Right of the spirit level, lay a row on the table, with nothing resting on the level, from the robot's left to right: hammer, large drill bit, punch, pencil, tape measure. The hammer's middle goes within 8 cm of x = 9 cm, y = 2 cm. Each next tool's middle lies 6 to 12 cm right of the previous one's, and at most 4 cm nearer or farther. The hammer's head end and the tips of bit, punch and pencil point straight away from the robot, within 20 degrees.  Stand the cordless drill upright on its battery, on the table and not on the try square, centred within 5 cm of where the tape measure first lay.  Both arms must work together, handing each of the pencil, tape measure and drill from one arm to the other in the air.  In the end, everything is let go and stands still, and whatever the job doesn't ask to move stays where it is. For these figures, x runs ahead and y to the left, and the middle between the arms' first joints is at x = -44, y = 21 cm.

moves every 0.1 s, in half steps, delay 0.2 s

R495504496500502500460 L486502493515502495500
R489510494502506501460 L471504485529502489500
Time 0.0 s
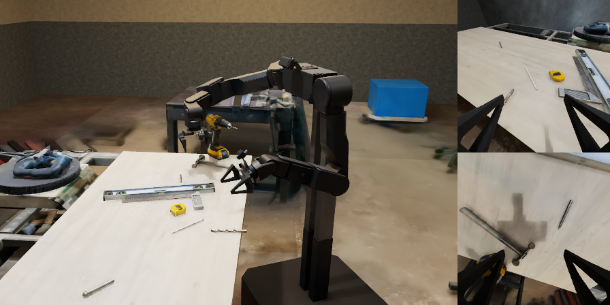C520 R461671732503600500407503464099e484605801 L497666622414537466463498593099e609678654

R488512487502506501460e487480478 L456490469529500489500
R484516486502508501478e484474475 L452488468530500488500
R477514494506508502495 L457498467530500483500
R476518491504510501500 L457502465528502482500
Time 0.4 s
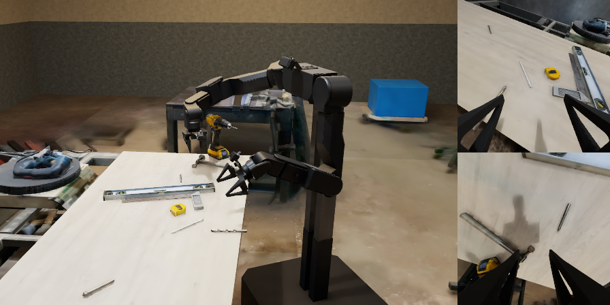C520 R461672729504600499406503466046e483604799 L492668622417551478465483592099e600677651

R477522487503510499500 L454500464527502480460
R476522485502510501500e484488467 L452502461525500477460
R476524485504510501500e485484465 L445502463522498474460
R472518490508510503500 L445506463520498469478
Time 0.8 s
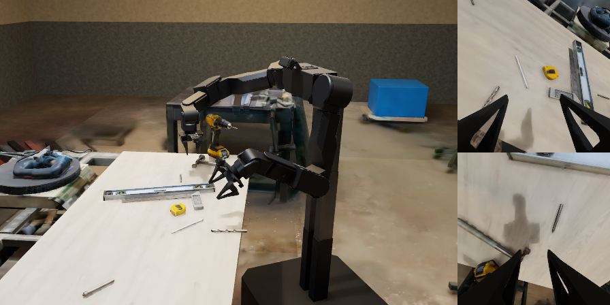C520 R457674726504600498404503471043e481603794 L484668618425566493465469588075e586674644

R471518485504512501500 L443510464514496467494e420450434
R476522485503510499500 L445514465507496464500e424444434
R479522488503510499500 L453522466499494461500
R481522489503510499500e492496469 L453524470499490463500
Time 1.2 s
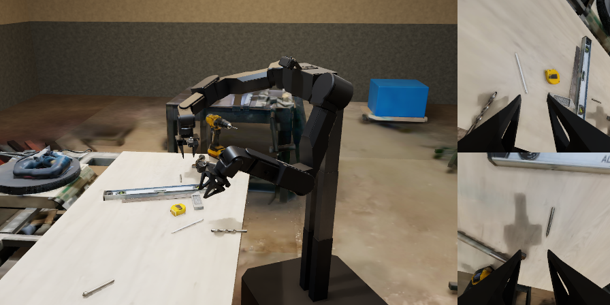C520 R453676722503600500403503477043e479601788 L475669612441580502456466583043e570667634

R482520491502510501500e491494471 L456528482497488463500
R481516493504508499500 L459530483494486464500e430440475
R485506495502506501500 L471520498497494478500e459458479
R489508496502506501500 L482522496495494479500
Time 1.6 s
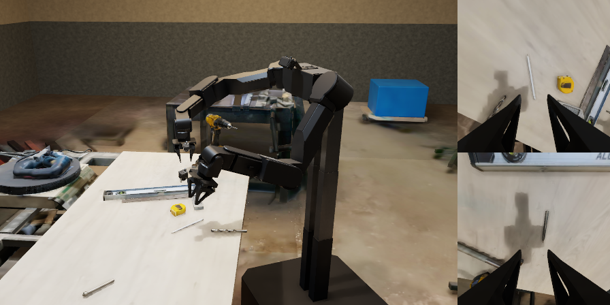C520 R450680719503600500402503482043e477601783 L467673605463593496443481580043e557657627

R490508498 L490526488494488476500
R489510496503506499500 L484524486492490476500
R492508497 L488506485494496487500e473474499
R496508499 L493508491499494491500e479486505
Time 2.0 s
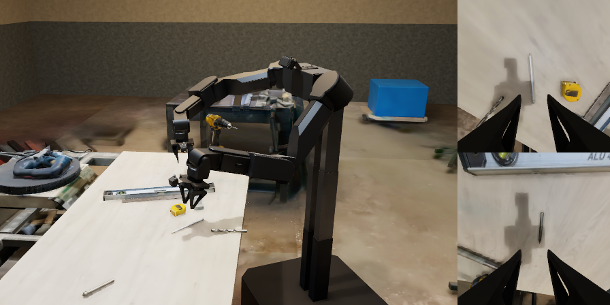C520 R448680718503600500401503484043e477601781 L463678605478597492436492577043e549650624

R497508503 L493516495497492490500
R496510501 L487514500500494489500
R496510499500504500500 L482506508499496491500
R496510499 L483506505499494491500
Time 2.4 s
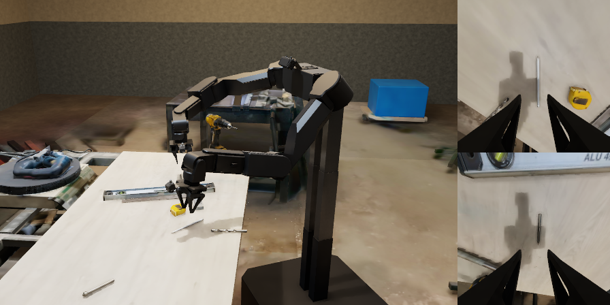C520 R447681717503600500401503485043e477602779 L463681602486598489433499574043e545645623

R497508501e497494490 L485510505499496491500
R497506503e497492490 L489506507498498493500
R497504503 L493500508
R496502501 L493498508
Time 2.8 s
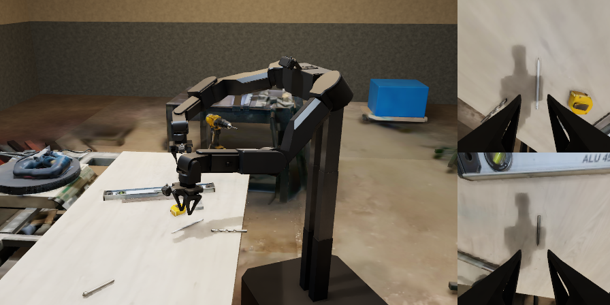C520 R447682717503600499401503486043e477601779 L462683601492599489430502572043e541642624

R497504501 L491496507
L493496508
L493496508
L491494507
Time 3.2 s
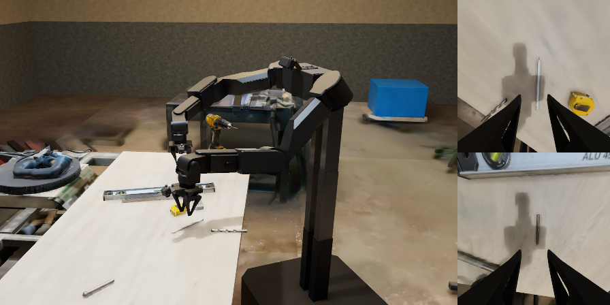C520 R446682717503600500401503486044e476601778 L462683601493599489430503571043e540641624

L494496504
hold
hold
hold
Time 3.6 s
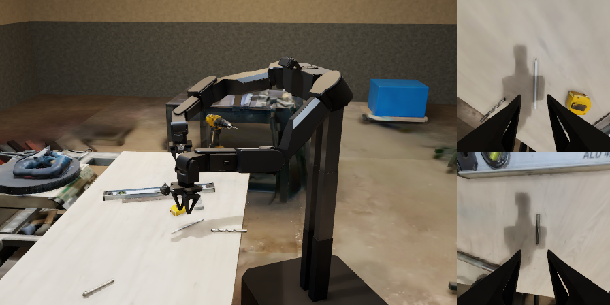C520 R446682717503600500401503487044e476601778 L461682603493599488430503572043e540641625

hold
R493528495500502500500 L499530504
R488552493501504498500 L499554508500502500500
R490552498 L505554517505502498500
R497552508 L505550510505502498500
R493542512 L508554503
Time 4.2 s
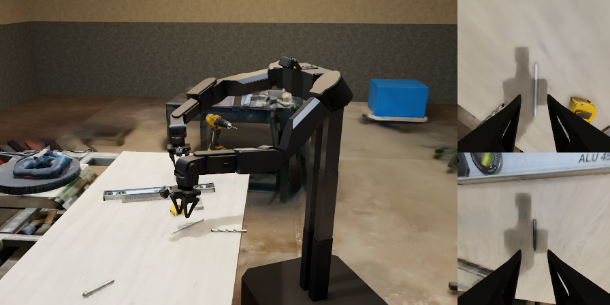C520 R445686715504600498401504488044e476603775 L459686602491599485431505572043e539641626

R496540511 L512556502506498494500
R502532507 L509540505508498496500
R502526505 L504530506507500498500
R500522506 L497518501
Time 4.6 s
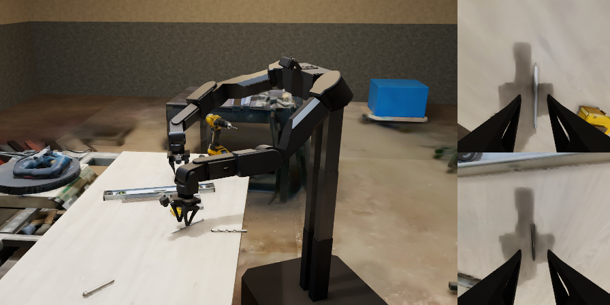C520 R444694715504600499401504489044e476607771 L460695602493599486431505572043e538641627

R502524507 L497516501
R502524507 L497514503
R502516507 L498510506
R500514506 L502516507
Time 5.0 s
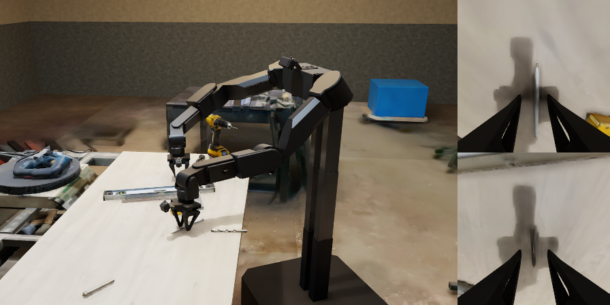C520 R444697715504600499401504489044e477608770 L460698601493599486432505573043e538641627

R500516506 L502522505
R502518507 L504524508
R504514506 L509524510
R504514506 L511522510
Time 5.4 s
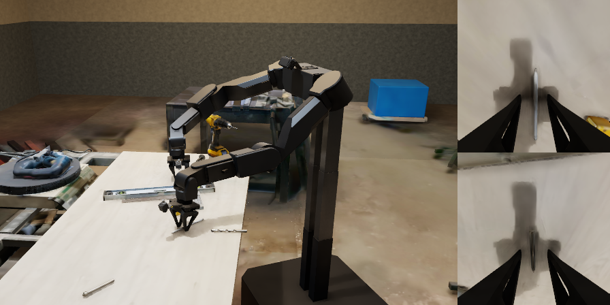C520 R444699715504600499401504489044e477609769 L458698601491599486432504573043e537639627

R504514506 L511522510
R504514506 L511522510
R504514506 L511522510
R506514506 L511520510
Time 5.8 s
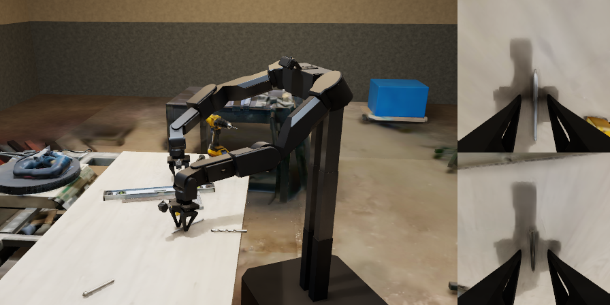C520 R444699715504600499401504489044e477609769 L458698601491599486431504573043e536639627

R504514506 L511522510
R504514506 L511522510
R503504503 L506508506
R500496500 L500496500
R501496498502500501460 L500498500505498498460
R500496500502500501460 L502500501503498499460
R502498501500500500471 L501500503502500501471
R503498499500500500492 L499500502502500501492
R502498501500500500494 L501504503502500501495
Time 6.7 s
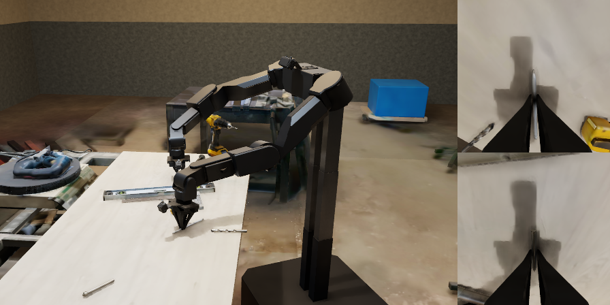C520 R444699715504600500401504489008e477609768 L458698600493599487431505573007e535638627

R502498501500498500494 L501502503502500501495
R500498500500498500494 L501500503502500501495
R500464500 L501484503
R499430502 L500464500
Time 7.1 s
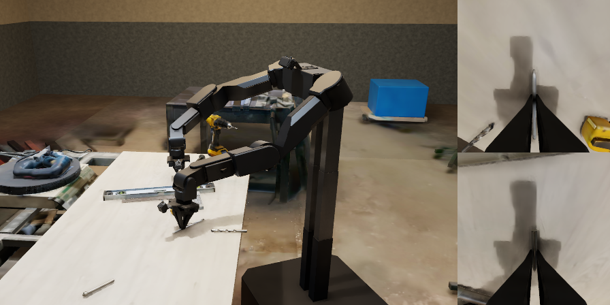C520 R444699715504600500401504490007e477609769 L458698600493599487431505573005e535638627

R495420496495482502494 L498444495504502506495
R486430503494468504494 L502440494509504510495
R488450509499462504494 L509434482512504513495
R491456512499460502494 L512432479516504514495
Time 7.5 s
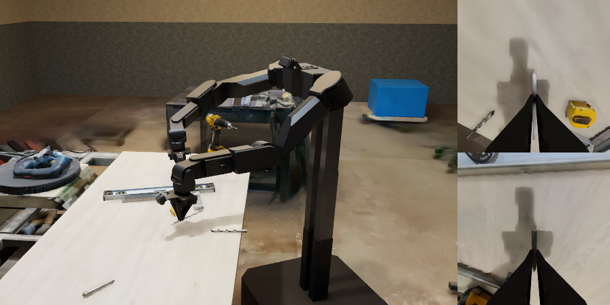C520 R445689715505600501402505481007e476604771 L457689604492599493433500574005e536638626

R482456519501462504494 L508428484516506514495
R479456522501464504494 L505428491516506514495
R477460528501464504494 L506430496510506512495
R473462533499466504494 L507422486501508509495
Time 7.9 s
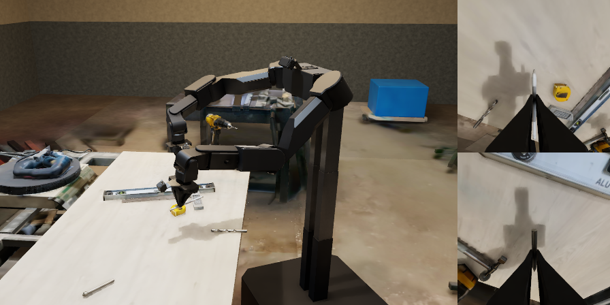C520 R444681717504600501412504452007e475598772 L457676606482598511437480575005e541638620

R471466534497466503494 L491418520512508515495
R470468536497466503494 L488428534507508515495
R478474532496466501494e498452510 L490452558515510516495
R485478531497460501494e497430501 L493468561514510514495
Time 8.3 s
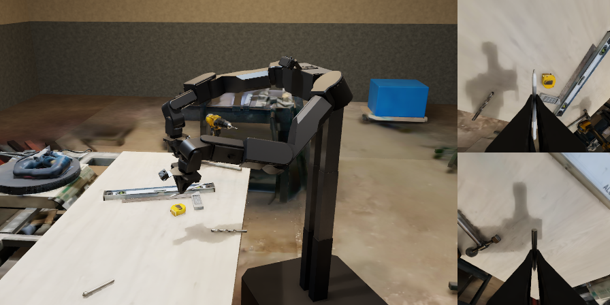C520 R440676724503600502428504430007e475594773 L457664609475594522442468575005e545630609

R478482547506456506494 L494484570519508513495e507506498
R485496552504460501494 L496502575519508511495e508512501
R486506557506460502494 L502512569512510509495
R484506556506462502494 L502510571517508511495
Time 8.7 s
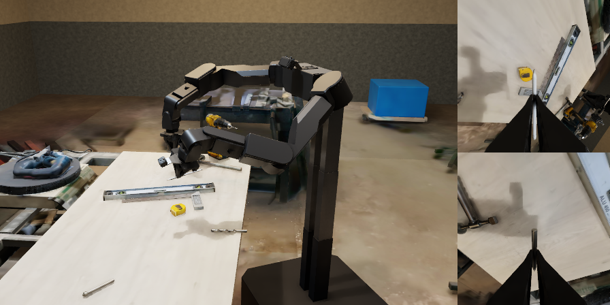C520 R436672728502600498450500413007e475584774 L454656623467587536451451572005e545630609

R481506551504462501494 L498506582521510512495
R481510551504462501494 L496502588521510512495e501520515
R484518550504462501494 L495500583521510512495e500514511
R485522546504462501494e504522536 L499504568514510509495
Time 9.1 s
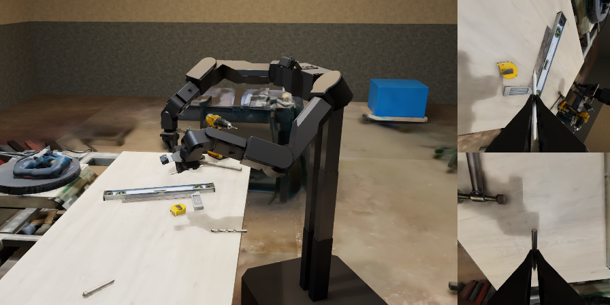C520 R432674736502600499477500403007e475580775 L453656637462579549459439567005e546635612

R487528542504464501494e503532537 L498506570517508511495
R494540528496468499494 L496508586522510510495
R496548528500464500494 L497506590524510511495e499530532
R488542532502466501494 L495502579521508512495e499524525
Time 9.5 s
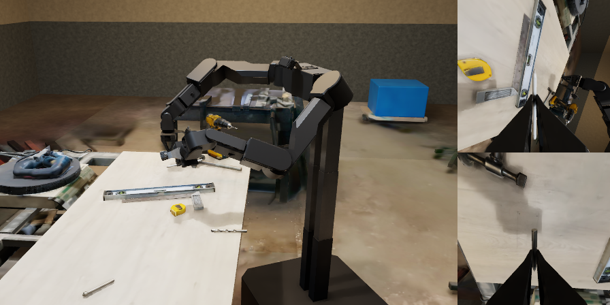C520 R429678742500600499507499400007e476582780 L451655651459569560468428562005e545638615

R490528533504484501494e505534521 L502508541509506505495
R490536533506492502494e505544521 L505510538509504503495
R495542515498490499494 L503508539511504504495
R493544514502488501494 L503508544511504504495
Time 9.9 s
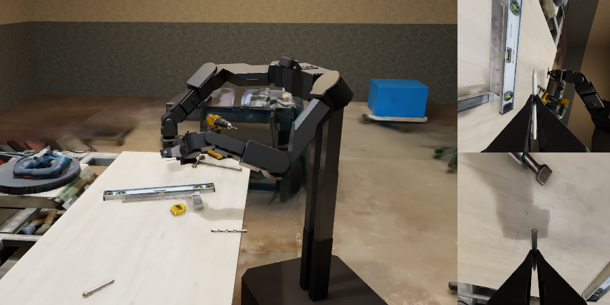C520 R429685745500600500528500404007e476588781 L449654663457558569477419554005e544642620

R489524513503494503494 L502508529506502502495
R492520505e502526501 L504508518506502500495
R494520500e502528501 L502506511
R501526498 L503508514504502499495e503502499
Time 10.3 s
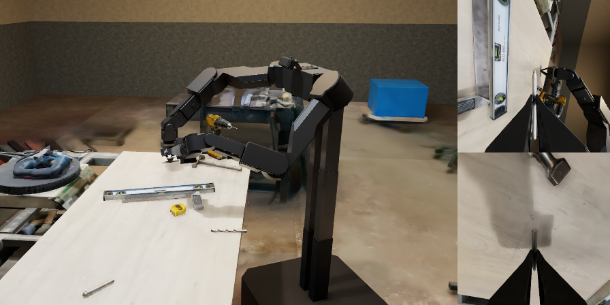C520 R428692747500600500534500406007e476593782 L449654669457554573480416551005e544644623

R497520501 L503510514e503502499
R492514499 L505514508500502500495
R492514499 L501508503
R496518501 L502510505502500501495
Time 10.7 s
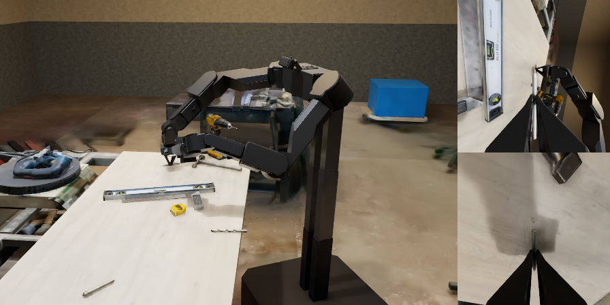C520 R429696747501600500534500406007e477597782 L449653672458551575482414548005e544644623

R496516501 L503512510
R496510501 L505512508
R494504500 L504512506
R494500500 L506512502
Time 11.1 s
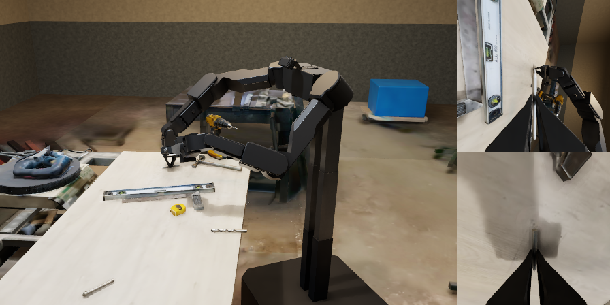C520 R429698747501600500534500406007e477599781 L448653672457550575483414548005e544644624

R494500498 L504512501
R494500498 L504512501
R494500498 L504510501
L502506501
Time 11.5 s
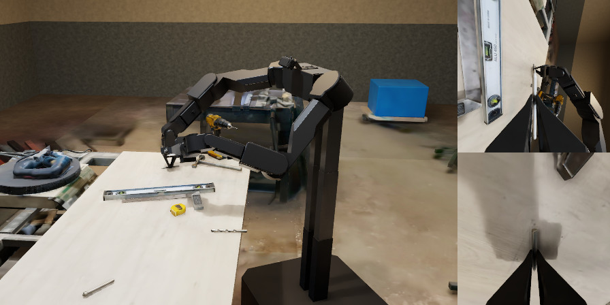C520 R428699747501600500534500406007e477599781 L448654673457550575483414548005e544645624

hold
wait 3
R501500498500500500530
R500500500500500500530
R500500500500500500524
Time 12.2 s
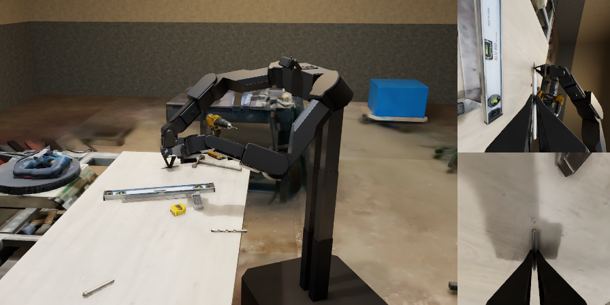C520 R428699747500600500534500406010e477600780 L449654673457550575483414548005e544645624

R502500501500500500505
hold
hold
hold
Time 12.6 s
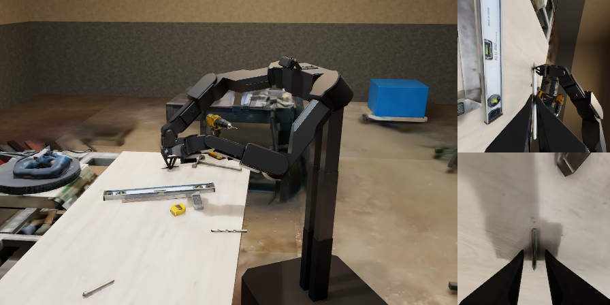C520 R428699747500600500534500406035e477599781 L449654673457550575483414548005e544645624

R500468500
R499436502
R499398496486498497509
R493380502477500494509
R500380500468504488506
R507384488465502490500
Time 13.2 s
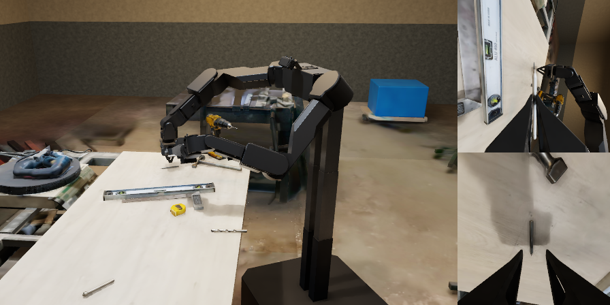C520 R428687746502600496535496406041e477593785 L449654673457550575483414548005e544645624

R519392460464500489500
R528398442464500489500
R535426434469498491500
R537448435473498492500
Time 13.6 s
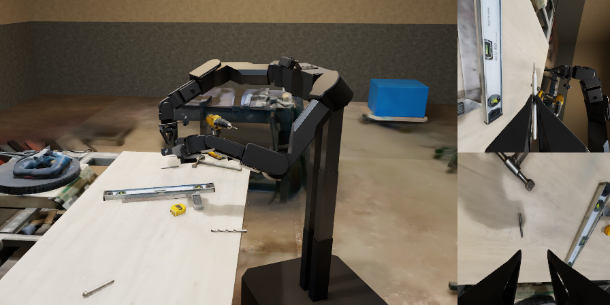C520 R430666742510596474532472409043e481584796 L449654673457550575483414548005e544645624

R537462439476498491500
R538470437476498491500
R537476435476500491500
R541484434476500489500
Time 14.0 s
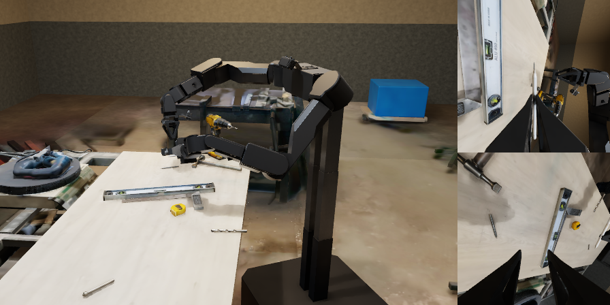C520 R436656729515589457531455416043e482582799 L449655673457550575483414548005e544645624

R544486433477498487500e495506490
R545484429476496489500e494504487
R544484427479496492500
R548486428478496490500
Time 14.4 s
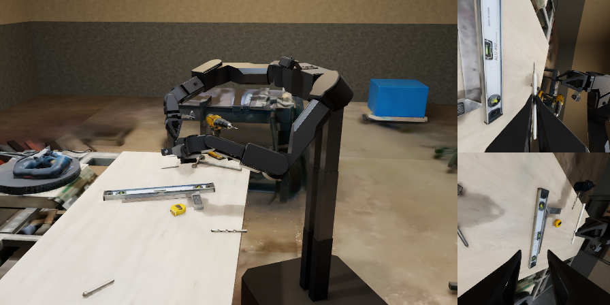C520 R441652718519580443526440425043e482584798 L449655673457550575483414548005e544645624

R548486426477496487500
R546486425476496489500
R545490425476496489500
R545496425476496489500
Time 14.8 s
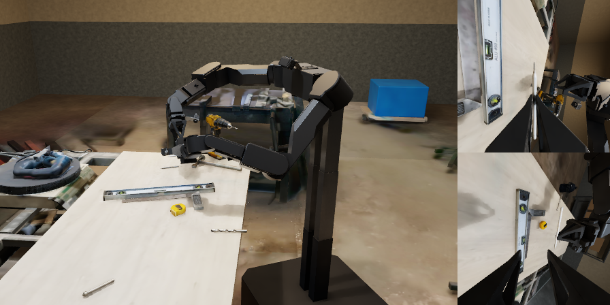C520 R448649704523569432523428435043e480587795 L449655673457550575483414548005e544645624

R544502427476496489500
R542508430483498489500
R535512440488498491500
R530510447489496494500
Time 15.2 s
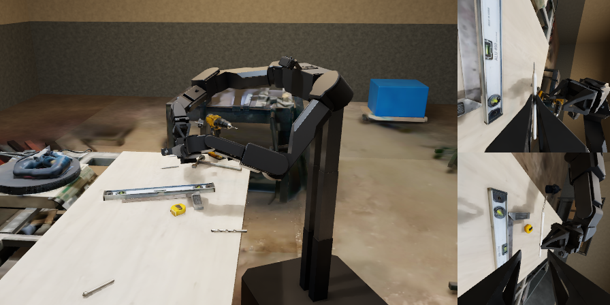C520 R454649691527557422520418447043e479593791 L449655673457550575483414548005e544645624

R522508457491500495500
R514506473493500495500
R509506482
R504508484
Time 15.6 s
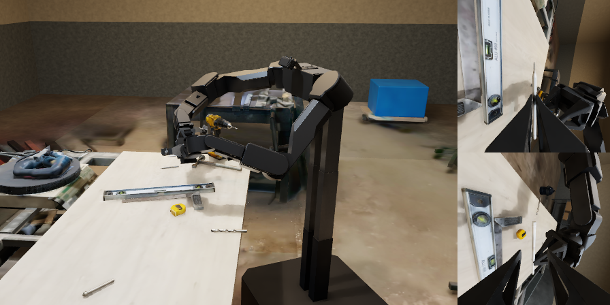C520 R460651681530551420519414452043e477598785 L449655673457550575483414548005e544645624

R504510482
R504508482
R504508484
R503508486
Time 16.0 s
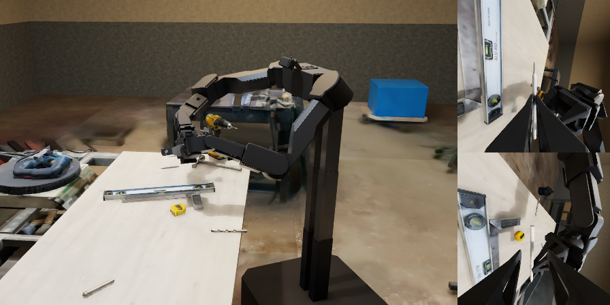C520 R461653678530550419519413453043e477599783 L449655673457550575483414548005e544645624

R503510486
R503510491
R502506494
hold
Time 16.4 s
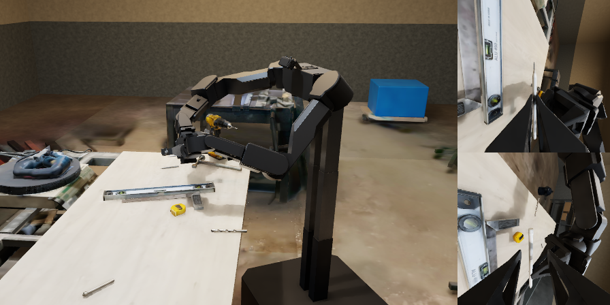C520 R462654675531550419518413454043e477600781 L449655673457550575483414548005e544645624

hold
hold
R498502499501502498460
R500502500501502498460
R500500500501500498471
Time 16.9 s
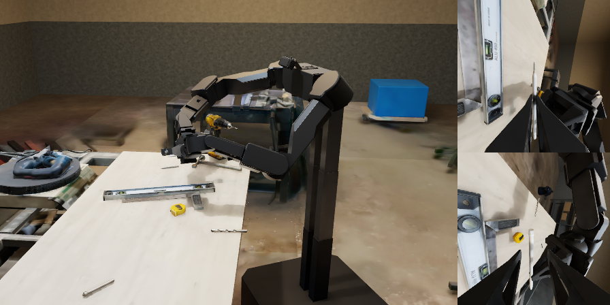C520 R462654675530550419518413454037e477601780 L449655673457550575483414548005e544645624

R503496499500498500492
R501494496
R503496497
R503496497
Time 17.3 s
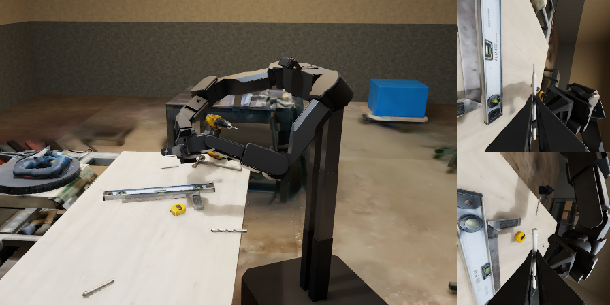C520 R461655675530551419517414452005e477601780 L449654673457550575483414547005e544645624

R503498497
hold
hold
R501496498
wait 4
L501500503500500500529
L501500503500500500529
L499498502502500501523
R498506506 L500496500502500501505
R497506508
R497506508
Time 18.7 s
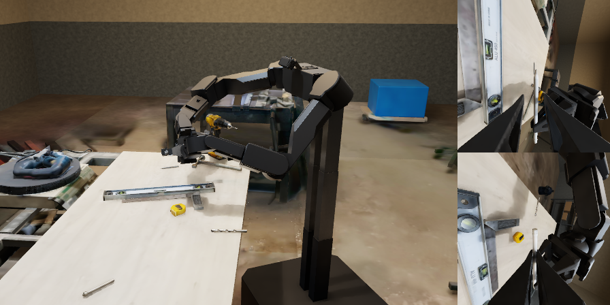C520 R462654674530550419518414453006e477600780 L449655673457550575483414548033e544645624

R498504506
R495496513 L509486480
R491490524 L520476463
R480486548504502501496 L527472444494502500500
R472480566508502503496 L532478424485502499500
R469478567507502505496 L526480429484500498500
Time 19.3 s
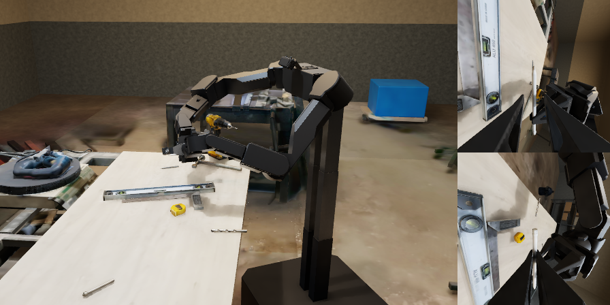C520 R462654677531551419518414452006e477599782 L451653672459550577483413547033e545645623

R471492568512502507496 L523480438481504499513
R477510570519500507496 L523480442480508501513e514448439
R473512575522500510496 L520480433477506500507e516440433
R480504548514500507496 L515484442481502499500
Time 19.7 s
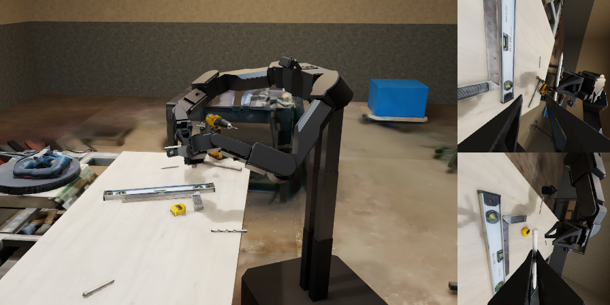C520 R456651689529556422518417447006e478595789 L458653662464557574480418553041e550642615

R480508548514500507496 L512490451482502502500
R479520558520498509496 L518498456481506499500
R471522573522500510496 L524502441477506498500e519446449
R474512554515504505496 L513492441482502502500e516444450
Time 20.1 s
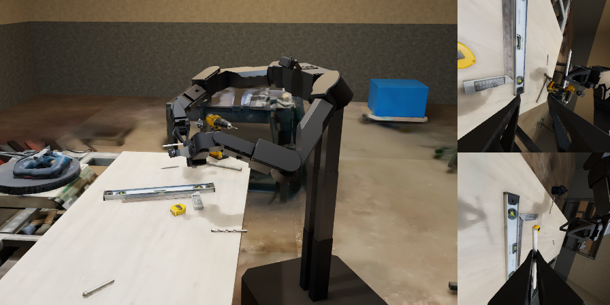C520 R453653699527565429522424439006e480591794 L462653654468564570481424562045e553636607

R474514554515504505496 L515492442481502499500
R473518563518500509496 L517500449481506499500
R464522576522502510496 L524508445477508498500
R465514560514504507496 L513498447484500498500e513450464
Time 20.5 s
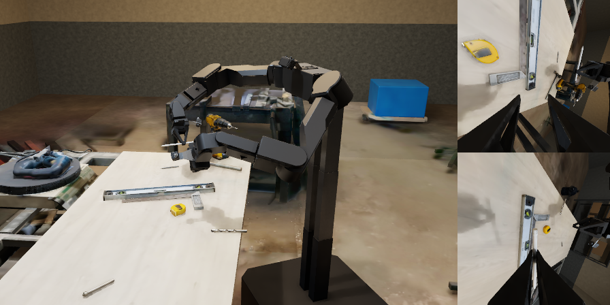C520 R450656709525574437526432431006e481588797 L466656645472572564481431570045e556629600

R466514558514504507496 L512494443483500500500e514444462
R468518565520502509496 L517498440479506499500
R462520580524504509496 L524508434477506498500
R470512559514504507496 L516506450484502498500
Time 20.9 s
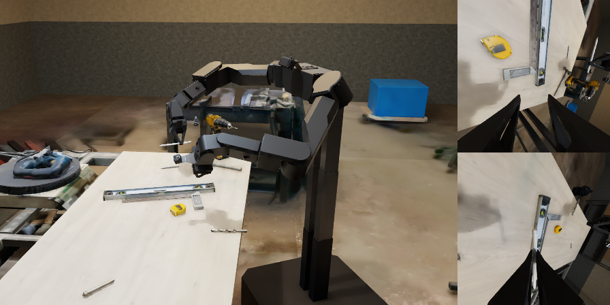C520 R446659719522581445529441425006e482586799 L471659639477578558483438577045e558624596

R469514557514504507496 L514500450484502498500e511454474
R469518567521502508496e503482503 L518504445480504497500e510446474
R462522582524504509496e503480503 L526504424476504496500
R467510560516504508496 L515498442485500499500
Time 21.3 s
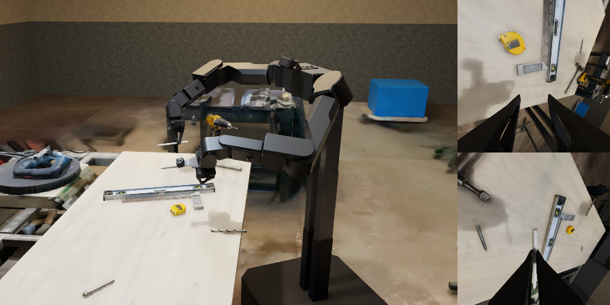C520 R442662729518587454531451419006e483584801 L475663633482584551486447583045e561620593

R472512560514504507496 L514504445486500497500
R471516568518502509496 L519506443482504498500e511460483
R463520584523504508496 L525512426476502496500e515452478
R470512564517504506496 L515496435482498498500
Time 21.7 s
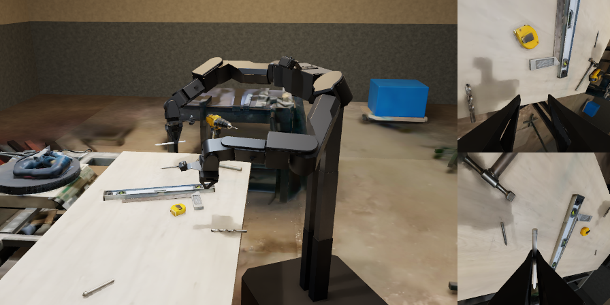C520 R438665739514592464533461414006e483582801 L479666626486589544489455588045e563615590

R471516557516504508496 L512500445485500499500
R470526564520502509496 L518510445482504498500
R467534578523504508496 L525516432478504496500e511464487
R470548572524502509496 L526516424478502496500e512462485
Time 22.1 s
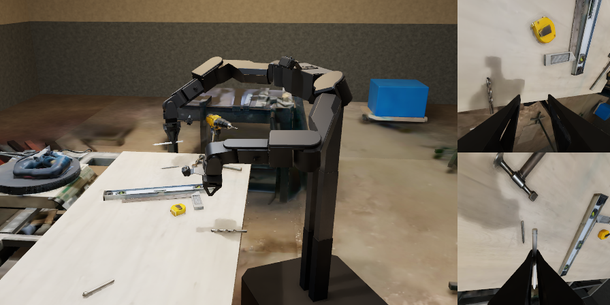C520 R433669750510596475534473410006e483582801 L483670618490593535491464593045e565610587

R475562561524502509496 L524516422476500496500
R484574556525502507496 L521520431478502496500
R490576535521500506496e490548479 L521526442481504495500
R492566521516500504496e492550480 L518524445481502495500
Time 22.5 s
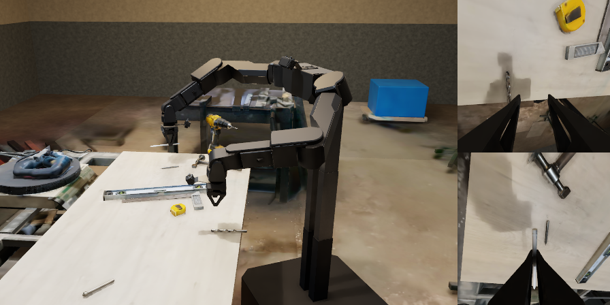C520 R428677762504599488534488407006e482585800 L488676608495597523494477597045e566607586

R496558511508502501496 L515522452484500496500
R490544509508500503496 L513518460488500498500e499480497
R487526506507500505496 L510510465490498498500e498478495
R492524505505500504496 L509502465490498498500
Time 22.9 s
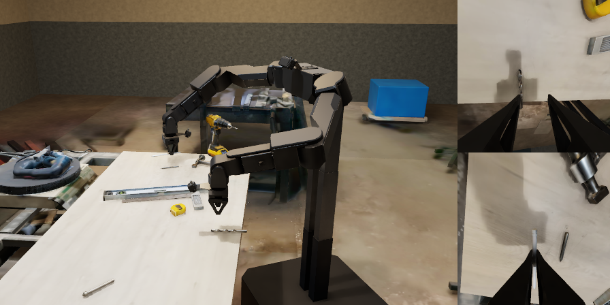C520 R428690766502600497534497406006e481593796 L491682603498599513497487599045e565607586

R494524504 L499490468490498503500
R497526508 L501494468491498501500
R498522506 L503496469491498501500
R496518505 L500496470491498501500
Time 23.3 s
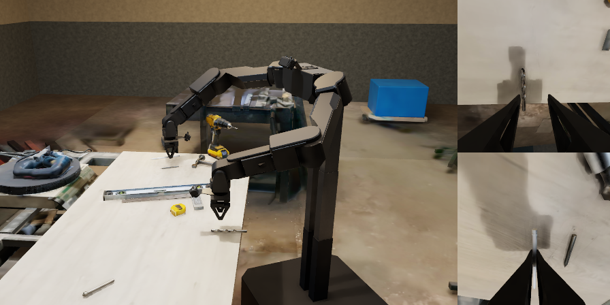C520 R427694766501600499534498406006e480595794 L493686601500600510498490599045e564606586

R494518504 L501498473494498500500
R495520502 L501498473494498500500
R495516502 L500498477494498500500e494482498
R495510502 L501496479494500500500e494482498
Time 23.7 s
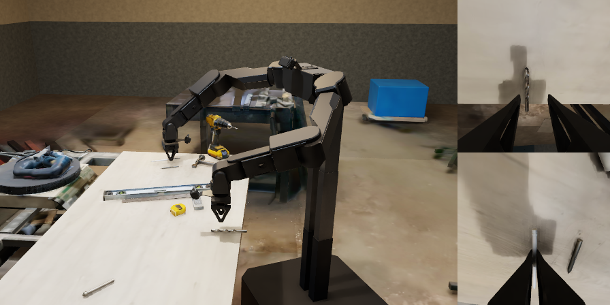C520 R427697767501600499534499406006e480597793 L493687599501600507498493600045e564606587

R495504502 L497486480
R496502501 L490480481
R496504501 L490482481
R496504499e503510503 L492482482
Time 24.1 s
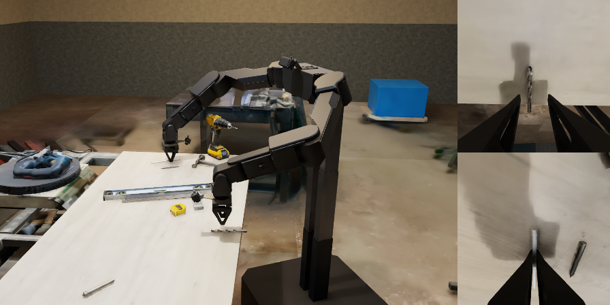C520 R427698767501600499534499406006e480599792 L494689598502600505499495600045e563606587

R497502501 L494486487
L499494491
L502500494
L502500494
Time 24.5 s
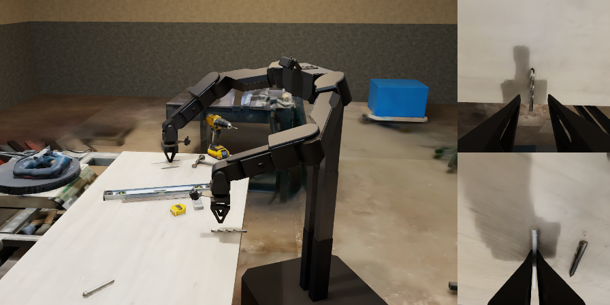C520 R426699766500600499535499406006e480600792 L493687597500600504499496600045e563604587

L502498494
L502498494
L501498496
hold
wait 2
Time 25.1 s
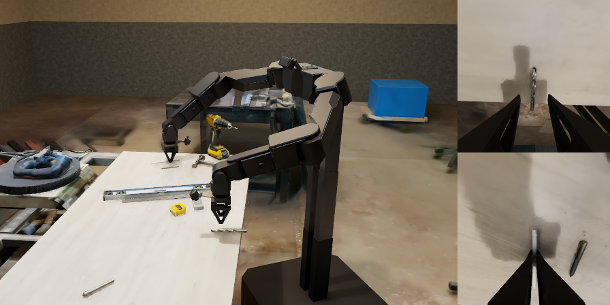C520 R426699766500600499534499406006e480600792 L493687596501600504498496600045e563604586

hold
R500502500500500500532
R500502500500500500532
R502502501500500500525
R501502503500500500505
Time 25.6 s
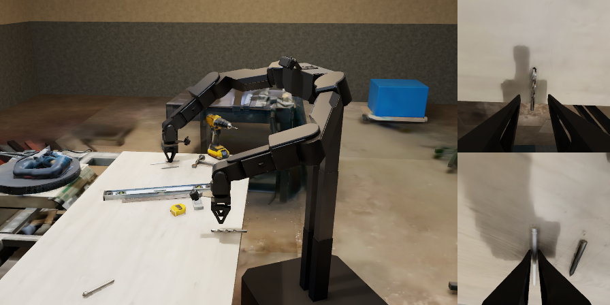C520 R426699766500600499534499406021e480600792 L493686596501600504498496600045e563604586

hold
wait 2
R500468500
R500438500
R501410496498512495515
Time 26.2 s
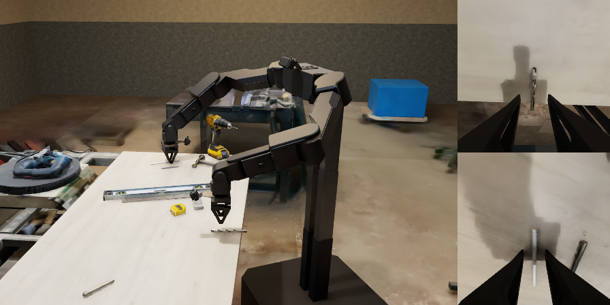C520 R426699767500600500534500406036e480599793 L493686596501600504498496600045e563604586

R502402494497524490515
R522414480495528485509
R536422477495528485500
R553438472495528485500
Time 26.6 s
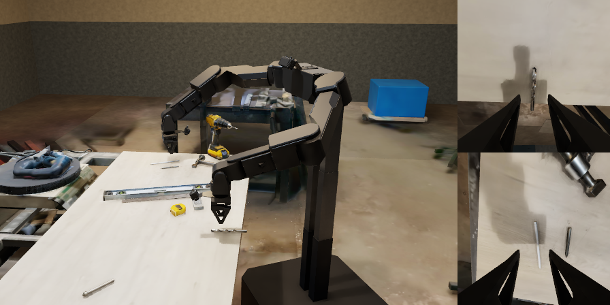C520 R428684768506600501521500402049e481591797 L493686596501600504498496600045e563604586

R563452472495528485500
R549472475493514489500
R553484472493512489500
R563488474496524488500
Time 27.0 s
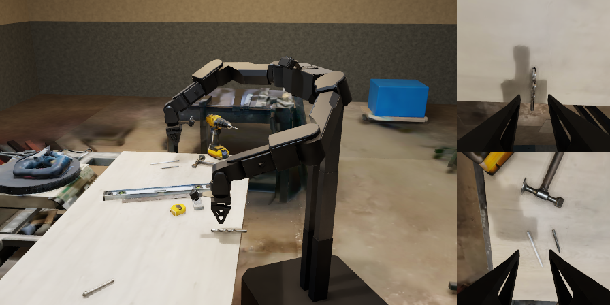C520 R437674765516599498500498400049e483585802 L493686596501600504498496600045e563604586

R552490479497516490500
R555498478495516490500
R566506477497526486500
R557508483496516488500e506504513
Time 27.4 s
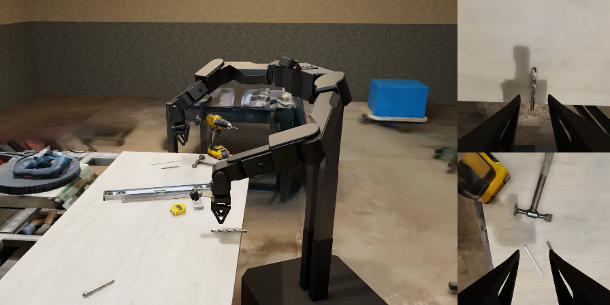C520 R446673762522597495486498401049e485585805 L493686596501600504498496600045e563604586

R550516484496512488500e505508508
R544516490500516489500
R543516488497516490500
R539514491497512490500
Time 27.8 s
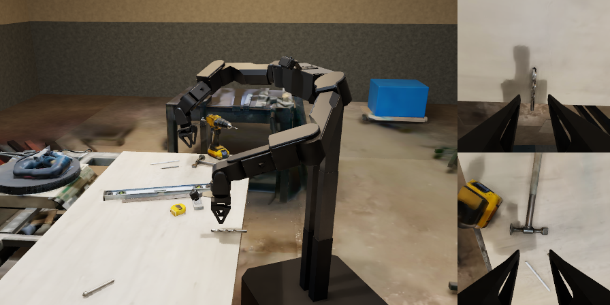C520 R456675758527596490471498404049e485587806 L493686596501600504498496600045e563604586

R528512493496510492500
R519512494498510495500
R518514496498508495500
R517510495498506495500
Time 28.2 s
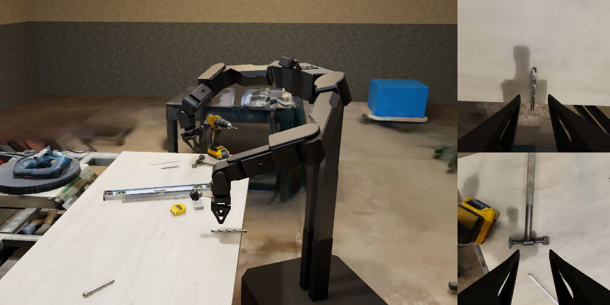C520 R461678757531594487463499407049e486591808 L493686596501600504498496600045e563604586

R514508497498508495500
R514508497498508495500
R513510498498508495500
R511508500499506496500
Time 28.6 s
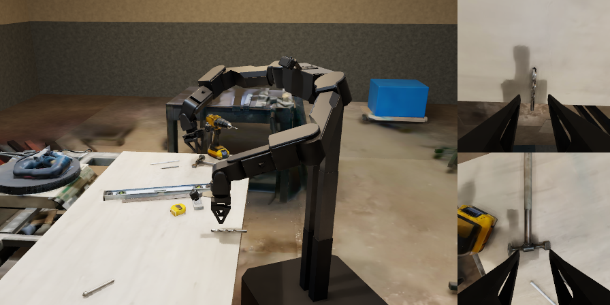C520 R464681756532594485459499409049e487593808 L493686596501600504498496600045e563604586

R506502500
R503498499
R503498497
hold
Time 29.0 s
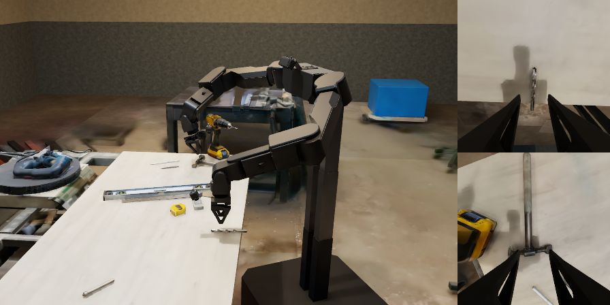C520 R465682756533593485457500410049e487595808 L493686596501600504498496600045e563604586

R503498499
hold
hold
R507518511498500499500 L500522500500502500500
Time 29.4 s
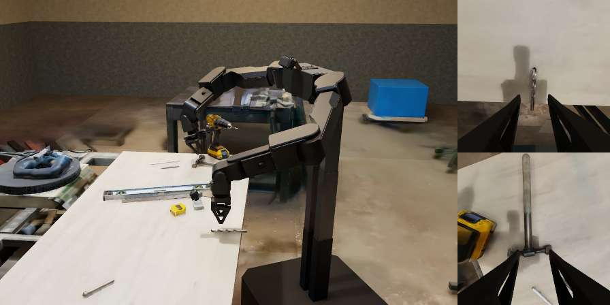C520 R465682756533593484457500410049e487595809 L493686596501600504498496600045e563604586

R514538520498496499500 L498544499500506500500
R522550523 L504556499
R517548517 L509558505
R512538507 L512552513
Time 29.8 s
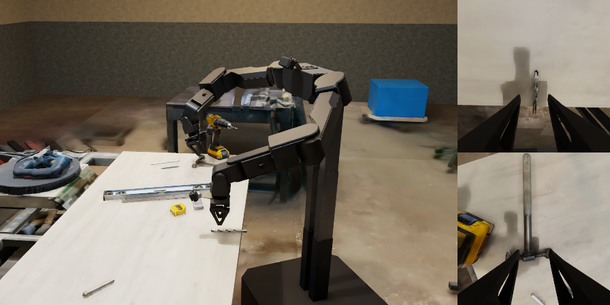C520 R467686756534592482458498409049e488596809 L492688595498600504500496600045e563605587

R506524502 L510536508
R504518499 L508530507
R501518496 L508532507
R505520493 L509534510
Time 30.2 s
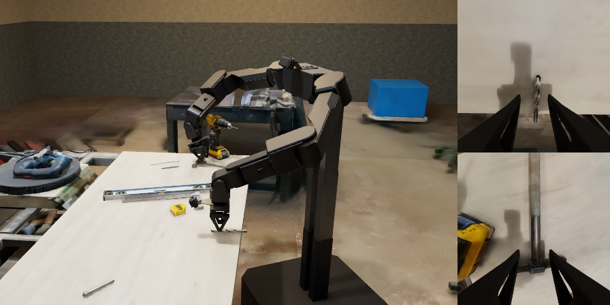C520 R470692758534592484458500409049e488600810 L492693595499600504500496600045e561607588

R505518491 L510534512
R502510488 L510528512
R503510491 L509528512
R503512491 L509530510
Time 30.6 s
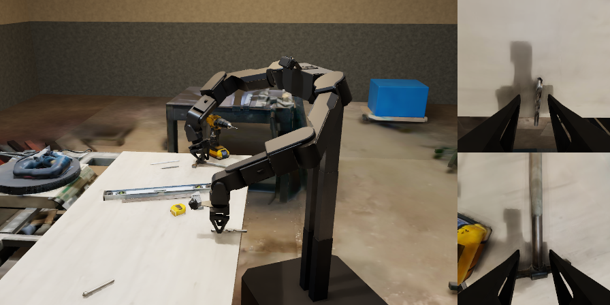C520 R470695759534593484458500409049e488601809 L492695594499600504500496600045e561608589

R506516489 L511534510
R503512491 L513530511
R502506490 L511526510
R498502493 L509522512
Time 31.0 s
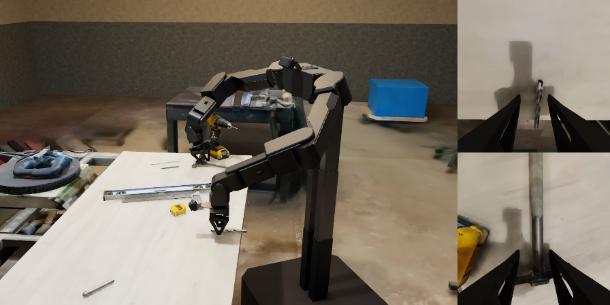C520 R471697758534593484458500409049e488603809 L492696594499600504500496600045e560609589

R498502493 L509520512
R500502494 L509520512
R500502494 L509520512
R500502494 L507518509
R499500496 L505510504
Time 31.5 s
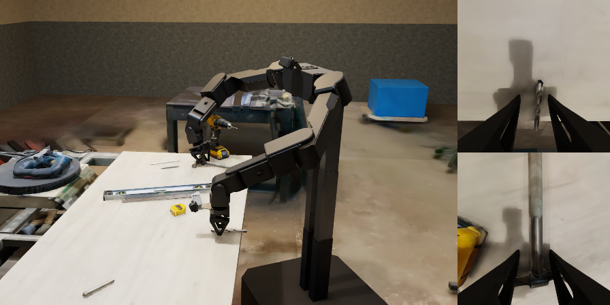C520 R471697758534593484458500409049e488603809 L492698595499600504500496600045e560609589

L505508504
L505508504
L503508503
L501502503
L499496502
R500500500500498500460 L497496501500502500460
R500500500500498500460 L497496501500502500460
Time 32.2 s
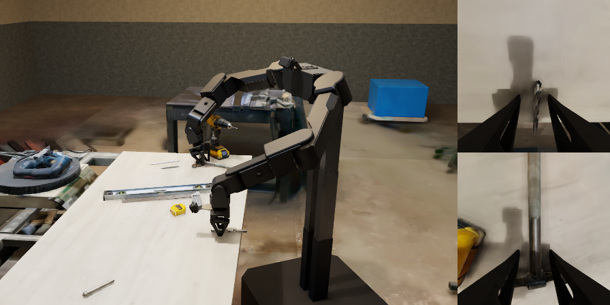C520 R471697757534593484458500409049e488603808 L492698595500600504500496600045e560610589

R499500502502498501464 L498496499499500502469
R499500502500500500483 L496496499499500502490
R500500500500500500483 L497496501502500501491
R499500502502498501483 L498496499500500500491
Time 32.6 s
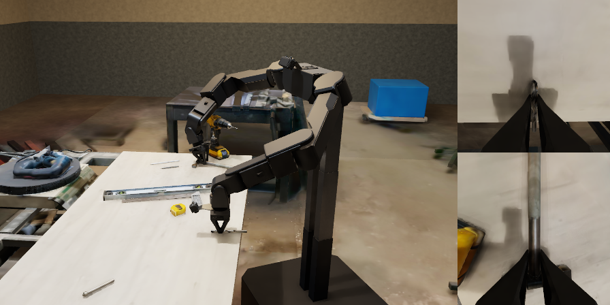C520 R471697757534593484458499409018e488603808 L493698596500600504501496600009e560610589

L498496499499500502491
R502476501 L498462499504500501491
R502450501 L498430499506498502491
R491420488497492503490 L491390497514494507491
R481400476495484507490 L484360490524490511491
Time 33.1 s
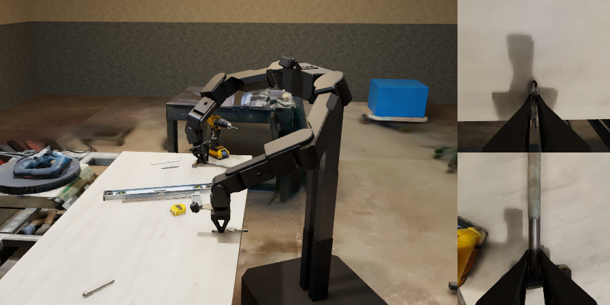C520 R472696758535593486458502409018e488602808 L494697597503600505502495600009e561609589

R470418470497480508490 L483374494521490512491
R469442461498480506490 L484398503519492511491
R473462458500482506490 L487414519521496508491
R481474465499488504490 L486440508511498506491
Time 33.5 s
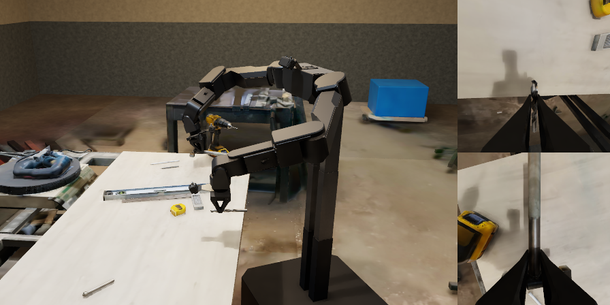C520 R468681754535593488467500406018e486593807 L492676597499598519496481598009e567601585

R469478468498488506490 L477442517510494508491
R462486465500488506490 L474444535515492505491
R451484452502486507490 L466434552518496509491
R468484460498490506490e482480455 L471448532512498509491e489470500
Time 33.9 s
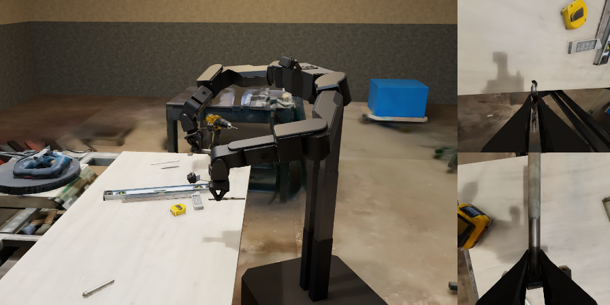C520 R465678747535593491477500403018e482590800 L491668601496596529492471595009e568598584

R464486465500490506490 L466464547512500509491e478476507
R465490468501490503490 L464476557513498505491
R449496458502486507490 L459480579519498505491
R466488460498490506490 L470482559513500505491
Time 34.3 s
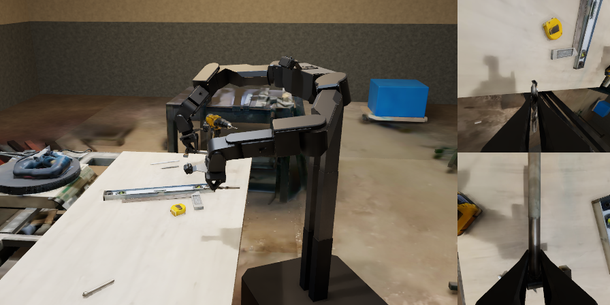C520 R460677739534594494486499401018e479588790 L486661607492592538489462592009e566596584

R463488467500492506490 L474486554513500505491
R459490468500490506490 L470490559518496504491
R447492459501488509490 L463494574520496503491
R466486460498490506490 L476500559515500501491
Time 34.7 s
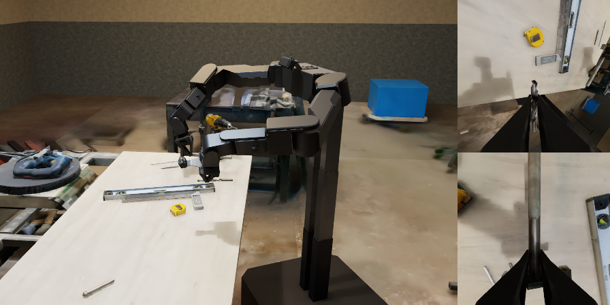C520 R454677732533594497495499400018e476587781 L479658618488588546488453587009e561597586

R462486463500490506490 L478500556515498501491
R455488465500488506490 L472498554518492502491
R444490460501490509490 L465498566522494504491
R464486464500492506490 L475500557516498502491
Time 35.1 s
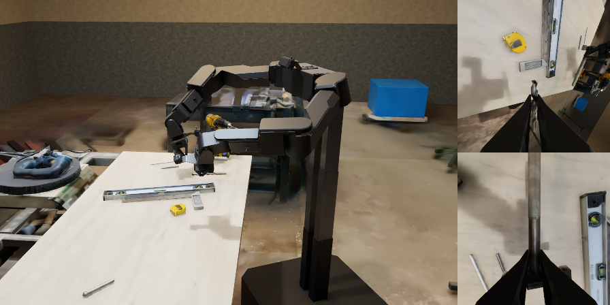C520 R449678724531595500505498400018e475588771 L474657629485583554487444582009e556600589

R463494467500492506490 L475500551515496501491
R457500467500488506490 L469496550518492502491
R446506461501490509490 L465498562520492503491e477554528
R470506470501494504490 L476502555515498501491e482552525
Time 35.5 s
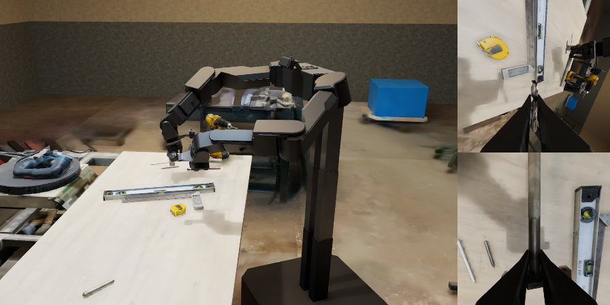C520 R443677716529596502515498401018e474588760 L468656640481576562486435575009e552604593

R475518476502492505490 L477502558516498502491
R471530481503488503490 L469496550516494502491
R458538480502490505490 L462492558521492501491
R475524482501496504490 L475498551517496500491e482546532
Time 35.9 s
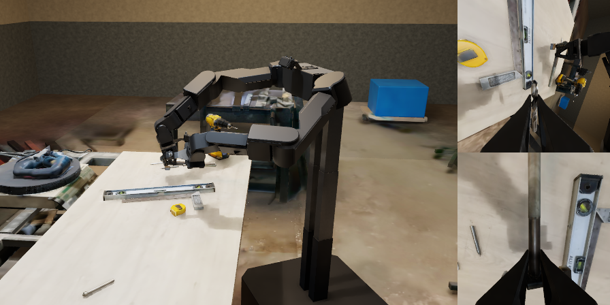C520 R438680709526596505524498403018e475592749 L462656651478569569485428568009e548612598

R481528493501500504490 L477504551515496501491e485554535
R480528503 L473502545516492502491
R477534511502504505490 L474498548517494500491
R487530502 L477494547516496502491
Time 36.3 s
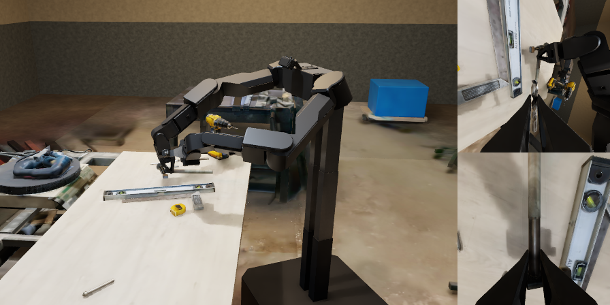C520 R435687704525597506530498405018e478599740 L457655660475562574484421560009e544618603

R492520497 L486500527511496500491
R489514500 L491506518509496499491e496530522
R489512507 L489502517509498499491e496530522
R490512511 L489500526509498499491
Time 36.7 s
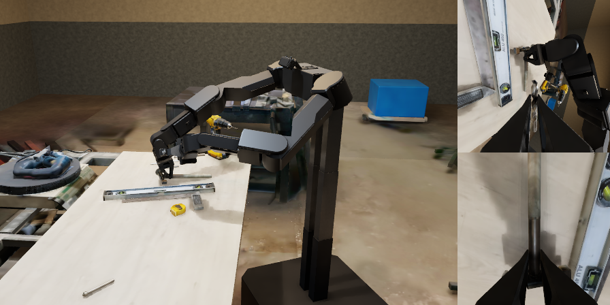C520 R434693704525597506530498405018e480605735 L453654667472556578484417553009e541622608

R490510509 L490500522506498500491
R491510507 L491498514506498500491
R491510507 L492502510506496500491
R494512506 L493504514506498500491
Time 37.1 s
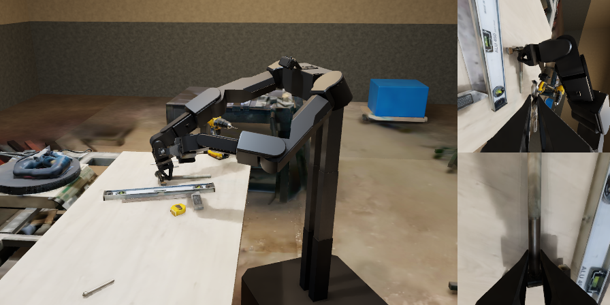C520 R433695704525597506530498404018e481608732 L451654671471553580484415550009e539625611

R493510508 L496502518507500498491
R494504506 L496502511
R493500508 L499500504e501514509
R495500507 Le504514506
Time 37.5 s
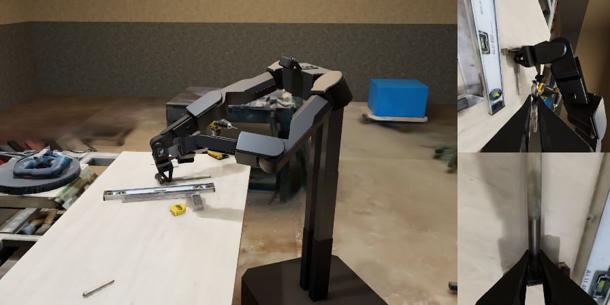C520 R433697704524597506529498404018e483610730 L449654673470551581484414548009e539626612

R495500507
R495500507 L501504504
R495500507 L501504504
R495500507 L501504503
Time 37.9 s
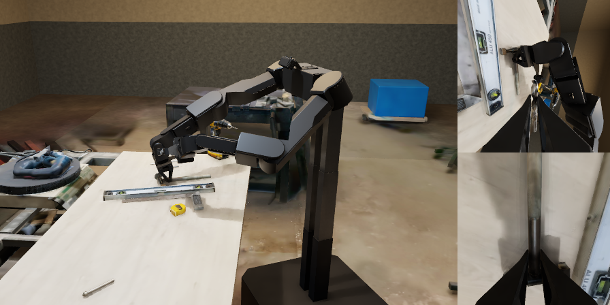C520 R433697704524597506529498404018e483610730 L449653673470550581484413547009e539627613

R498500506
R496500505
hold
hold
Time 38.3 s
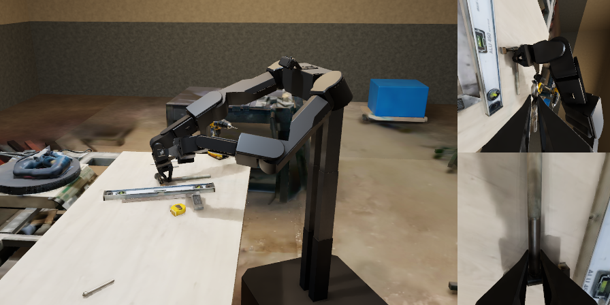C520 R433697704524597506529499404018e483610730 L449654674471549582483413546009e539628613

hold
R500498500500500500529
R500500500500498500529
R503502497500498500526
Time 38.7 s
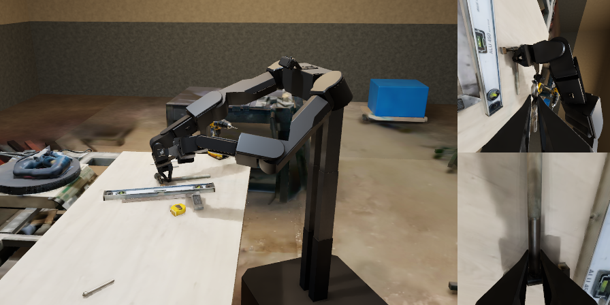C520 R433697704524597506529499404019e483610730 L449654674470549582483413546009e539628613

R503502499500500500506
hold
hold
hold
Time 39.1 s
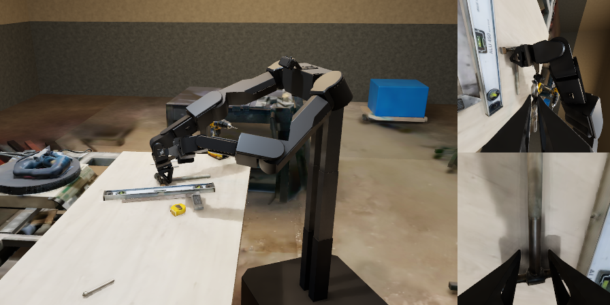C520 R432698704523597507529499404046e483610730 L449654674470549582483413546009e539628613

R502466501
R502430501
R497400497484496498500
R497400486467498497500
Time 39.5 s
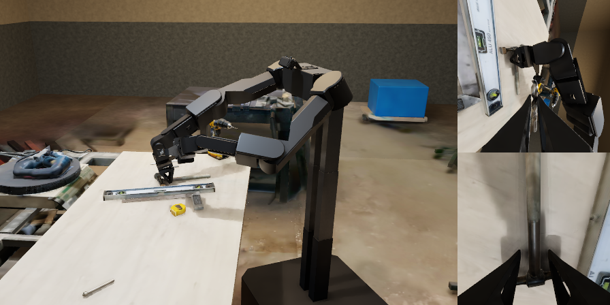C520 R433695705524597508528501404046e481607734 L449654674470549582483413546009e539628613

R514416484458500491500
R516422487458500491500
R521418482458500491500
R519412477457502495500
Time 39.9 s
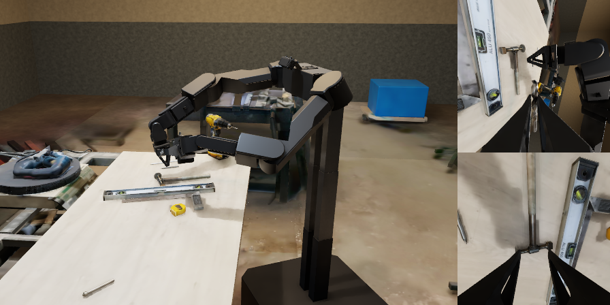C520 R432677706525596489527482405046e475593752 L449654674470549582483413546009e539628613

R529412472455500496500
R540418472455500494500e505470579
R553430466458500493500e509480574
R557436466461498496500
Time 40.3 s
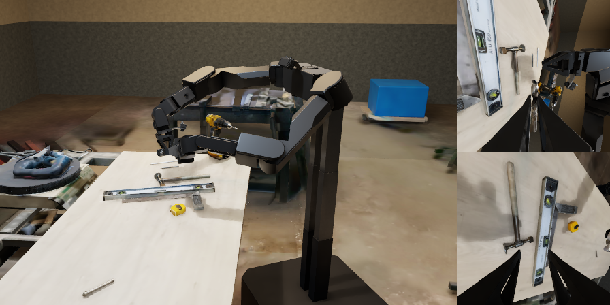C520 R435663703527588461524455414046e474587770 L449654674470549582483413546009e539628613

R568446459458498493500
R573460458460500492500
R555484473475498493500
R553490466475496493500
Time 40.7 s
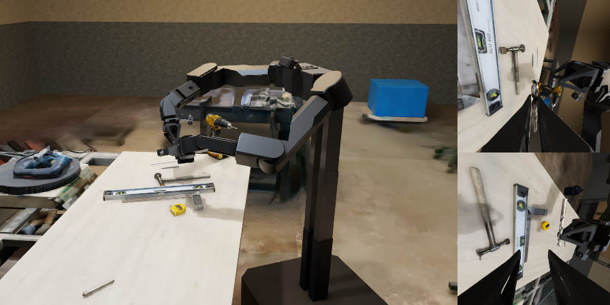C520 R444651696527574438522433429046e476586782 L449654674470549582483413546009e539628613

R549486452466502494500
R545490465475500493500
R540506468483500494500
R528504459484502496500
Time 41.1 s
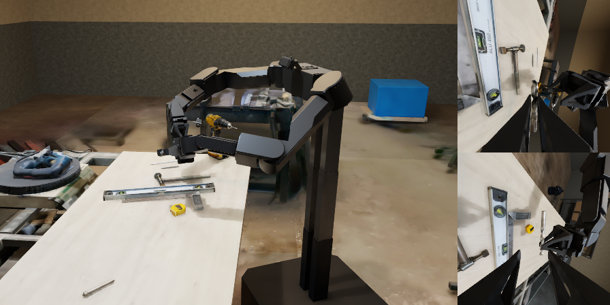C520 R454649689530560426520420444046e478592787 L449654674470549582483413546009e539628613

R534506455485500495500
R531508460487498495500
R527504461491496495500
R516502468
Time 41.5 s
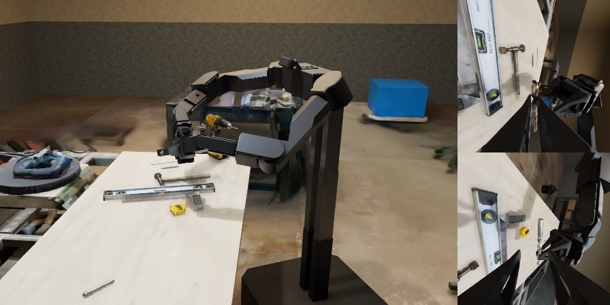C520 R458651684528553420518415450046e478597787 L449654674470549582483413546009e539628613

R511502470
R509504476
R508508479
R505508481
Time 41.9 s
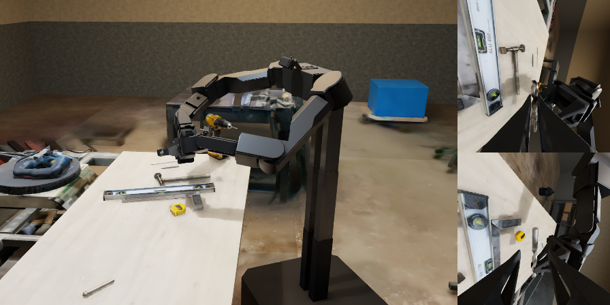C520 R461652679531551420519414453046e477599784 L449654674470549582483413546009e539628613

R504508478
R503506480
R501504485
R498502493
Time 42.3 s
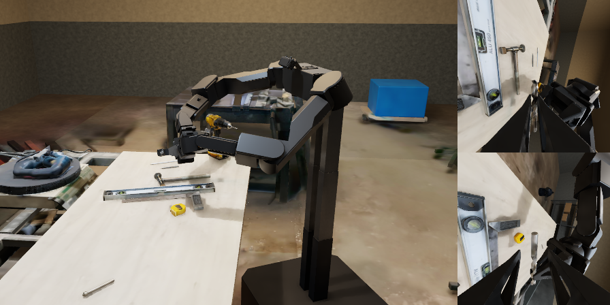C520 R463653677531551420519414453046e477600782 L449654674470549582483413546009e539628613

R498502495
R498502495
R498500493
R500498494
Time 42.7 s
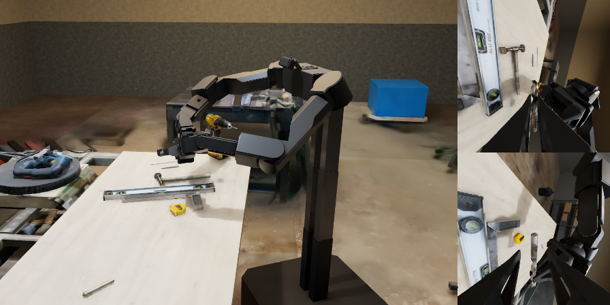C520 R463654676531551420518414453046e477600781 L449654674470549582483413546009e539628613

R499496497
hold
hold
R499500502500500500460
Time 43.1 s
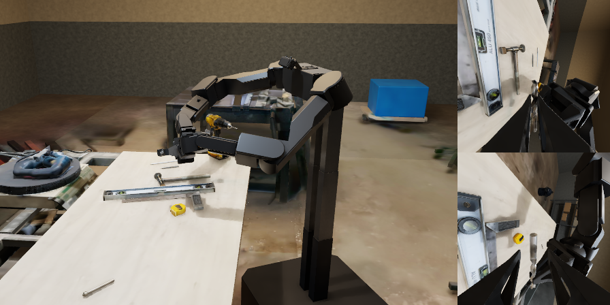C520 R463654675531550419518413453046e477601781 L449654674470549582483413546009e539628613

R500500500500500500460
R499500502500502500469
R500500500499500502489
R500498500499500502492
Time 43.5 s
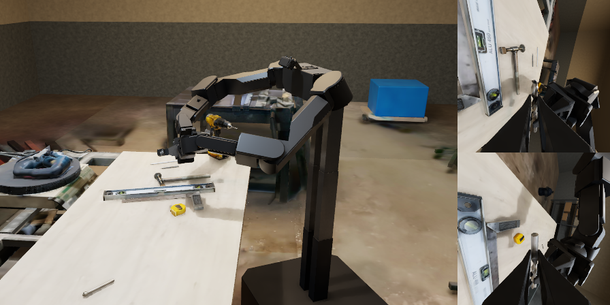C520 R463654675531550419517414453011e477601781 L449654674470549582483413546009e539628613

R500498500499500502492
R500498500499500502492
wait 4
L499498502499500502525
L499500502499500502525
L500500500500500500521
hold
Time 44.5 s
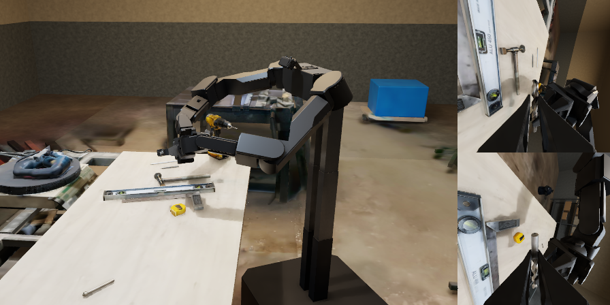C520 R462654675530550419517413453010e477601781 L449654673470549582483413546021e539628613

hold
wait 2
R496492511 L509486476
R492486523 L518472451
R490486522 L513474452
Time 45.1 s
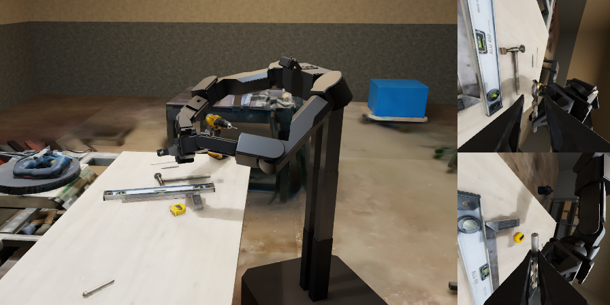C520 R462654675530550419517413453010e477601781 L449654673471549582483413546033e539628613

R478486543505502504492 L507480439490490498500
R474484559511500504492 L506482449481490493500
R472488564512502507492 L505476457480492497500
R469504567521502512492 L498478452477490498540e503470480
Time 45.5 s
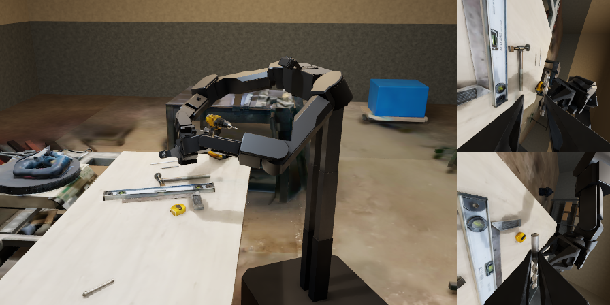C520 R461653680531551420517414452009e477599784 L453654667471553580478415548033e542627609

R480520572530500511492 L497490450474490495540
R486516557524500509492 L498494459481492495540
R481516557524500511492 L494498457476490496523
R479528565530500511492 L493504455472488494512
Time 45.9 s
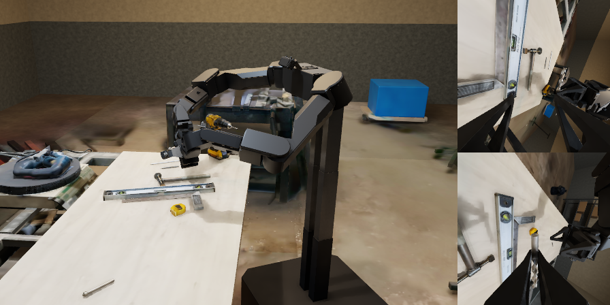C520 R456654693527565429522424439009e479593790 L454655660470565570469424557072e542623607

R481524557526500510492 L495502462478490496500
R481522559524500509492 L491504465478490496500
R480528565530500511492 L490512462475488493500
R481526559526502510492 L490508469479490494500
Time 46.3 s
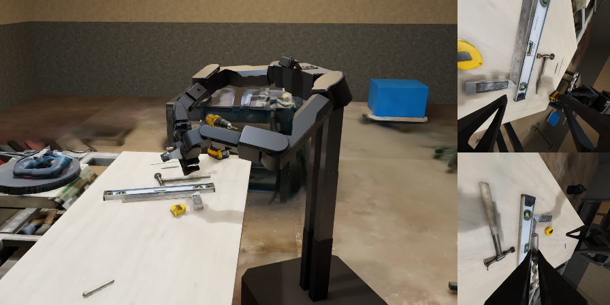C520 R453658703522578441527437427009e479588792 L454659655470576557460435565089e541620606

R481528559524502509492 L488508470479490494500
R481534563528500510492 L485516471476488491500
R483530558524500509492 L485512477479490492500
R483534553526500510492 L485510477479490494500
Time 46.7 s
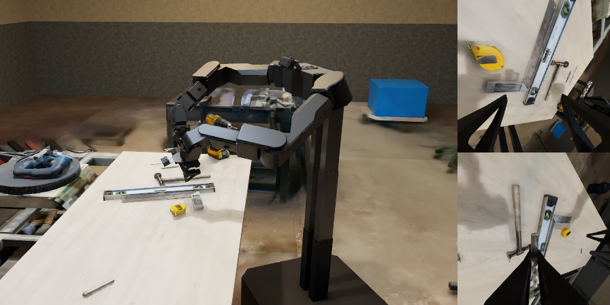C520 R449664714516589457531454417009e479585793 L454665649472586543451449571089e539618607

R479544556530502511492e494488481 L486514467475488493500
R485542546524500509492 L487510472479490492500
R487550536526498510492 L486510474479490492500
R483558530531500514492 L484514469475488493500
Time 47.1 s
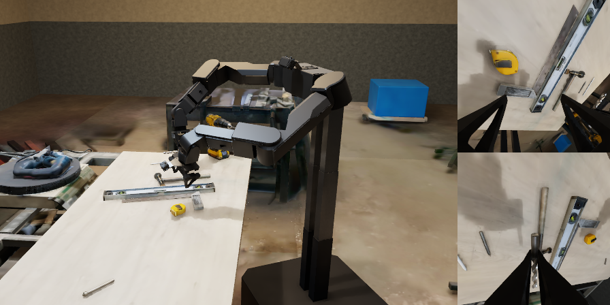C520 R447672725511596474533471410009e479584791 L453671646477593529443463573089e535616611

R487556525526502510492 L485510471477490494500
R494560517519500505492 L488508474479490492500
R492562521519502505492 L488504470479488494500e478492524
R493562519518502504492e494546475 L488502470482490496500e481494523
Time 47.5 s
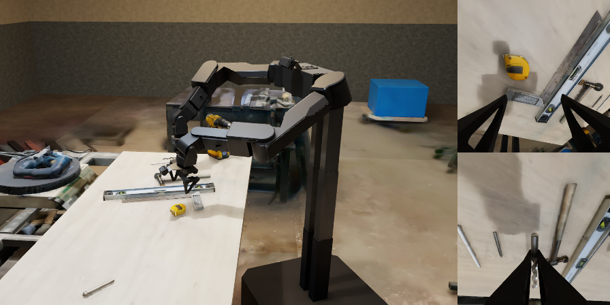C520 R445681729503599489535489407009e477585785 L453677643482597514436477574089e530614615

R494548511513500505492e497544484 L492504482489492496500
R495538507504504501492 L495508479489492496500
R491528501 L493506478487492495500
R489522500 L492502480488494498500
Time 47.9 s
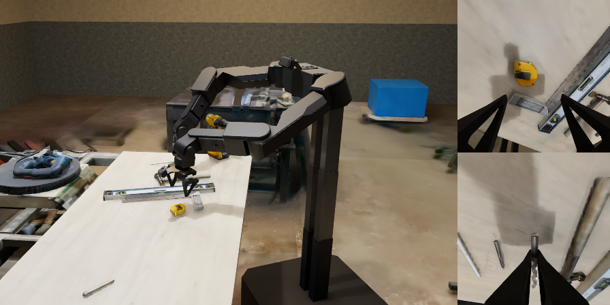C520 R445691732501600499535499406009e476592781 L452680639486599503432488572089e527614620

R491520501 L492496482490496498500
R493520502 L492492480490494498500
R493518502 L490492479490494498500
R494518500 L489490483491496501500
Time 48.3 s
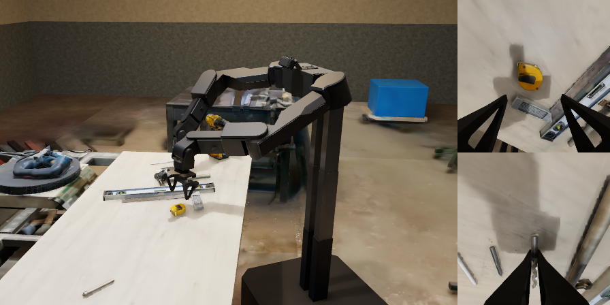C520 R444695733501600499534499406009e476595780 L453683637489599497429495570089e525614623

R494518500e503524497 L487488483491496501500
R492512499e503520499 L489486483493496502500
R496508501 L488482487
R495502502 L487480489
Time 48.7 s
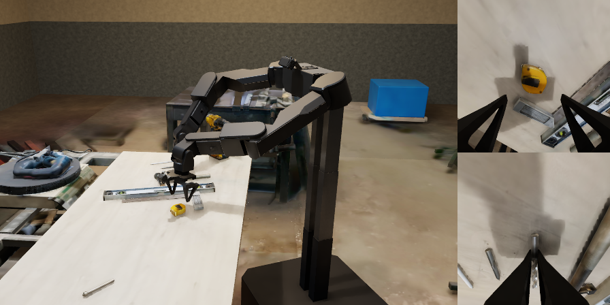C520 R444698732500600499535499406009e476598779 L453685636491599493427499569089e524615625

R493500502 L487480489
R493502502 L487480489
R493500502 L487480489
R496502501 L490482492
L495490496
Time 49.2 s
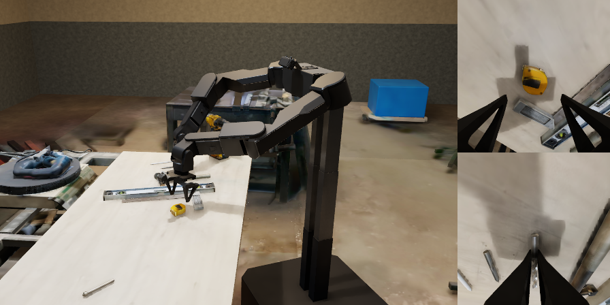C520 R444698732500600499534499406009e476599780 L452684635491599492427499568089e524614625

hold
hold
hold
hold
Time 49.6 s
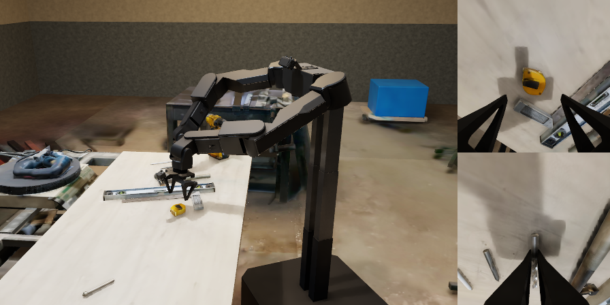C520 R443699732500600499534499406009e476599779 L451683635490599491427499568089e523613625

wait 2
R500500500502500501528
R500500500502500501528
R500500500500498500523
R501500503500500500505
R501500504
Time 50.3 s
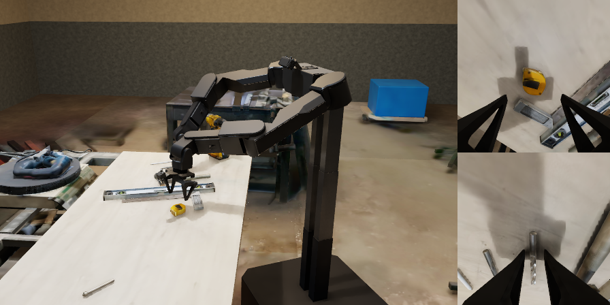C520 R443699732499600499534500406034e476599779 L451683635490599491427499568089e523613625

hold
hold
R501470503 L502518501500504500500
R500440500 L506534502500506500500
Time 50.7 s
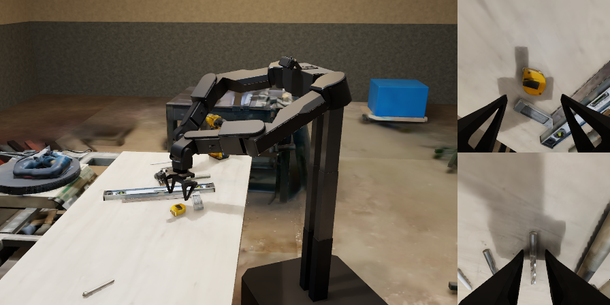C520 R443699732499600500534500406036e476598779 L451683635490599491427499568089e523613625

R499436496 L511538504
R499432491493508491500 L514554503502502494500
R510434489489518479500 L513564505502504494500
R504446489490514486500 L514556503502502494500
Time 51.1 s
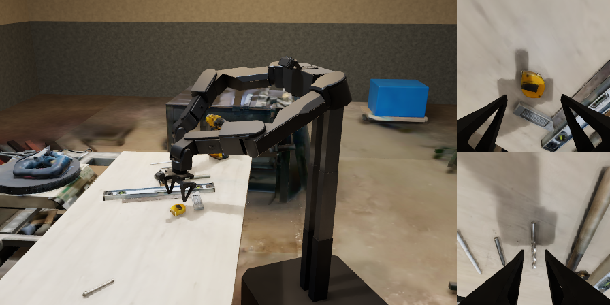C520 R443690732500600500533500406036e476593781 L450684634488599490429499571089e523614625

R495442483491514488500 L516548504502500494500
R508448479491516484500 L512540502
R503452475490514488500 L511540506
R501460481491510490500 L512538509504498495500
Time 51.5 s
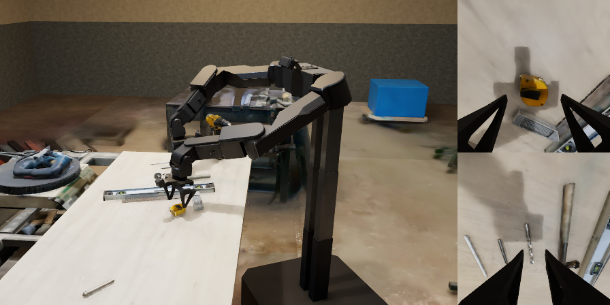C520 R445681730513599495522492403036e476589783 L450690633488599489431499572089e523616627

R500470483494510494500 L514534507504498495500
R500476483494510494500 L513530505
R500476483494508494500 L512530507
R497478484496508494500 L514530509
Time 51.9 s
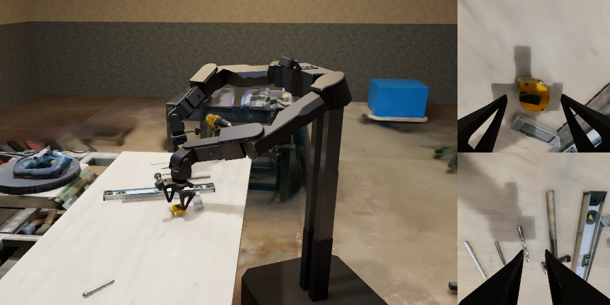C520 R447675727520597489515486402036e477587783 L450692633489599489430500572089e523617629

R497480484495506496500 L515530512
R499480480495506496500 L513528511
R501480479496506494500 L514528509
R501480481495504496500 L514528509
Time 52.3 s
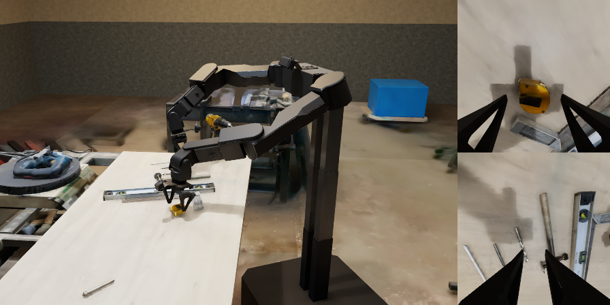C520 R447673725523596487510484402036e477587783 L450693633489599489430500572089e523618630

R497486486 L514528509
R497490490 L513526511
R498492493 L513524511
R498492493 L513522511
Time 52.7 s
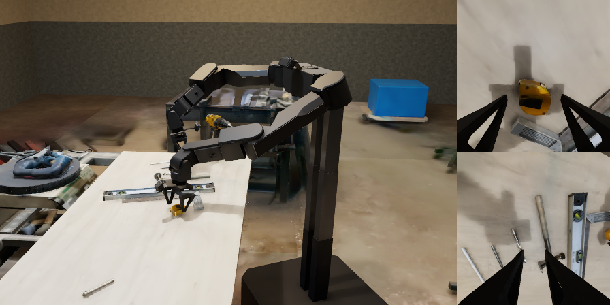C520 R448671724525596485507483402036e476586783 L450694633489599489430500572089e523618630

R498492493 L513524511
R498492493 L512520509
R496492494 L507510505
R498494495
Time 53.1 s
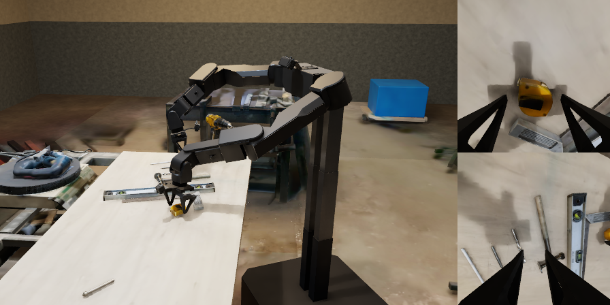C520 R448671723525596484507482402036e476586783 L451696634490599490430500572089e523619630

hold
hold
hold
hold
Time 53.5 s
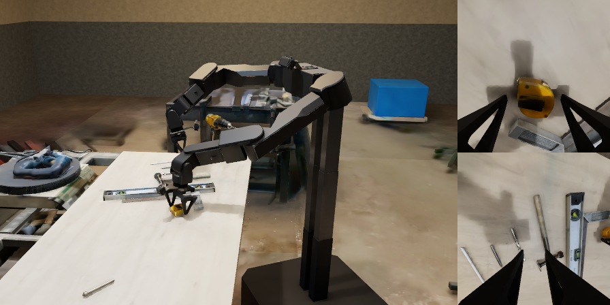C520 R448670723525595484507482402036e476586783 L451697634490599490430500571089e523620630

L500500500500500500460
L501500498500500500460
L500500500500500500460
L501500498500500500460
L501500498500500500460
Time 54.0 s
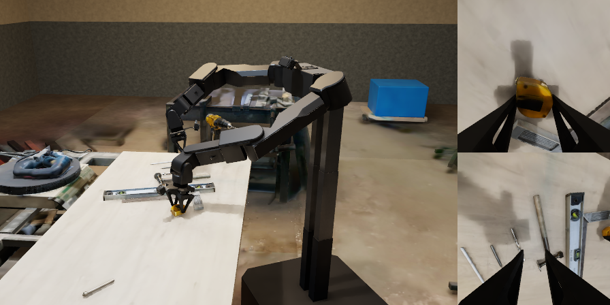C520 R448670723525595484507482402036e476586783 L451697634490599491430500571054e523620630

L501500498500500500460
L501500498500500500460
R496490499497508490540 L501470498
R493480495492518482540 L500440500502500501490
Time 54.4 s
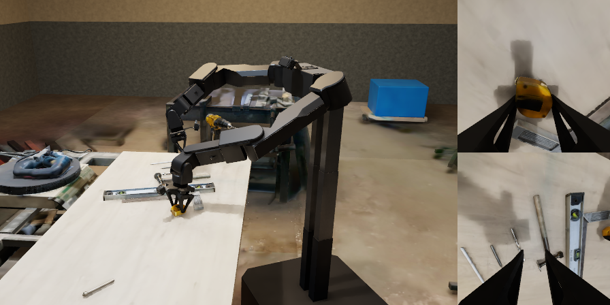C520 R448670723525595484507482402036e476586783 L451697634490599491430500571054e523619630

R484484498493516489540 L490440498501504504490
R482484502494518487532 L481426489511506517490
R487482502491522478520 L486422493524508522490
R480478497489524477508 L493416491533508525490
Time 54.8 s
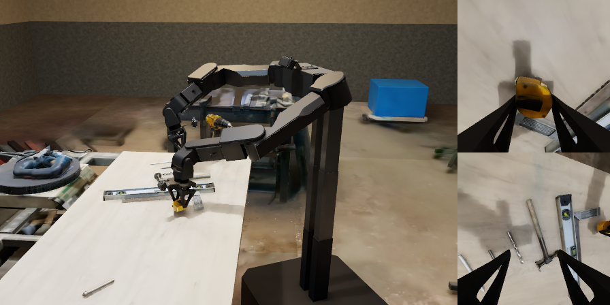C520 R448666721533591477496477403086e476586782 L452691636491599494431498572054e525618626

R478480501491526478500 L493418489532508524490
R481480499491526478500 L494420506532510524490
R482482498489526477500 L495426519533510525490
R485486495489526477500e497498484 L499434525534510523490e544526467
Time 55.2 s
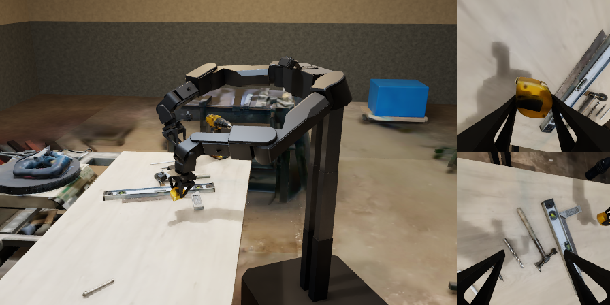C520 R445660720544583464477472407099e476586781 L451677634476596515436473572054e533617613

R487488495492526476500e496498482 L504444525533508521490
R487492502497522478500 L501450537533508521490
R481482495493524478500 L501448543532508522490
R484482490489526477500 L501458549532508524490
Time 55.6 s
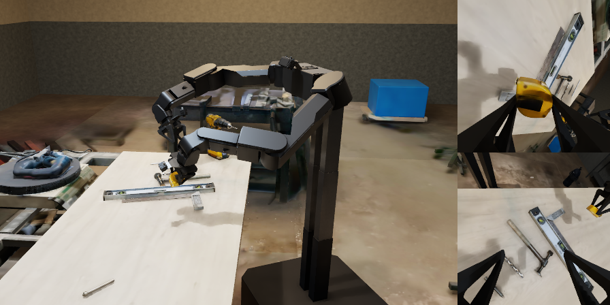C520 R444656717551570450457470415099e476586779 L450665640464585539446447566054e541621607

R487484484489526477500 L504468555532508522490
R493494485490524475500e498510487 L506482560534508519490
R496500482490524475500e498512487 L503484567533510521490
R499508485496522477500 L501486573533510521490
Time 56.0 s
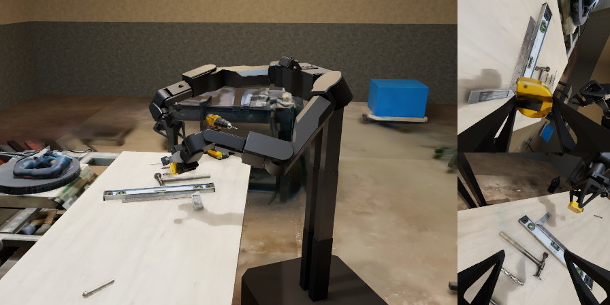C520 R442649713552556435438472426099e475587777 L450658649455568558459426554054e546628607

R502508484494524476500 L500488583535510521490
R503510480490524475500 L500490581535510521490e509566550
R506510479490524475500 L502490575536510519490e508564554
R505514481490524475500 L501492573536510519490
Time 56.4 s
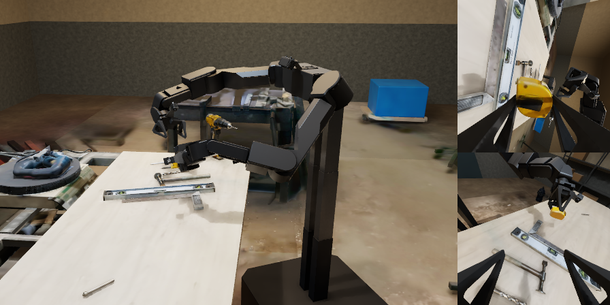C520 R442647708549542424423480439099e475590776 L450655661450546574474411538054e549638612

R507512481488522474500 L499494568534508519490
R505516485491524473500 L498498563534506517490
R505516487491526473500 L499500568536508517490
R509520482492520480500 L500504553528506510490
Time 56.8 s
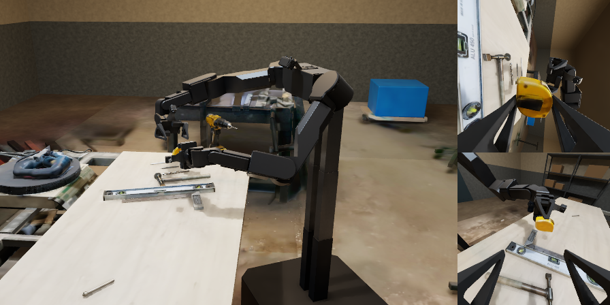C520 R444647701543527414412490453099e476597778 L450652675450519585492402518053e550649621

R510524484496514488500e507524511 L497506537518504504490
R513520475500506494500e501510496 L498500512509502503490
R526526469507498498500 L497498503
R516516478 L499498504
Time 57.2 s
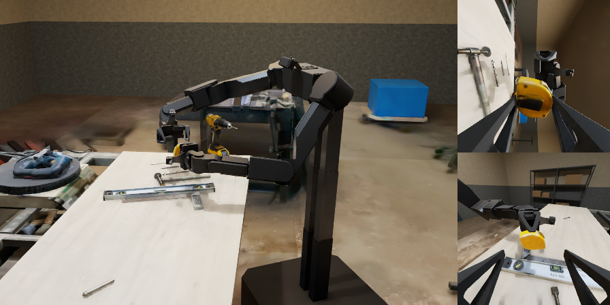C520 R445648695533515407406499466099e477605780 L450653684453502588500400502053e550654629

R525514471 L498496506
R524522470 L499496504
R523518472 L500496506
R518514481 L501496504
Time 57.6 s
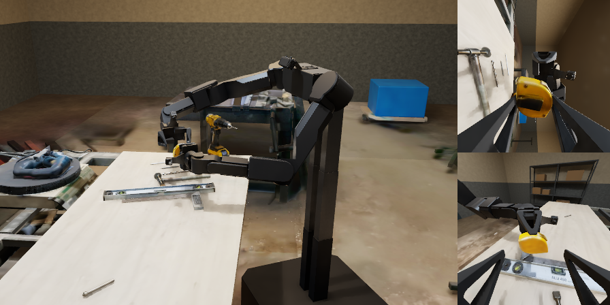C520 R447650690533518407406499466099e477605778 L450653684453501588500400502053e550654630

R514512486 L499498504
R511514487
R514514486
R516514485
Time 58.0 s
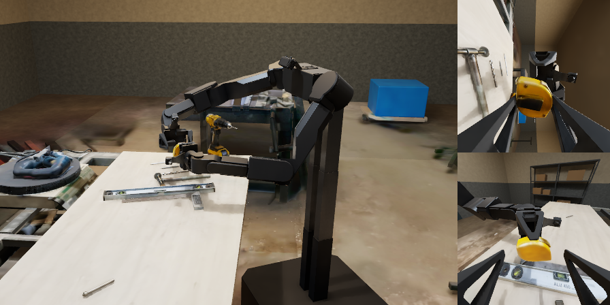C520 R448650686534517407406499466099e477606776 L450652685453500588501400501053e550654630

R516512487
R516512487
R513512488
R514512492
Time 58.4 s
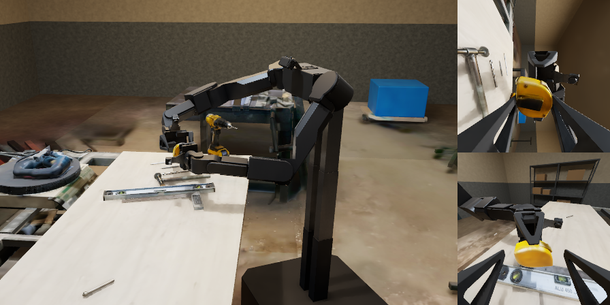C520 R449651683533518407406500466099e477607774 L450653685453500588500400501053e550654630

R510510497
R508510501
R508510501
R508510501
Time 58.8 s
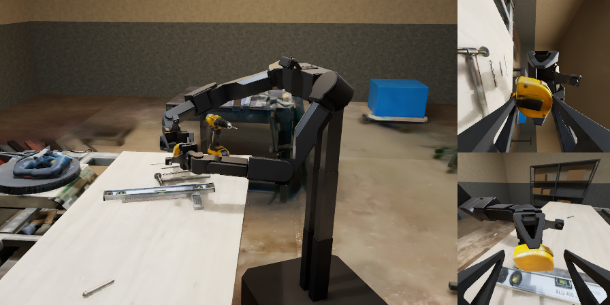C520 R450651682534517407406500466099e477608774 L450653685453500588500400501053e550654630

R508510501
R506508502
R504504501
hold
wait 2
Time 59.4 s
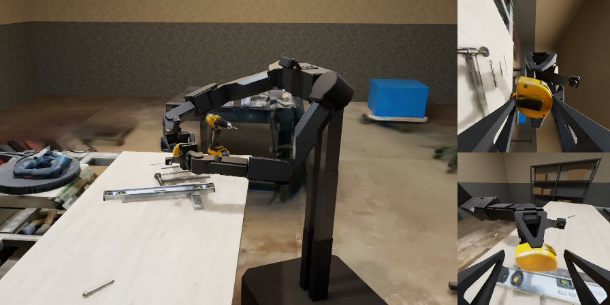C520 R451652682534517408406500465099e477608774 L450653685453500588500400501053e550654630

hold
R499500502500500500460
R499500502500500500460
R499500502500500500460
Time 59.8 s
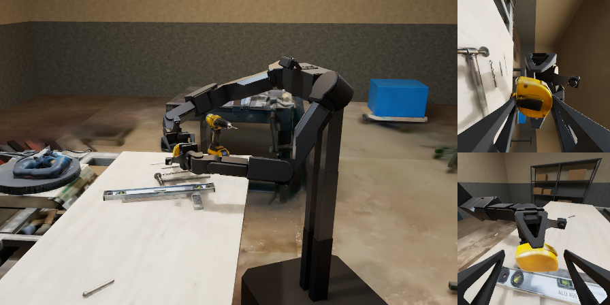C520 R451652682534517408406500465093e477608774 L450653685453500588500400501054e550654630

R502500501500500500460
R504502501500498500460
R504500499500498500460
R504502499500498500460
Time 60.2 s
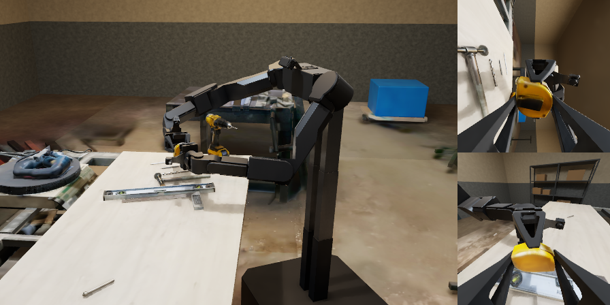C520 R450652682533517407406499466062e477608774 L450653685454500589500400500054e550654630

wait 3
R504502501
hold
hold
R504502501
hold
R504502501 L501500498498498499527
R504502501 L499502497498498499527
R504502499 L499500497500500500525
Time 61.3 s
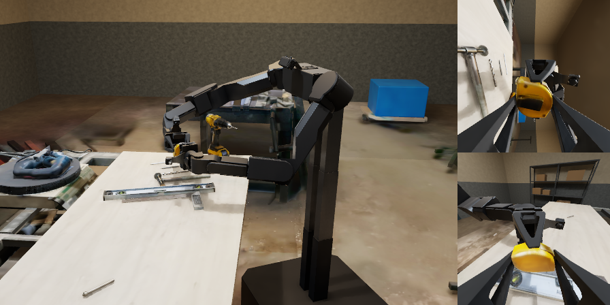C520 R450652682533517407406499466062e477608774 L450652685454500589500400500054e550654630

L504502499500502500506
hold
hold
hold
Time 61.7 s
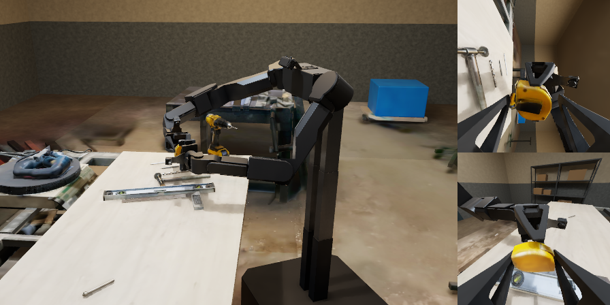C520 R451653682534517408406500465062e477609774 L450653685453500588500400500079e550654630

R493496512 L517502472
R489494526 L533502446
R480494548506500502490 L540506444492494505521
R465492572510500508490 L539514452484490509521
R459486570509502510490 L535508481486494510512
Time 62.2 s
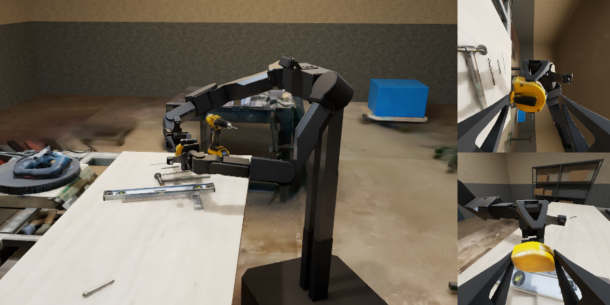C520 R452653684536517408407500463062e477608775 L452651680453499588501400500083e552655628

R461488565514500514490 L530502494486494514500e536518494
R466498569521494518490 L529502491481490517500e538518495
R467496560518496515490 L527506491484492513500
R461494565517498517490 L529506489482492515500
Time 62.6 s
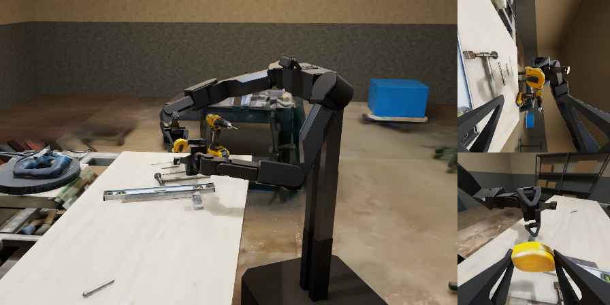C520 R448653696538528412409497459062e477603779 L457652676447504585509401510099e560657624

R463502572521494518490 L526506488479488516500
R468500565518496515490 L529506496484492513500
R466500564520498516490 L530510498483494513500
R468506571521496518490 L530508498480492514500
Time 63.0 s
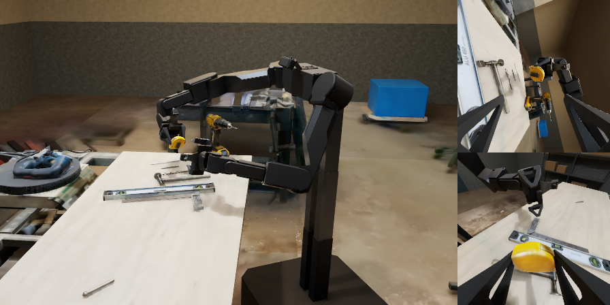C520 R443653708540544419412492453062e476595781 L461652674440507580518404522099e566659622

R470504564518496515490e501460504 L530506500483494513500
R470502566517496517490e501460504 L531510503483494513500
R468508571523494519490 L531510503480492514500
R474506565520496516490 L531508503483494513500
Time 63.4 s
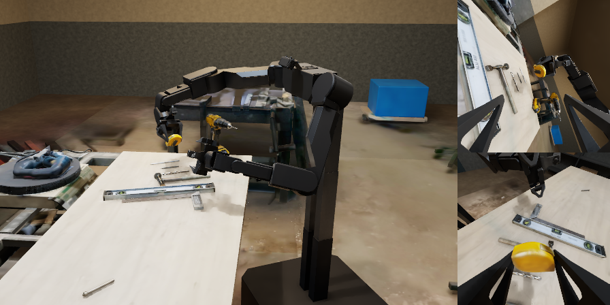C520 R438655720537558427416489448062e476589782 L464653673434510574525410535099e572660621

R472506566520496516490 L533508503483494513500
R470506572521492518490 L531508503480490514500
R474502561517494517490 L531508507485494512500
R472502564517496517490 L531508507483494513500
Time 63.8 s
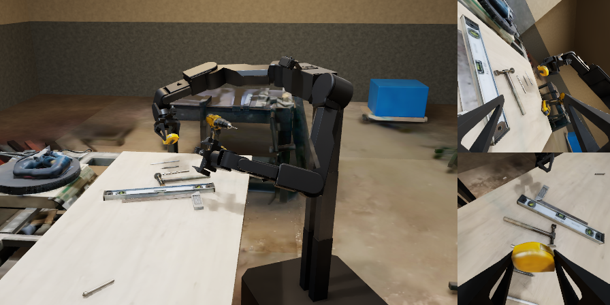C520 R433658732534572439421487441062e477585783 L468653672427512568531418548099e577661620

R473506573521494518490 L530508505479492516500
R477504564518496515490 L531506507485494512500
R477502562518494515490 L531512507483494511500
R473506567521492518490 L531508507480492514500
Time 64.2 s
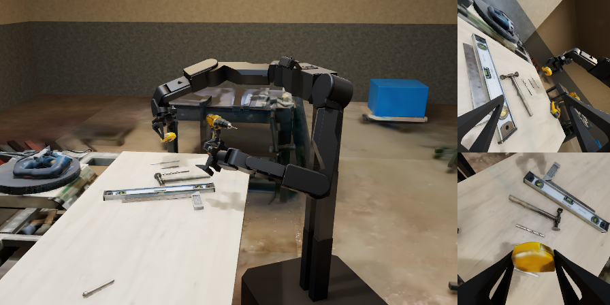C520 R429660744528582451425486435062e477582785 L472653672422511561536428559099e582663619

R476504559518494515490 L530508507483494511500e532510505
R476502566517494517490 L531508509483494511500e533510508
R471504573520492520490 L530506507482490515500
R476502566518496515490 L529500508486494514500
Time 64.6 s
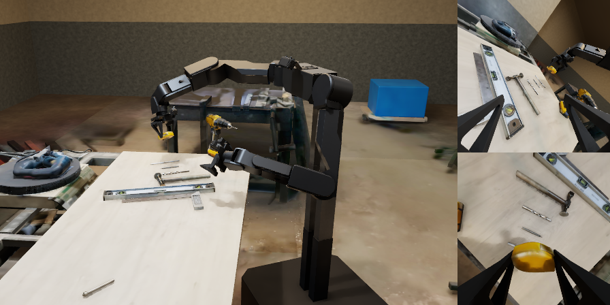C520 R425662755521591463431487428062e478580787 L476655673417511555538439570099e587664620

R478508566518496515490 L529504508485494512500
R473516567521492518490e508510524 L530508505480490514500
R479514563518496515490e507512526 L531508507485494512500
R483532551513498516490 L532510512486496510500
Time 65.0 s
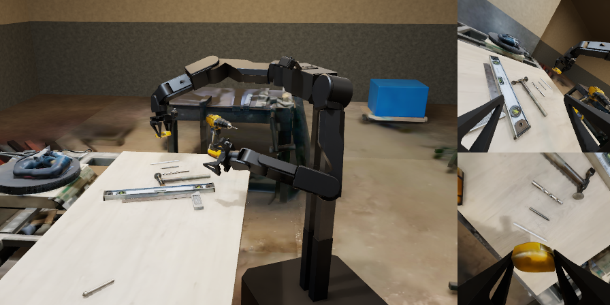C520 R420664768511597478438490422062e479580789 L480654672412507547538453579099e592665621

R484548550517492517490 L530508505480492514500
R491544542517492512490 L530506507485494512500
R495552537519496513490 L531510509486494510500
R492562533522494516490 L530508507480490514500
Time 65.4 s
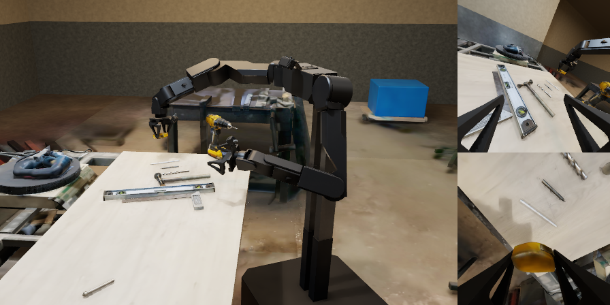C520 R415670777500600491444492418062e479583792 L484654673409503540537466586099e597666622

R503560522517492511490 L529508508485494512500
R505560510512494509490 L530510511486496508500
R499554502510496508490 L525506507484494509500
R498550499506498506490 L525506507488494509500
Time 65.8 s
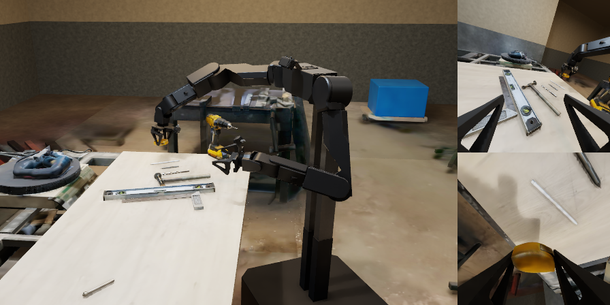C520 R414682784490599504448498415062e479589793 L488655673406498534534479592099e602667623

R498546495506496506490e498538487 L523508508491496507500
R494520500 L516506508495498502500
R492514505 L514504507492498504500
R492516505 L516502508491498507500
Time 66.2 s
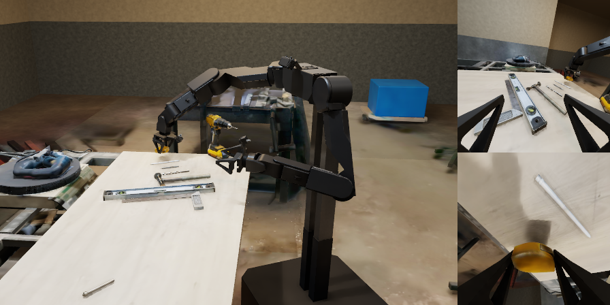C520 R415691783486599508451500413062e479595791 L491656673405495530530488595099e605668625

R490516503 L517506511494498504500
R496520501 L516508508495498502500
R494516500 L514504509494498504500
R493512502 L514502509494498504500
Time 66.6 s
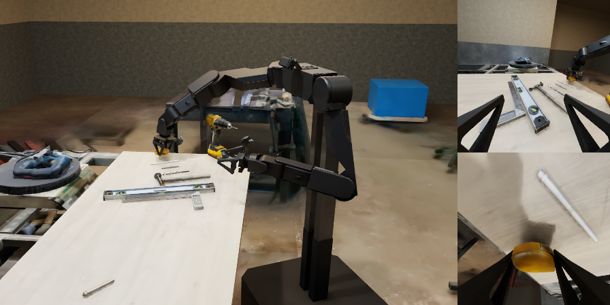C520 R415694784485599509451500413062e479598790 L492656673404493527528494596099e607668625

R493512502 L516506510495500502500
R493512502 L514504509495500502500
R494506500 L510504508
R496502501 L508502507
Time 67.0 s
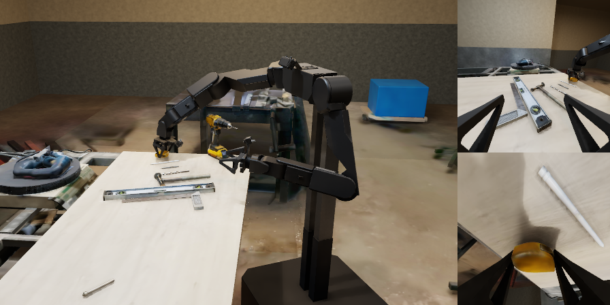C520 R414697784485599509452500413062e479600789 L493656673404491525526499597099e608668626

R493498502 L508502507
R493498502 L508502507
R495498502 L507502509
R496498501 L506502506
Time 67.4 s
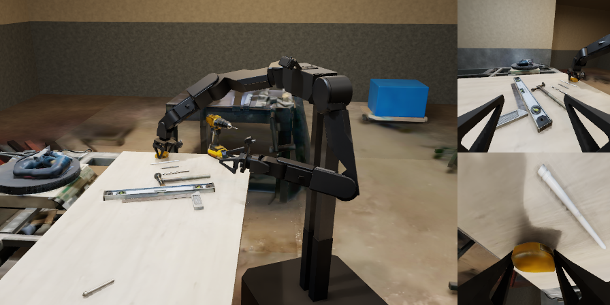C520 R414698784485598509452501413062e479601788 L494656673404490525525500597099e608668626

hold
hold
hold
hold
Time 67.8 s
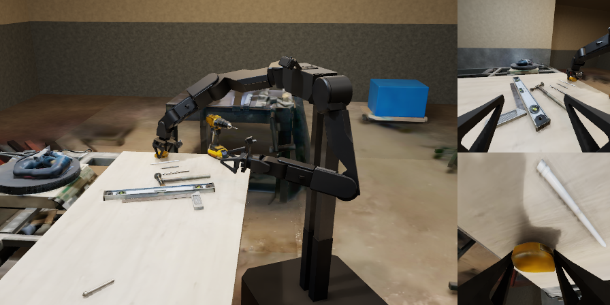C520 R414697784484598509451500413062e479601788 L495656674404490526526500597099e609668626

hold
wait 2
R500502500500500500525
R500502500501500498525
R500500500501500498523
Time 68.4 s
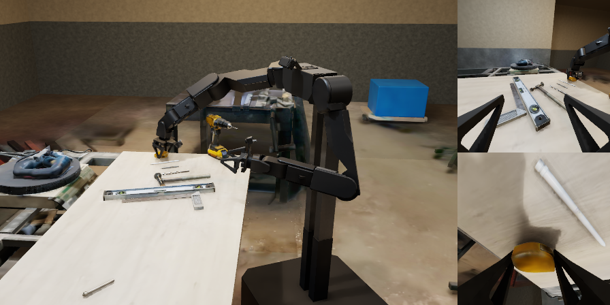C520 R414697784484598509451500413062e479601788 L495656674404490526526500597099e609668626

R500500500500500500505
hold
hold
hold
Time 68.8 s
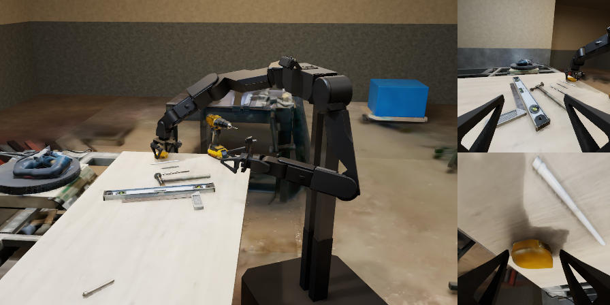C520 R413697784484598509450500413085e479600788 L495656674404490526526500597099e609668626

R501466503
R501432503
R501392498493502495516
R504374501490508492516
R520380503489510490509
R535386502487508489500
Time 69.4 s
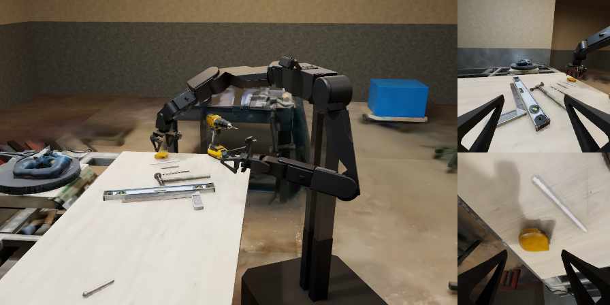C520 R415684784489599507447500415095e480591793 L495656674404490526526500597099e609668626

R552394504488508487500
R559396507488508487500
R567402503488508487500
R571404505487508489500
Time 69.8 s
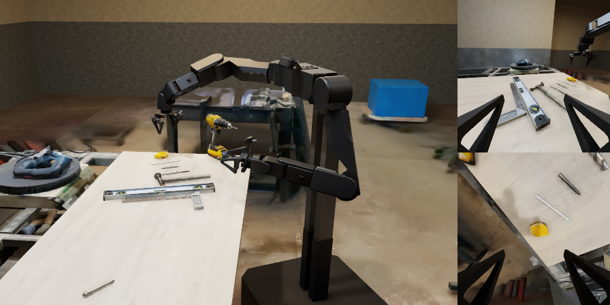C520 R422662785498600500440499420099e485577803 L495656674404490526526500597099e609668626

R577408505487506489500
R581412506486508486500
R577434505489506490500
R570456506492504493500
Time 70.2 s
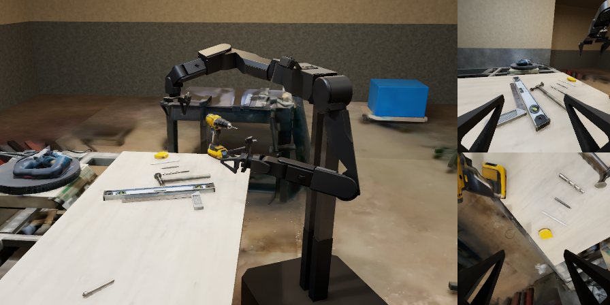C520 R436643787507599491433498426099e494566815 L495656674404490526526500597099e609668626

R574468506491504490500
R550478503494502494500
R550490503493502495500
R566498505495504492500
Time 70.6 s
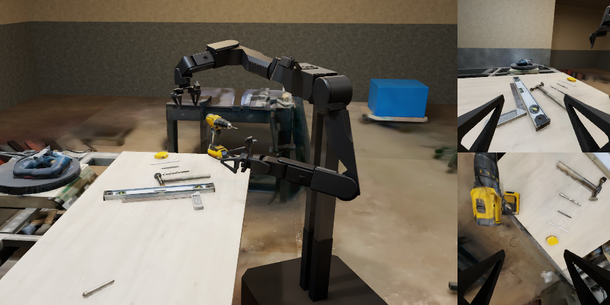C520 R449634788513598484429498430099e503563824 L495656674404490526526500597099e609668626

R580496508490506492500
R549492505492502497500
R546500502492500497500
R552506502495502496500
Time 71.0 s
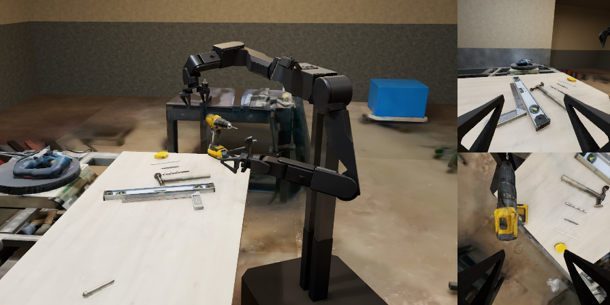C520 R461634790519596479426500433099e510565831 L495656674404490526526500597099e609668626

R561510503491504495500
R550514508496504494500
R531508503
R523504502498500499500
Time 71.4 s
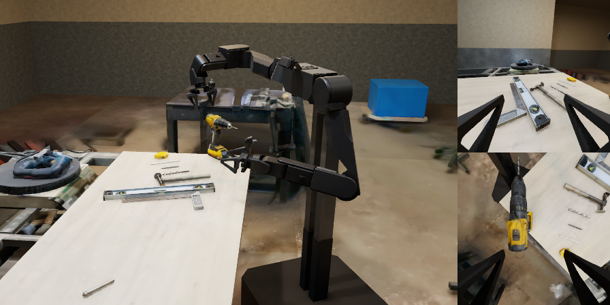C520 R470635790521594475424499435099e516569837 L495656674404490526526500597099e609668626

R524504504498502499500
R526504505497502497500
R519504505
R518504502498502499500
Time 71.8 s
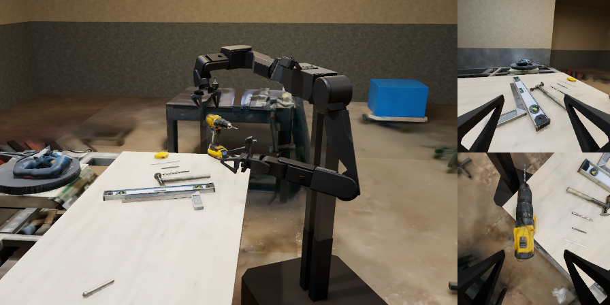C520 R475636790522594473423500436099e519570839 L495656674404490526526500597099e609668626

R520504503
R519504507498502499500
R518504504
R513500500
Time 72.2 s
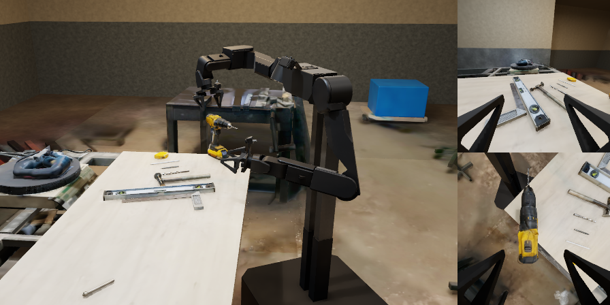C520 R478637791523593471422500437099e522570840 L495656674404490526526500597099e609668626

R506500502
hold
hold
hold
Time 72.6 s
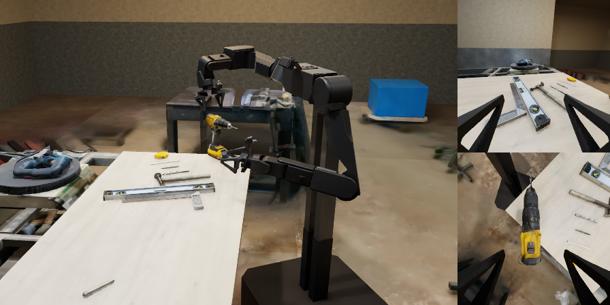C520 R480637791523593471422500437099e523570841 L495656674404490526526500597099e609668626

hold
hold
hold
hold
hold
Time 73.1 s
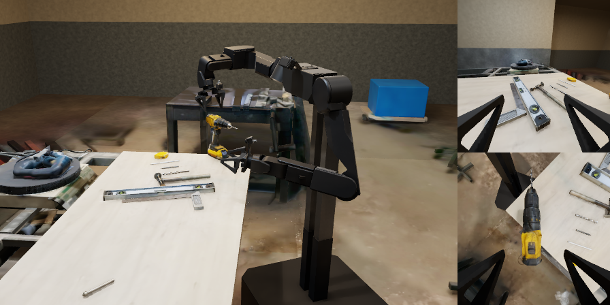C520 R480637791523593471422500437099e523570841 L495656674404490526526500597099e609668626

R508528496500504500500
R515552493500508500500
R523552496498510493500
R512538496499506497500
R503532492
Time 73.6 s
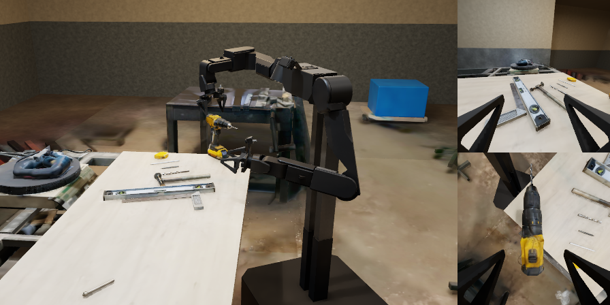C520 R482643790522593471421500438099e523572842 L495656674404490526526500597099e609668626

R510532491
R513528494500502494500
R511522493499502496500
R507518492
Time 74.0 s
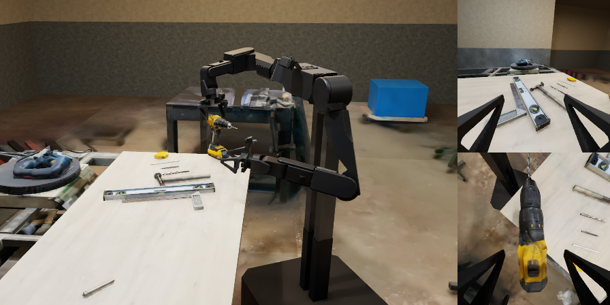C520 R483649789520593470420499440099e523573842 L495656674404490526526500597099e609668626

R507516492
R509516493
R510518491
R510516491
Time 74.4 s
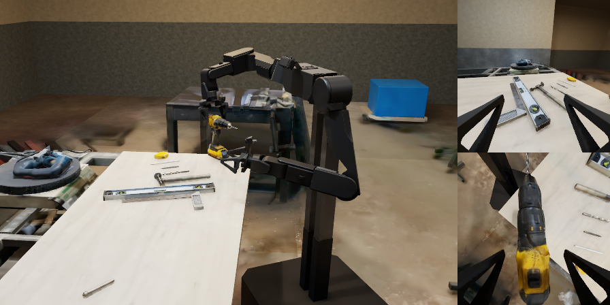C520 R483652788520593470419498441099e523574842 L495656674404490526526500597099e609668626

R511510493
R506504494
R505502493
R504502495
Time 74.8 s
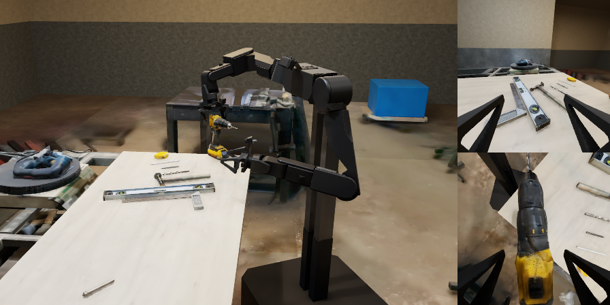C520 R484654788520593470419499441099e522574841 L495656674404490526526500597099e609668626

R504502495
R504502495
R502502494
hold
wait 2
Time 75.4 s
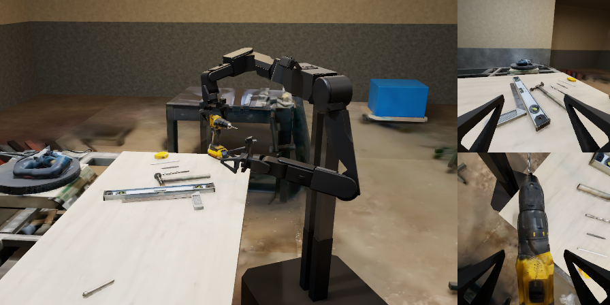C520 R485655788521593470419499441099e522574841 L495656674404490526526500597099e609668626

hold
R500500500498502499460
R500500500500502500460
R499500502500500500460
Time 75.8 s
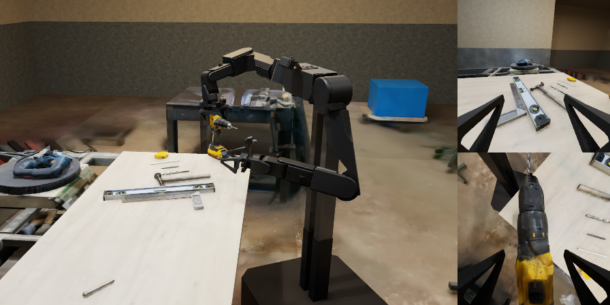C520 R485655787522593470419500441093e521574841 L495656674404490526526500597099e609668626

R499500502500500500460
R499500504502500501460
R499500502500500500460
R497500501500500500460
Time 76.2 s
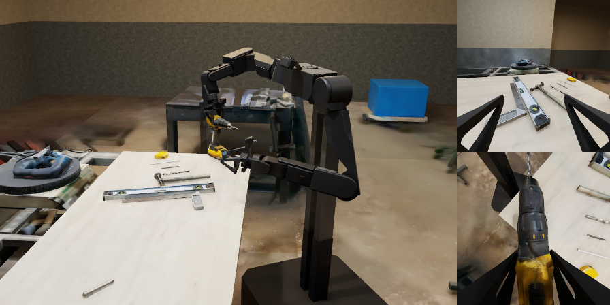C520 R485655787522592469419500441052e521574841 L495656674404490526526500597099e609668626

R499470502 L497500501
R499440502 L496500501
R496438494 L496500501
R474424467490508511490 L493500502
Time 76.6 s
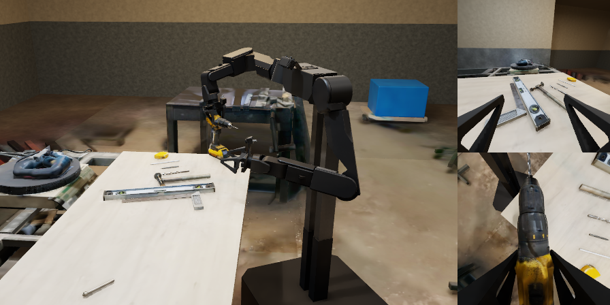C520 R487654789525593473420504440052e522574841 L495656674404490526526500597099e609668626

R473414458493514512490 L491500501
R475410457493514508490 L490500503
R470438447495516507490 L490498503
R470462431498516506490 L489500502
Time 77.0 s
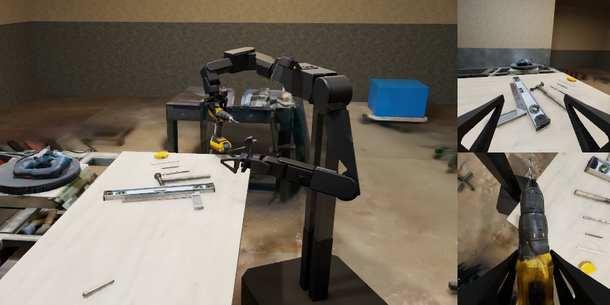C520 R488642785524593471416504445052e523572842 L495656674404490526526500597099e609668626

R478470422497514503490e466486477 L487500502
R488474447496504505490e482504491 L487498502
R492480440492506505490 L487496502
R490480428495510507490 L484494503
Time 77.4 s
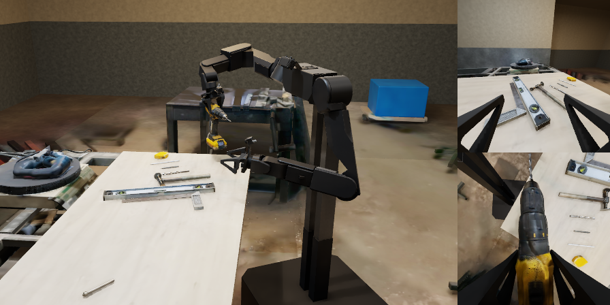C520 R483638774518593469410503457052e518568838 L495657675404491526526500597099e609668626

R489472409492510504490 L482494502
R501474432495500502490e475502482 L482494502
R499480438495502502490e477512487 L483492505
R491480426492512504490 L483494505
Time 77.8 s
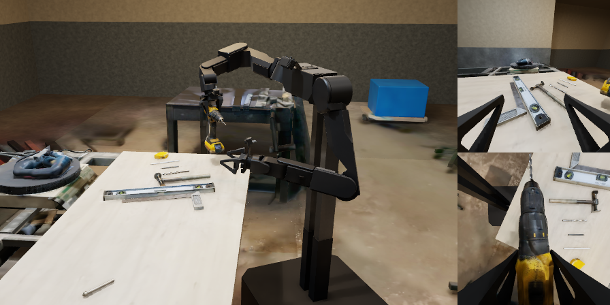C520 R481638763514594468406502465052e513567834 L494657674404491526526500597099e608668626

R490472411492514505490 L482492504
R495464426491502507490 L482492502
R500470430492500505490 L482492504
R493474425492510504490e472502473 L482494504
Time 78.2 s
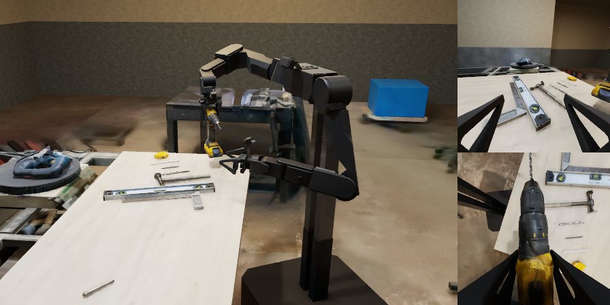C520 R480639752511594468403503475052e507568830 L494657675404491526526500597099e608668626

R490474411492512504490e459500460 L482492504
R499468427490502505490 L483492505
R499466432492502505490 L483492505
R489470424492512505490 L482494504
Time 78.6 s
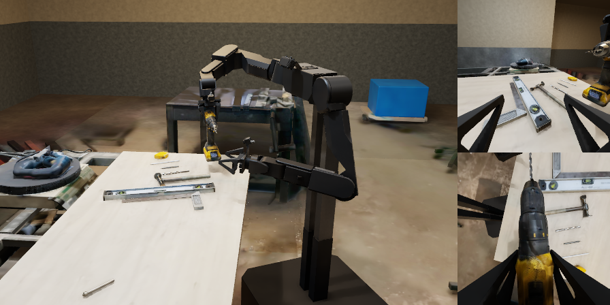C520 R479640741509594467402503483052e500568823 L493657675404491526526500597099e607669626

R488470410492512505490 L482492504
R498468429492502505490 L484492503
R500466430490502505490 L483492505
R491468424492512504490 L483492505
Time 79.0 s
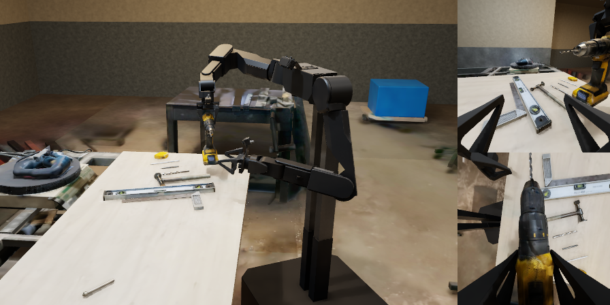C520 R477640729505594467400502492052e494567815 L492657675404491526526500597099e606669627

R487468408492512505490 L482492504
R493464427491504507490 L484492503
R489464432489506507490 L484492503
R481466429492514505490 L483492505
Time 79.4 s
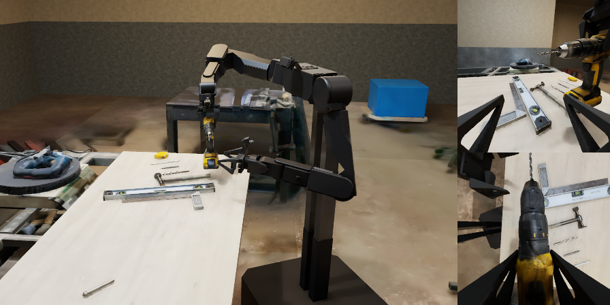C520 R477640717503594467400503499052e488566805 L492657675404491526526500597099e606669627

R482466408492514505490 L482492504
R490460422489504507490e481498453 L486494503
R486460429489506507490e485500458 L490498503
R473464428492518505490 L490498503
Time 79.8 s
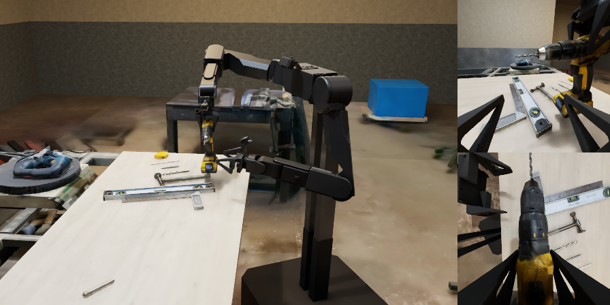C520 R477641706500594467400503508052e483566794 L490657675404491526526500597099e604669627

R473464411494518506490 L489496502
R486458421488506509490 L489494502
R487456425487506506490 L489494502
R477460434490512505490 L488494504
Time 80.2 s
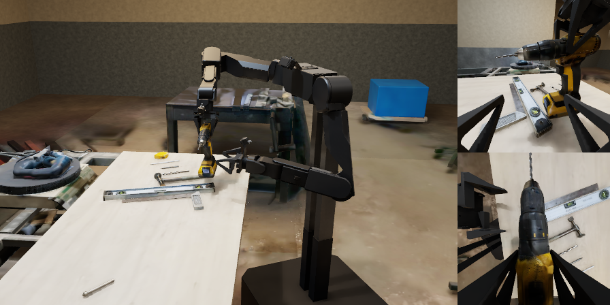C520 R475641695496595468401502517052e479567784 L490657675404491525526500597099e604669627

R472462432491514507490 L488496504
R479456429489510507490 L490494503
R486454446489504507490 L490496503
R484458456489502507490 L490496503
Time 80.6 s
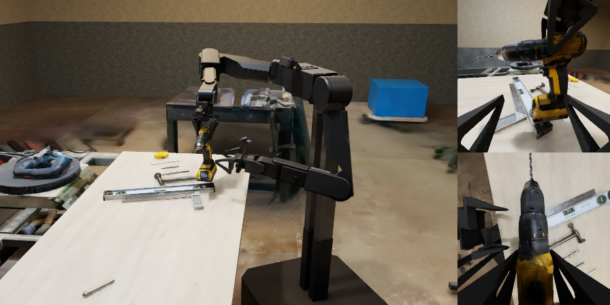C520 R474641686494595469403501524052e477568774 L489657676404491525526500597099e603669628

R478460462489502507490 L490496503
R476458461490504505490 L493494502
R478456460489502507490 L496498501
R485454460489502507490
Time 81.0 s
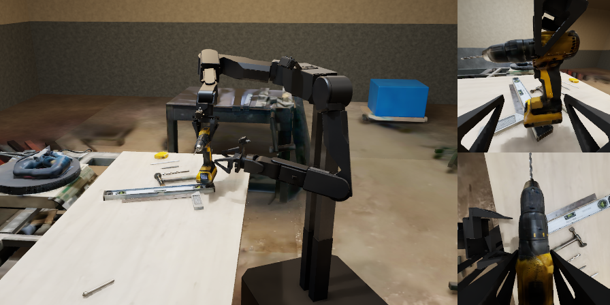C520 R474642681493595469403501525052e476568769 L488657676404490526526500597099e603670628

R484456462489502507490
R484456462490500505490
R481454465490502505490
R481454472489502507490
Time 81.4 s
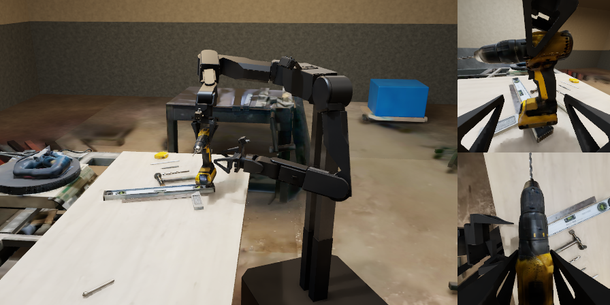C520 R474642678493595469403501525052e476568765 L488657676404490526526500597099e602670628

R483454477489502507490
R486456480490502505490
R486456480490502505490
R486456480489502507490
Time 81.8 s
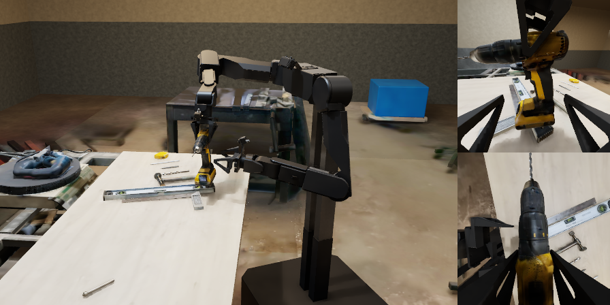C520 R473642676493595469403501525052e476568764 L488657676404490526526500597099e602670628

R486456480489502507490
R487460483492500505490
R489472490494500504490
R491484495
R498496499
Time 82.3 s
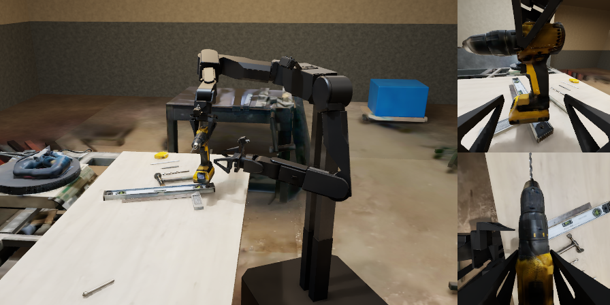C520 R472637674491593465403500525052e476567764 L488657676404490526526500597099e602670628

hold
hold
L477498511
L453496519
L441490523
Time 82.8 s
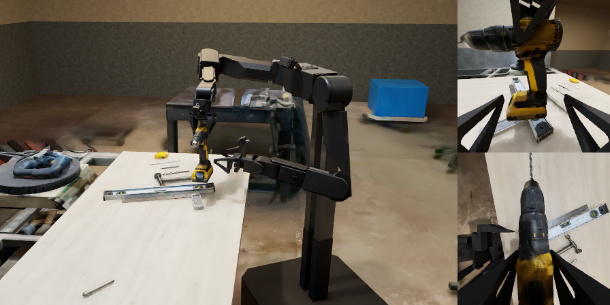C520 R471636674491593464403500526052e477567764 L487657676404491526526500597099e601670628

L451492516
L464502510
L471504509
L480502508
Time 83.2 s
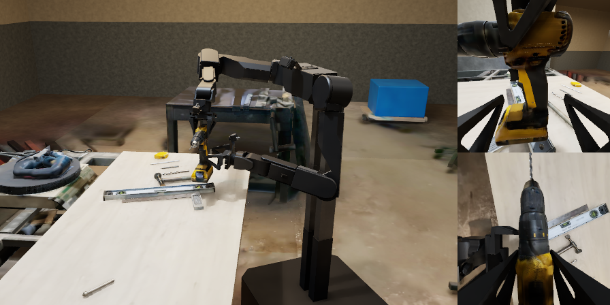C520 R471636674491593464403500526052e477567764 L478655680404490526526500597099e592671632

L485500505
L488502504
L485502505
L485498505
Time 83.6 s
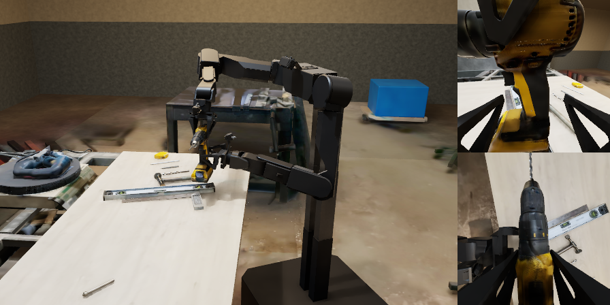C520 R471636673491593464403500526052e477566764 L474655681404490526526500597099e587671634

L485500505
L486500503
L490500503
L495500502
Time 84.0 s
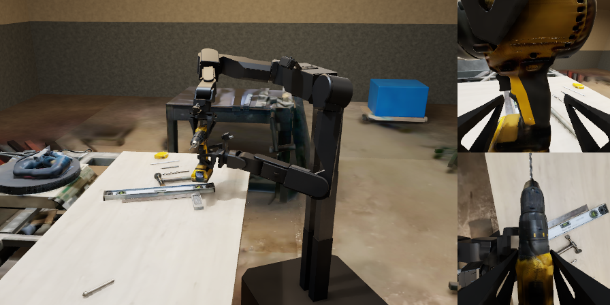C520 R471636673491593464403500526052e477566764 L471655682404490526526500597099e585671635

hold
hold
hold
hold
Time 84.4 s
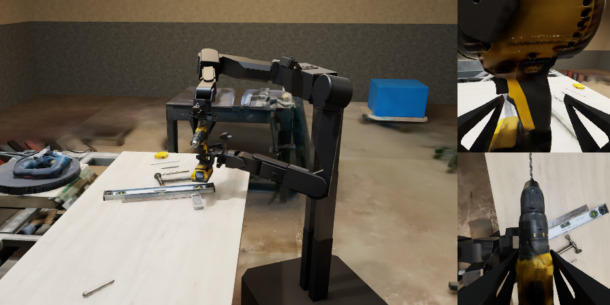C520 R471636673491593464403500526052e477566764 L470655683404490526526500597099e584671635

L500500500500500500460
L500500500500500500460
L500500500500500500460
L500500500500500500460
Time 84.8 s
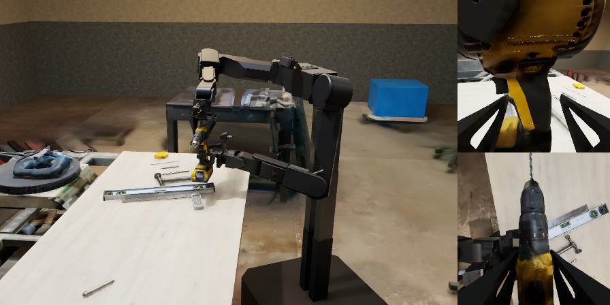C520 R471636673491593464403500526052e477566764 L470655683404490526526500597075e584671635

L500500500500500500460
L500500500500500500460
L500500500500500500460
hold
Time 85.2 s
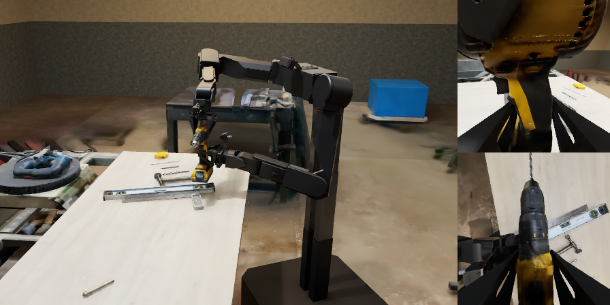C520 R471636673491593464403500526052e477566764 L470655683404490525525500597049e584671635

hold
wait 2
R500500500500500500529
R500500500500500500529
R500502500500500500527
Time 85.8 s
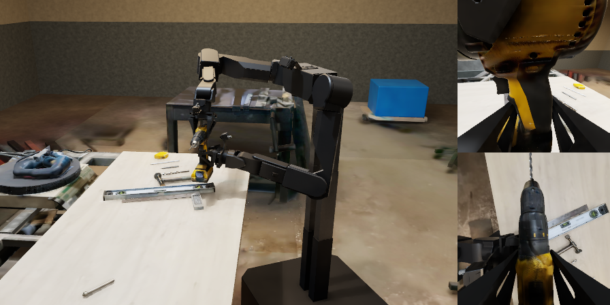C520 R471636673490593464403500526053e477566764 L470655683404491525525500597049e584671635

R505538515508500495507 L504462499504500512460
R509548516509500493500 L499438497505502517460
R504532512506500496500 L497448497502500511460
R502512505 L494466494501500509490
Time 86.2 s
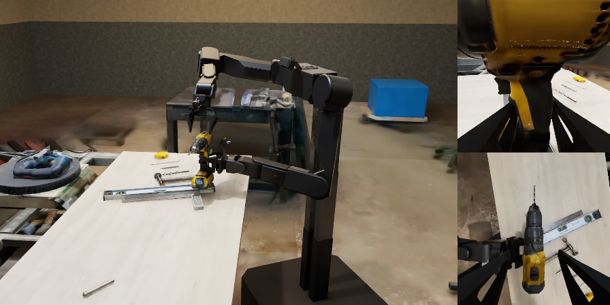C520 R471632672489592461403499525079e477565765 L470661683403496526526499597047e585672635

R503476514 L496482494
R506448525 L497494497
R503444522
R500436528
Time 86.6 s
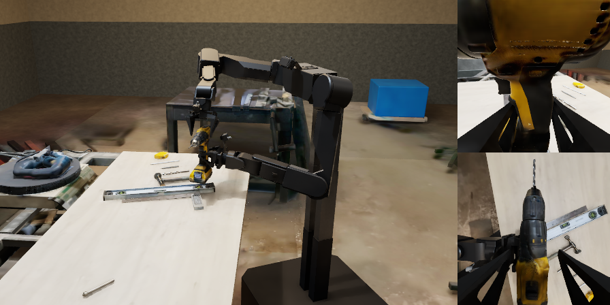C520 R471634674491593464403500525079e477565766 L470656683404491526526500597047e584671635

R509442539500496500500
R507434551
R501450532
R503464539498496499500
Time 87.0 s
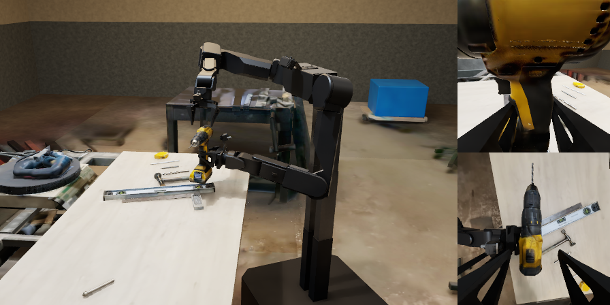C520 R472624681491593465403500525079e479560773 L470656683404491526526500597047e584671635

R505472555501492498500
R497466573498494499500
R490470550
R496482545500498500500 L490500486500494500490
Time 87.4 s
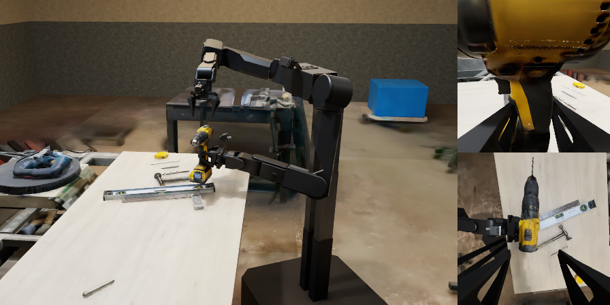C520 R472618690493593465402500521079e482557783 L470656683404491526526500597047e584671635

R503488556502492501500 L479500469500490500490
R494486574e526514575 L468500459501488498490
R488488557499500502500e521512559 L474502467501490498490
R494490547 L469504461501486498490
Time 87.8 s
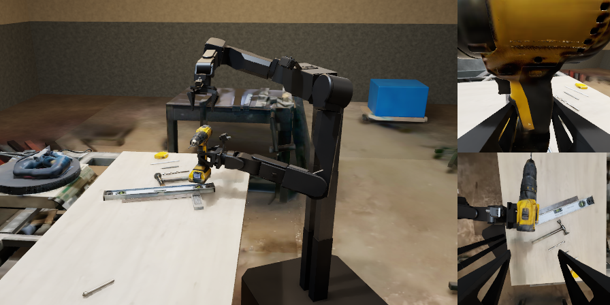C520 R471615701494594466402500518079e485557793 L468655680403490523523500597047e583671635

R499496551500492500500 L461508454501484498490
R490494573500496500500 L449506441503480499490
R485496554 L460500458503486499490
R490494533499500504500 L463498461503486499490
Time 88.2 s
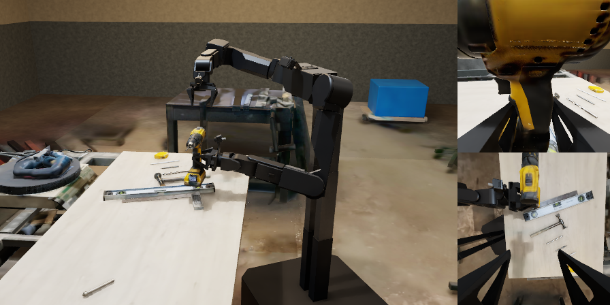C520 R470614712496594465401501514079e489559804 L462655671401491514514501599047e580670634

R495494526 L459502460501484498490
R491494535501498503500 L450506445503480499490
R489494530 L463504457501486498490
R491494514 L463510455501486498490
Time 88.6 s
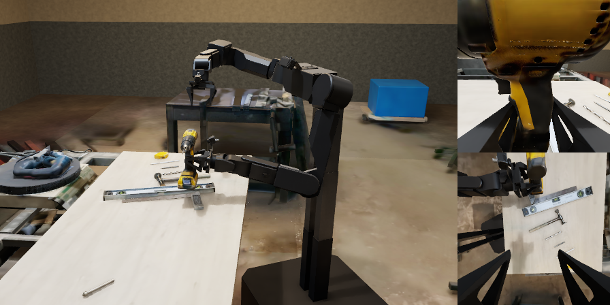C520 R469614719497594465401501513079e493561810 L455654662401490504504500600047e575669634

R496496505 L459520455501484498490
R494496504e506484500 L450530444501478496490e461496524
R494496504e507482498 L462550458501482498490e475502529
R497496503 L478562479501488498490
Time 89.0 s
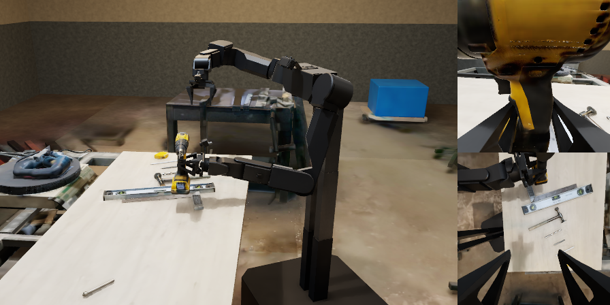C520 R469614722497594466401501513079e494561813 L448655652401490493493500600047e570668635

L488574498500492494490
L492566504500494494490
L496546505499496496490
L499538504
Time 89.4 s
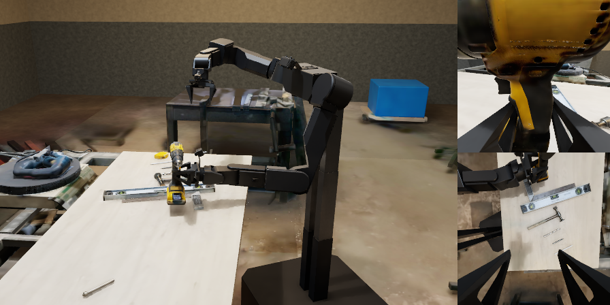C520 R468613722495594466401500513079e495559813 L445664646402489484484499599047e567668639

L501536504
L500538506
L501536509
L500534511
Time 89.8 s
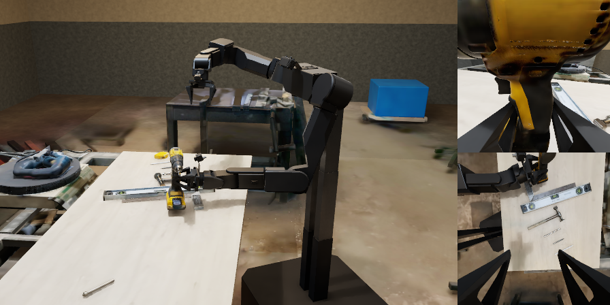C520 R468614722496594466401500513079e495559813 L444668646402489482482499598047e567668640

L500532511
Re503488497 L500534511
Re503488497 L501532509
L501524509
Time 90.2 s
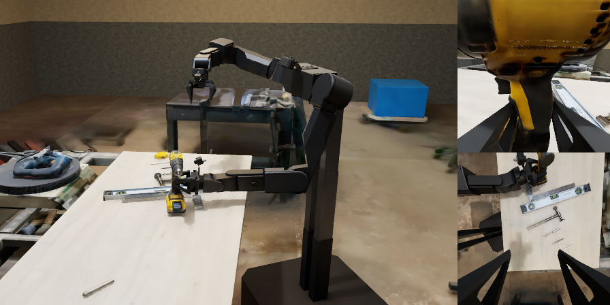C520 R468614722495594466401500513079e495559813 L444671646402489482482500598047e566668641

L501518509
L501518509
L501518509
L501518509
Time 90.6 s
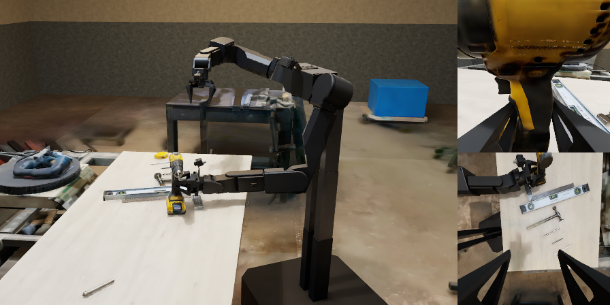C520 R468613723495594466401499514079e495558813 L444673646402489482482500598047e566668641

L502518507
L502518505
L502518505
L502516505
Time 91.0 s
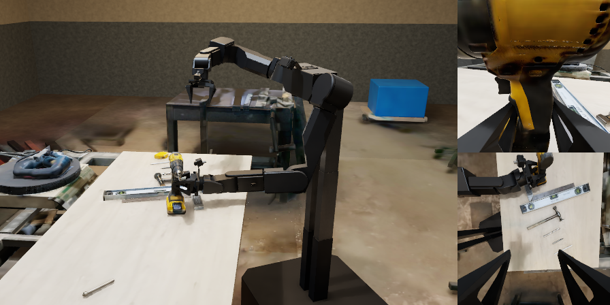C520 R468614723495594466401500514079e495558813 L444673646402488482482499598047e566668642

L503516503
L503516503499502496540
L503516503499502496540
L504514501499500496539
L506518494499498496519
L507516492
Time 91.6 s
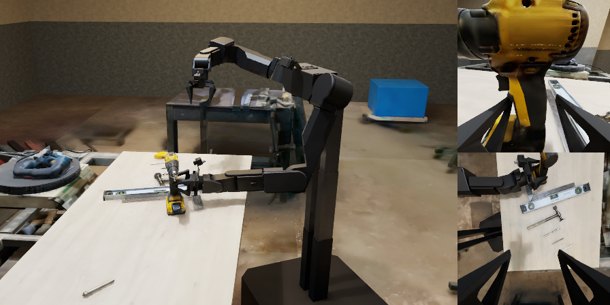C520 R468614723495594466401500514079e495558813 L443672648402488483483499599078e565668642

L507514492
L507512492
L506510496
L532500501
L560492505
L579480510502502490500
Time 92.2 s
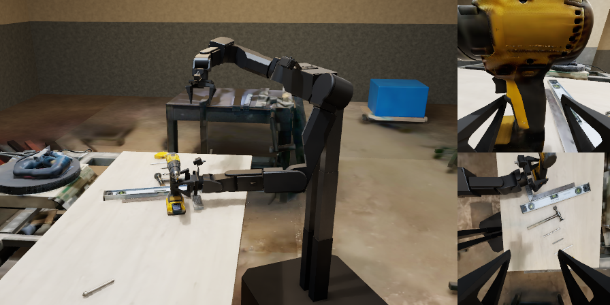C520 R468614723495594466401500513079e495557812 L444672648402489483483499599089e567669642

L578472509503502480500
L550456508503502492500
L549444512503502491500
L559454513505500474500
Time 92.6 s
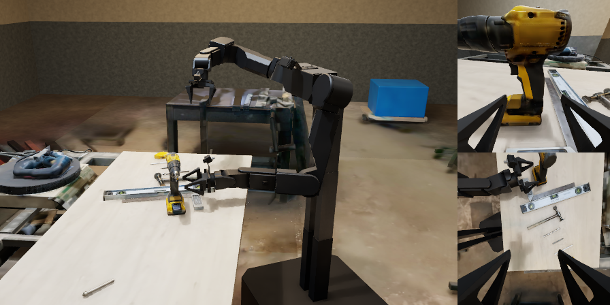C520 R468614723495594466401500513079e495557812 L456672649402501483483500598089e578672640

L567448514504502478500
L557448512504502484500
L533462508502502494500
L515480505
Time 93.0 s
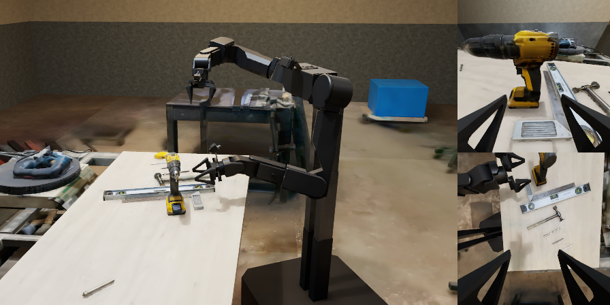C520 R468614723495594466401500513079e495557812 L466665650404520483482500598089e584672638

L508502501
L506508500
L506508500
L506506500
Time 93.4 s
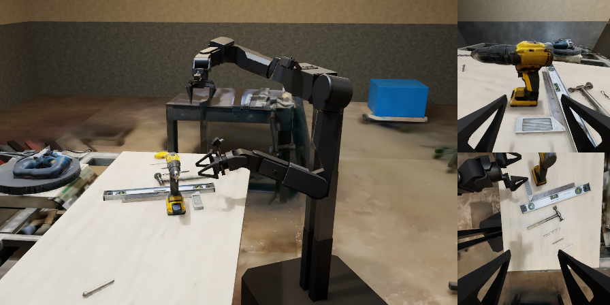C520 R468614723495594466401500513079e495557812 L468661651404520483483499599089e585672637

L504504499
hold
hold
hold
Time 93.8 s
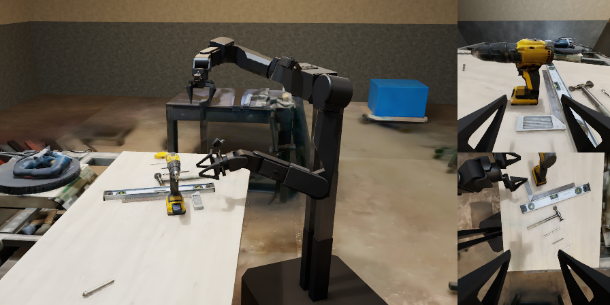C520 R468614723495594466401500513079e495557812 L469662651404521483483500599089e586672637

hold
hold
hold
hold
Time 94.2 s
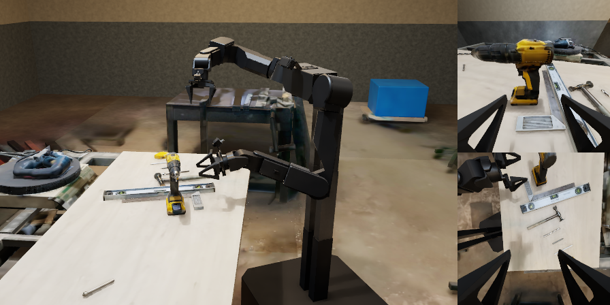C520 R468614723495594466401500513079e495557812 L469661651404521483483500599089e586672637

hold
hold
hold
hold
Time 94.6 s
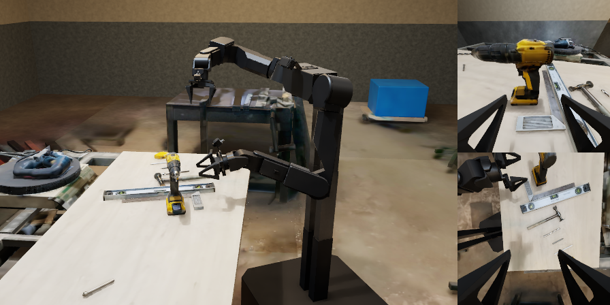C520 R468614723495594466401500513079e495557812 L469661651404521483483500599089e586672637

hold
hold
hold
hold
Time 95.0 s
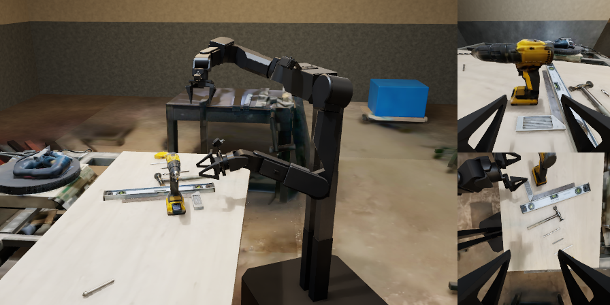C520 R468614723495594466401500513079e495557812 L469661651404521483483500599089e586672637

done
